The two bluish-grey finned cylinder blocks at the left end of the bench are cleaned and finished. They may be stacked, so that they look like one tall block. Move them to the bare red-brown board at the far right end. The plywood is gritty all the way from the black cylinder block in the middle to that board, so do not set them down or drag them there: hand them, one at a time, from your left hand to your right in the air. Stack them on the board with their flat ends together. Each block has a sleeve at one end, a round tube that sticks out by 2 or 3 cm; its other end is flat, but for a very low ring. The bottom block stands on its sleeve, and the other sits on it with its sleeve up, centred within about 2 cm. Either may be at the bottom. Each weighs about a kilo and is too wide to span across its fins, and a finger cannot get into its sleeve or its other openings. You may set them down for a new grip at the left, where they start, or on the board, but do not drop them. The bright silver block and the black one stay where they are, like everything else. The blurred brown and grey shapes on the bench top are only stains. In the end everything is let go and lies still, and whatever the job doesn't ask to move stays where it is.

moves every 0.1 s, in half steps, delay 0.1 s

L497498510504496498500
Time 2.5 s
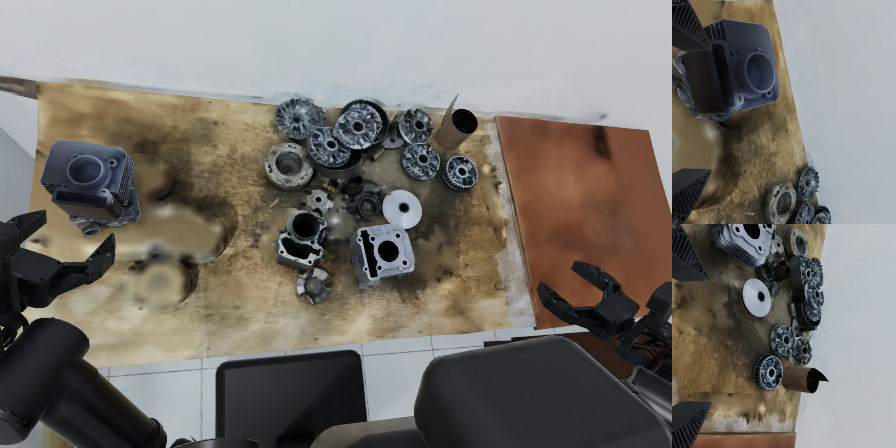C568 R655680297461556573589504545103e631661183 L435680307521559578596503472103e481675209

L493498520510494497500
L487496543525488494500e525506508
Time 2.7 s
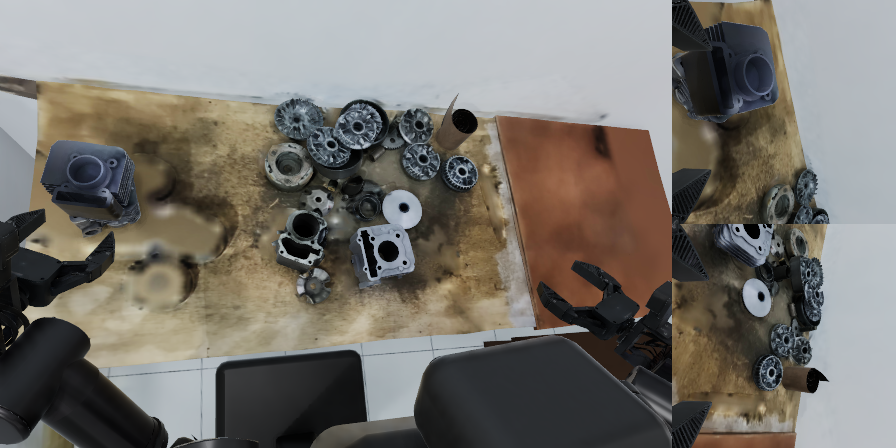C568 R655680297461556573589504545103e631661183 L434680308520556580596503474103e483675210

L479494563533480490500e537506515
L477498563533478488500
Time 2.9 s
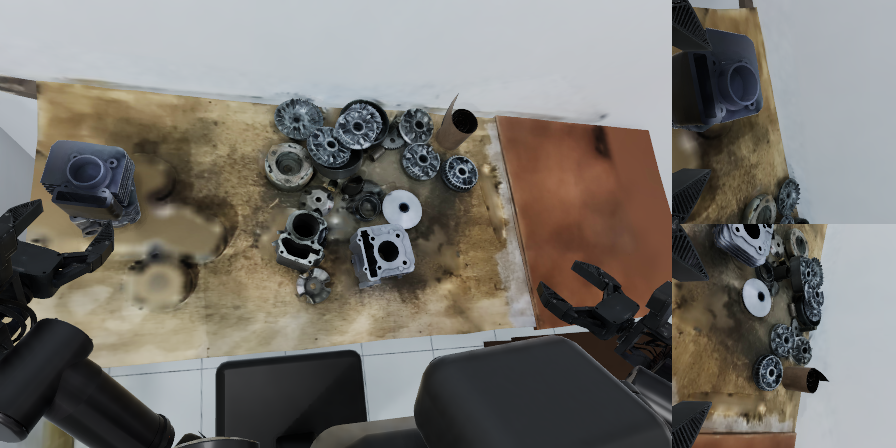C568 R655680297461556573589504545103e631661183 L431679315515545588598504481103e486676211

L479496567535478488500
L486496551527484490500e511500493
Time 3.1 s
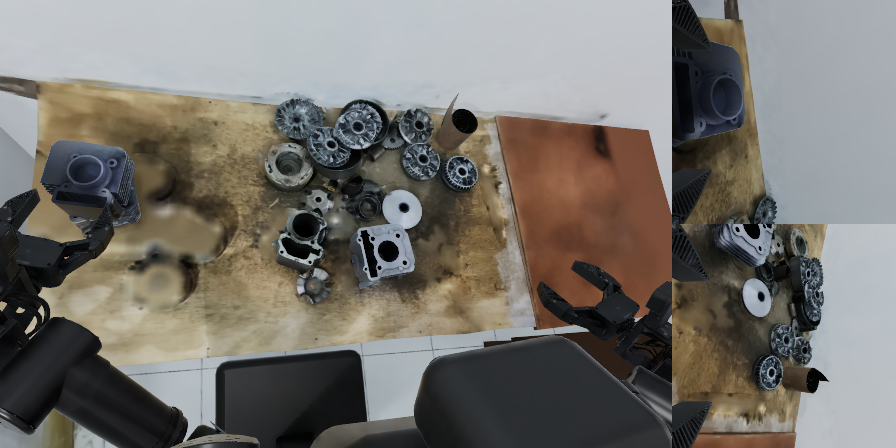C568 R655680297461556573589504545103e631661183 L429677322509532594599502490103e490676213

L494506528514492495500e497500484
L497506510
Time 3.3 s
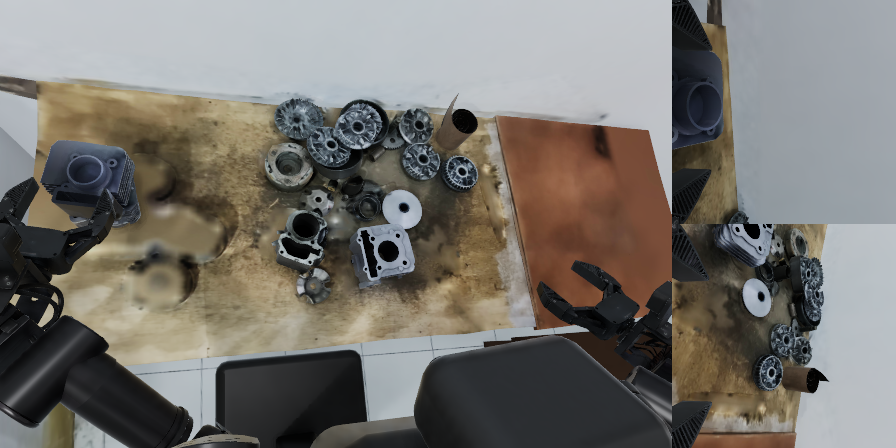C568 R655680297461556573589504545103e631661183 L428677325506526596600501494103e490676212

L502506502
hold
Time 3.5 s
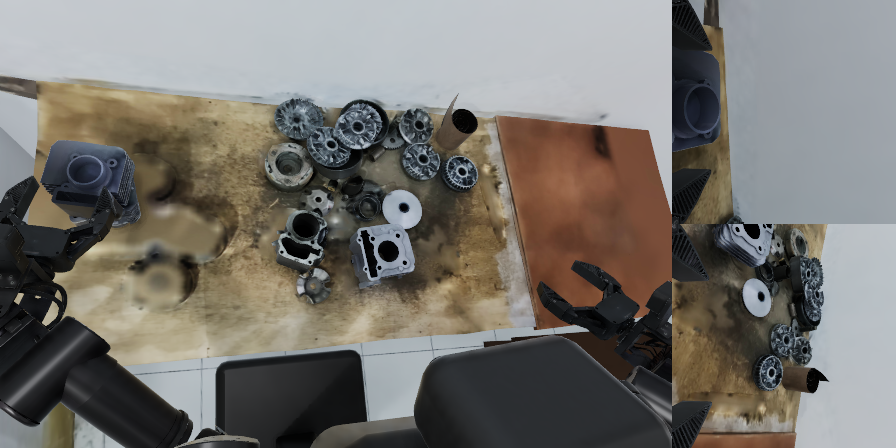C568 R655680297461556573589504545103e631661183 L428677326506526596600501494103e490676212

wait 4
L499510508
L501518516
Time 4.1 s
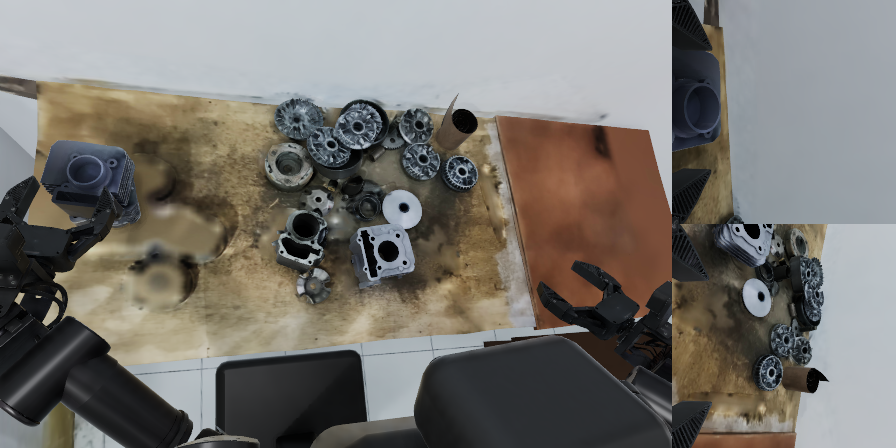C568 R655680297461556573589504545103e631661183 L428678326506526596600501494103e490676212

L502530528e477496490
L503536538e467496490
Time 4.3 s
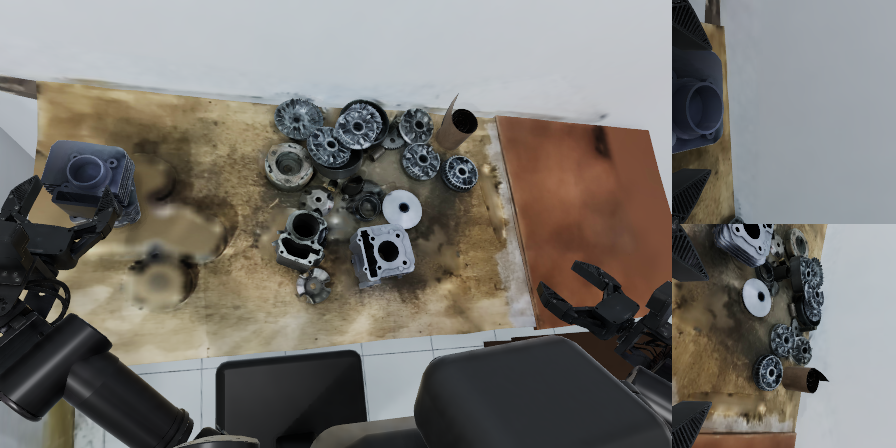C568 R655680297461556573589504545103e631661183 L428680329505524597600500494103e489676211

L504538530
L504528528
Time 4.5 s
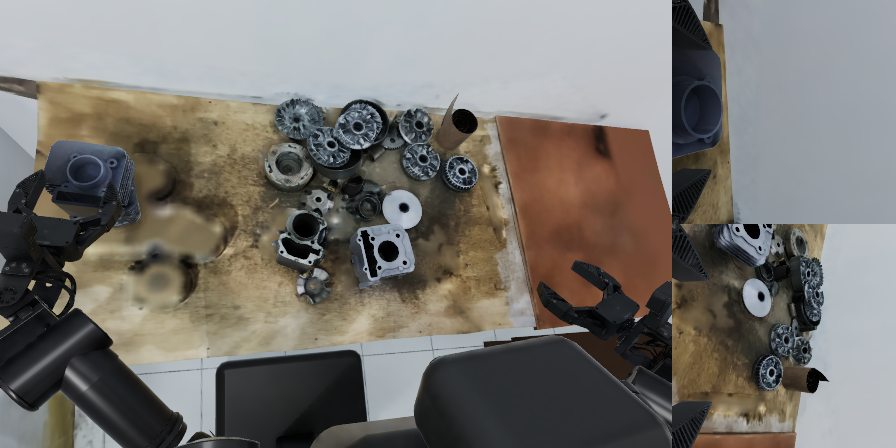C568 R655680297461556573589504545103e631661183 L428685332506526596600500494103e486676211

L502514526e470494494
L502510524e465492487
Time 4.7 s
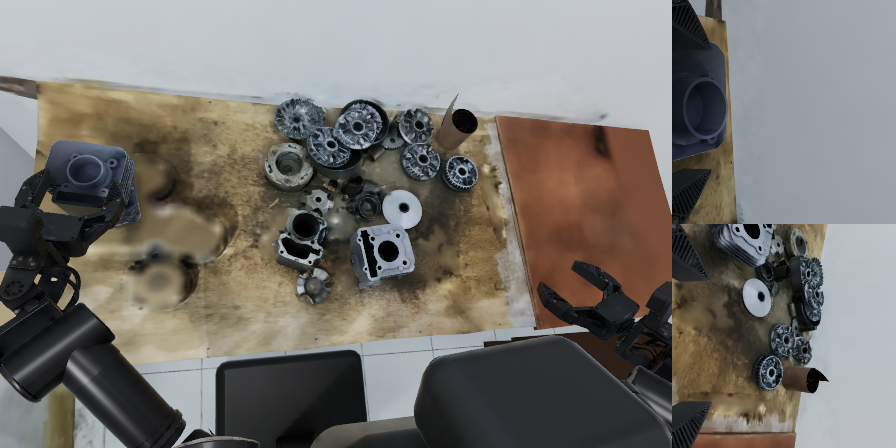C568 R655680297461556573589504545103e631661183 L428686336506525597600500494103e484676211

L501510508498502502460
L502506502498502500460
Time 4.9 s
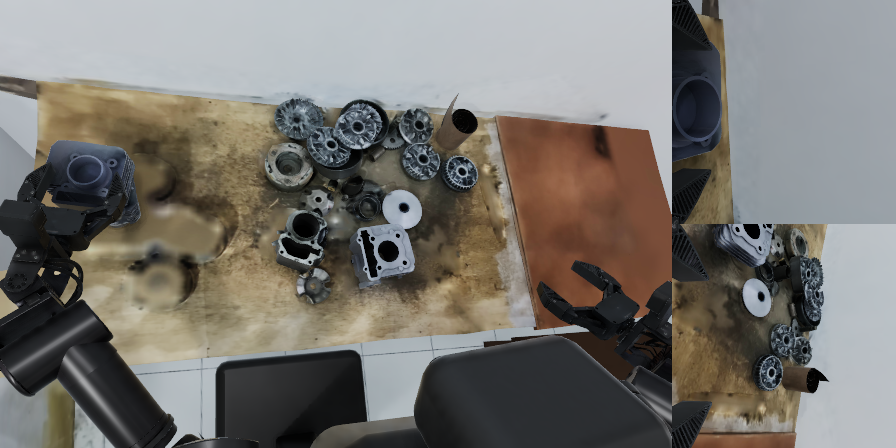C568 R655680297461556573589504545103e631661183 L428687337506526596600500494099e482675210

L500500500498500500460
L500500500500500500460
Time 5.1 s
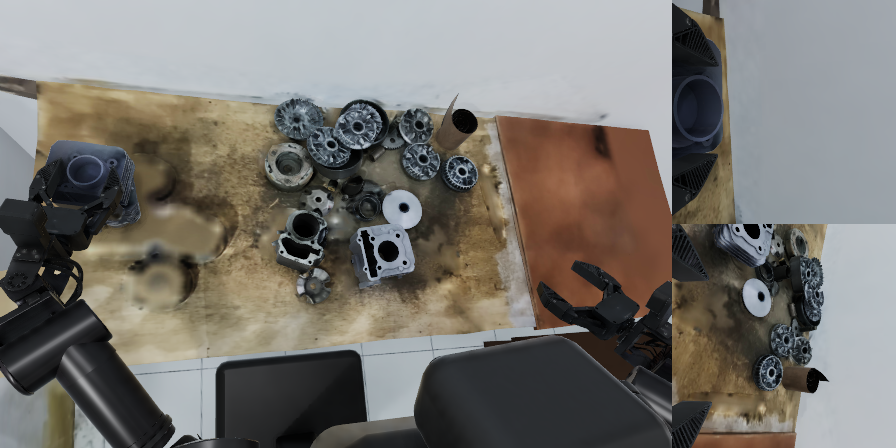C568 R655680297461556573589504545103e631661183 L428687337506526596600500493072e481675210

L500500500500500500460
L500500500500500500460
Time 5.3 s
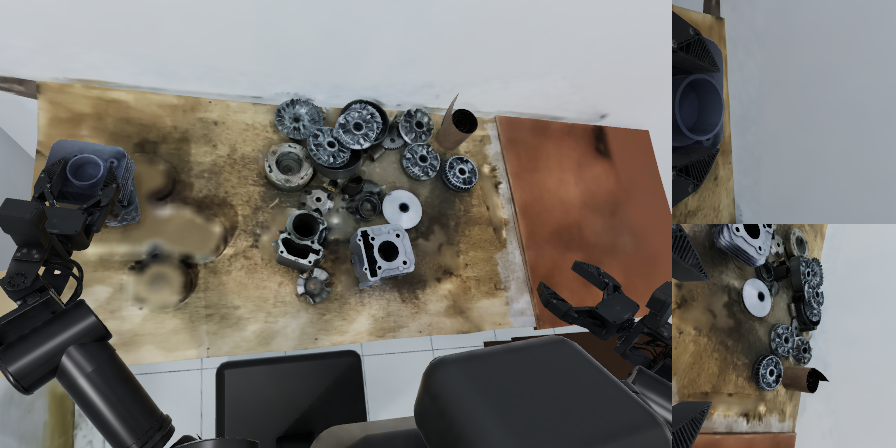C568 R655680297461556573589504545103e631661183 L429687337506526596600500493072e481675210

L500500500500500500460
L500492500
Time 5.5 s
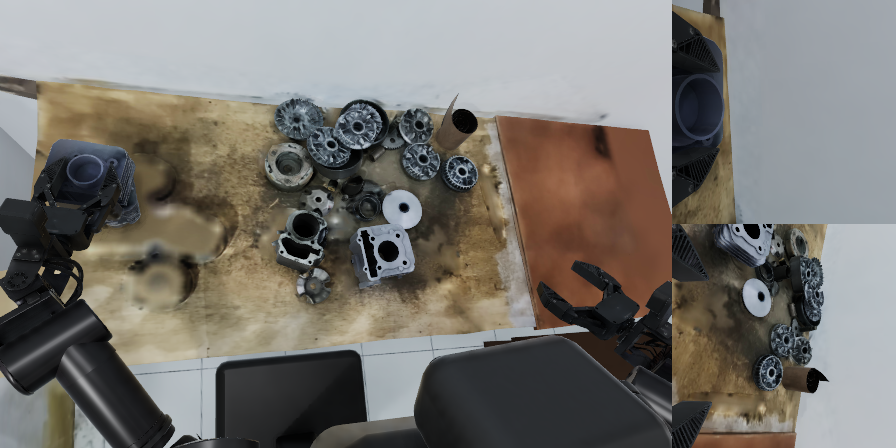C568 R655680297461556573589504545103e631661183 L429687337506526596600500493072e481675210

L500484500
L500466500e471492480
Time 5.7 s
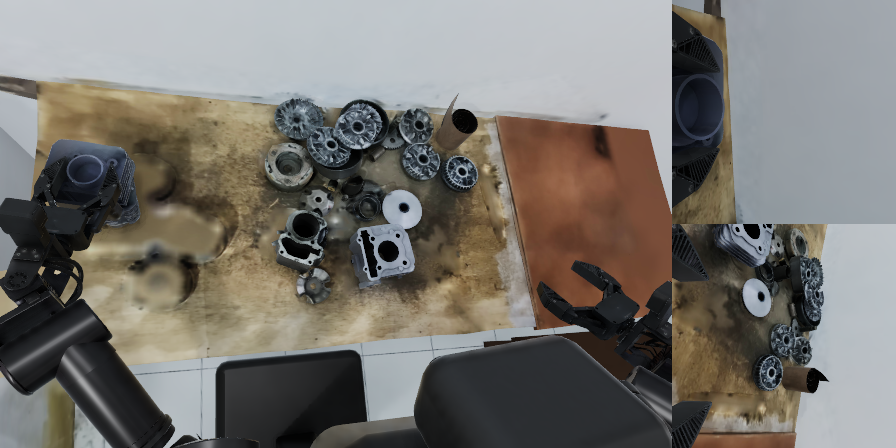C568 R655680297461556573589504545103e631661183 L429687336506527596600500494072e480675209

L500448502e462488477
L500446502
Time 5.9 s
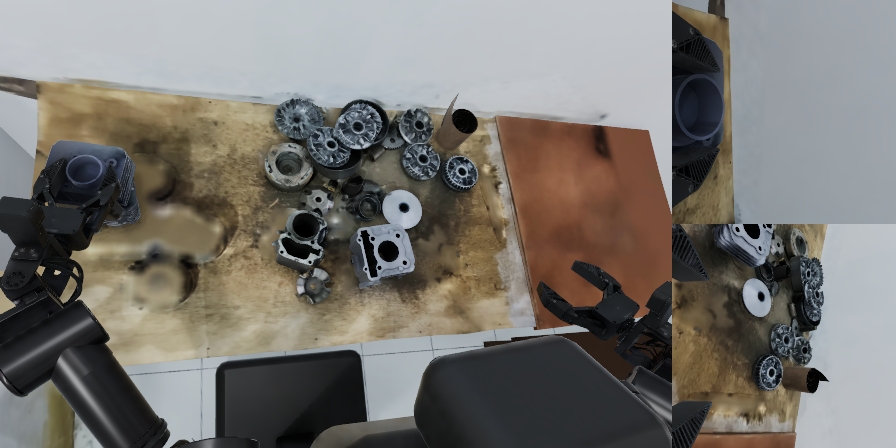C568 R655680297461556573589504545103e631661183 L428685336506528596600498494072e478674208

L502450506506502504490
L502464506
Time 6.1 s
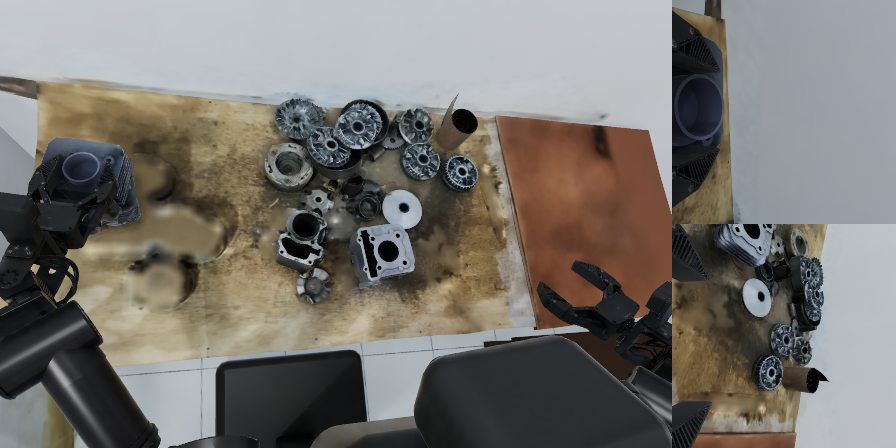C568 R655680297461556573589504545103e631661183 L429683336506528596600499494072e477674207

L500470506e484494493
L498472506506500502490e484494493
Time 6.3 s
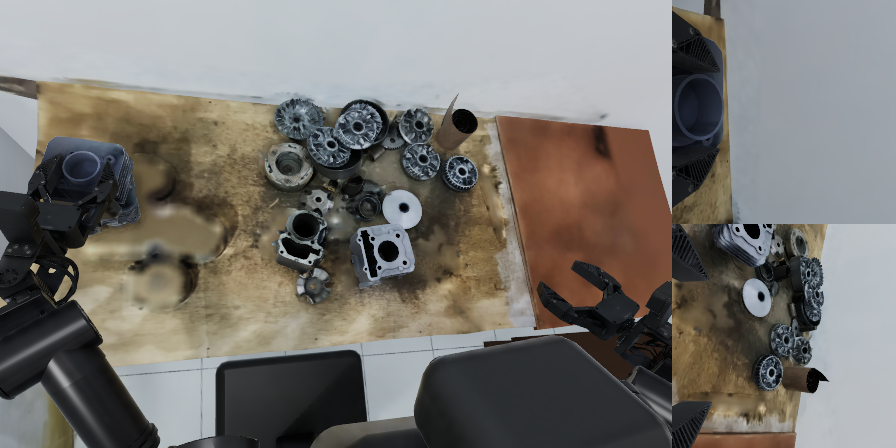C568 R655680297461556573589504545103e631661183 L428682336506528596600498495072e476673206

L502476504
L504476504506502502490
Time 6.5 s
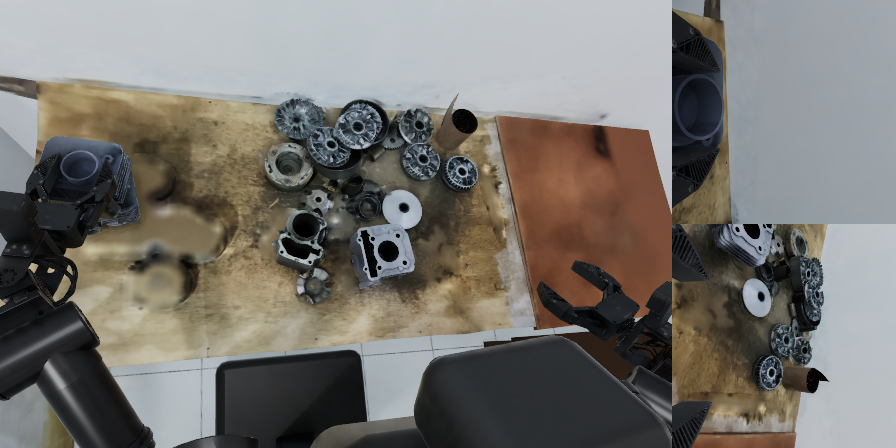C568 R655680297461556573589504545103e631661183 L428682336505528596600499495072e475673206

L504474506506502502490
L500480504
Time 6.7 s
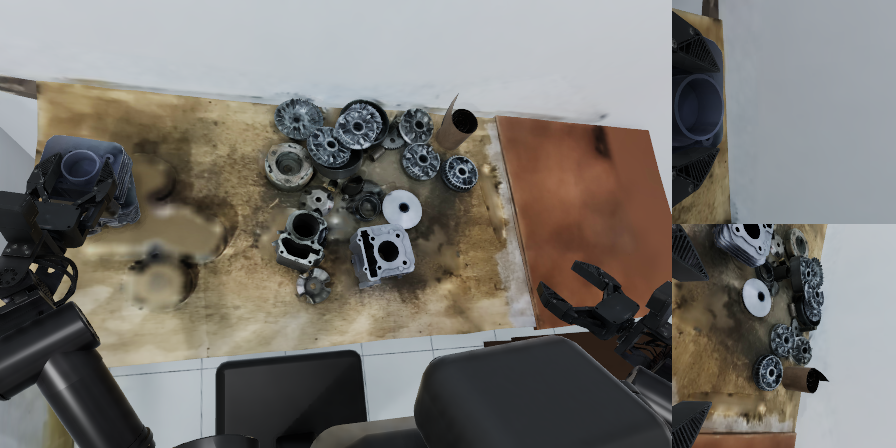C568 R655680297461556573589504545103e631661183 L429681336506527596600499494072e475673206

L498486504
L498492502
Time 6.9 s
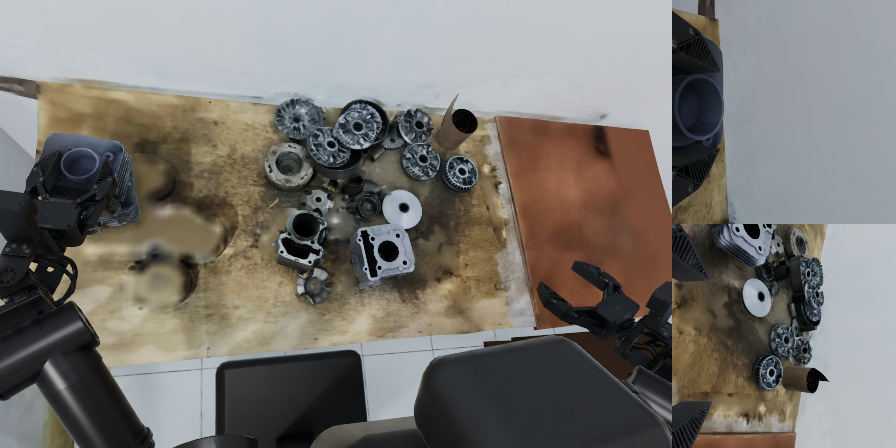C568 R655680297461556573589504545103e631661183 L429680336506527596600500494072e475673206

L498494502
hold
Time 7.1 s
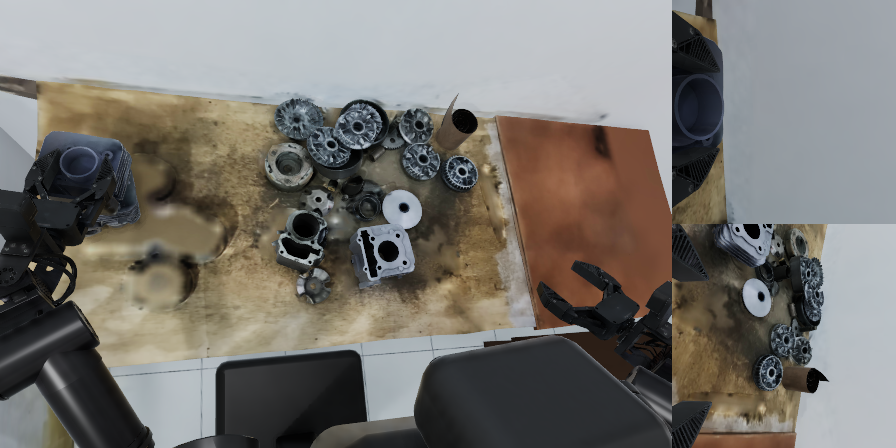C568 R655680297461556573589504545103e631661183 L429679337506526596600500494072e475673206

hold
hold
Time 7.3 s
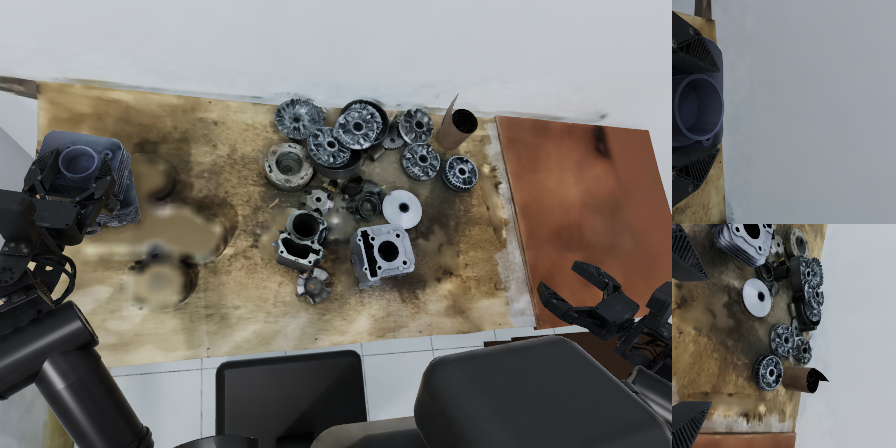C568 R655680297461556573589504545103e631661183 L429679337506526596600500494072e475673206

hold
L506490500500502504490
L514480501499502510490
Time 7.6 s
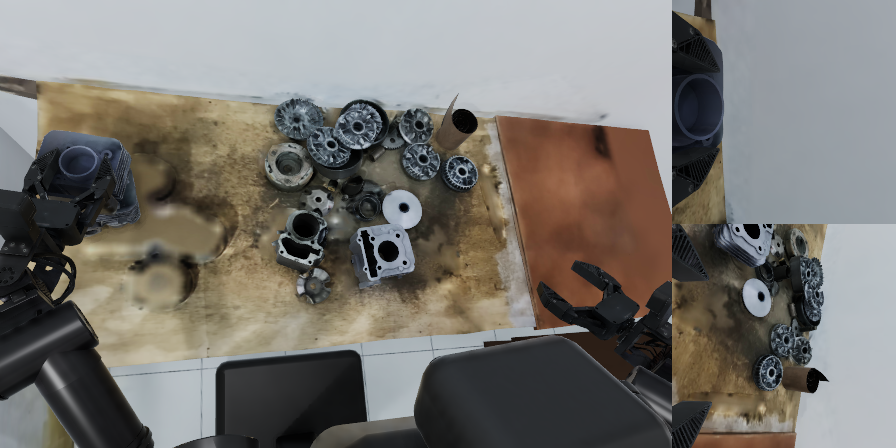C568 R655680297461556573589504545103e631661183 L429678337506526596600501493072e474673206

L532458502502504524490
Re520478479 L548446503502508532490e476486466
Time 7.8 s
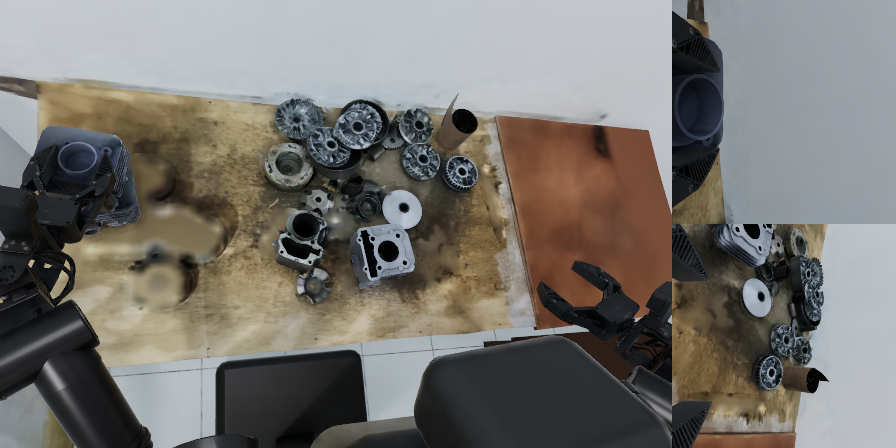C568 R655680297461556573589504545103e631660183 L431674337505526597599508493072e473672204

Re524474476 L572444507507512547490e473482452
R502506494 L588456508510514561490
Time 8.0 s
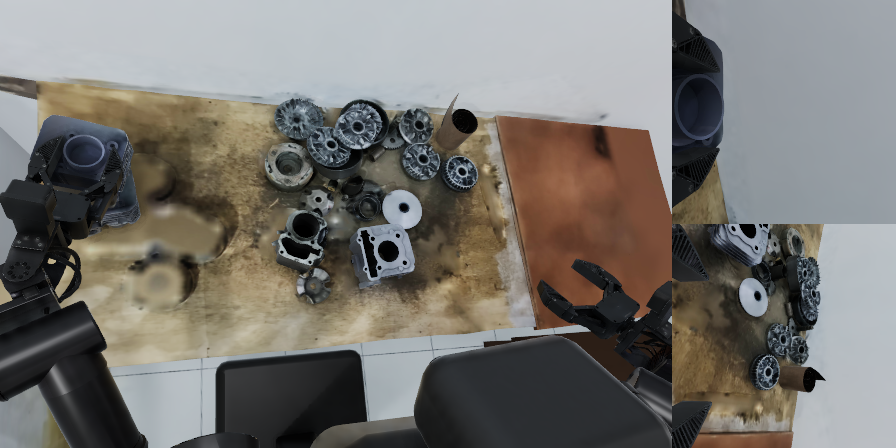C568 R656679297461556573589504545103e632659181 L436666338503523597596525491072e471671200

L600478507512514561490
R498498502 L598488507512514561490
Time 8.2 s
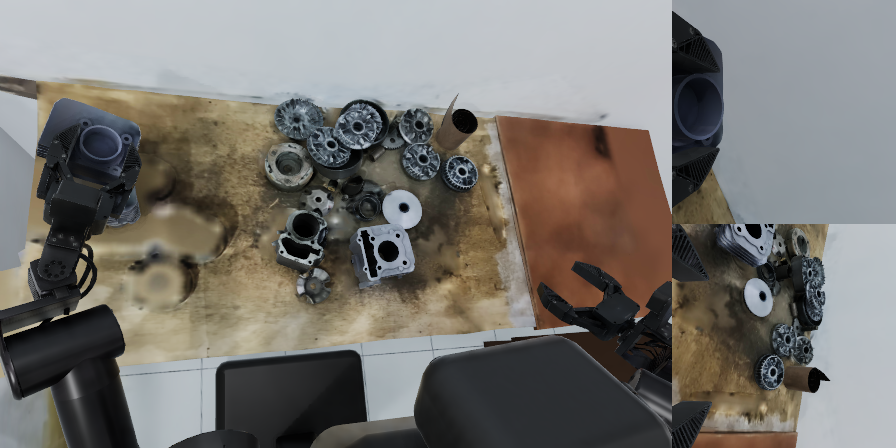C568 R656680296461556573589504545103e633658181 L446662340503519598587547488072e470669196

R491494509504498498500e522474478 L596496507512512561490
R485488515509496493500e524470476 L594496507514512561490
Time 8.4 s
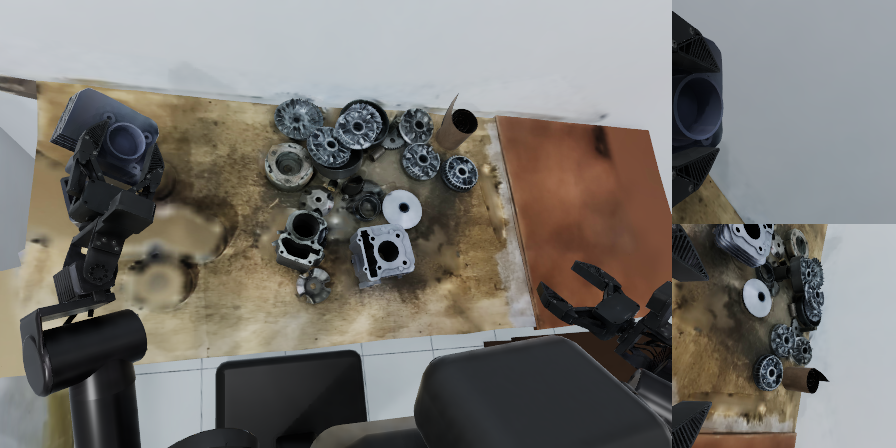C568 R655679298461554574589503545103e634657180 L455660341503515599574566488072e468668193

R466478526515488485500 L596498507516514561490
R447464544524482480500 L594496509516512561490
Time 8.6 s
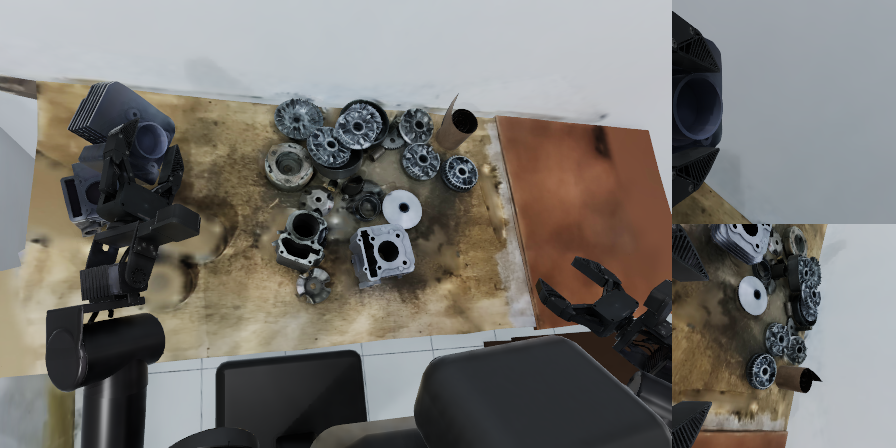C568 R653677300461553575588495548103e635655178 L465659342505510599556582489072e465666192

R429448563532476472500 L594496509518510561490
R418438574538472469500e535490511 L596492509520510560490
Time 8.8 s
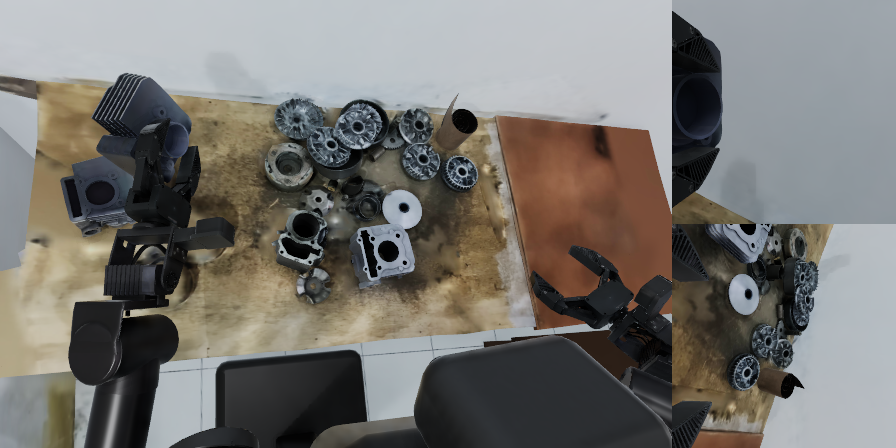C568 R646672306461549578582481553103e636656179 L474659342507505600535593493072e463665193

R410432578542470469500e553488518 L595488511524512558490
R409440572541468467500 L591486513526510558490
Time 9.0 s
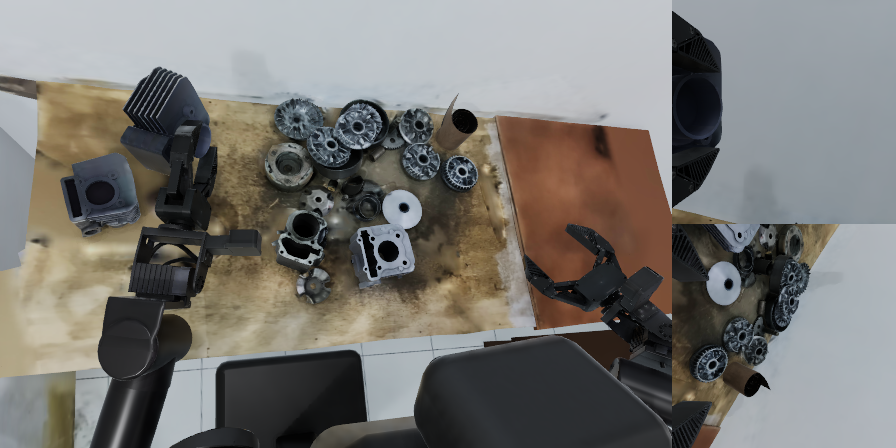C568 R638665314458541581573462557103e640655182 L484658343511499599514599500072e461665195

R405438569541468467500 L587488514526508558490
R403434569543468467500 L589486514528510556490
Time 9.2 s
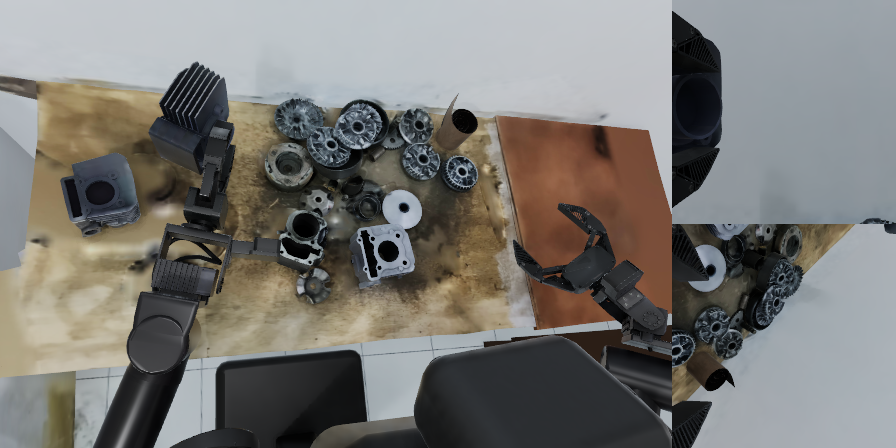C568 R629659322454535582560445558103e645656186 L494657344516493598492599508072e460665198

R397434561544468467500 L587482514532510556490
R394434552544466467500 L587482514534508557490
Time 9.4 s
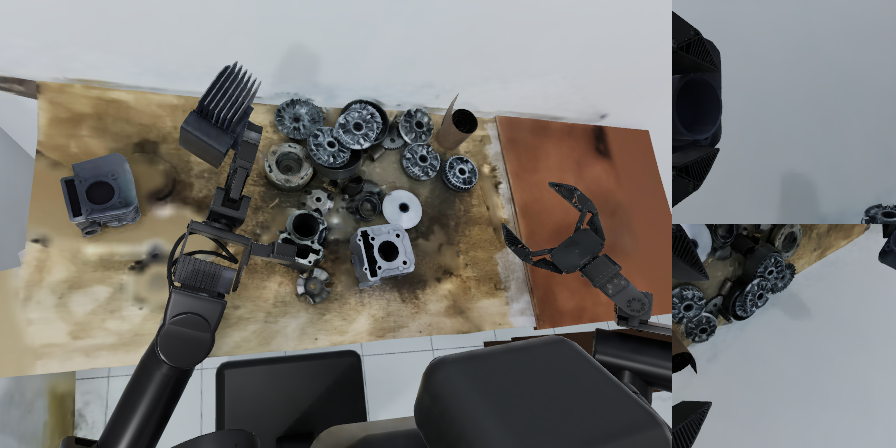C568 R619652328450529582545428553103e649657193 L504656345523487597472594519072e460666202

R387438536543466467500 L587480514534508555490e517516547
R384438524543466467500 L587478516536510553490
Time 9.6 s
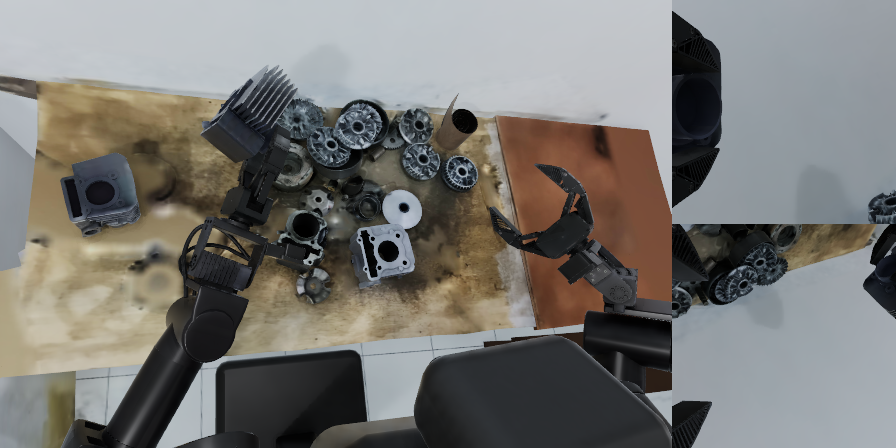C568 R608646333444523579529416545103e653658201 L514655346530482594453583531072e461667207

R375444503542464469500 L587474516538510551490
R374446491542464469500 L587474516536510551490
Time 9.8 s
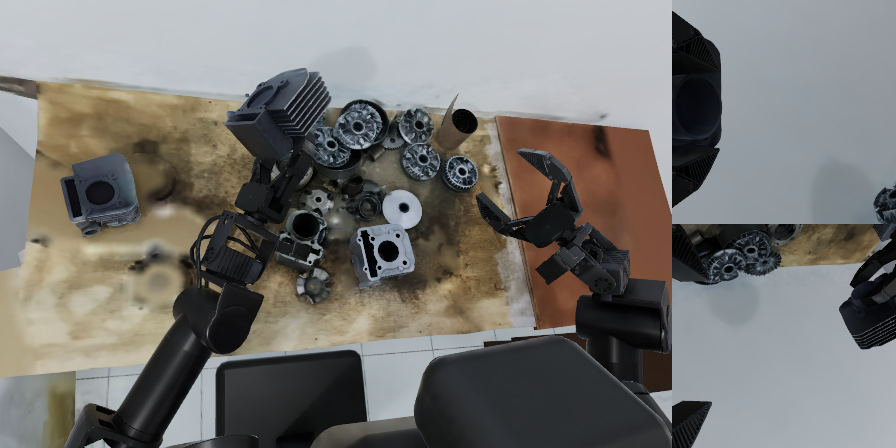C568 R596641334437519575512407534103e657657208 L523654348539478589440567543072e462668212

R372454493538466471500 L589474514536510551490
R370456497536468475500 L589470514538512551490
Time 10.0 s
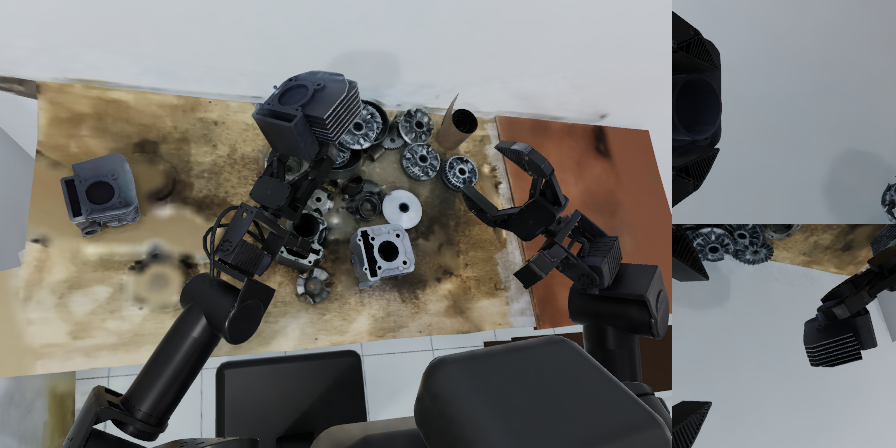C568 R584637333431517570497402521103e660656216 L533654349547476585430549552072e463668218

R389474516523478486500 L577472512533510543490
R411492534510488495500 L563470511530508534490
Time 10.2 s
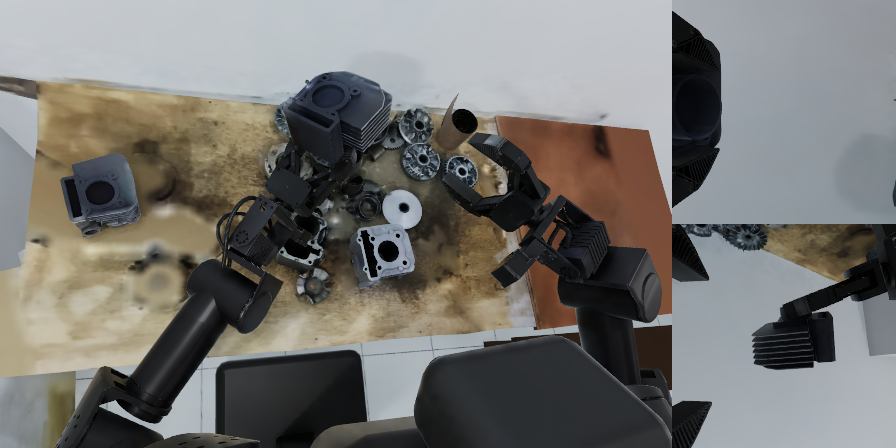C568 R572634335426516566489401511103e660656225 L541653350555476580426530560072e463668223

R444498530 L543474509522506522490
R464496519 L528476506515504513490
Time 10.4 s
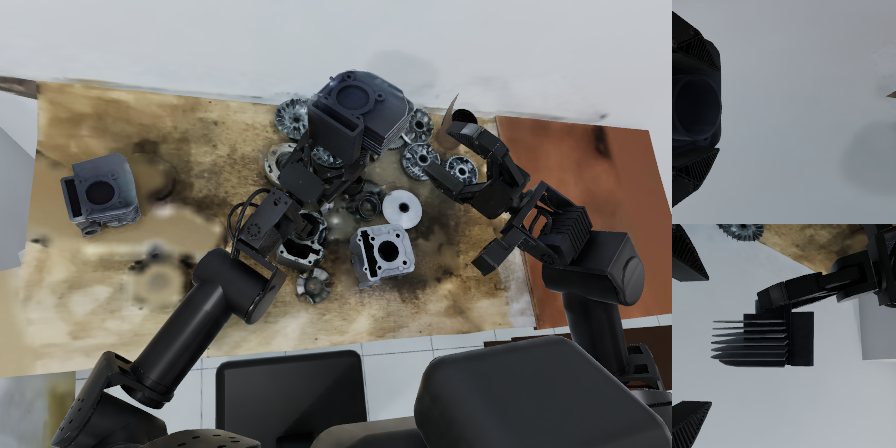C568 R566634338425515565488401509103e659657232 L546652351560477576425518564072e463668227

R483500509 L512480503510500505490
R494500502 L504482500506498498490
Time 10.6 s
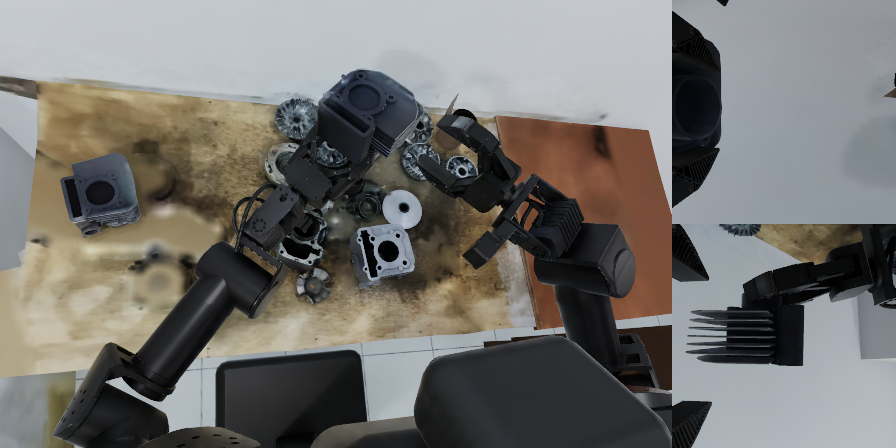C568 R564634340425515565488401509103e658657234 L548651351561477576425514565072e463667229

L500484500504498496490
L500484498504500496490
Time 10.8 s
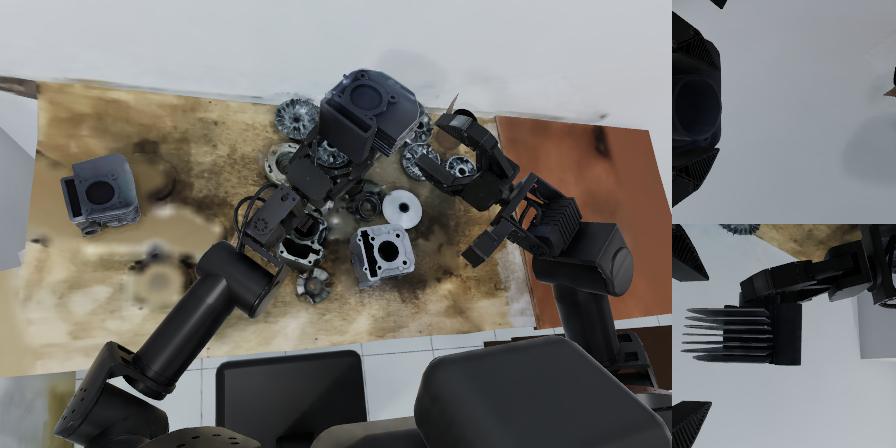C568 R564634340425515565488401509103e658658235 L548652351561477576425514564072e463667229

L500484498504500496490
L500484498504500496490
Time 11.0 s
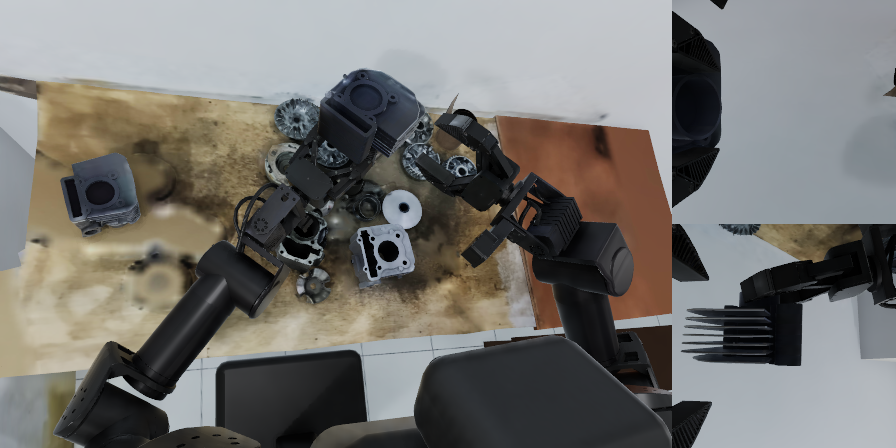C568 R564634340425515565488401509103e658658235 L548651351561477576425514565072e463667229

L500486500
L500492500
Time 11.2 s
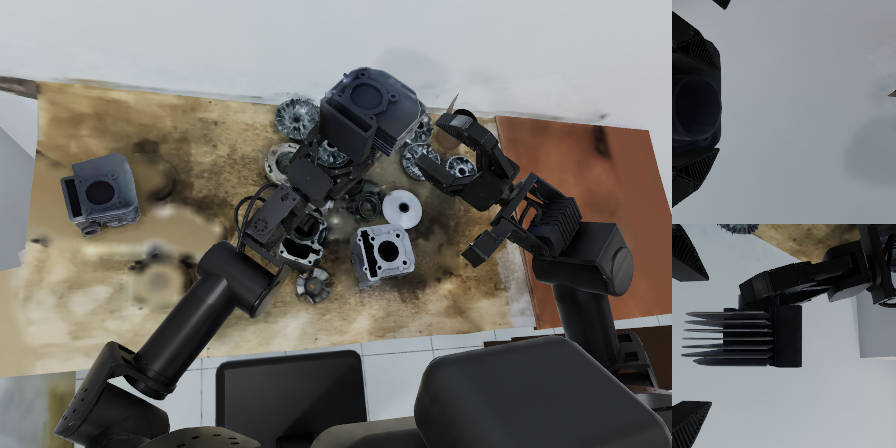C568 R564634340425515564488401509103e658658235 L548650351561476576425514565072e463668229

L498496500
hold
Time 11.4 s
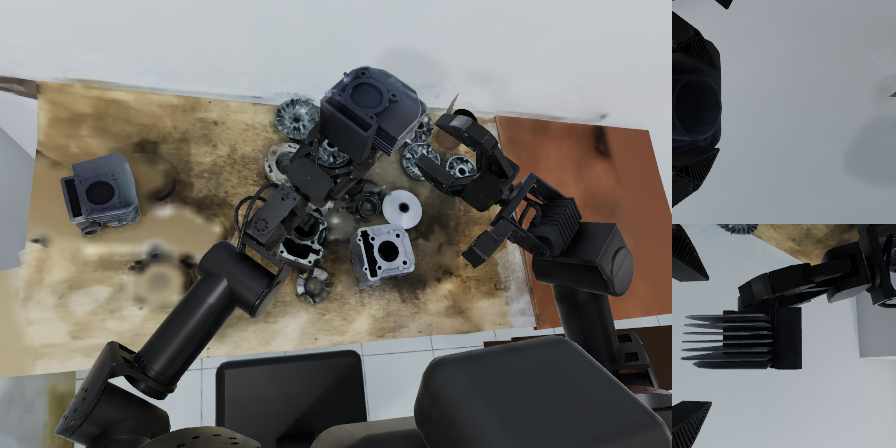C568 R564634340425515564489401509103e658657234 L548650351561475575425514565072e463668229

hold
hold
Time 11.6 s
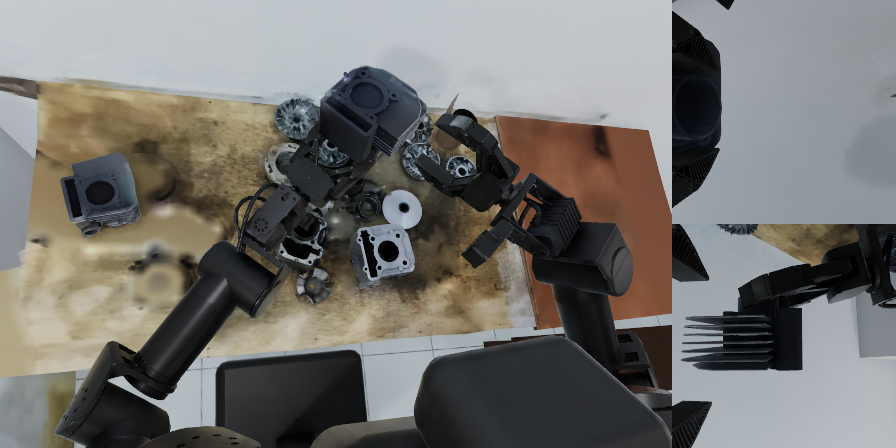C568 R564634340425515564489401509103e658657235 L548650351561475575425514565072e463668229

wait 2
R494500506
R487502511
R472504524
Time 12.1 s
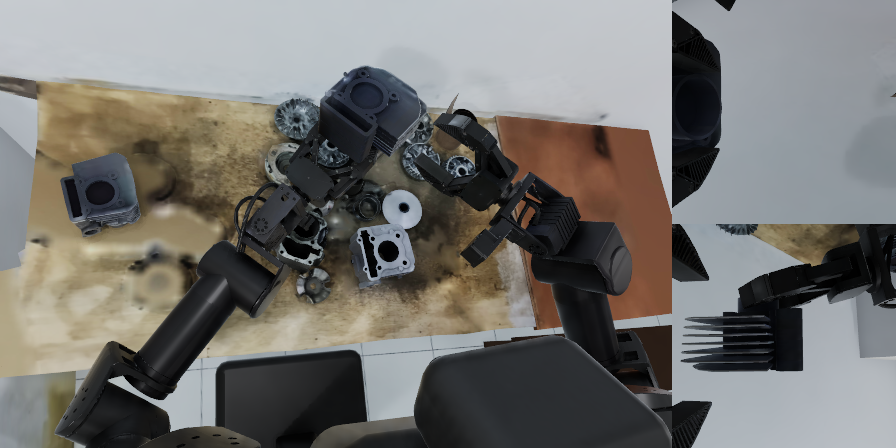C568 R563635341425515564489401510103e657658236 L548650351561475575425514565072e463668229

R461508533500500502500
R464504529
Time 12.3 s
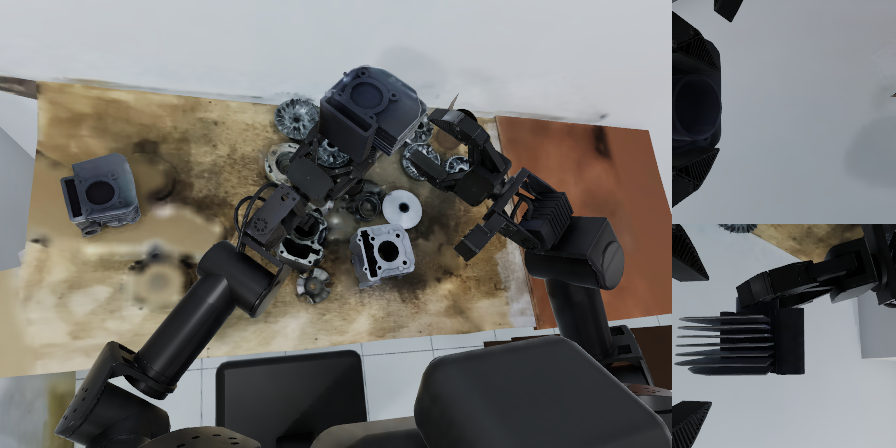C568 R560636344425515565489401510103e655659239 L548649351561475575425514565072e463668229

R468500522
R475500518
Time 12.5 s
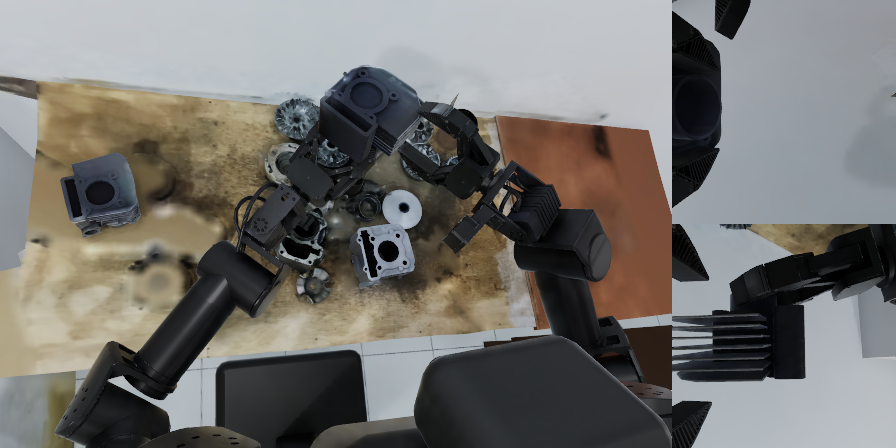C568 R557636346425514565489401510103e652660242 L548649351561475575425514565072e463668229

R479500515
R489498509500498500460
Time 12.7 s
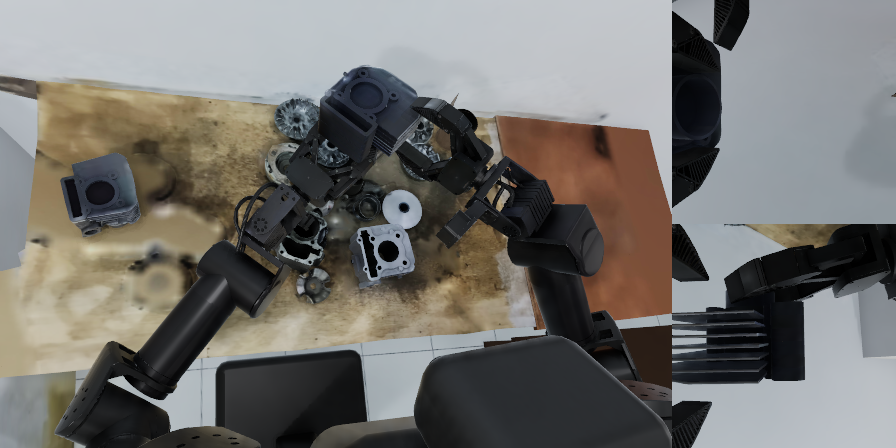C568 R555637348425514565490401510103e651660244 L548649351561475575425514565072e463668229

R496498502500498500460
R498498500500500500460
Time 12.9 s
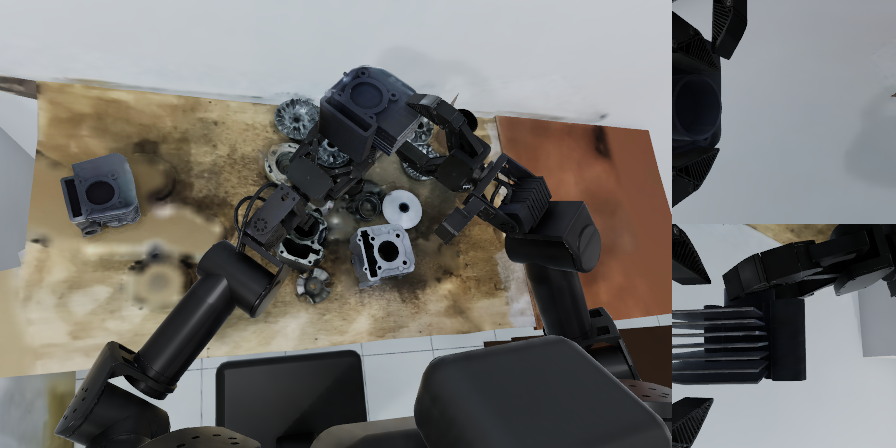C568 R554636348425514564490401510082e650660245 L548649351561475575425514565072e463668229

R498500498500500500460
R498500498500500500460
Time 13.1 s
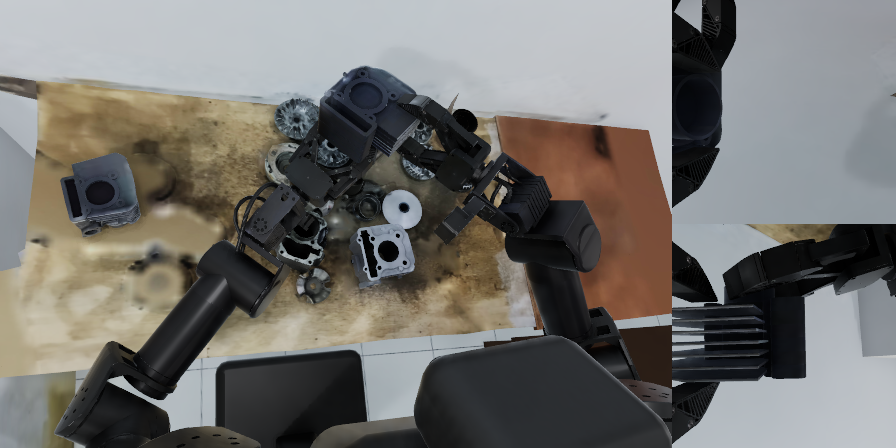C568 R554636348425514564490401510073e650660245 L548650351561475575425514565072e463668229

R498500500500500500460
R498500500500500500460
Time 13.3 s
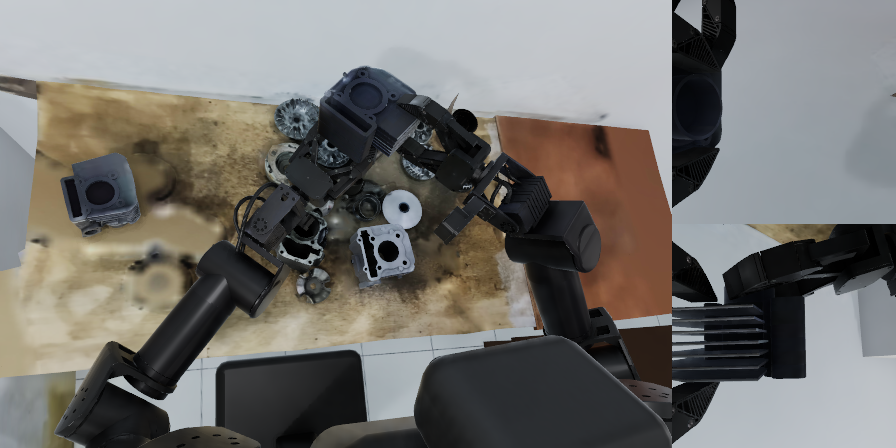C568 R554636348425514564490401510073e650660245 L548650351561475575425514565072e463668229

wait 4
R498494498 L502504500
R500488498 L502510500
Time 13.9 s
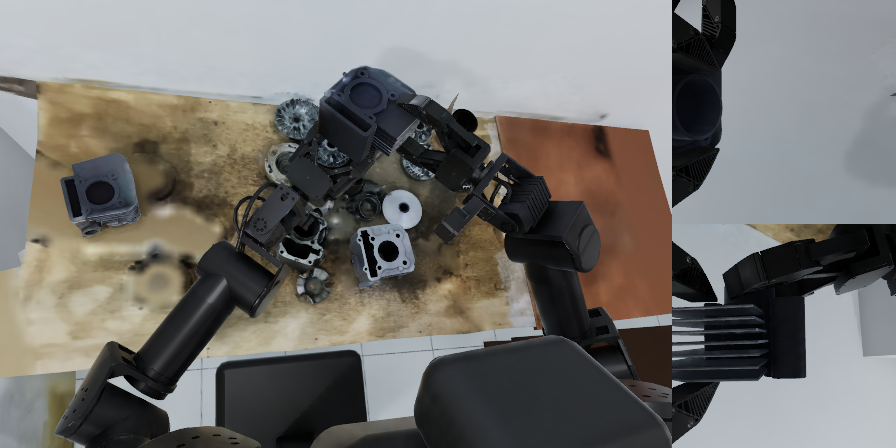C568 R554636348425514564490401510073e650661245 L548650351561475575425514565072e464668229

R500490500 L502512500500500500532
R498490500 L502510500500500500532
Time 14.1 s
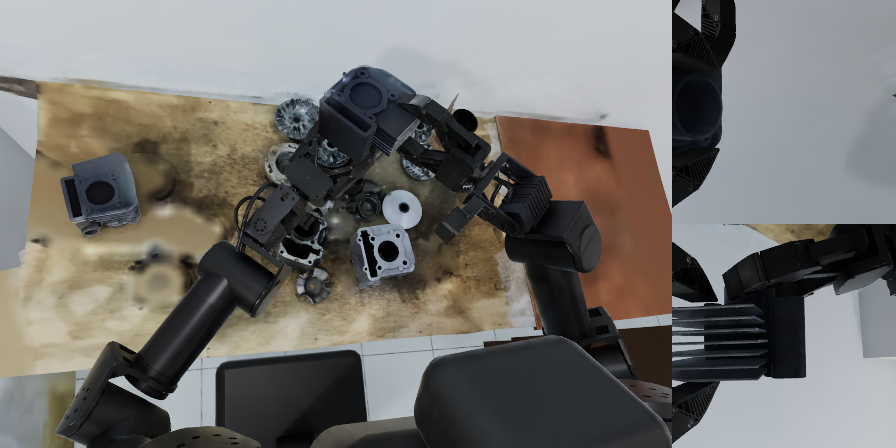C568 R554636348425515564489401511073e650661245 L548649351560473575425514565074e464668229

R500490500 L502514500498500502528
R502488502 L498516502498498502514
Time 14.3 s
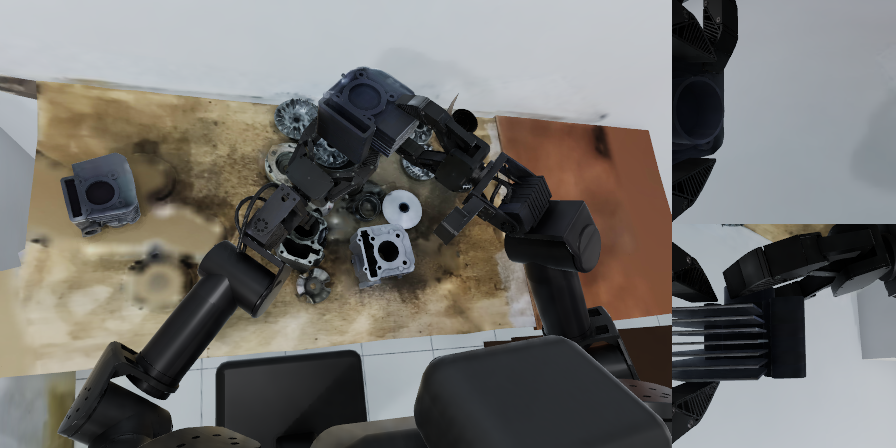C568 R554637348425516564489401511073e650661245 L548648351561472575426514565099e464668229

R502486502 L498518502
R502486502 L498520502
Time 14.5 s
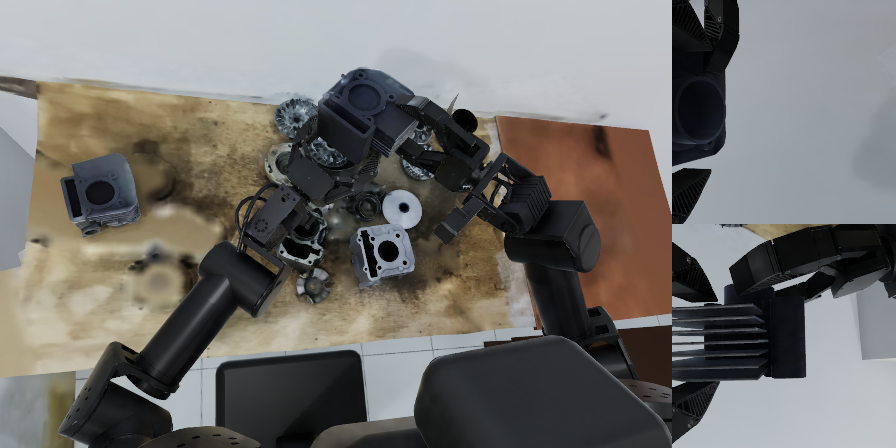C568 R554637348425516564489401511073e650661245 L548648351560472575425513565103e464668229

R502488502 L500518502
R502488502 L502516500
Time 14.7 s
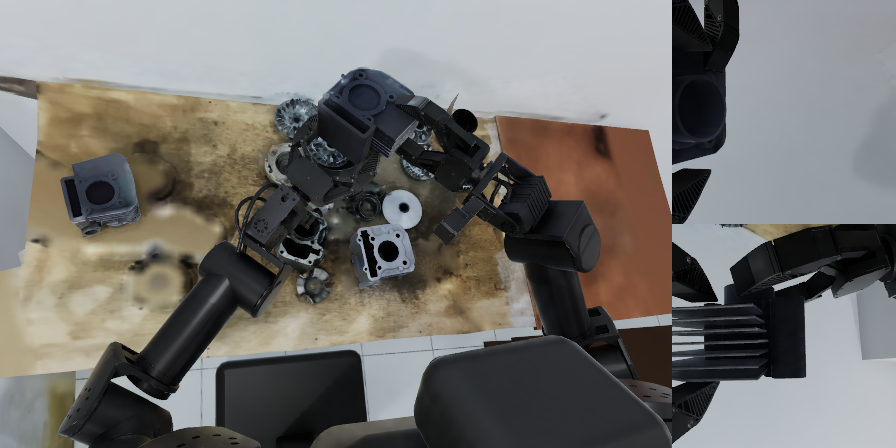C568 R554637348425516564489401511073e650661245 L548649351560473575425513565103e464668229

R502488502 L493514489
R500492500 L483512479
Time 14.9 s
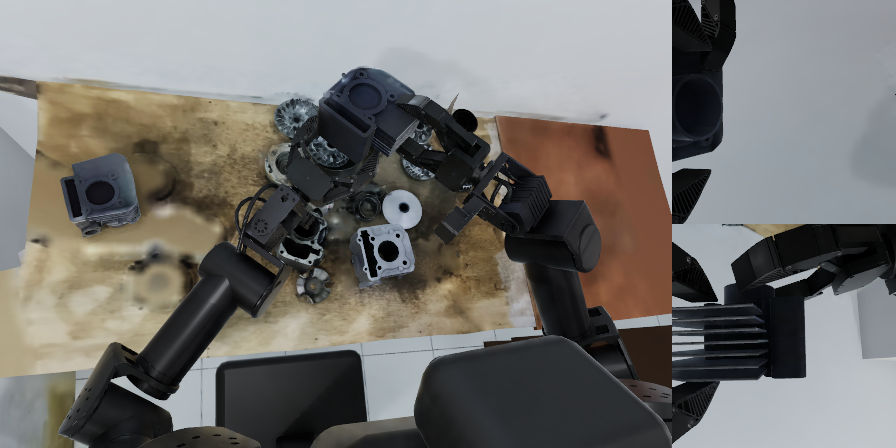C568 R554636348425515564489401511073e650661245 L547650350560473575425514565103e464668228

R510494507 L465508461
R519496515 L452510446498500500500
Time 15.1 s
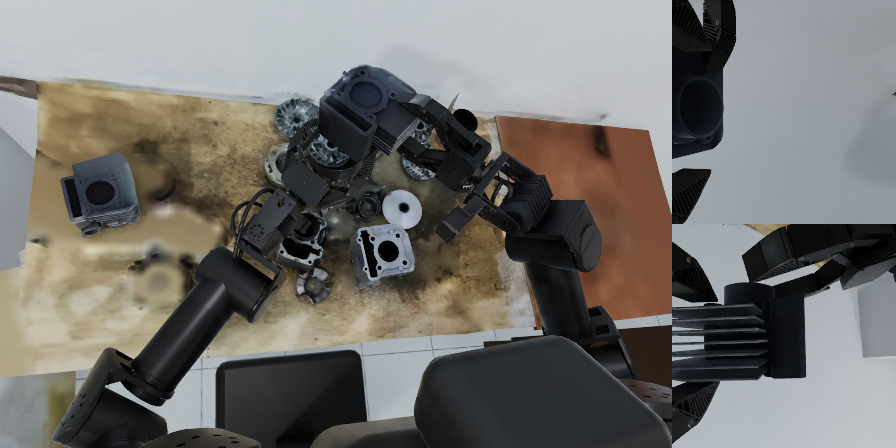C568 R554635348425515564490401510073e650660245 L544650347560473575425514565103e461667224

R544502529 L436518445492496493500
R560506536500504500490 L427522451489494489500
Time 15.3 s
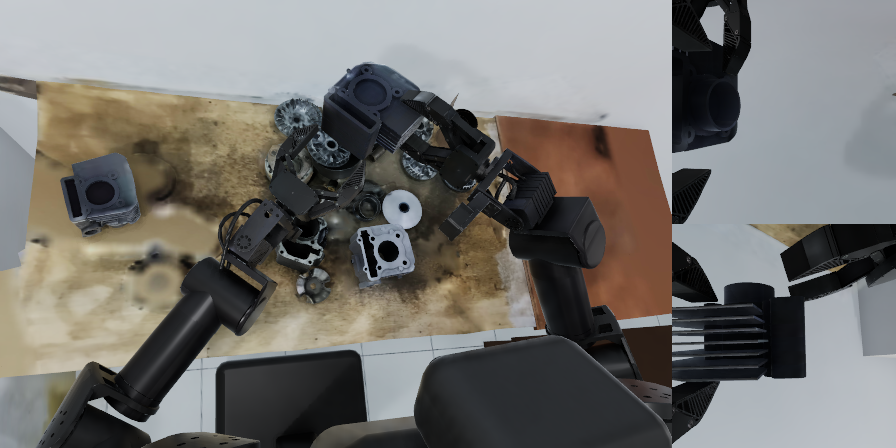C568 R558635351424514564490401510073e652659246 L538651342558473576425517564103e457665219

R578516524500514498490 L403528455480488478500
R588526504500520498490 L383532455474484470500
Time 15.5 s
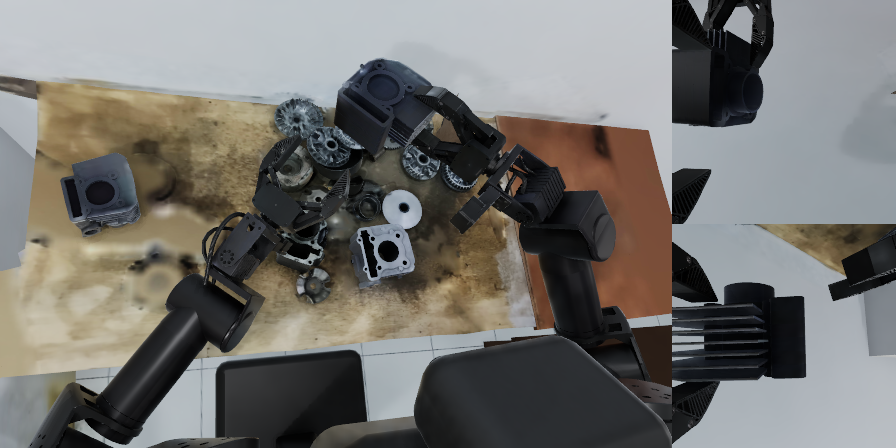C568 R566636354427514567490401510073e655658243 L528652338553473580424527559103e452662211

R602546479500528500490 L375540453470482466500
R613556466500536500490 L371542453470482466500
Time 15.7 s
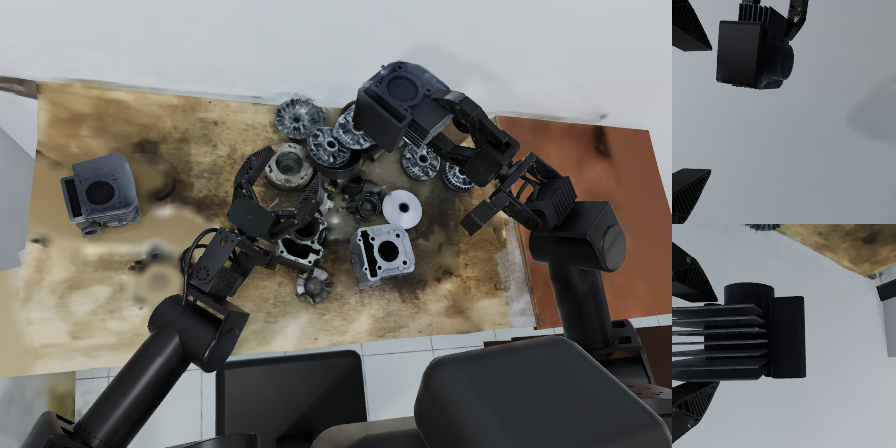C568 R576639353434513574491401510073e657658235 L515655334544475586425542551103e449658203

R617566456498538500490 L371542453470482466500
R618564452498538500490 L373542453470482466500
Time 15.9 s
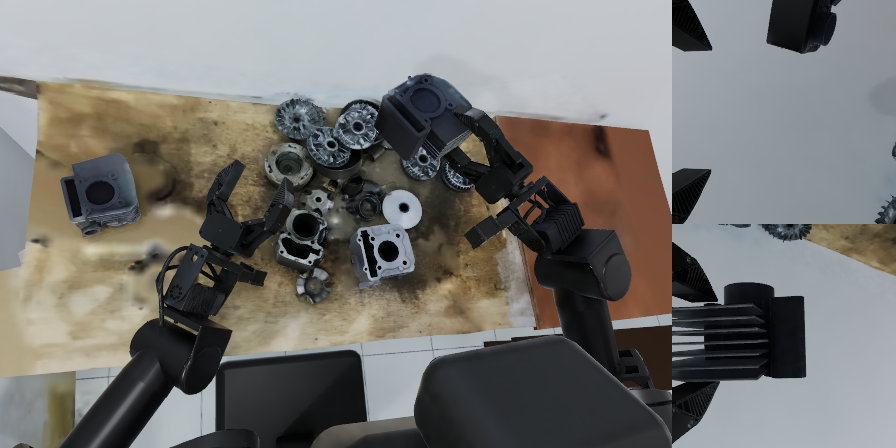C568 R588644350445512583493401510073e657659222 L501658330534478591429557541103e445652196

R620564455496538500490 L377546453469482464500
R619564457496536502490 L377550455469482464500
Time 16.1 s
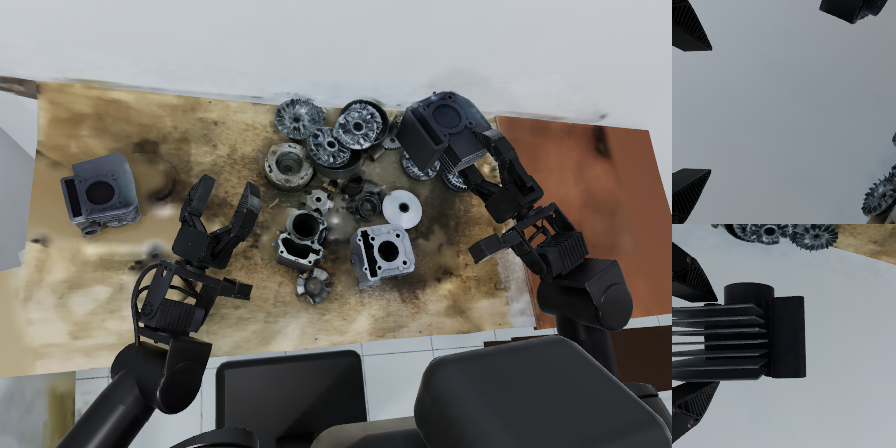C568 R601650346457513590494401511073e655659209 L487662326525484595436571529103e441645190

R619560459498536500490 L379556457470482466500
R621560459498536500490 L381562459470480466500
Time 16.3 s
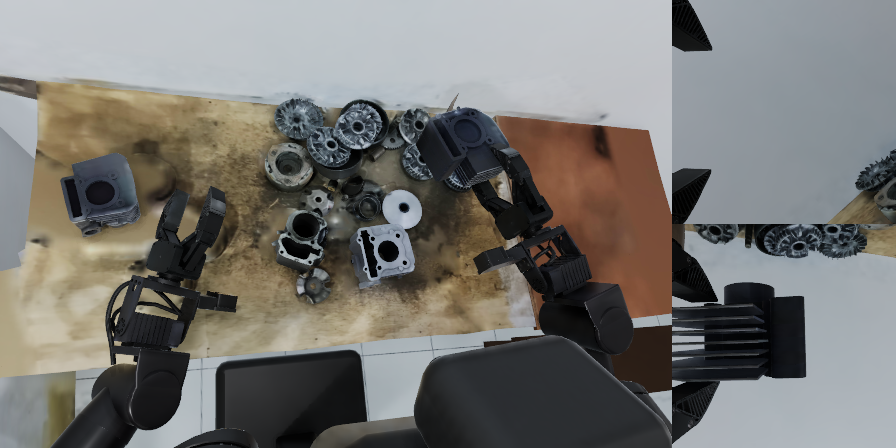C568 R613656342469512594496401512073e652658199 L474667322517491598445582517103e439639185

R621558461498534500490 L384572462470480466500
R621558465498532500490 L390576466470482466500e490456475
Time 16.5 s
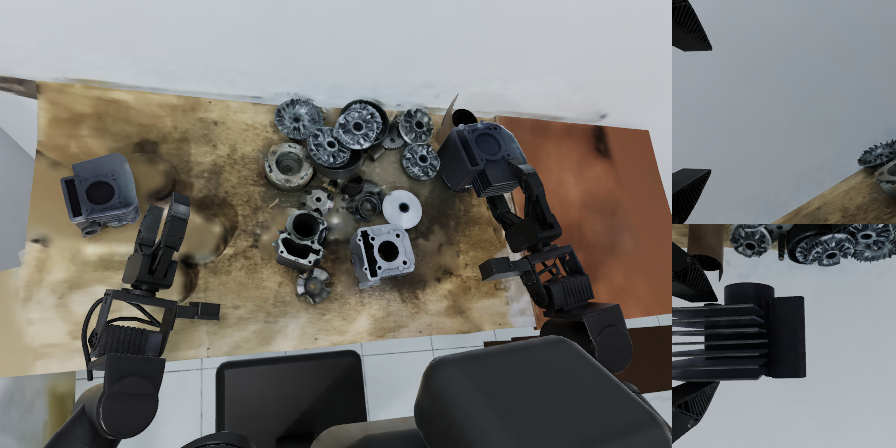C568 R625660339481512597498401512073e649656191 L462673319508499600456590504103e438634182

R625560467498532500490 L390588470472482466500e493470485
R625558469498532500490 L396592474474484468500
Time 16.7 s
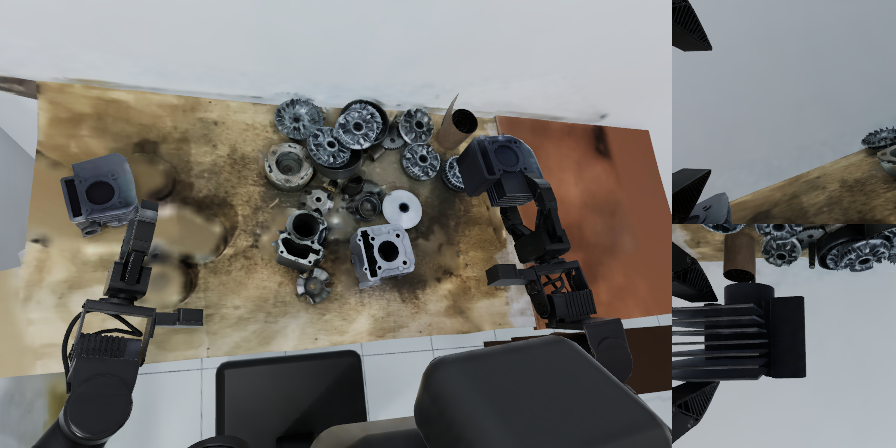C568 R638666336493512599500401512073e646655186 L451682316502509600469595492103e437631180

R624558471498530500490 L399598479474484470500
R624554473498530498490 L401598485474482470500
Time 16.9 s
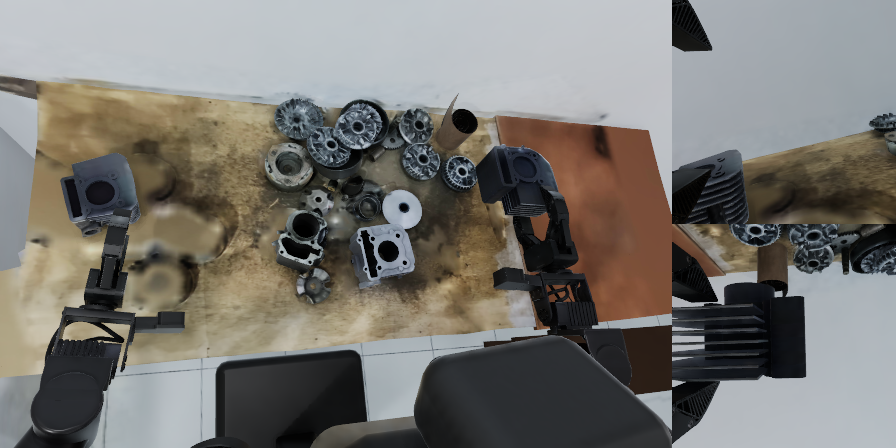C568 R651671333504512599501401512073e643655184 L441693313498519598481596481103e436630180

R624554473498530498490 L413584490478484472500
R624552475500528498490e510494501 L426570493484488477500
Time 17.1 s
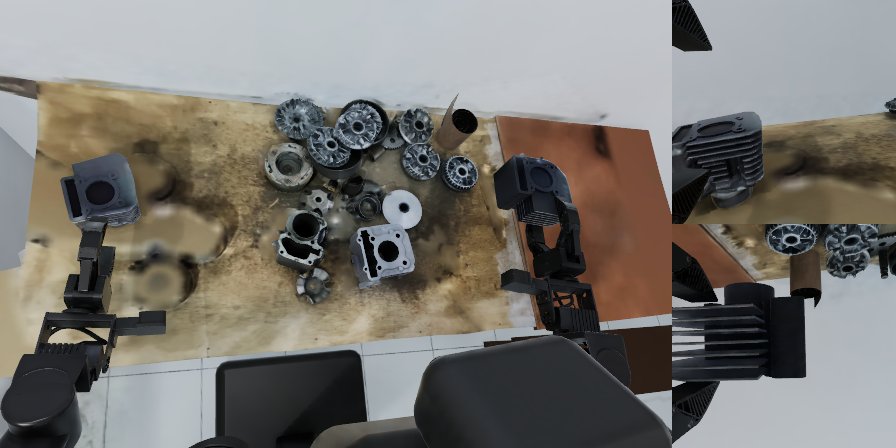C568 R664677330515512598502401512073e642655183 L432702311495528596494596472103e436630182

R624550477500528500490e517496509 L450548496489492485500e499514514
R620550479498526498490 L468530500493494491500e501514508
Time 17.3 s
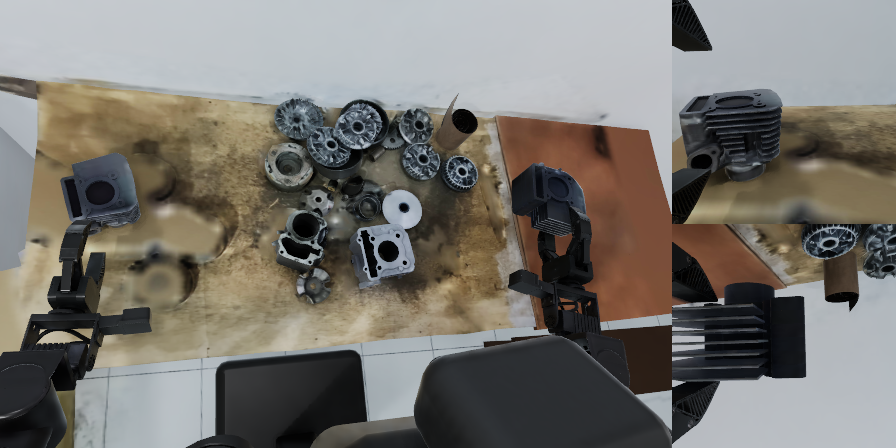C568 R678682327525512596504401511073e643655183 L426708311494533594500594467103e435631184

R620550481498526498490 L486510501498496496500
R624544481500526498490 L496504500
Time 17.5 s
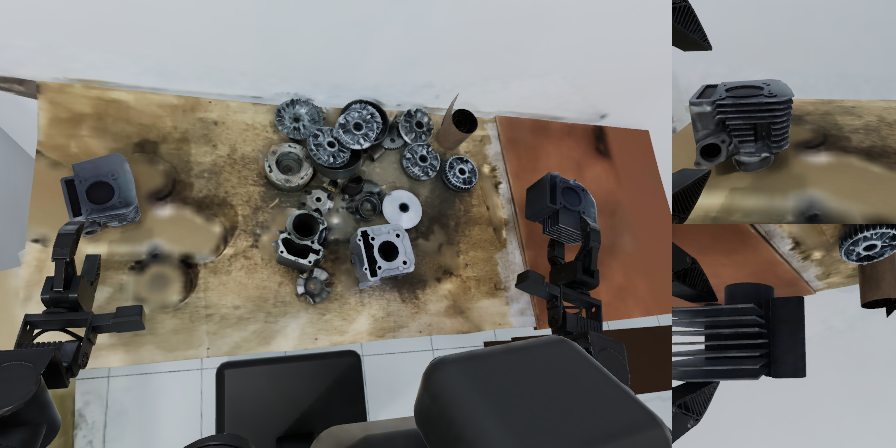C568 R690688325534513593505401512073e643656185 L424709311493534594502594466103e435632184

R624546483500526498490
R622548483500526498490
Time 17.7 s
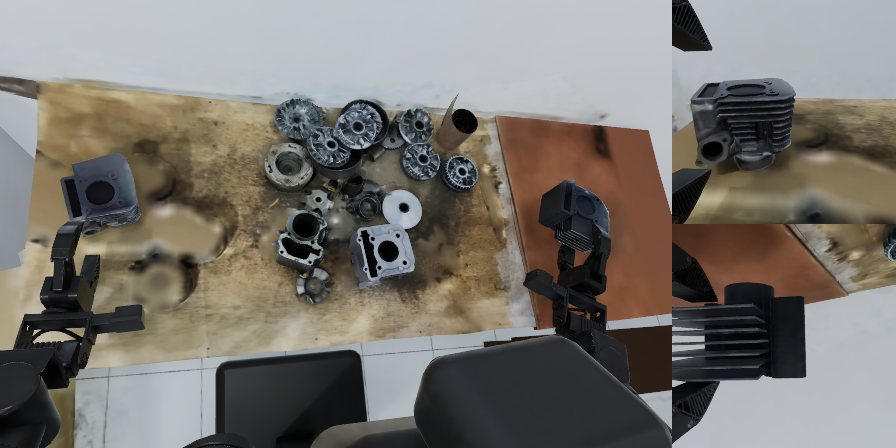C568 R702693323543513589506401511073e644658189 L424710311493534594502594466103e435632184

R601552487500522498490
R585556492500518498490
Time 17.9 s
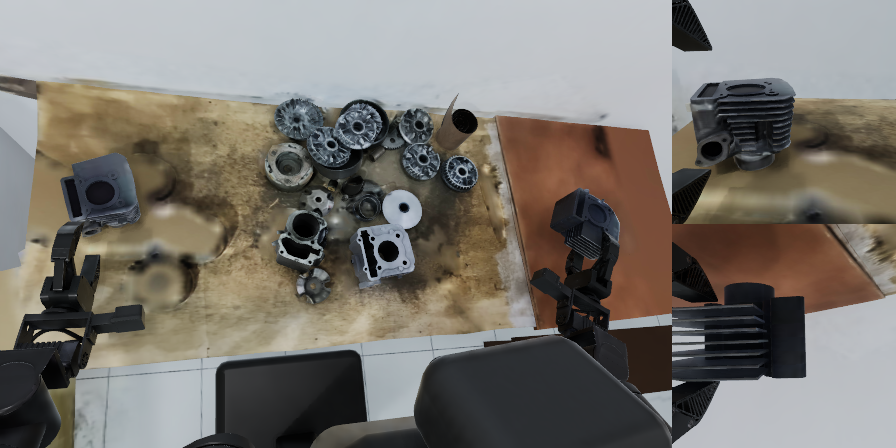C568 R714699320551512585507401510073e645660193 L424710311493534594502594466103e435632184

R546568499500508498490e517512545
R518576503e513510543
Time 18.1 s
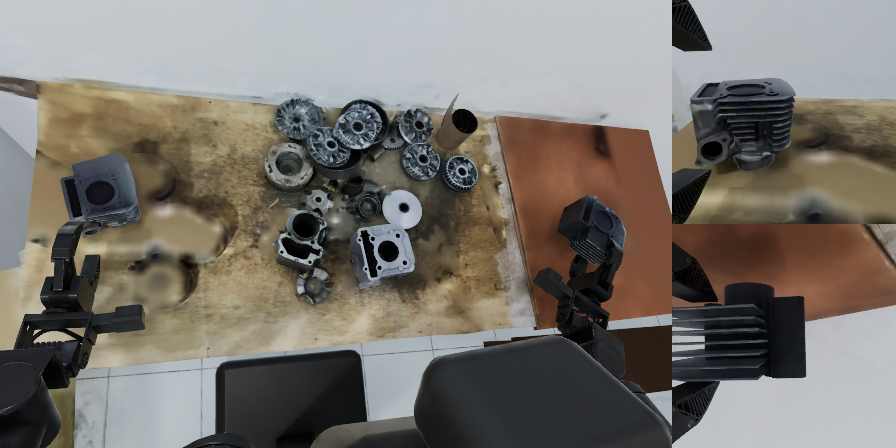C568 R721706319556511582507401509073e645662198 L424710311493534594502594466103e435633184

R497564508
R497544508
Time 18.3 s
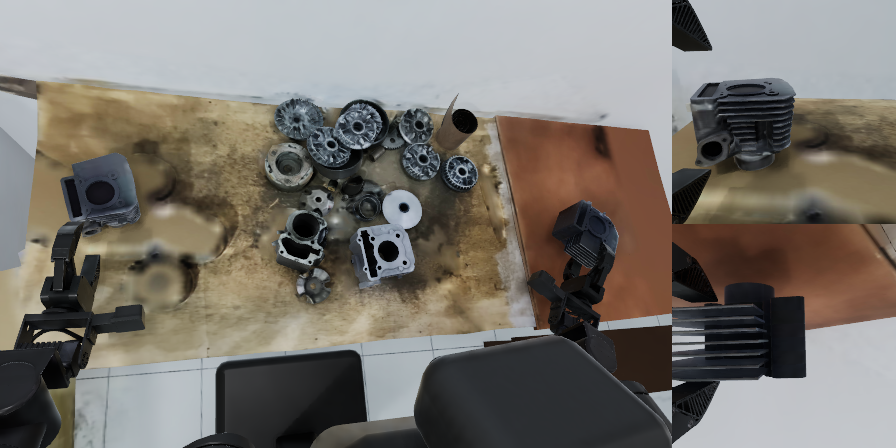C568 R720714319555512582508401510073e646663201 L424710311493534594502594466103e435633184

R499524510
R497518510
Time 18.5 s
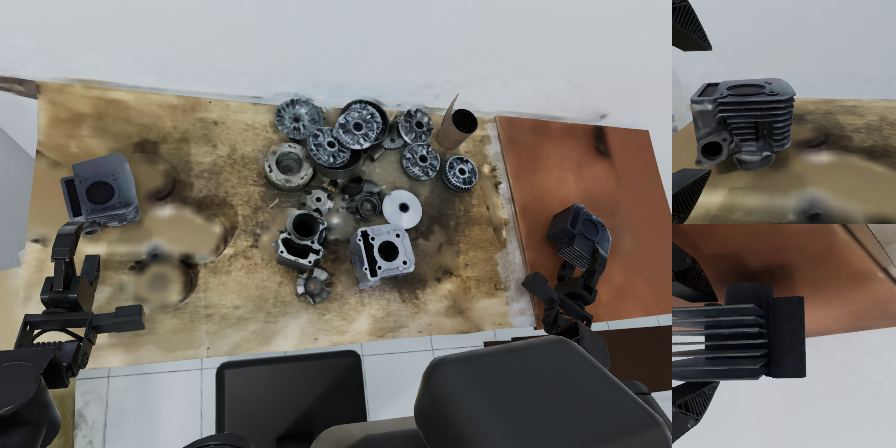C568 R721717319555512582508401509073e646664203 L424710311493534594502594466103e436633184

R498508506
R496504506
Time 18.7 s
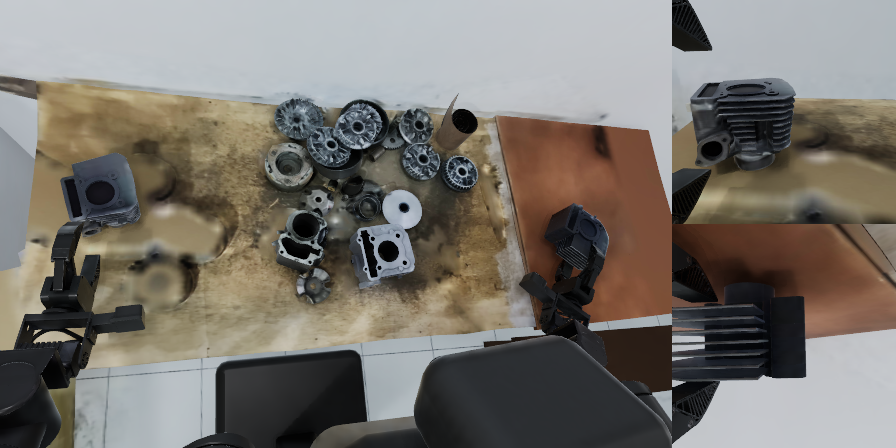C568 R721717320556511582507401509073e646664204 L424710311493534594502594466103e436633184

R496502504
R496502504
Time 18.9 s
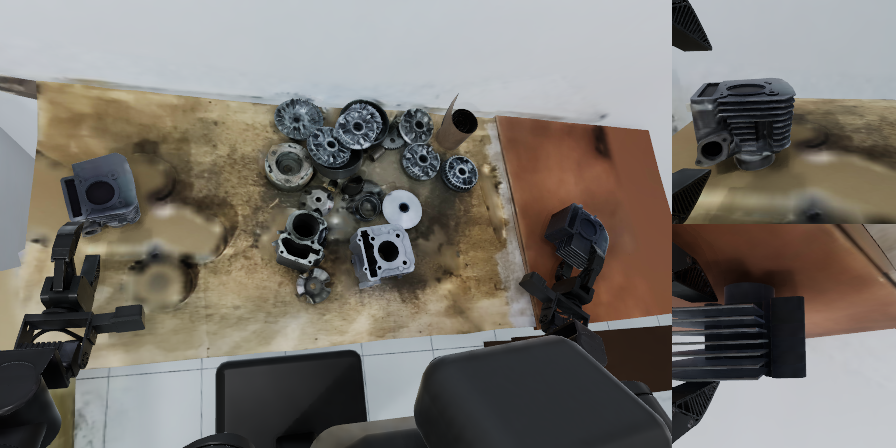C568 R721717320555511583507401509073e646664204 L424710311493534594502594466103e436633184

R496502504
R496502504
R498502502
hold
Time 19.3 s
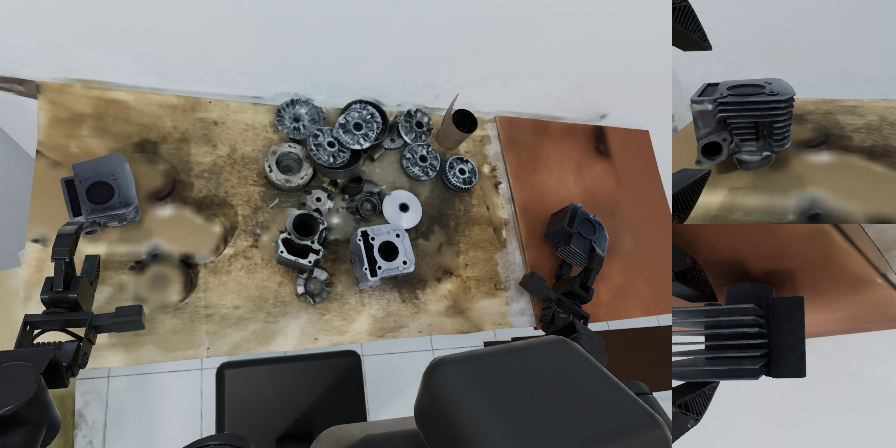C568 R720717320555511583507401509073e646664204 L424710311493534594502594466103e436633184

hold
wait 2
R502506504496502502514 L499508508500502500500
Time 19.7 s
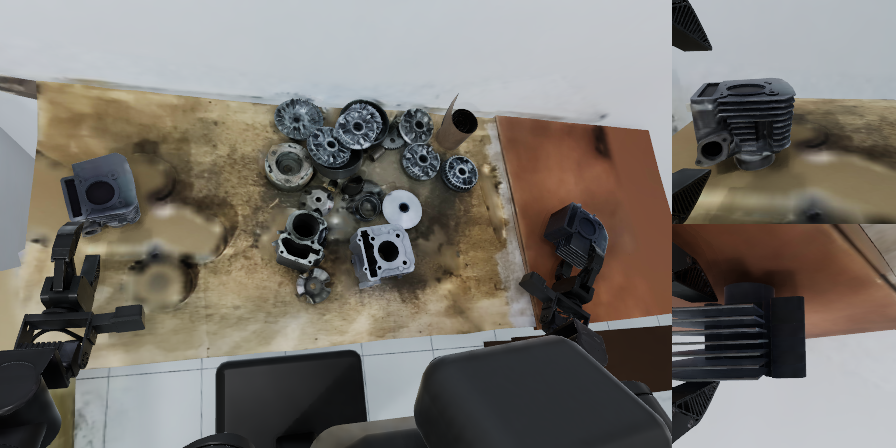C568 R720717320555511583507401509073e647664205 L424710311493534594502594466103e435633185

R504508506494502504511 L497514514502504500500
R505510508492502505515 L496528532504508500500
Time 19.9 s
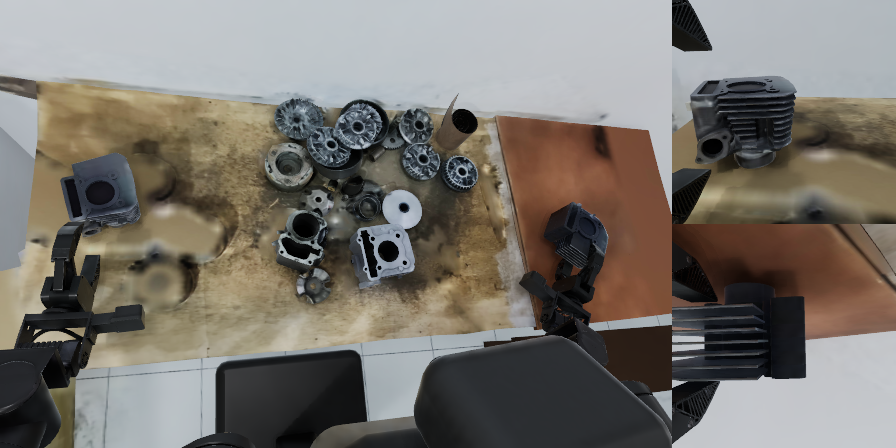C568 R721718321555514583508401511080e647664205 L424712311493533594502594467103e435634186

R507508509489500507509 L493542546506510500500
R509508511485500511513 L490534551508508501500
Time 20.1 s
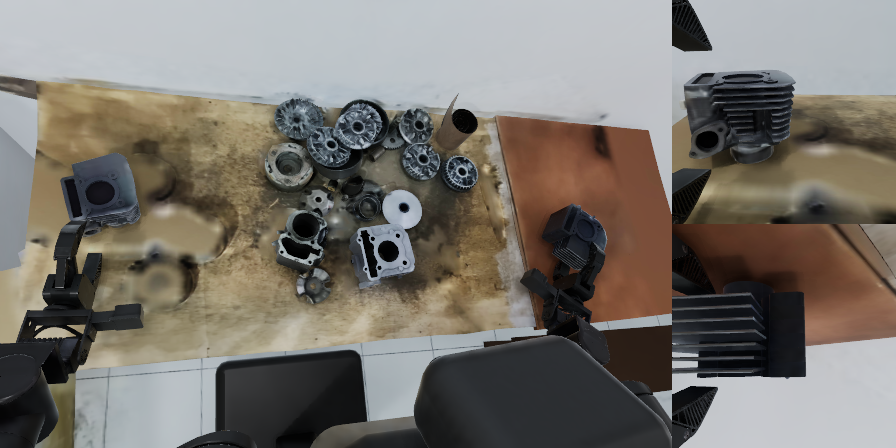C568 R721719322554519582510402515088e648663205 L423717314497532595501595468103e435637191

R509508511481500513510 L490522551506506500500
R509510509481502513513 L495510546
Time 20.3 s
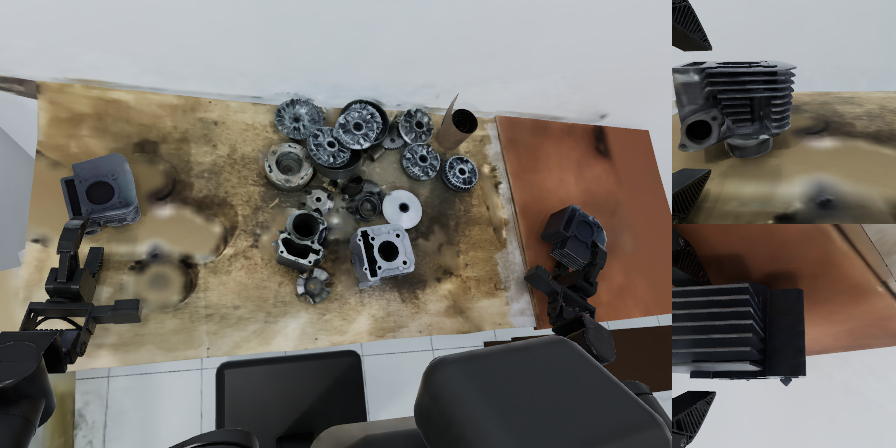C568 R722720324553527581515404522094e649662205 L423720319499531595500595469103e436641196

R510514505481502513509 L497502542
R506512500487502507505 L501498538
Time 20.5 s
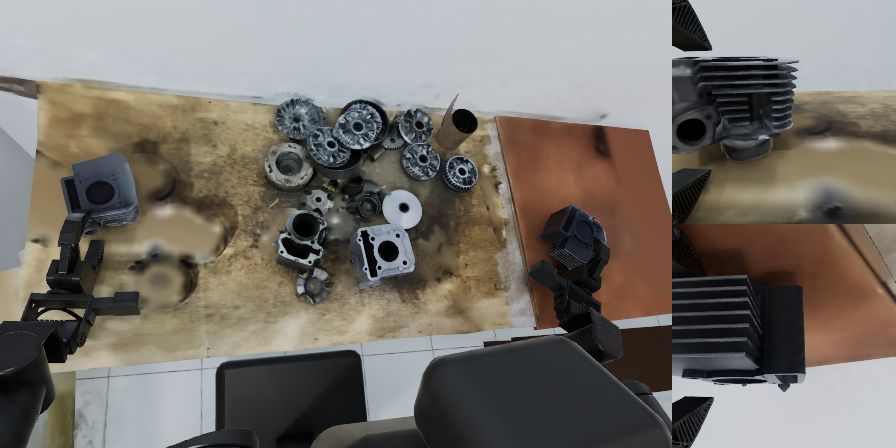C568 R722721325552534579519406528101e651661206 L422721323499530595500595470103e436643200

R504506496 L504498534
R500508494 L504498528
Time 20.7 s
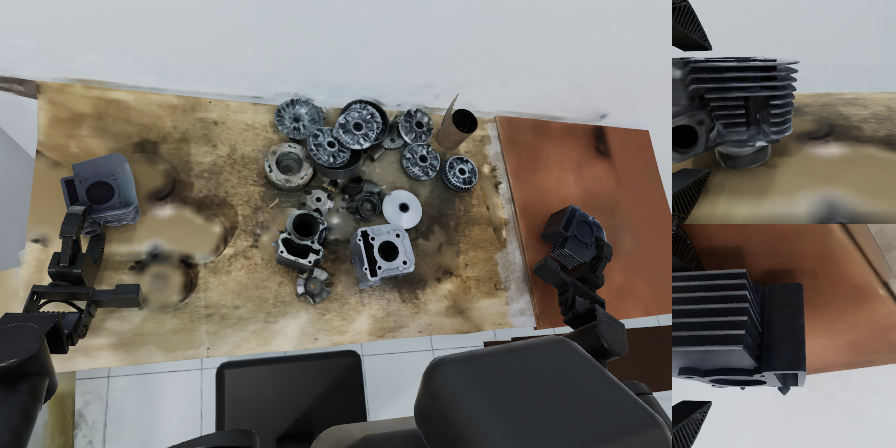C568 R723720325552535578519406529103e651661206 L422721326499530595500595470103e437645202

R500508494 L502500526
R500508494 L501496512508500499490
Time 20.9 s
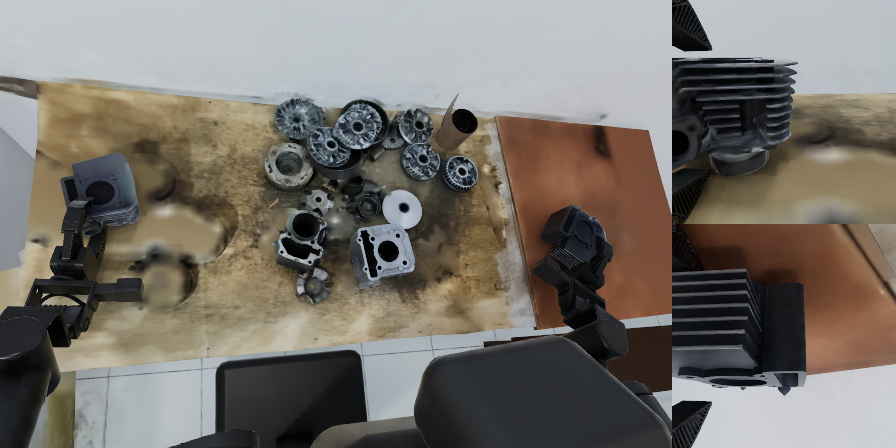C568 R723720325552535578519406530103e651661206 L422721328499530595500595470103e437646203

R500508494 L502492498514500499490
R500508494 L503496490516500499483
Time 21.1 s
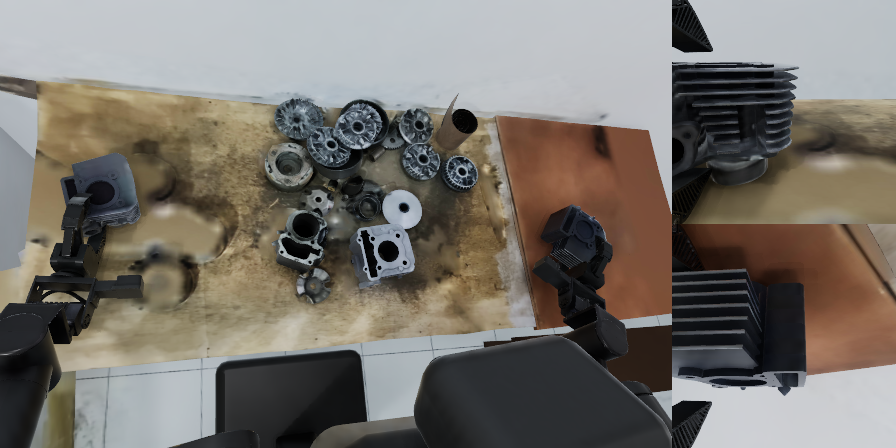C568 R723720325552535578519406530103e651661206 L422719329499524597500597476097e438647204

R500508494 L501494490518500499487
R498508496 L501490490518500499480
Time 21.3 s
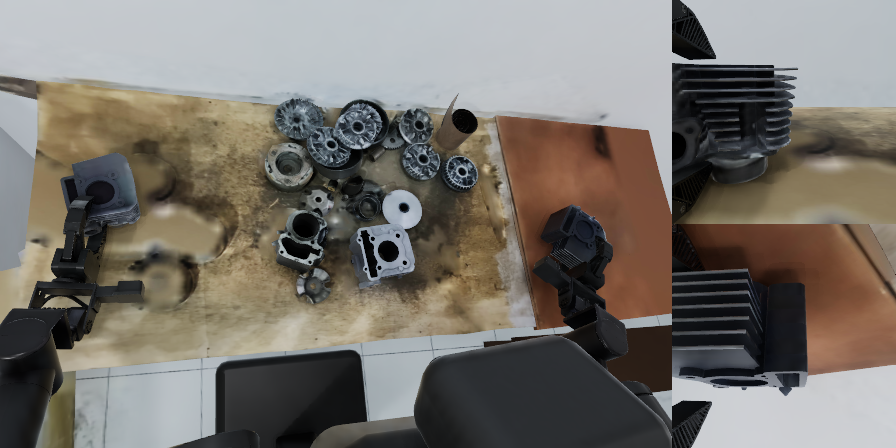C568 R723720325552536578520407530103e651661206 L422719327499518598500598482087e440649204

R498506496 L501488492518500499485
R500504498 L500492498510500499460
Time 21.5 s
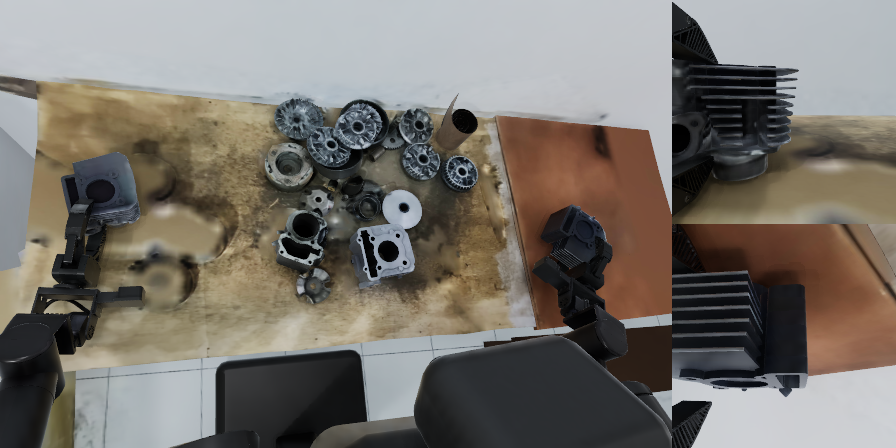C568 R723721324552536577520407530103e651661206 L422718326499512599500599488080e441650204

L500496502502500500460
L500496504500500500460
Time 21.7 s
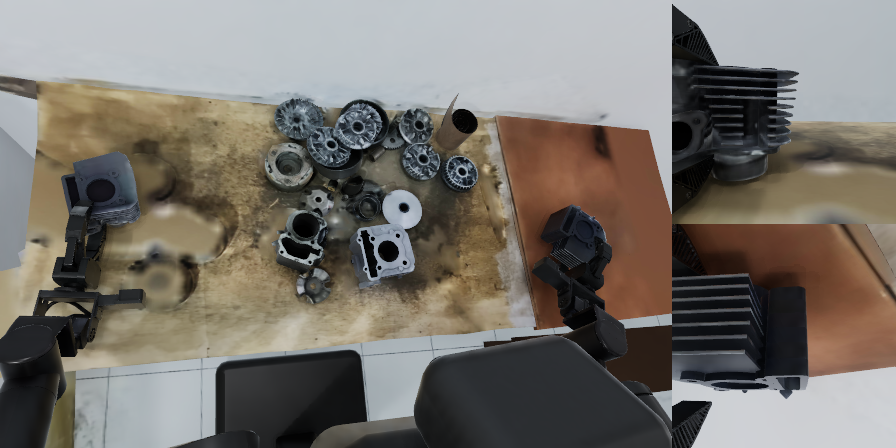C568 R723721324552536577520407530103e651661206 L422718326499511599500599489079e441651205

L500496502500500500460
L500496502
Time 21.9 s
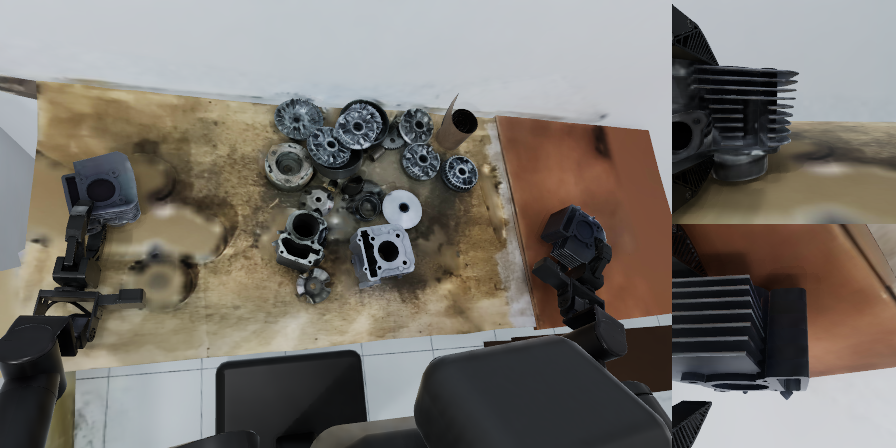C568 R723721324552536577520407530103e651661206 L422718326499511599500599489079e441651204

R493502489 L500486502
R485504479498500502500 L500476502
R479498464 L500456502
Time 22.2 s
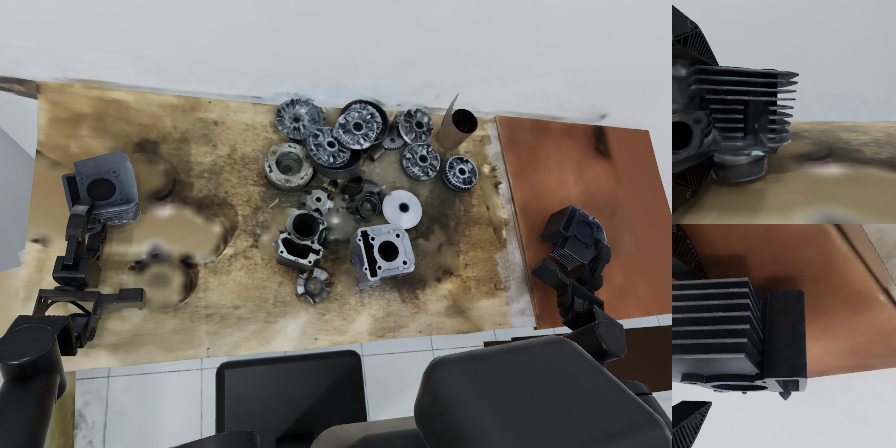C568 R721722323552537577520407531103e650661204 L423717326499512599500599488078e440650203

R475492456 L498440502504500500460
R473470454 L498422504506500500460
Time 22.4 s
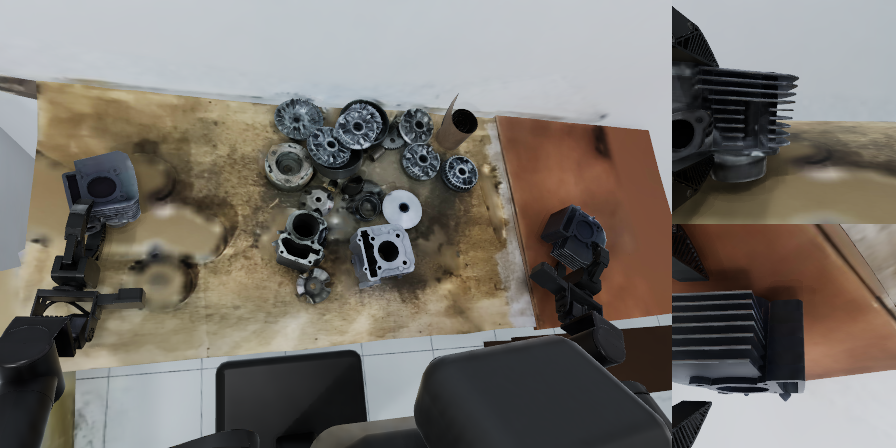C568 R719721319552537577521407531103e649660199 L423714325499513599500599487077e439647201

R475448456 L495412508506500500460
R481434463502500498500 L498430506
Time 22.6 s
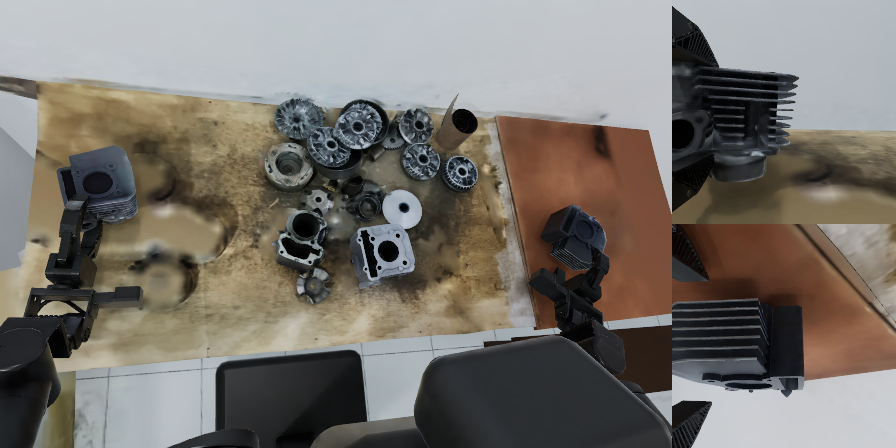C568 R716716315552538577521407531103e647659194 L422707325499513599500599487077e437643198

R485434465 L500450504e495486484
R490452475 L500470504e501498490
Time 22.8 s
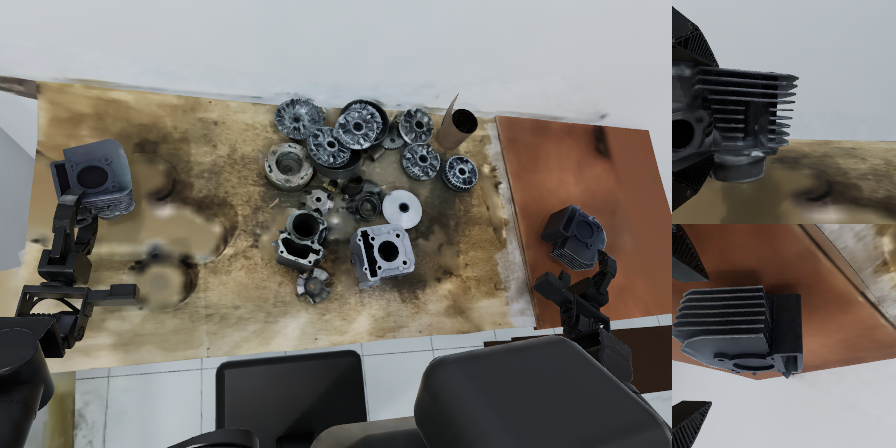C568 R714710311552537577521407531103e646657189 L422703325499513599500599487077e436641196

R495468486502500498500 L500476506
R499484492 L499478510
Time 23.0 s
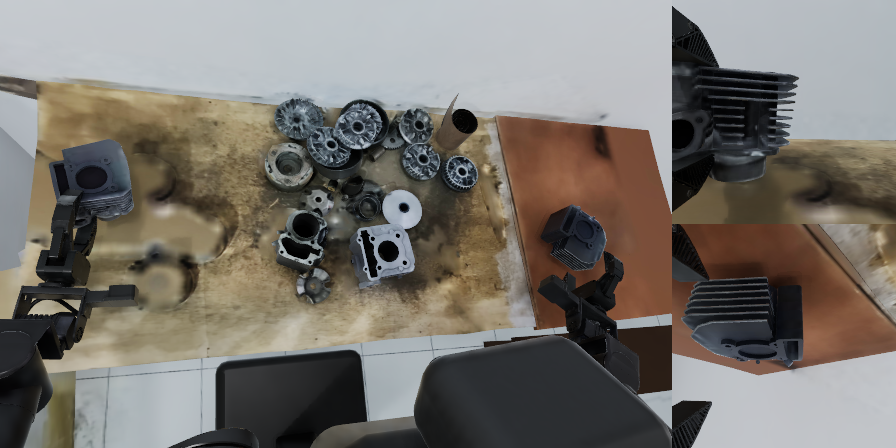C568 R713707310552537577520407530103e645656186 L422703325499513599500599487077e436641195

R502492496e506492494 L499478510
R502496498 L499478510
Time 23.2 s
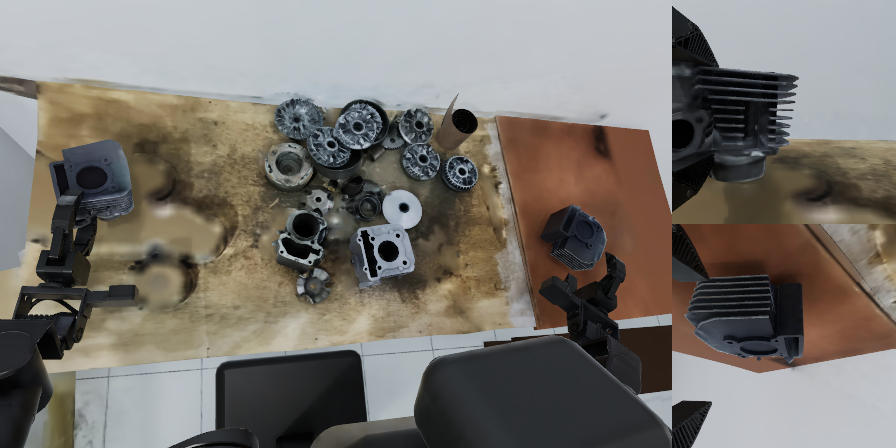C568 R713706309552536577521407530103e645655185 L422703325499513599500599487077e436641195

L499478510
L499480508
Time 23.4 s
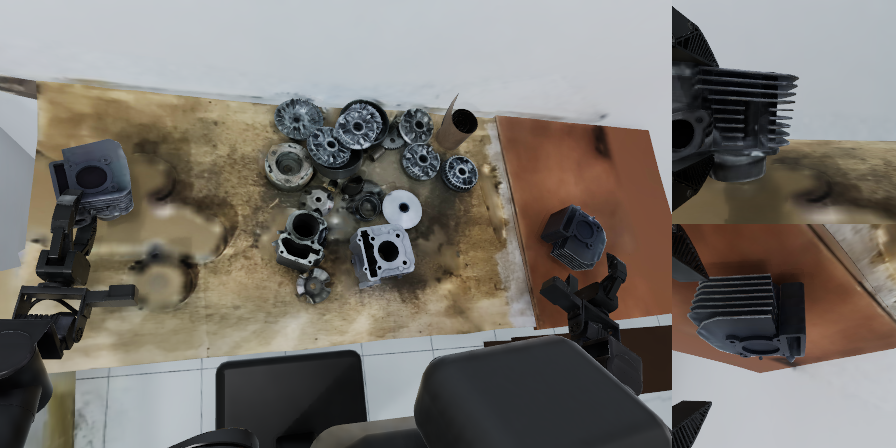C568 R713706309552536577520407530103e645655185 L422702325499512599500599488077e436641195

L500486506
L500494504
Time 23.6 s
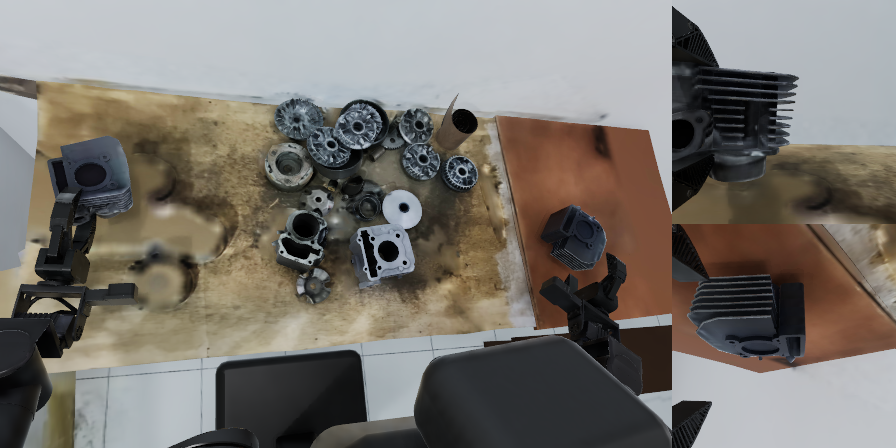C568 R713706309552536577520407530103e645655185 L422701326499511599500599489077e436641195

hold
hold
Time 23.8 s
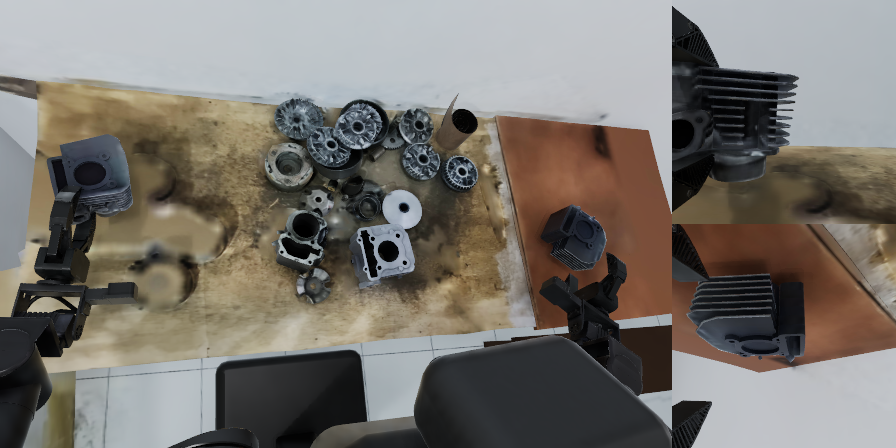C568 R713706309552536577520407530103e645655185 L422700326499510599500599490077e436641196

hold
hold
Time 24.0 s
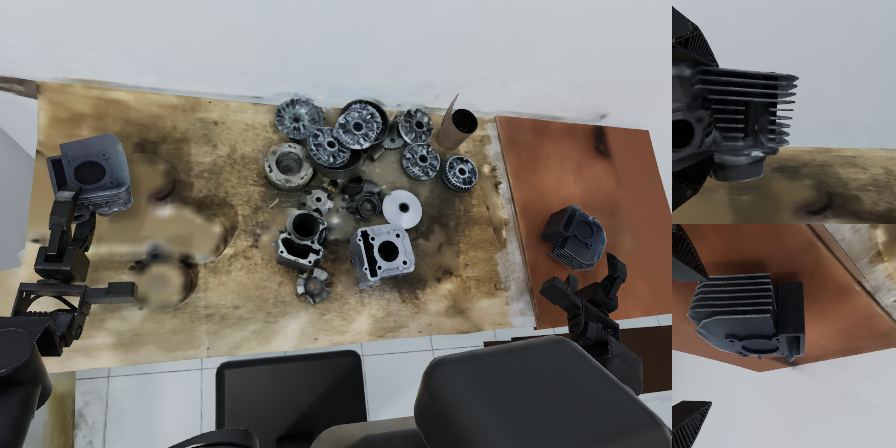C568 R713706309552536578520407530103e645655185 L422700326499510599500599490077e436641196

R490492503500496498500 L510492501500504500490
R481484507502494496500 L520482503500506500490
R459464513505486492500 L546458507500512500490
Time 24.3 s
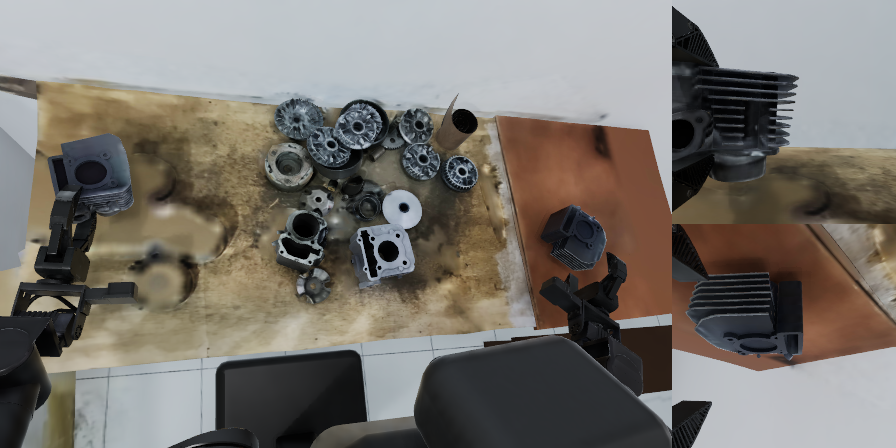C568 R712704310551535579518406530103e646654184 L424699327501510599500599490077e435640195

R438450520505480490500 L563442511498516500490
R418434522505476486500 L587426516498522502490
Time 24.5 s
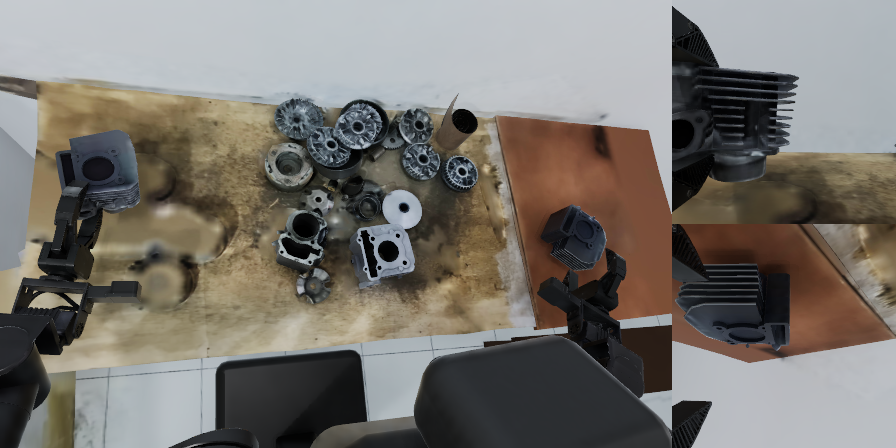C568 R706699312546531583513405529103e646652182 L431693328507511599500599489077e434637194

R406422527507472484500 L599420517498526502490
R398418529507468484500e518460473 L613420518500526500490
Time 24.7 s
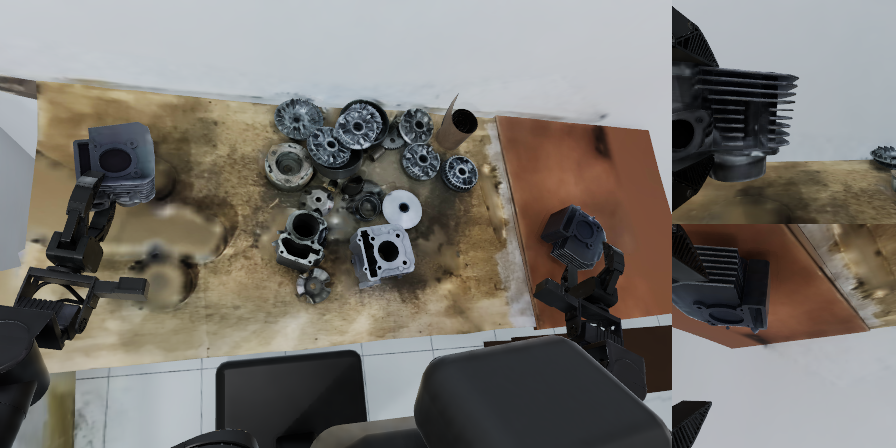C568 R696690315540526588504404527103e646649179 L441684330516511598498599489077e432633194

R400418529505468482500e524460478 L617426521500526502490e494488502
R396420529507466480500 L619432521498526502490
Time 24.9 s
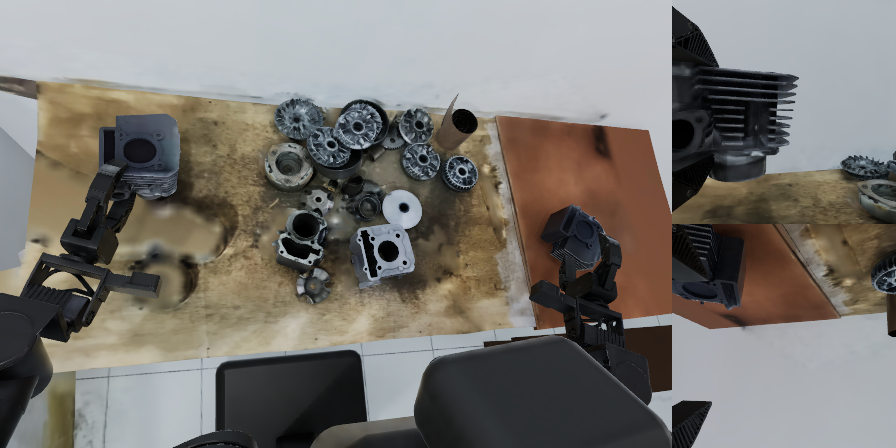C568 R686682319531522593495403525103e648646177 L453677332525512596497599488077e431631194

R394422528510466479500 L617426525500524500490
R392428530512464475485 L620422527502524500490
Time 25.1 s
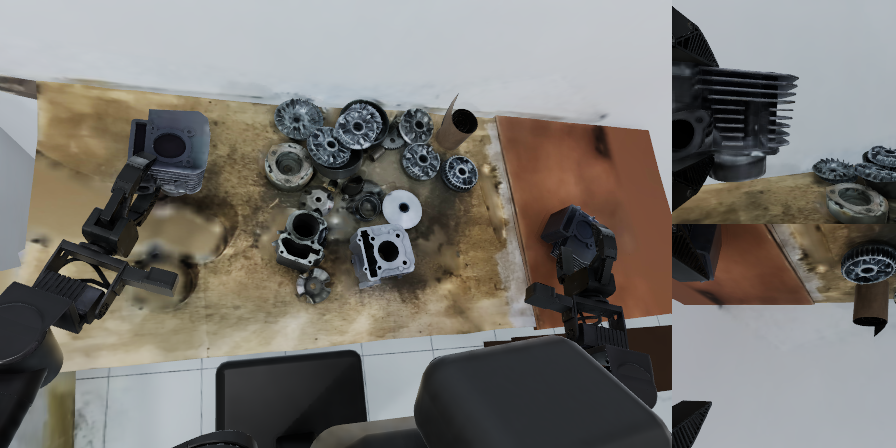C568 R675674322521517596485403520103e650643176 L465671334533513593496599488077e430630196

R387432532514462473485 L622428527502526500490
R384442530516462471488 L627434525500526500490
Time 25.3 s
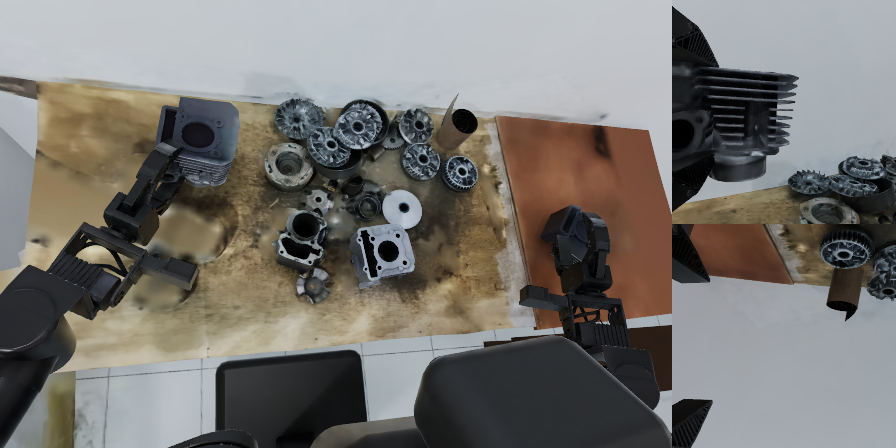C568 R663666325509510599473405512094e653641177 L477664337542513590495599488077e428628201

R380446529518460469494 L624432527502524502490e492500562
R376454529520456467500 L626428527504526502490e499518564
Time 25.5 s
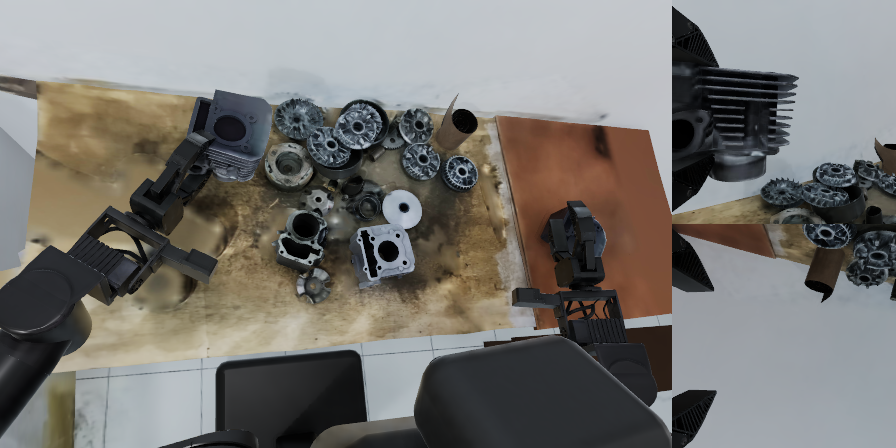C568 R651660328495503600461408501088e656640179 L490659339549515586493599487077e427628207

R373456531523456464500 L624422531504524500490
R373468531525458462500 L624414533504524498490
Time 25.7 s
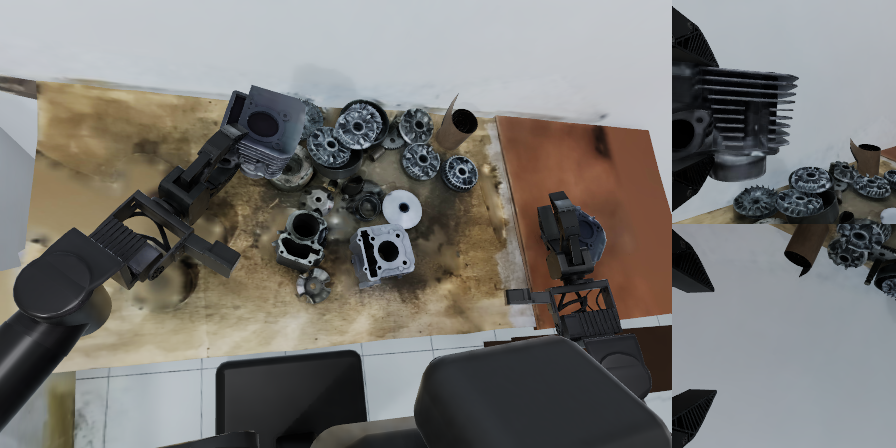C568 R638655331479496598450415486088e660640184 L502654341556516581491599487077e428631214

R372470529527456464500 L628412533506524496490
R370478525529458464500 L628412531506524496490
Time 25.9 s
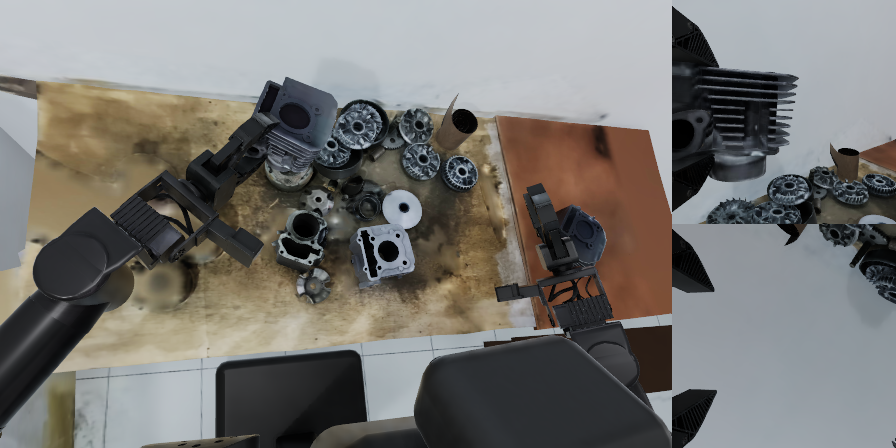C568 R624652333463491592442425469088e664641191 L515648343563516576490599487077e431637221

R370480523533460464500 L624416533504524496490
R368488519534464468500 L612422528504522496490
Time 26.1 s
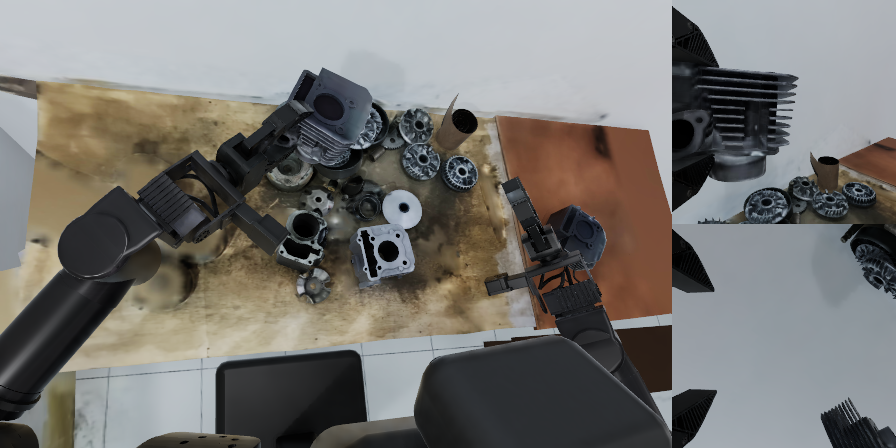C568 R611651335448486584438438452088e667643199 L527642346569516570489599488077e436642230

R368492517538468473500 L600430525504520496490e560536589
R367504510540472479500 L569452517502514498490e548524564
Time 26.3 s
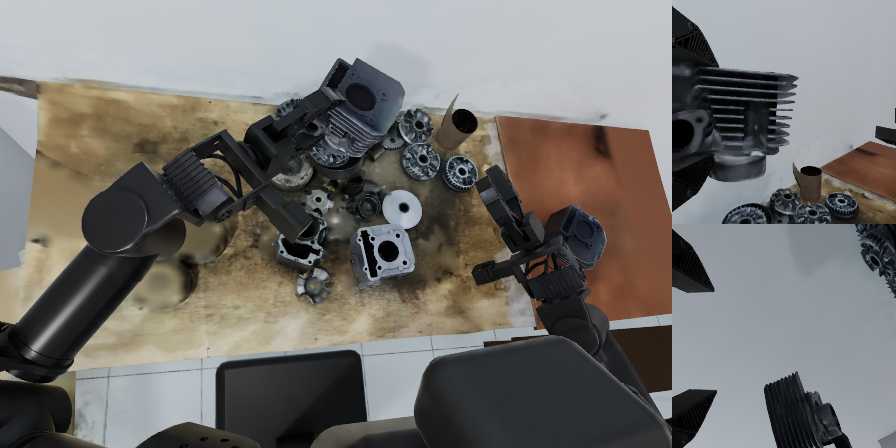C568 R597650336436482575439452437088e666648207 L536636348574516565488599490077e441646239

R367510506543474481500 L547466511502508498490
R367512506541478487500 L522484508
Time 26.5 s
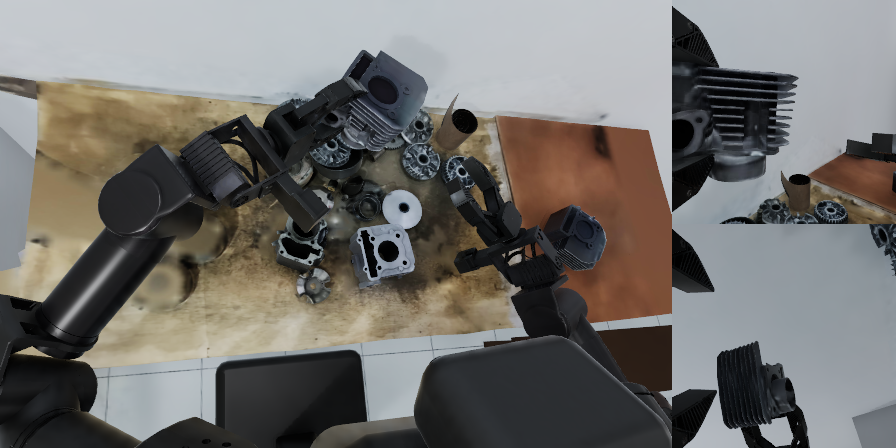C568 R583652336428477565442469424088e662654215 L541632350576515563488599491077e444647243

R369510513539482489500 L510494503
R388496526527488494500
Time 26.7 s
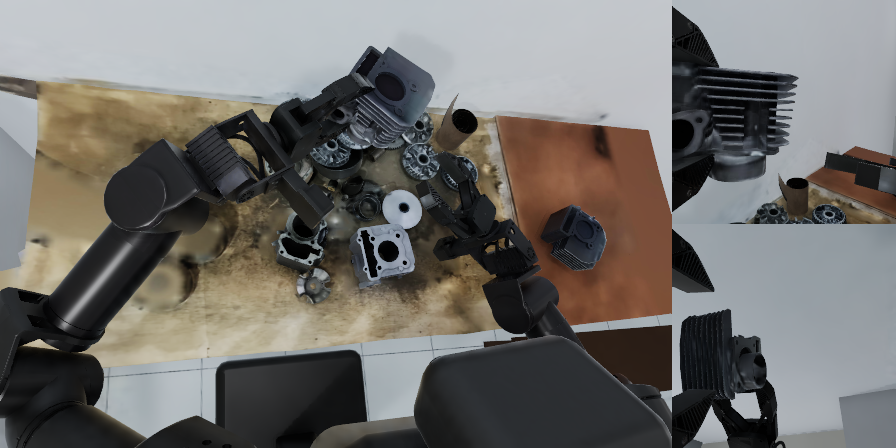C568 R570654336422472556447483417088e655661222 L542631350577514563489599491077e445647244

R409480538514494499500
R442478532506498500500
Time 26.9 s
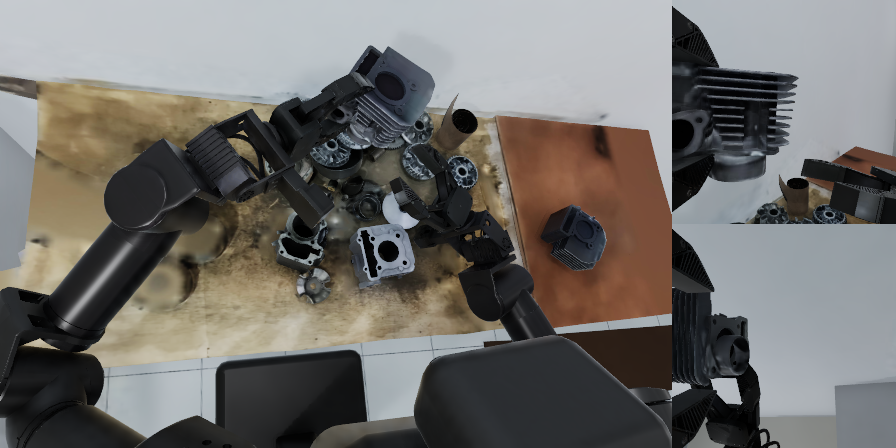C568 R561652340421469552449488415088e649665228 L542631350577514563489599491077e445647244

R464484523e486506533
R485494513e497500520
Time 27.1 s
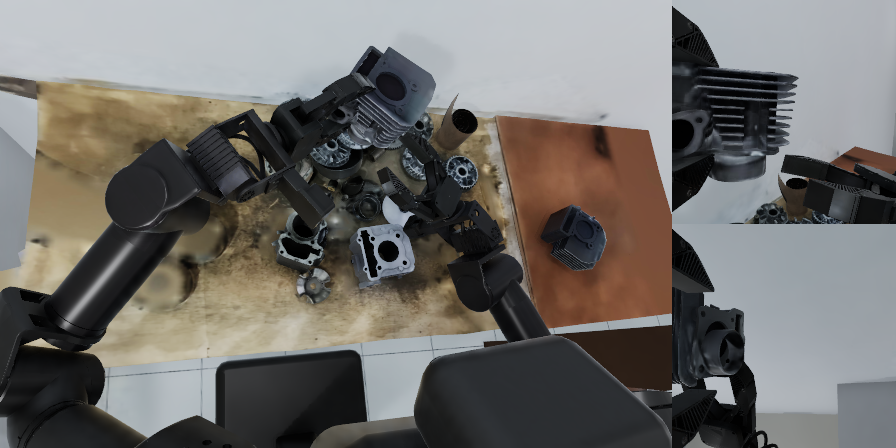C568 R557651342421469552449488415088e647666231 L542631350577514562489599491077e445647244

R496498506
R502502504
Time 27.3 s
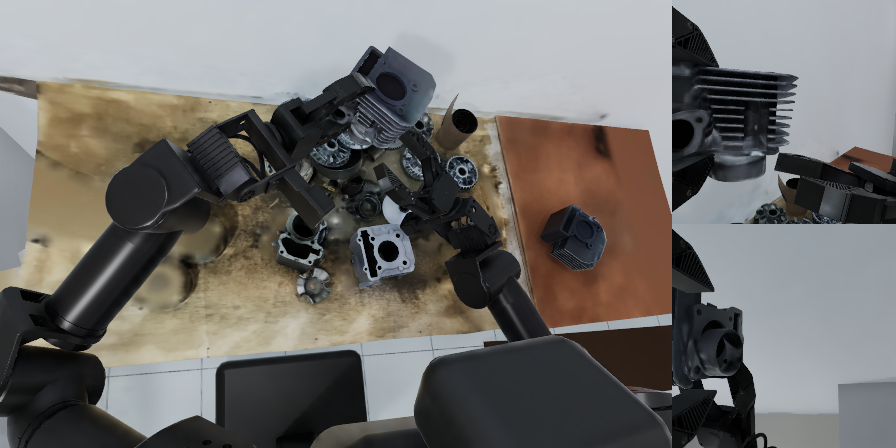C568 R556650342420469552449488415088e646666232 L542631350577514562489599491077e445647244

hold
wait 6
R492498505
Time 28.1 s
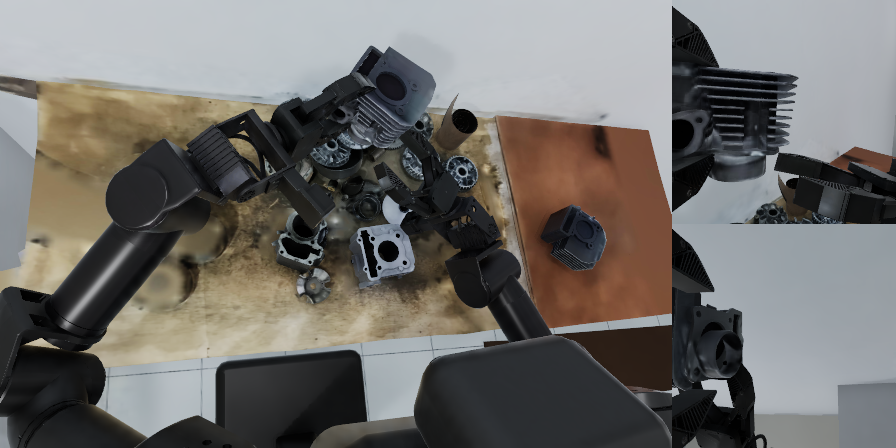C568 R556650343421469552449488415088e646666232 L542631350577514563489599491077e445647244

R483494511
R464484519
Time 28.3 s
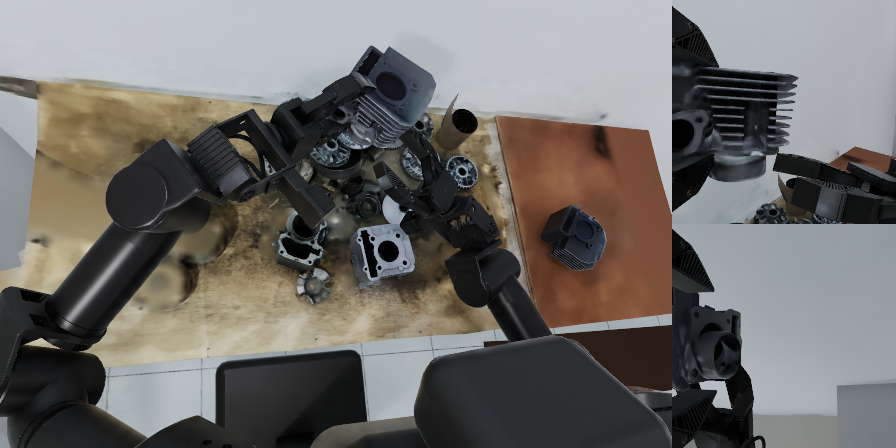C568 R555650344421469552449488415088e645666234 L542631350577514563489599491077e445647244

R452478527498498502500
R456476525
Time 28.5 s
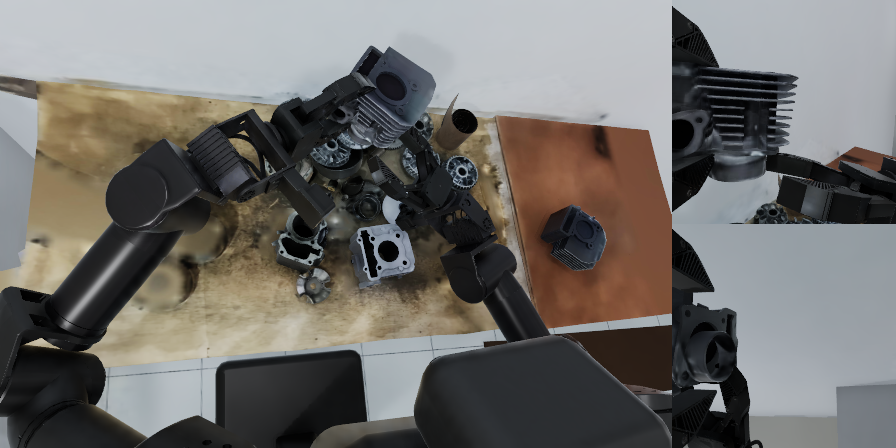C568 R550649346420470552449487415088e643667237 L542631350577514563489599491077e445647244

R464478521
R473486516
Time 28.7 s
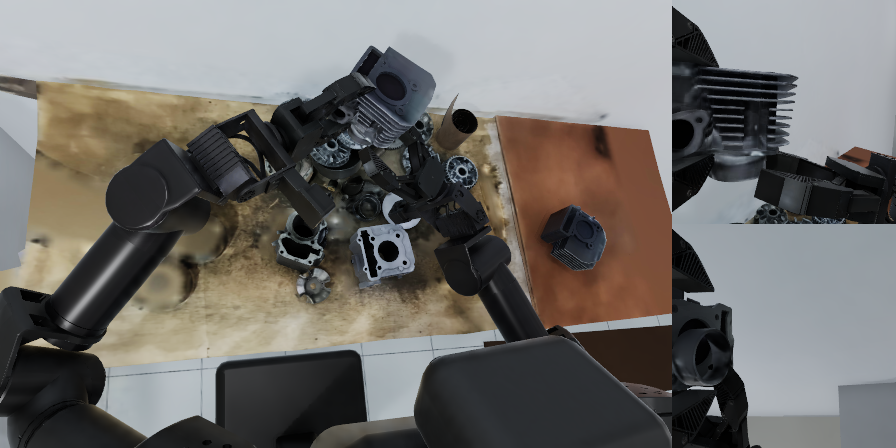C568 R547647349420470552449487415088e641667240 L542631350577514563489599491077e445647244

R477488512
R487494507500500500460
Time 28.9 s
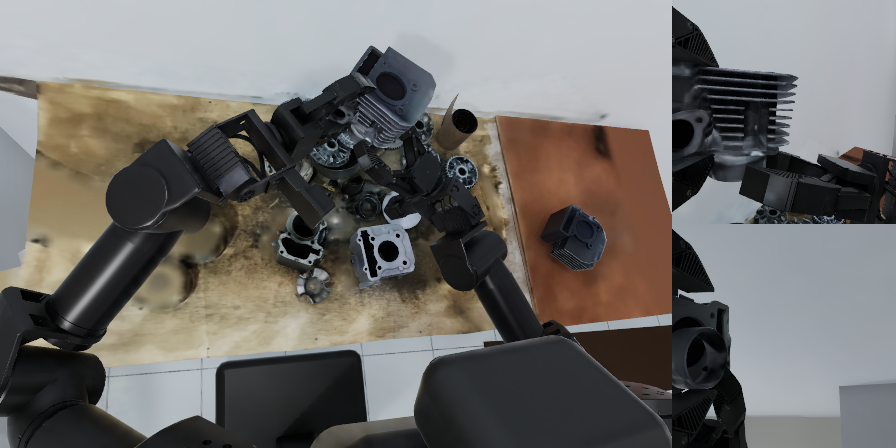C568 R545646350420469552449487415088e639668241 L542631350577514563489599491077e445647244

R494496502500500500460
R498498500500500500460
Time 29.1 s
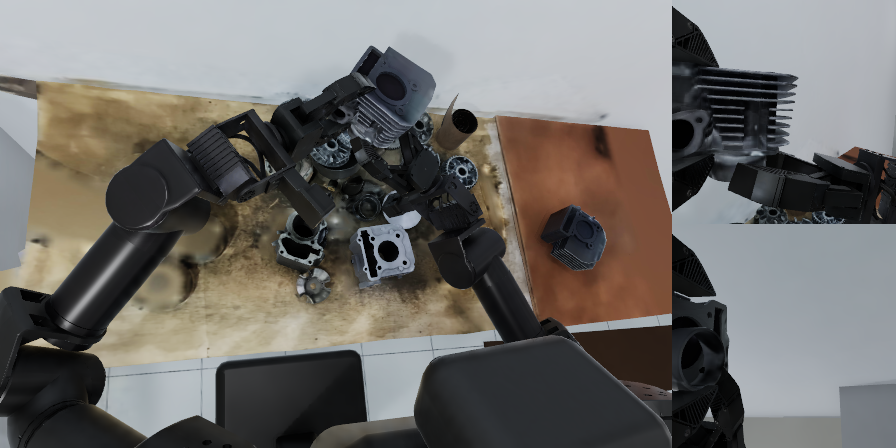C568 R544646351420470552449486415063e639668242 L542631350577514563489599491077e445647244

R498498500502500500460
R502498502502502500460
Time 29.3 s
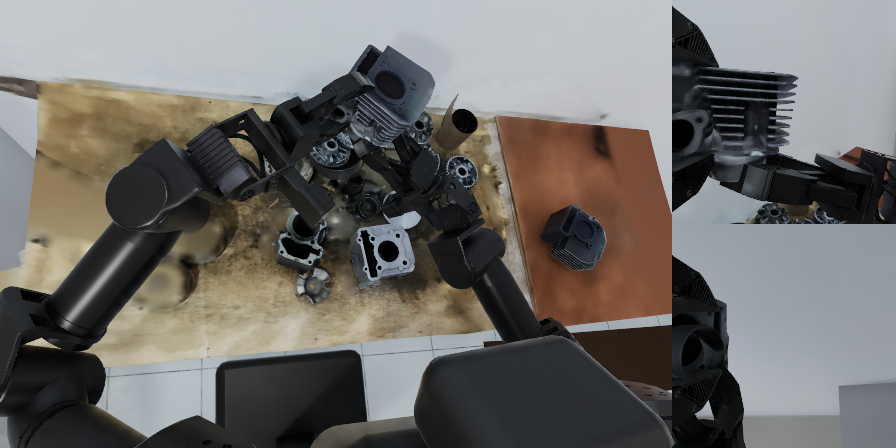C568 R544646350420470552450487415056e639668242 L542631350576514563489599491077e445647245

R502498502502502500460
R502498500500500500460
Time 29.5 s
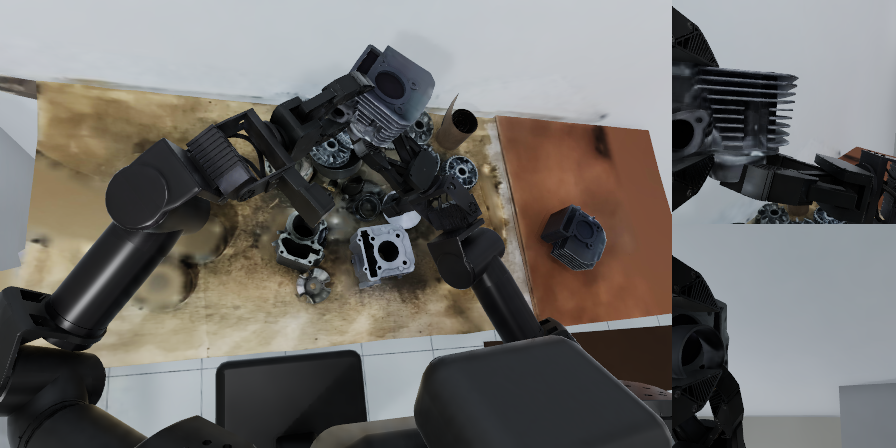C568 R544646350420469552449487415056e639668242 L542631350576514563489599491077e445647245

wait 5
R500492502 L502506498
R500486502 L502512498
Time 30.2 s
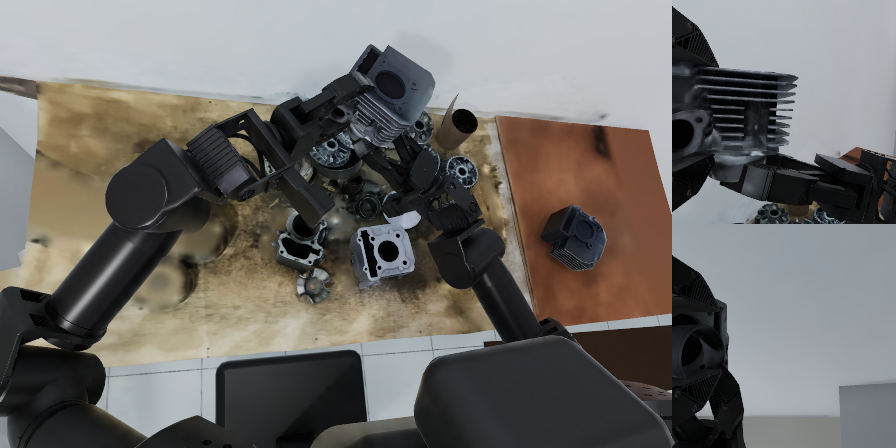C568 R544646350420470552450487415056e639668242 L542631350576514563489599491077e445647244

R500488502 L502512498500500500526
R500488500 L502512498500500500526
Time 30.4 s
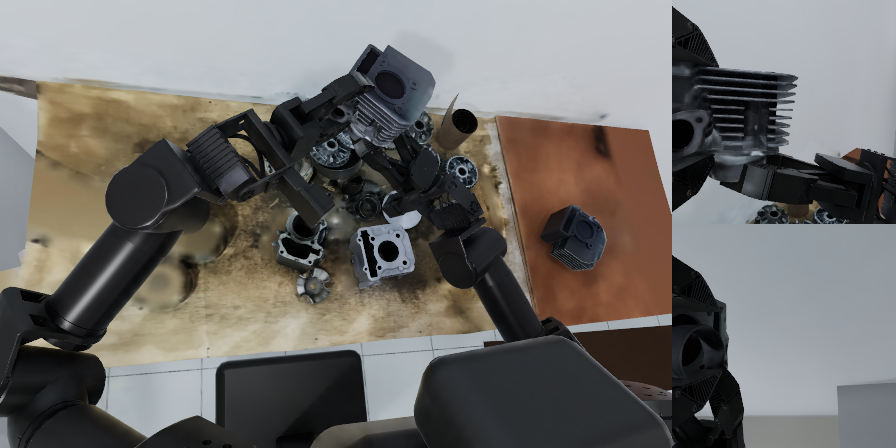C568 R544646350420471552449487415056e639667242 L542631350577513563490599492078e445648244

R500488500 L500512500498500502524
R498484496 L494520506496498504512
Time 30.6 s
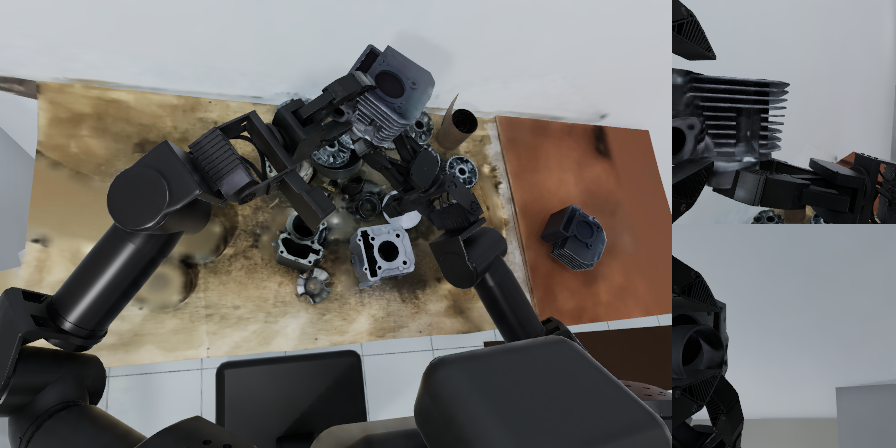C568 R544647351420472553449486415056e639667242 L543630349578512562491599493100e445648244

R498480496 L491520507496496504500
R498480496504500504490 L491520509496496504500
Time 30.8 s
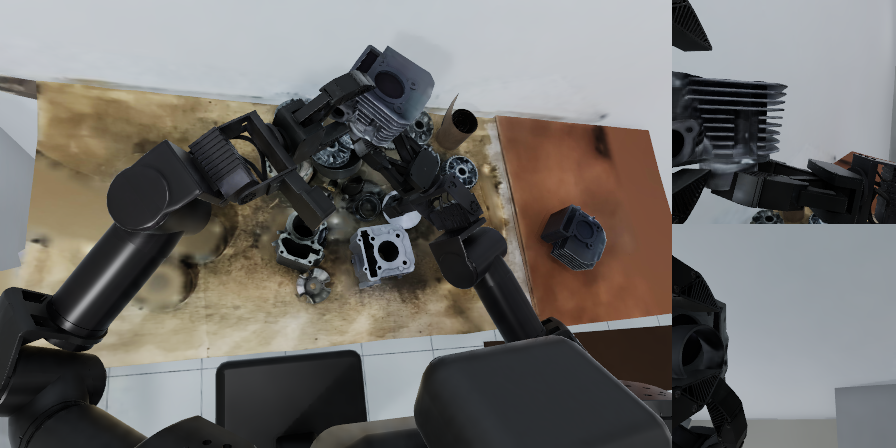C568 R544647351420472553449486415056e639667242 L543630349577512562490599493103e445648244

R498480496 L494516506
R498486498 L496512504
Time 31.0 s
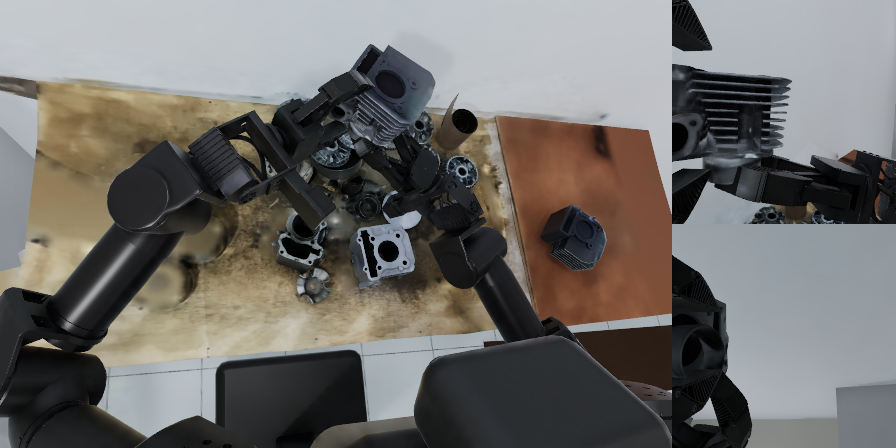C568 R544646351420470553449486415056e639667242 L543631350577513562490599492103e445648244

R498492498 L488506495
R500496500 L481502489
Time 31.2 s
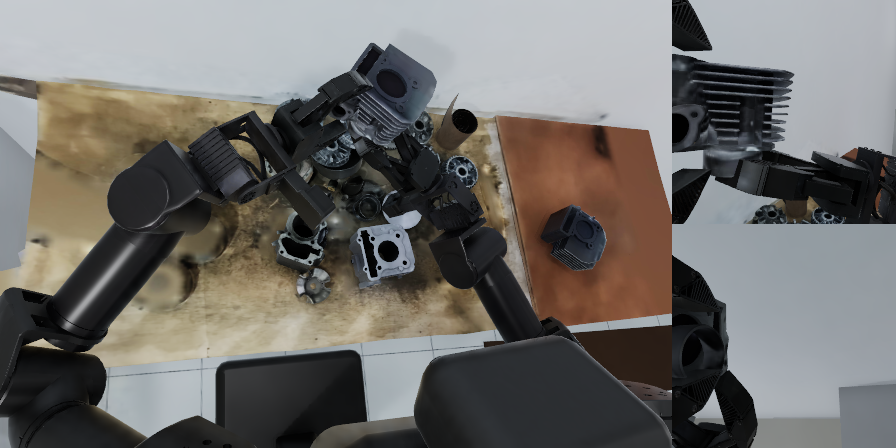C568 R544645351420470553449486415056e639668242 L542632349577514563489599491103e444648243

R510496505 L466494473
R521498512502504500490 L455492463
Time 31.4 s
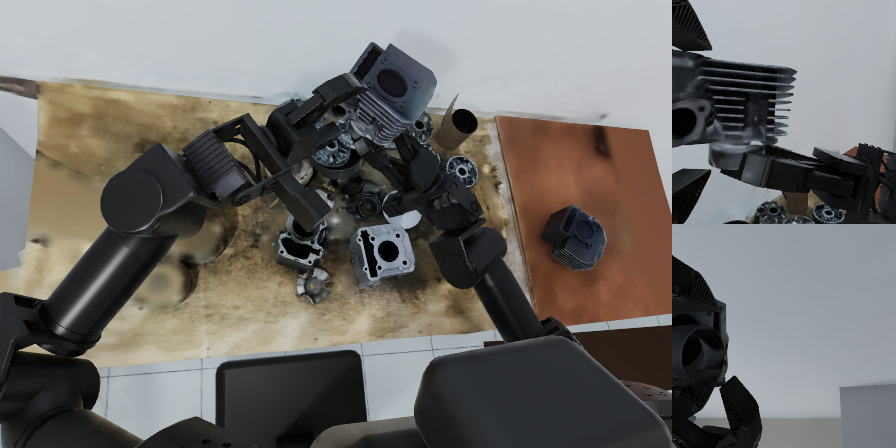C568 R544645350420469552450486415056e639667242 L539631347577514563490599491103e442646241

R546502523500508502490 L447498458
R564506531496512504490 L445502458
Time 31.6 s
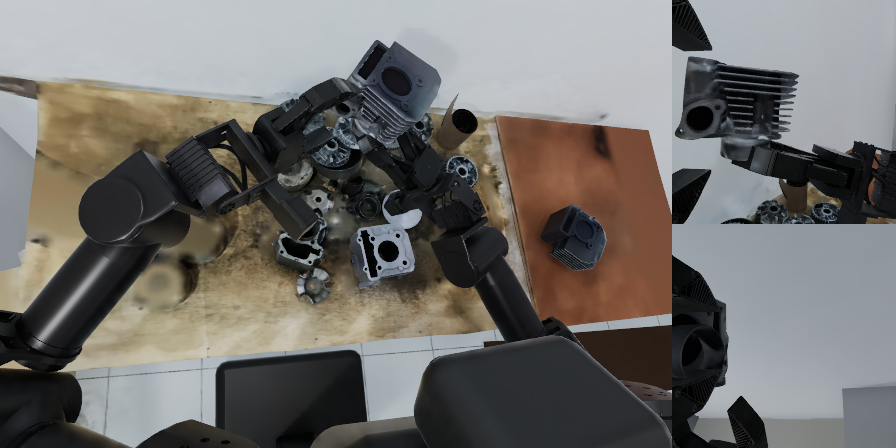C568 R548644352422468554448486416056e640667242 L534630343577513563490599492103e438643236

R580508526485516515490 L434508449
R589508516476518528490 L426512444
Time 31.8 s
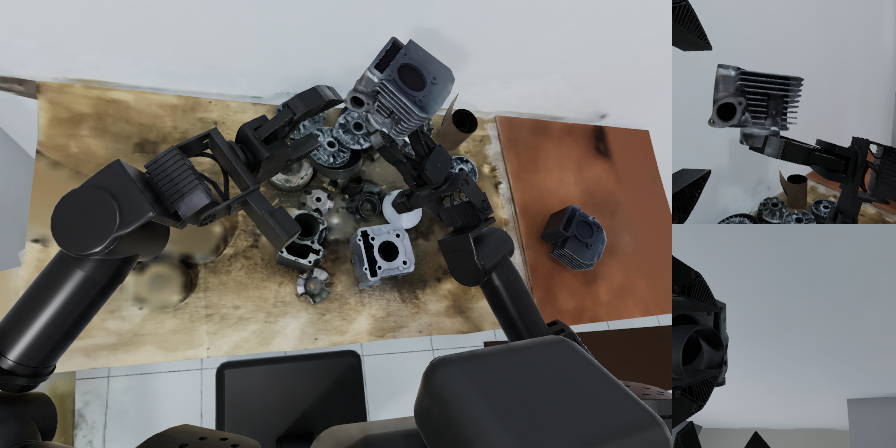C568 R556644355427467559444479420056e641667239 L528629338577512563491599492103e433638229

R596510503469520538490 L428520447e459442423
R600510497465524544490 L435522451e473450430
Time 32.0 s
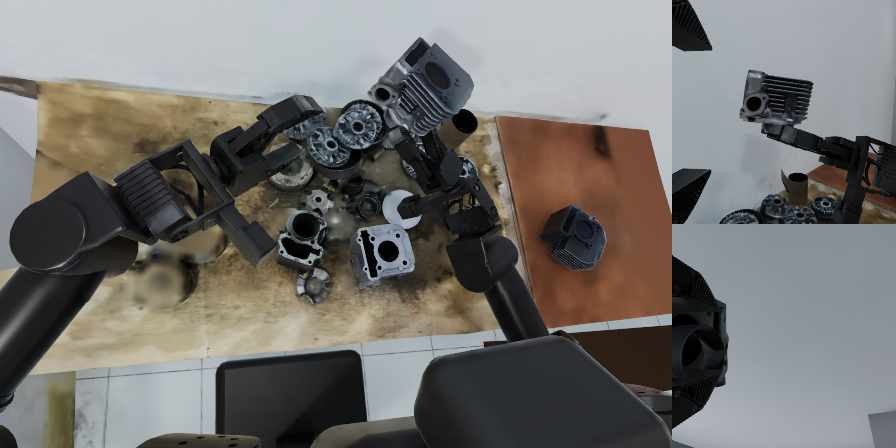C568 R566644357436464568443462427056e642668233 L520630333577513563490599493103e429632222

R603510493463524545490 L456520465
R601510491463522545490 L474520476
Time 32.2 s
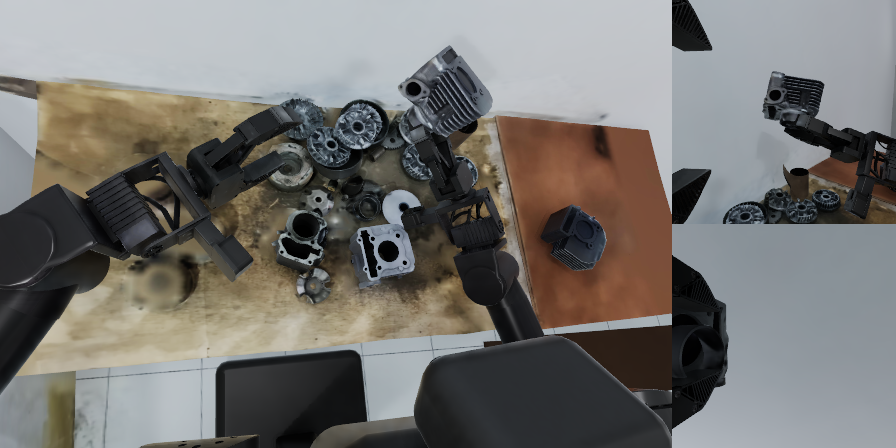C568 R577644357450464579445443439056e641669226 L515631329576513563489599492103e427629216

R601512491465522546490 L489510487
R599510489465522546490 L496504496
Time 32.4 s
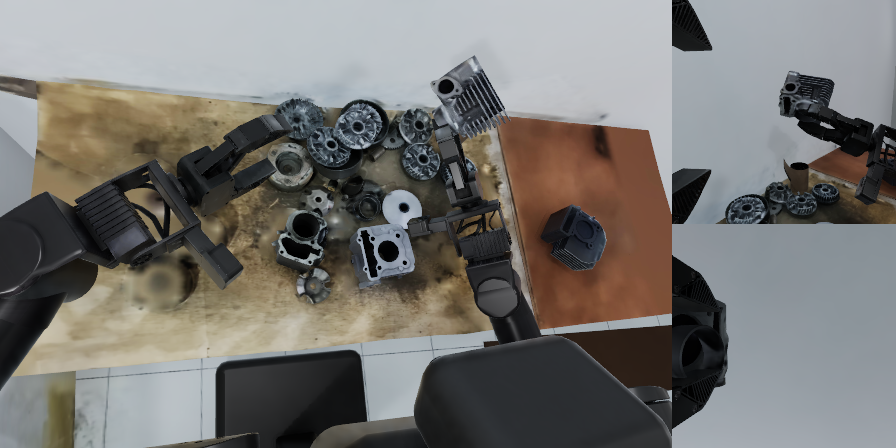C568 R588645357463468587452426453056e640669219 L514632328576514563489599491103e426628214

R601510487466522548490e494496443
R603504485472520550490
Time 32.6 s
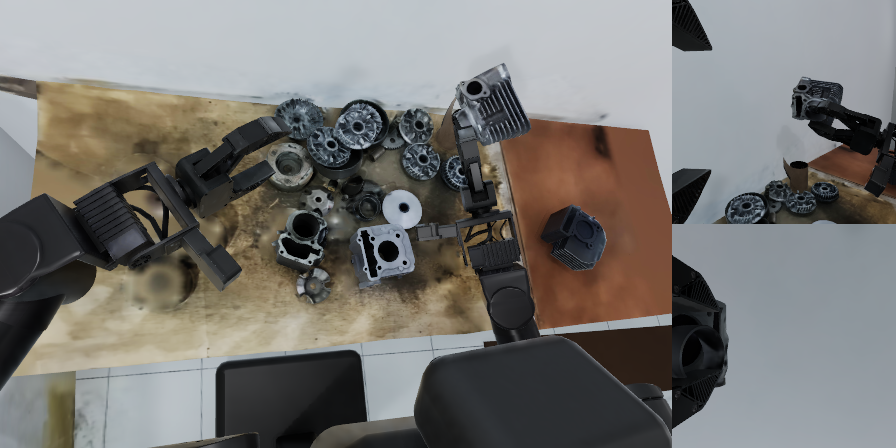C568 R599646356477474594465412467056e639669213 L514633328577514563489599491103e426628214

R605506484474520550490
R610506482476522550490
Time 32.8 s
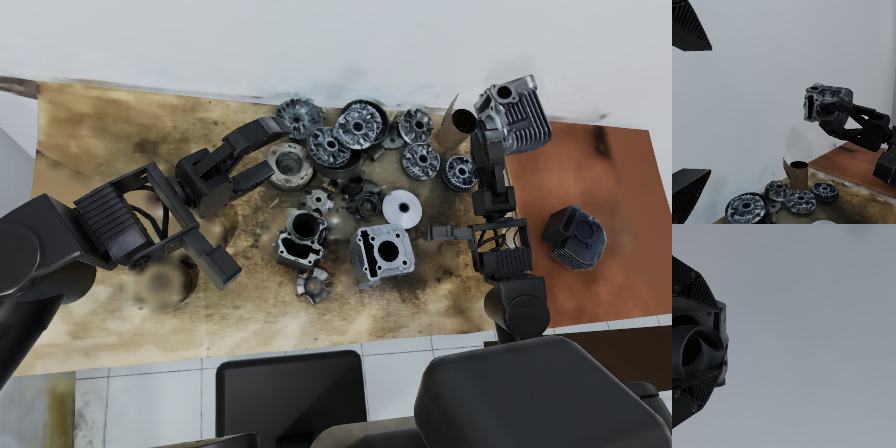C568 R610648355489481598481404480056e638669208 L514633328577514563489599491103e426628214

R614504480482522553490
R614502478486520553490e500492472
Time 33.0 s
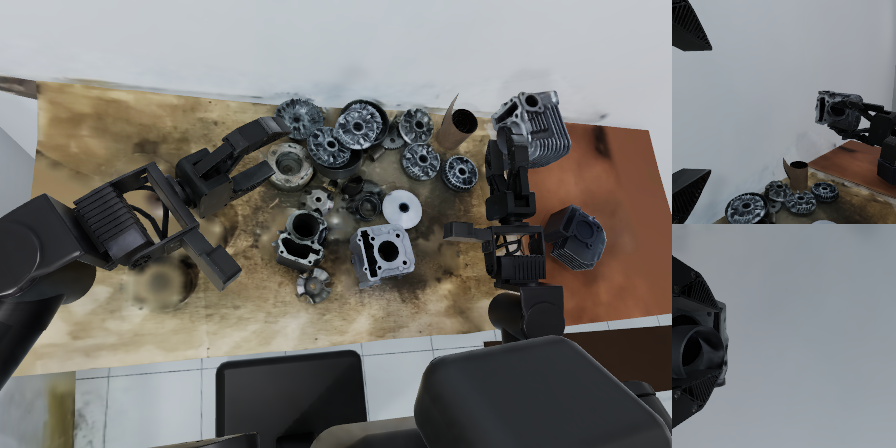C568 R623649353501488599501401488056e636669205 L514633328577514563489599491103e426628214

R616502476490520553490e508490476
R614500476492520552490
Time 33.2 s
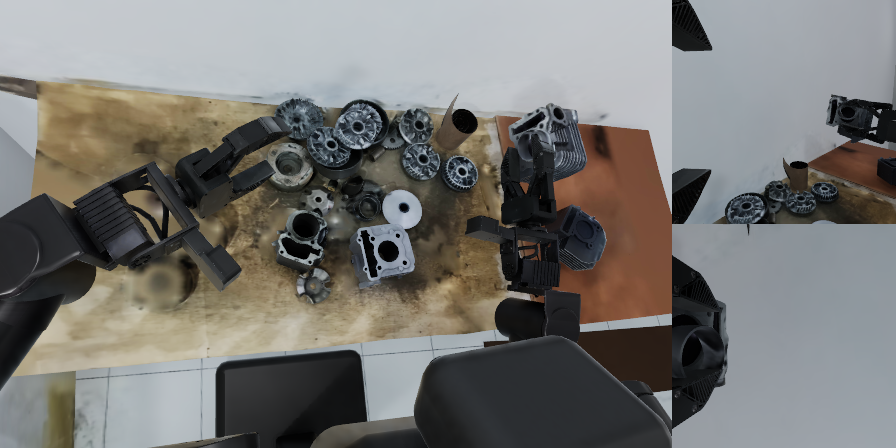C568 R636651351511495599522403493056e634669202 L514633328577514563489599491103e426628214

R616500474496522554490
R622496471502524554490e493500491
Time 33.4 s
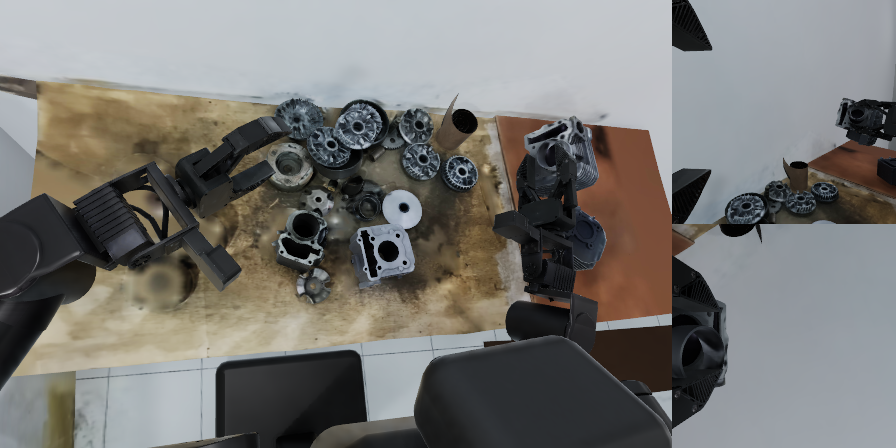C568 R648653348520502598543410493056e633669201 L514633328577514563489599491103e426628214

R622494471506526553490e502498498
R620490471506524549490
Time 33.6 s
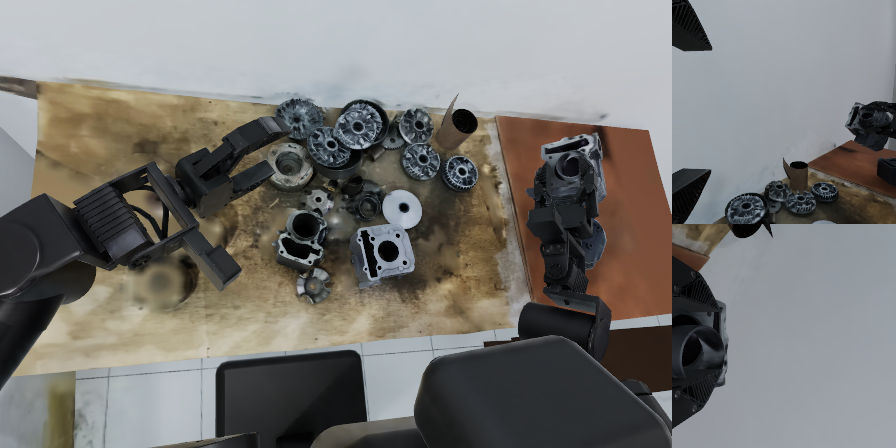C568 R661655345529508596561422488056e631669201 L514633328577514563489599491103e426628214

R622490473508524553490
R628488471510528553490
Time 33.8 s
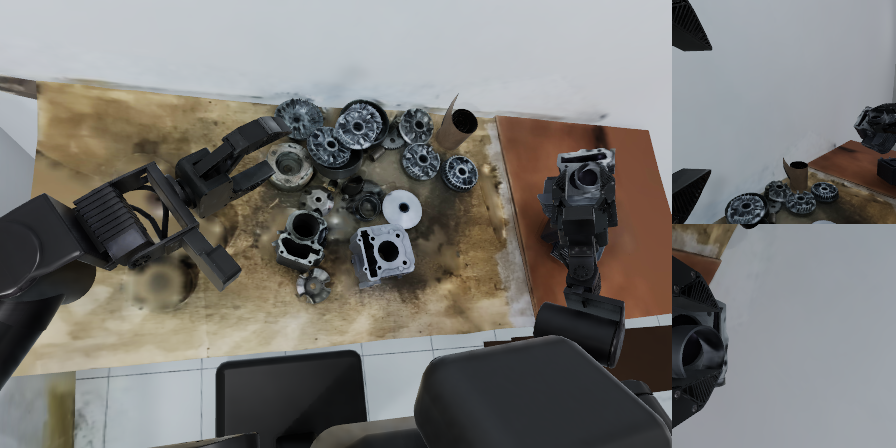C568 R674657342534515593575437482056e629671203 L514633328577514563489599491103e426628214

R630488471512528551490e507510543
R630494473514526551490e525504546
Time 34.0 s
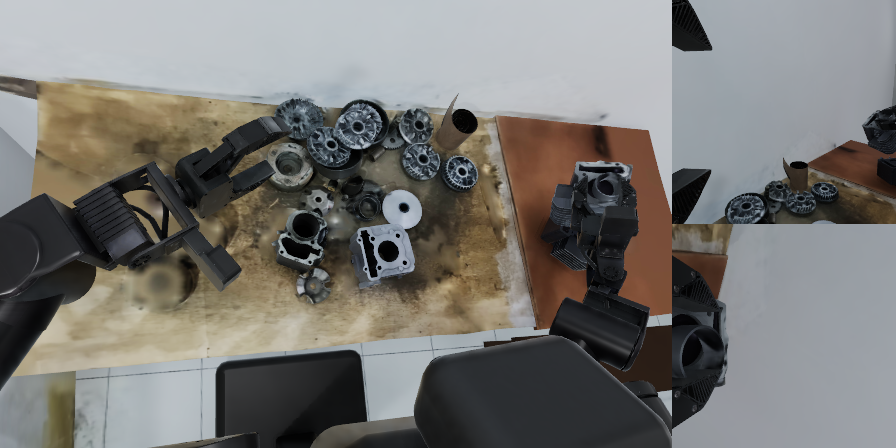C568 R686659339540520589585456472056e628672208 L514633328577514563489599491103e426628214

R632500472515526543490
R633504470517526541490
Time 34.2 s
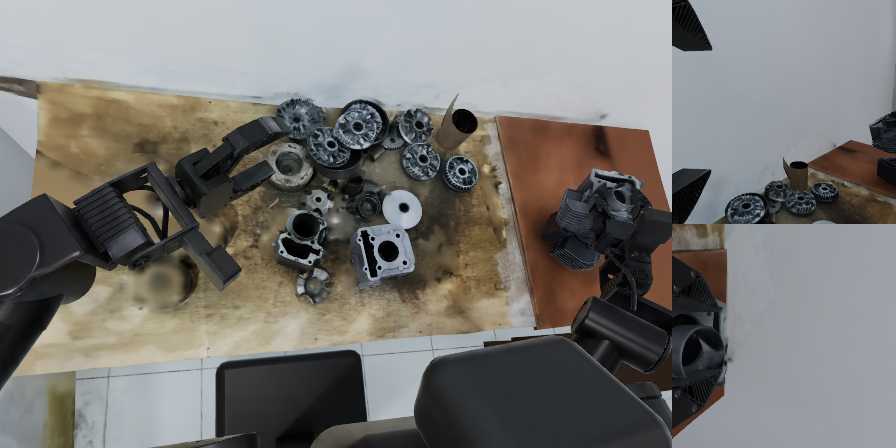C568 R699661335544525586589473462056e629673213 L514633328577514563489599491103e426628214

R610514476519520536490
R594514479520518528490e514498527
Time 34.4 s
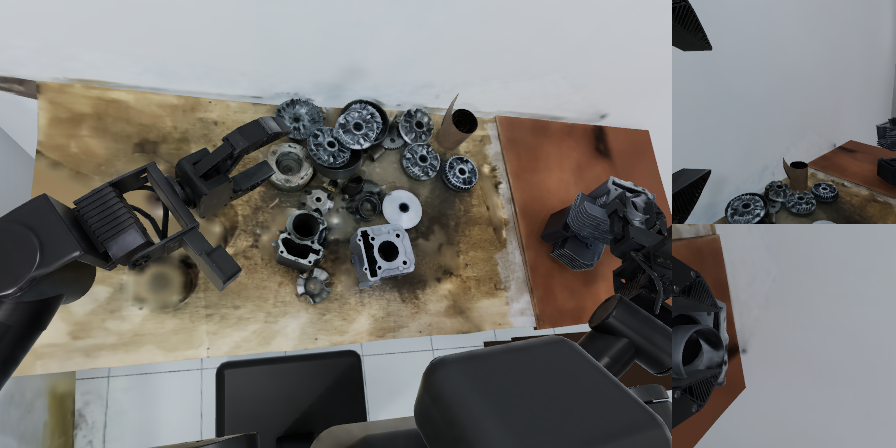C568 R710665332547528584588489454056e628673218 L514633328577514563489599491103e426628214

R563504489515512517490e522494506
R545494491508506505490
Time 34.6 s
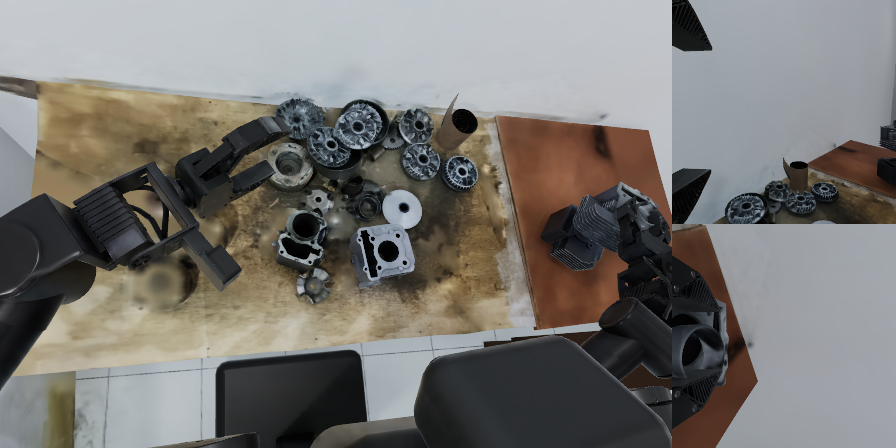C568 R716668331548529583586500450056e629673220 L514633328577514563489599491103e426628214

R524484498506502498490
R510480505504500496490
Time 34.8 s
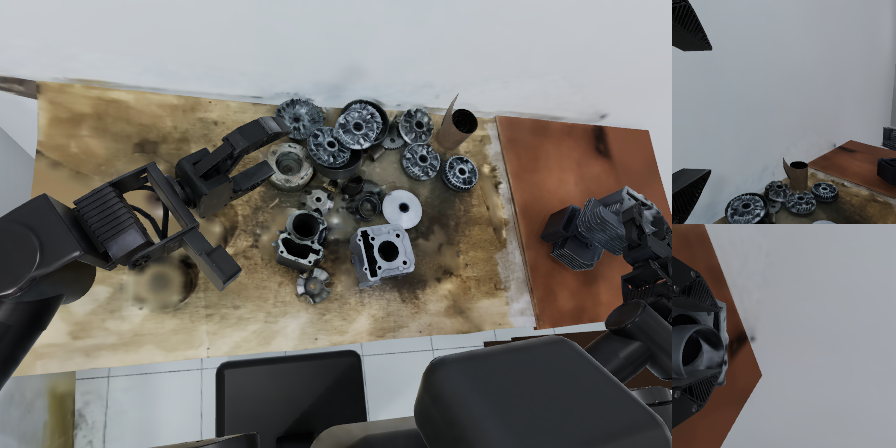C568 R719669329549529582586502448056e630673220 L514633328577514563489599491103e426628214

R503474508504498494490
R504476506505498492490
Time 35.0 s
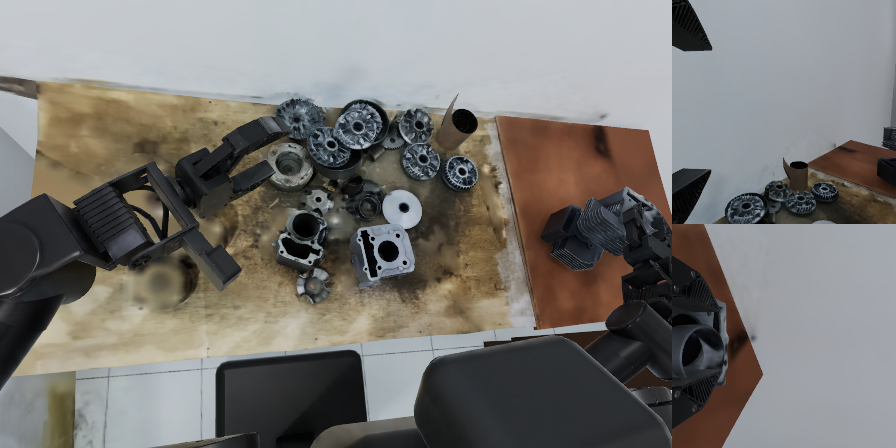C568 R719669330549529582586502448056e630673220 L514633328577514563489599491103e426628214

R506476506505498492490
R506478506504500494490
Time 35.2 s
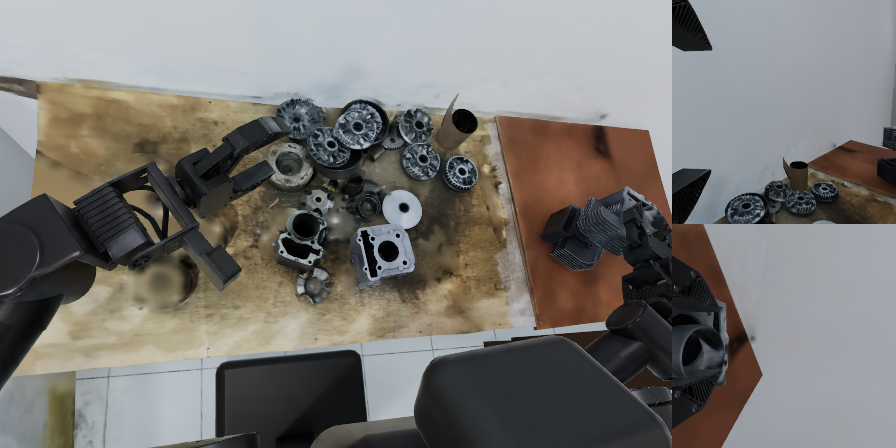C568 R719667330549528583586501449056e630673220 L514633328577514563489599491103e426628214

R504488504
R502490502
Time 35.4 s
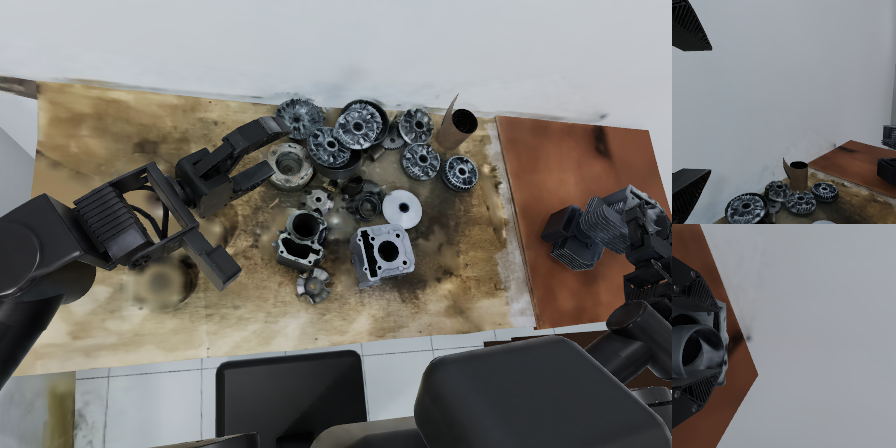C568 R719667330549527583586501449056e630673220 L514633328577514563489599491103e426628214

R500492502
R500496502
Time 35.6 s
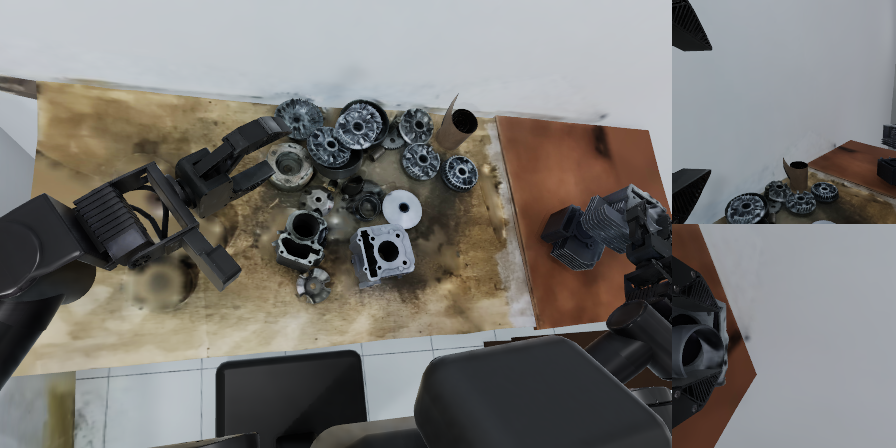C568 R719666330549527583586501449056e630673220 L514633328577514563489599491103e426628214

hold
hold
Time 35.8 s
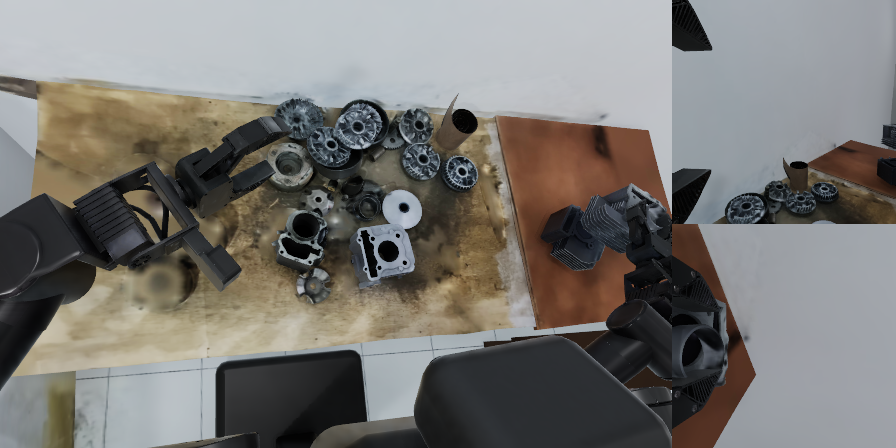C568 R719666330549526583586501449056e630673220 L514633328577514563489599491103e426628214

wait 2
R500510500
R500520500
R500554498500500500490
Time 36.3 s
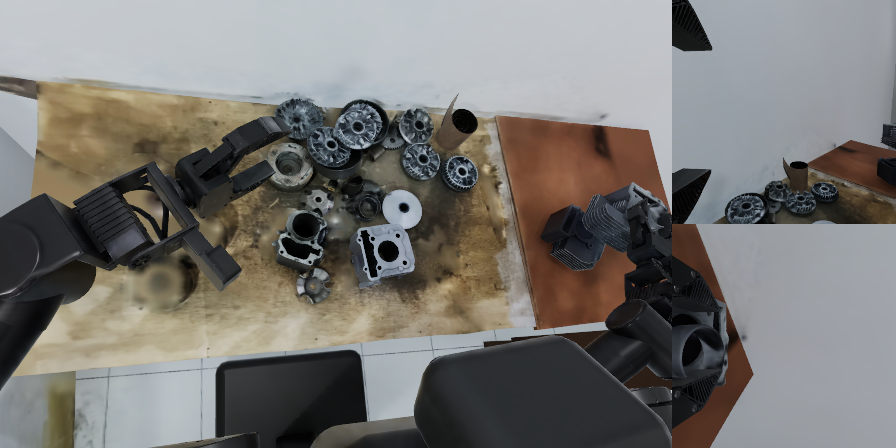C568 R720666331550525583586500449056e630673220 L514633328577514563489599491103e426628214

R498580496500500500490e495498460
R496584496500498502490e503496456
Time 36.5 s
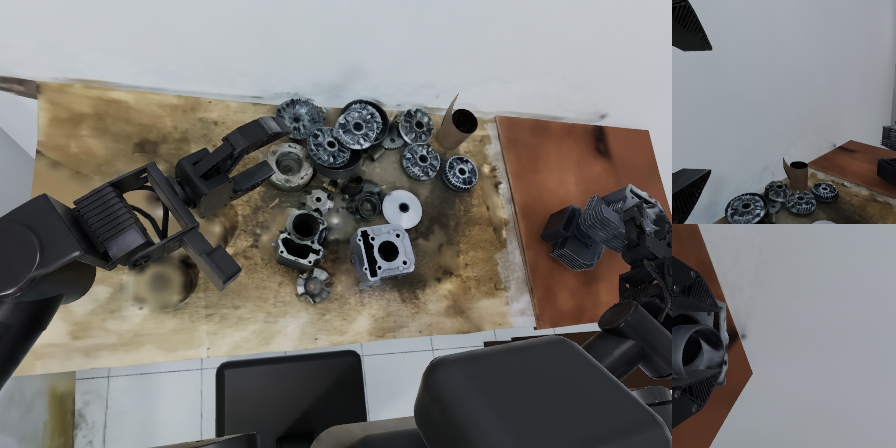C568 R720672331550523583586501448056e629673217 L514633328577514563489599491103e426628214

R498576494
R502550494
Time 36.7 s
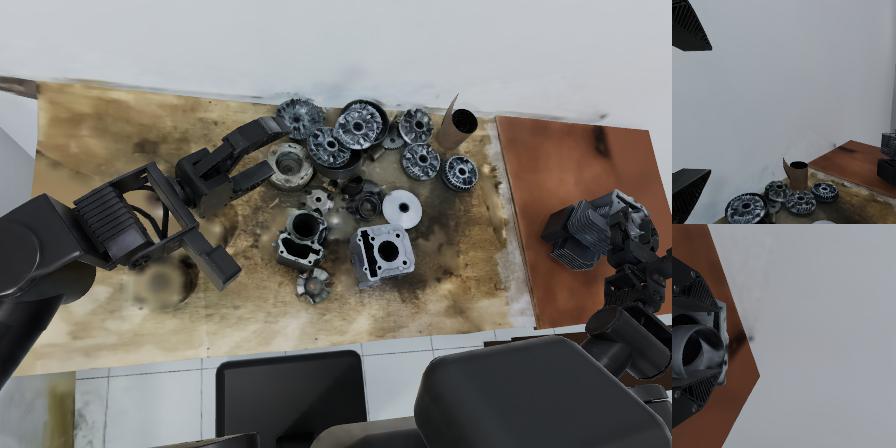C568 R720680330549524584586500449056e629673215 L514633328577514563489599491103e426628214

R498534498e514492477
R496528500e520490471
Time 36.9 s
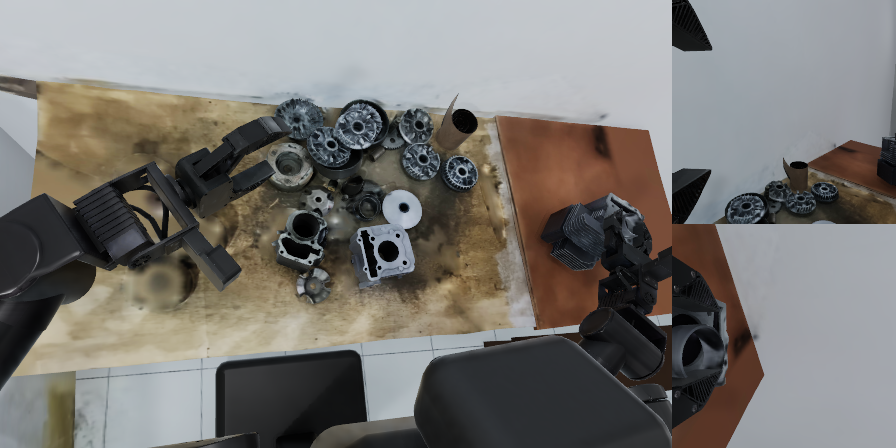C568 R720682331550523584586501449056e630672213 L514633328577514563489599491103e426628214

R498526498
R500520496
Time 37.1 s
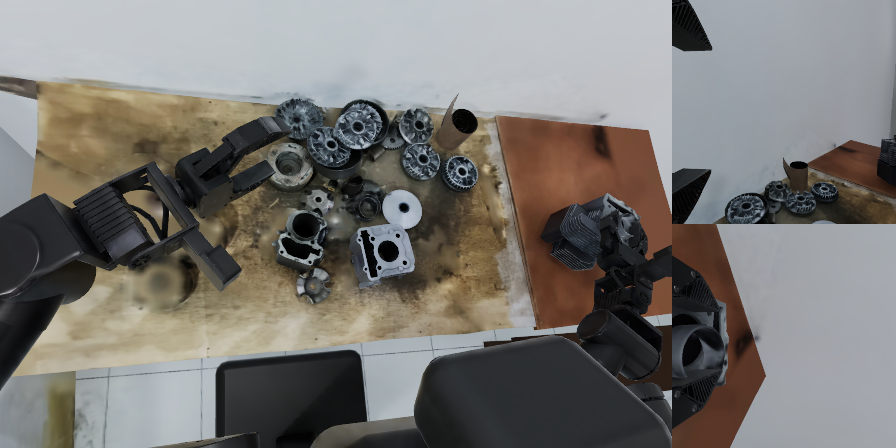C568 R719685331549524584586500449056e631672211 L514633328577514563489599491103e426628214

R500510496e505496490
R500504496e505496490
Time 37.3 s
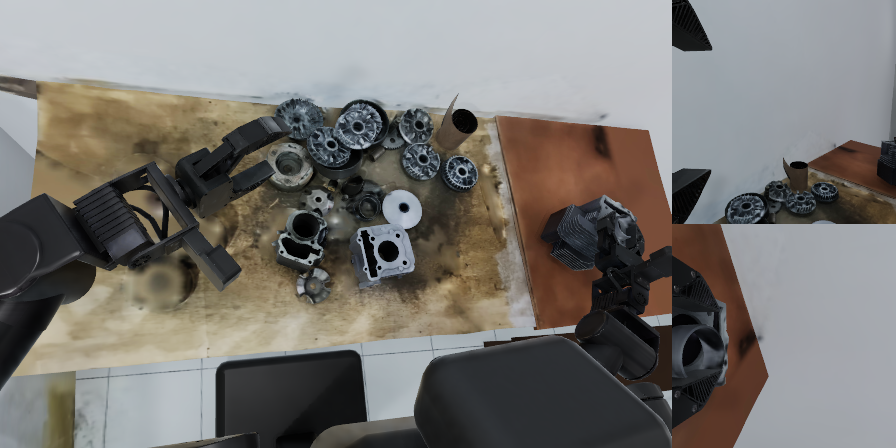C568 R719685330549524584586501449056e632671211 L514633328577514563489599491103e426628214

R500504498
R502504498
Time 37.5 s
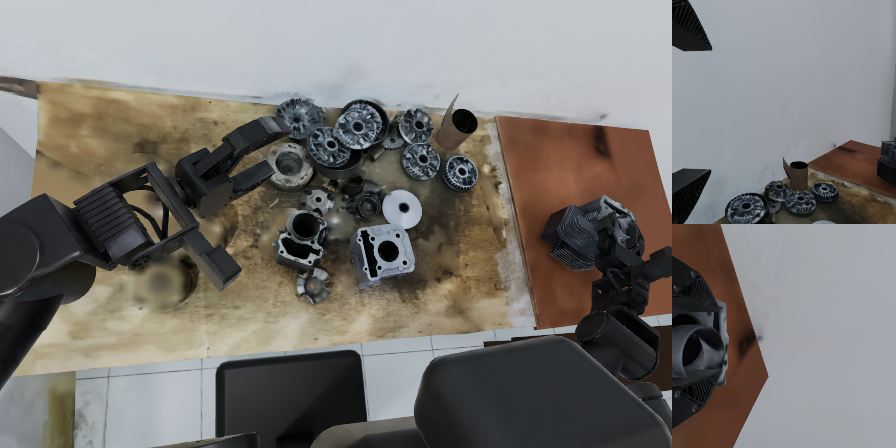C568 R719685330549524584586500449056e632671210 L514633328577514563489599491103e426628214

hold
hold
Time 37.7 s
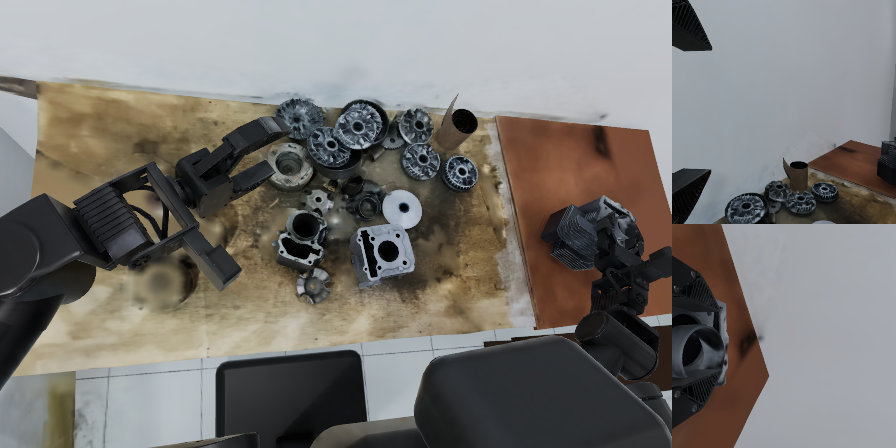C568 R719686330549524584586500449056e632671210 L514633328577514563489599491103e426628214

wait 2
R500504498
R500510498
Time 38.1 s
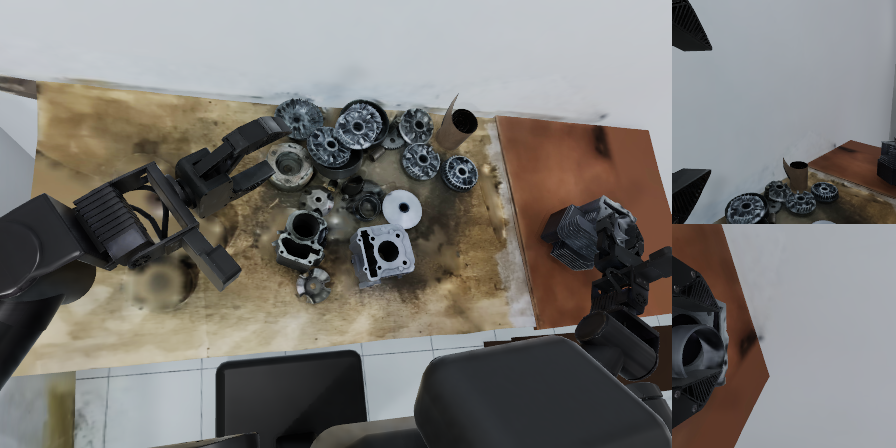C568 R719686330549524584586500449056e632671210 L514633328577514563489599491103e426628214

R500510500500500498533
R498508500500500500533e509494489
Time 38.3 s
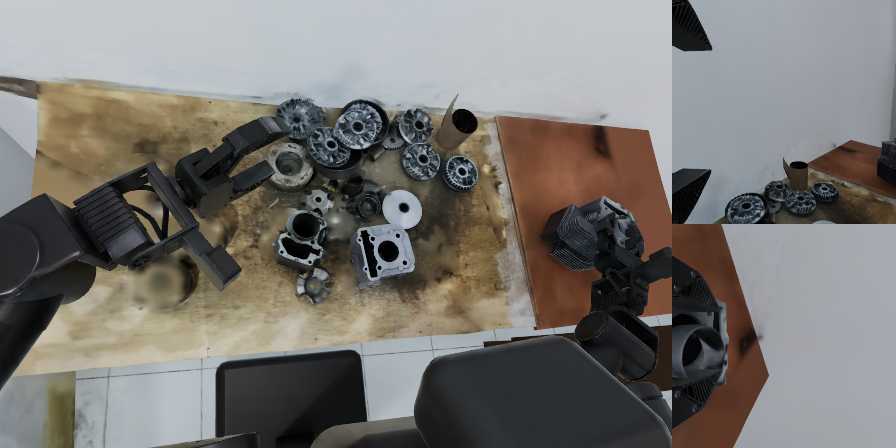C568 R720685330550522584586499449058e633671210 L514633328577514563489599491103e426628214

R496514500498500502529e509494489
R494530494494500504514
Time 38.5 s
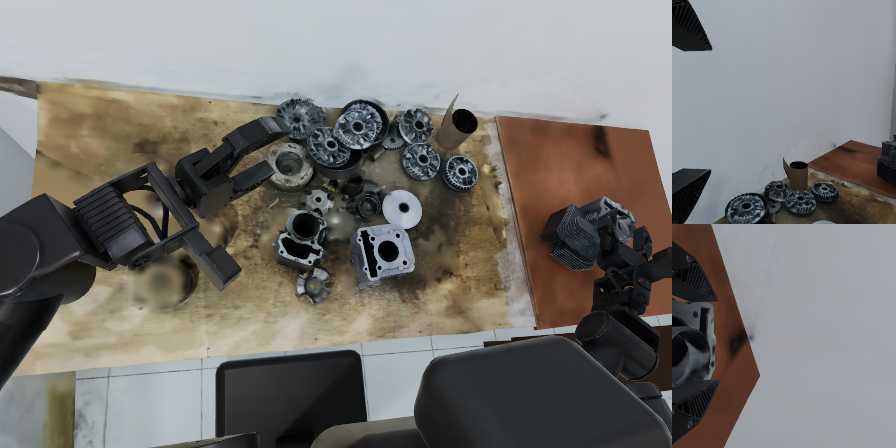C568 R720682331550520584586500449084e634671209 L514633328577514563489599491103e426628214

R494532494494500504500
R494532494494502504500
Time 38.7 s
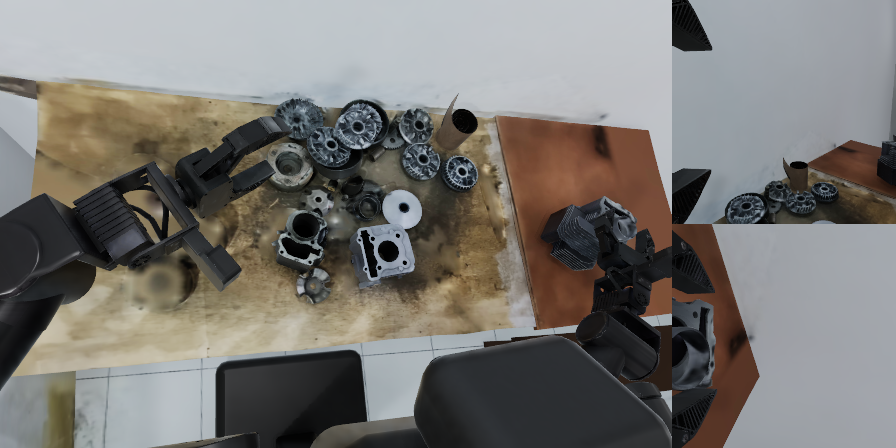C568 R720683331550521584586499449087e634671209 L514633328577514563489599491103e426628214

R496526496
R498514496
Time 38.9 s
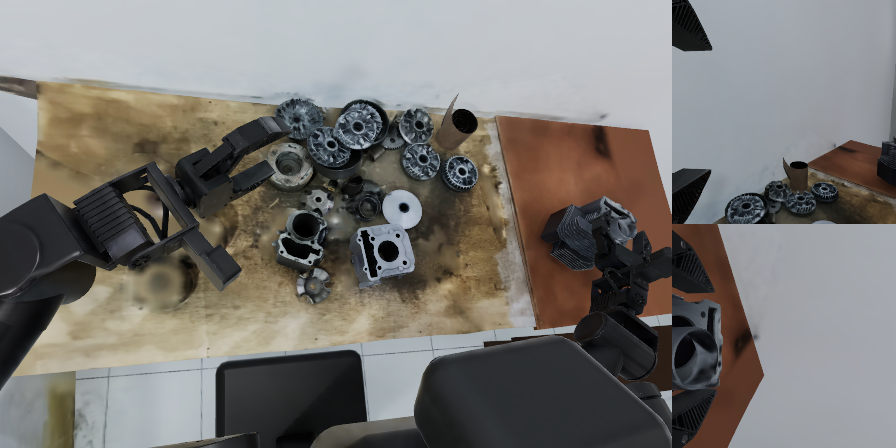C568 R720686331550522584586500449087e634671209 L514633328577514563489599491103e426628214

R495500490
R489490481
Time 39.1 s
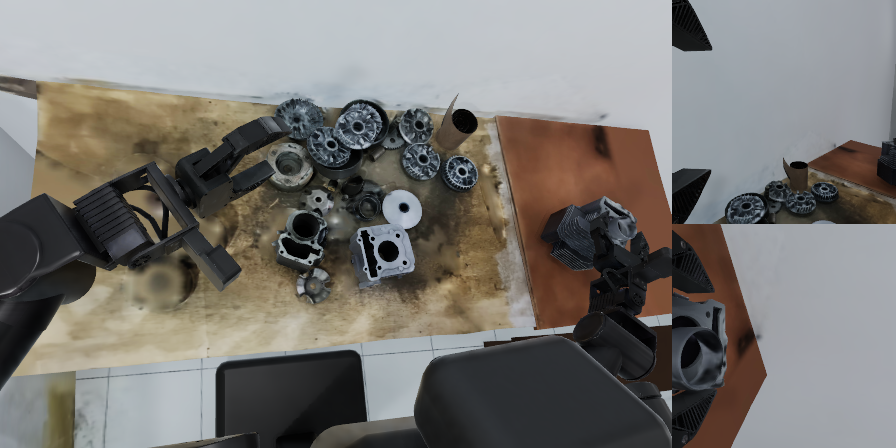C568 R719686330550523584586500449087e633671208 L514633328577514563489599491103e426628214

R483474465e506484448
R475466452e507476430
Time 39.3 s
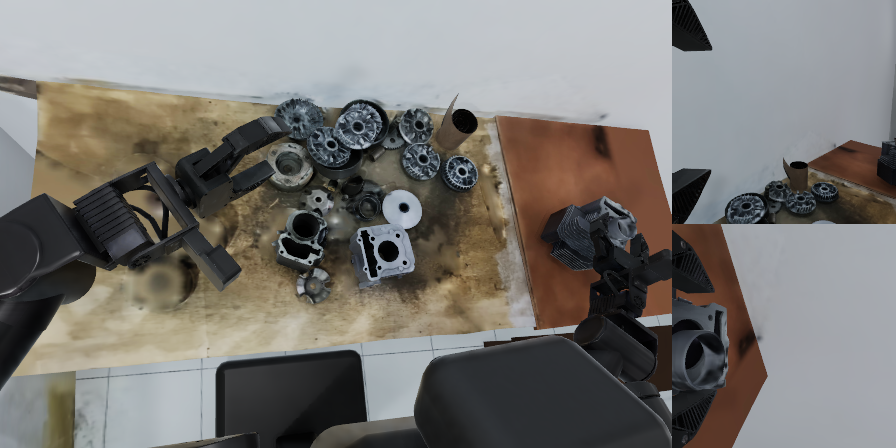C568 R717683327550523583586501448087e633669204 L514633328577514563489599491103e426628214

R464458437
R457450425
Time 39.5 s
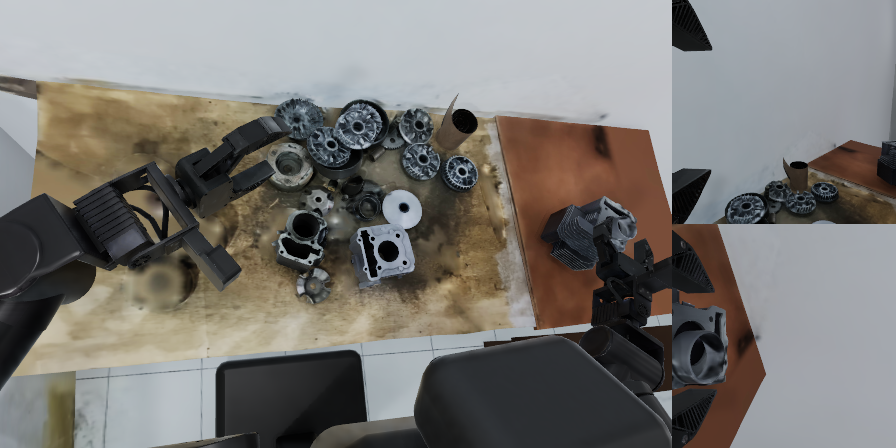C568 R713679322549523584586500449087e632667197 L514633328577514563489599491103e426628214

R461450423
R465454429e492452411
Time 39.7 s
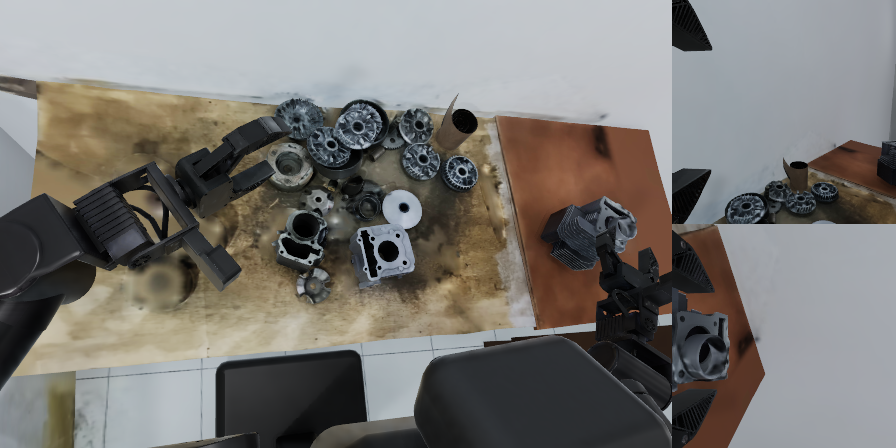C568 R709674314549523584586500449087e629664189 L514633328577514563489599491103e426628214

R478466448e511450425
R487482465
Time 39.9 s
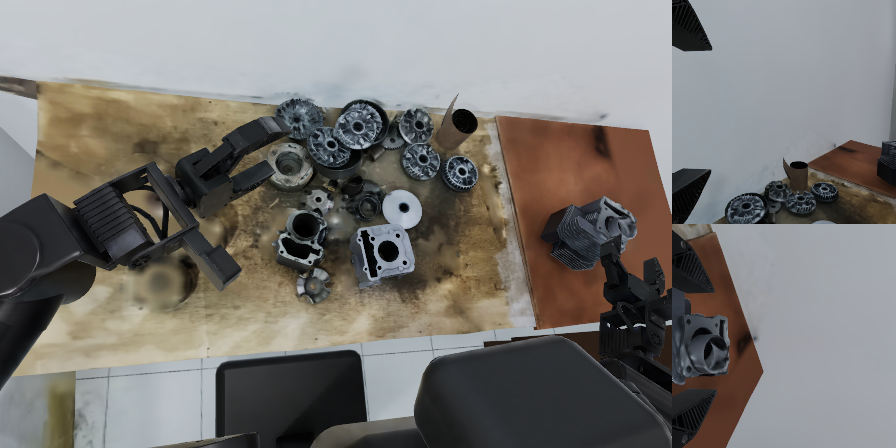C568 R706670309550523584586501449087e629661182 L514633328577514563489599491103e426628214

R493492483
R500496494e507490488
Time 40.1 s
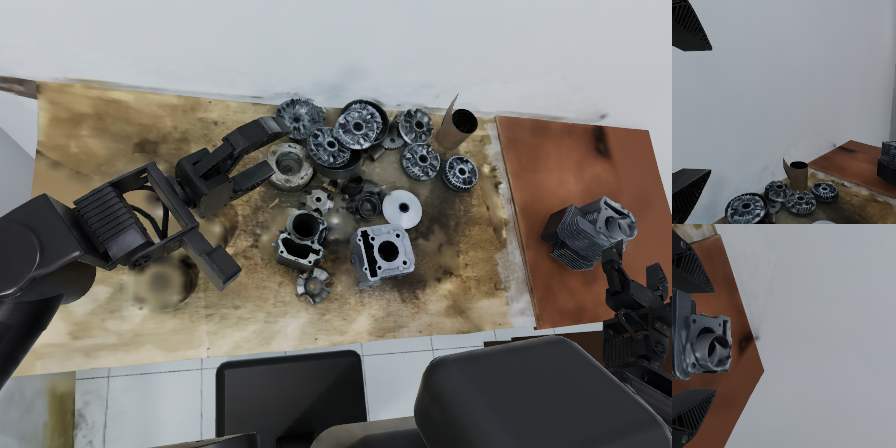C568 R705669307550523584586500449087e629658179 L514633328577514563489599491103e426628214

Re509492493
hold
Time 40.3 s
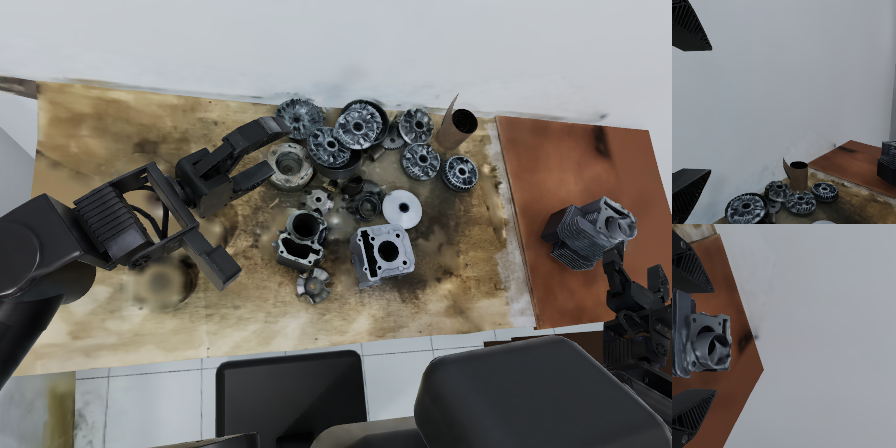C568 R705669307550523583586500449087e630658178 L514633328577514563489599491103e426628214

hold
hold
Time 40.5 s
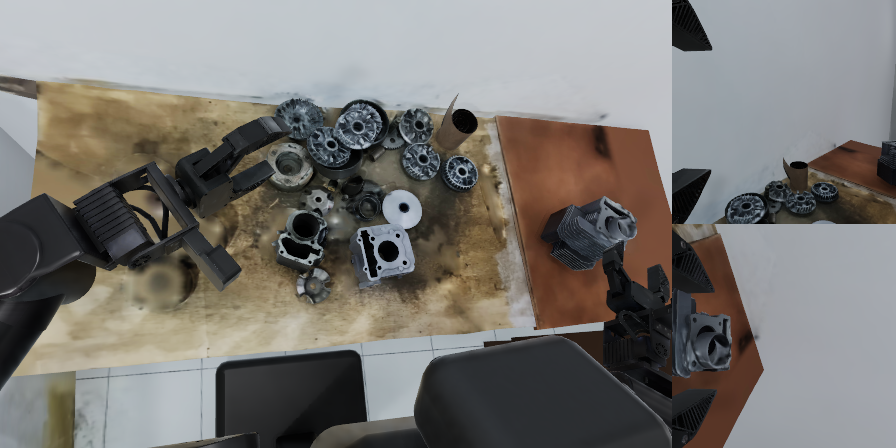C568 R705669307550523583586500449087e630657178 L514633328577514563489599491103e426628214

hold
hold
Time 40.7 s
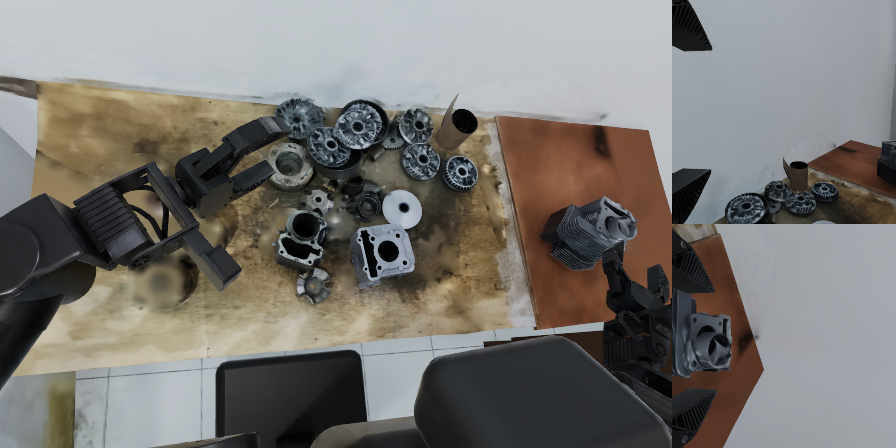C568 R705669307550523583586500449087e630657178 L514633328577514563489599491103e426628214

hold
hold
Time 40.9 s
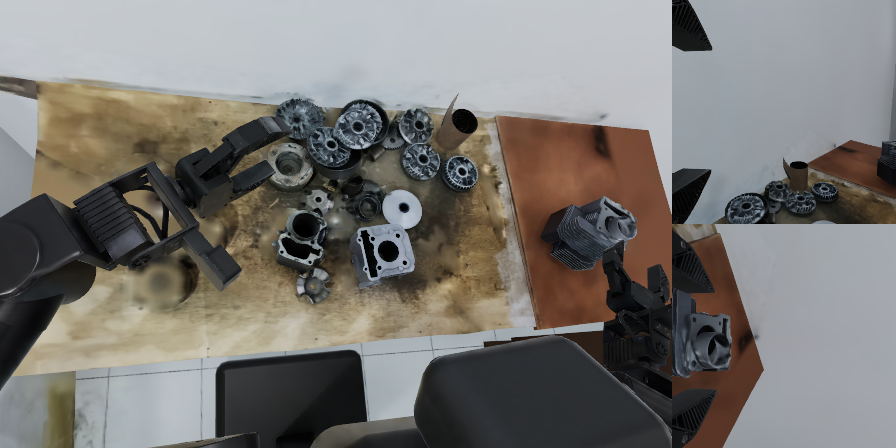C568 R706669307550523583586500449087e630657178 L514633328577514563489599491103e426628214

hold
hold
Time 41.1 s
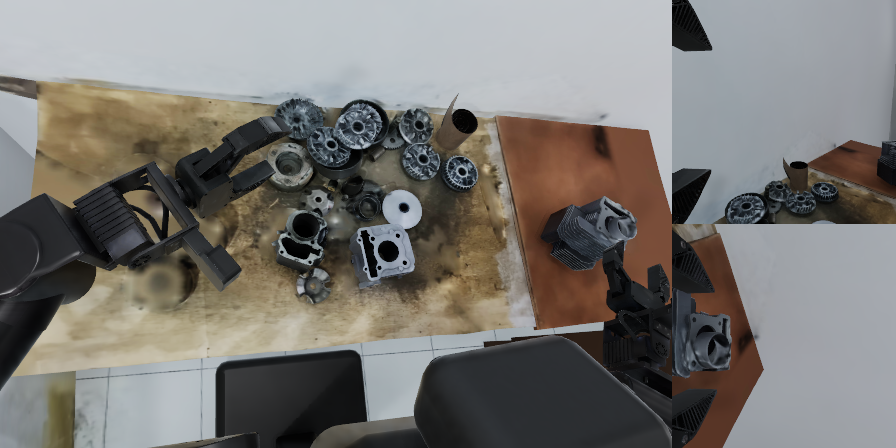C568 R706669307550523583586500449087e630657178 L514633328577514563489599491103e426628214

hold
hold
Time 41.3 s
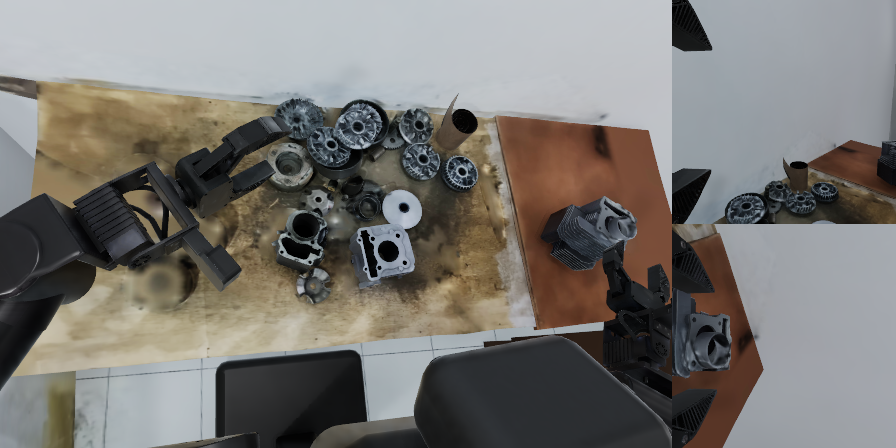C568 R706669307550523583586500449087e630657178 L514633328577514563489599491103e426628214

hold
hold
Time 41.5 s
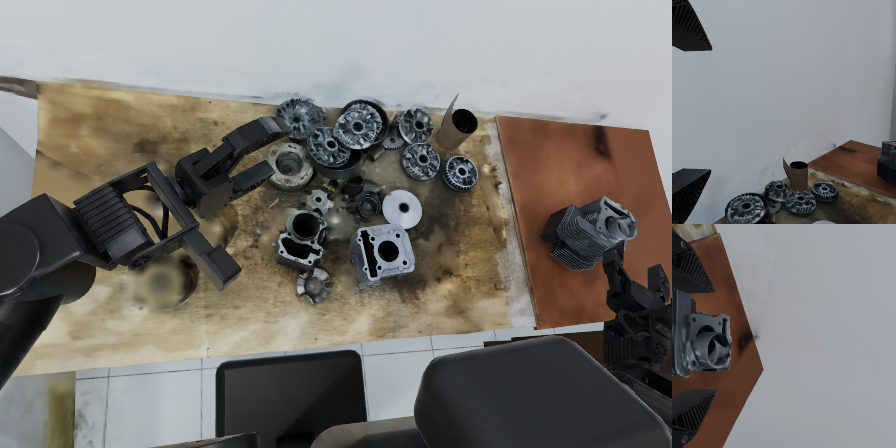C568 R706669307550523583586500449087e630657178 L514633328577514563489599491103e426628214

done
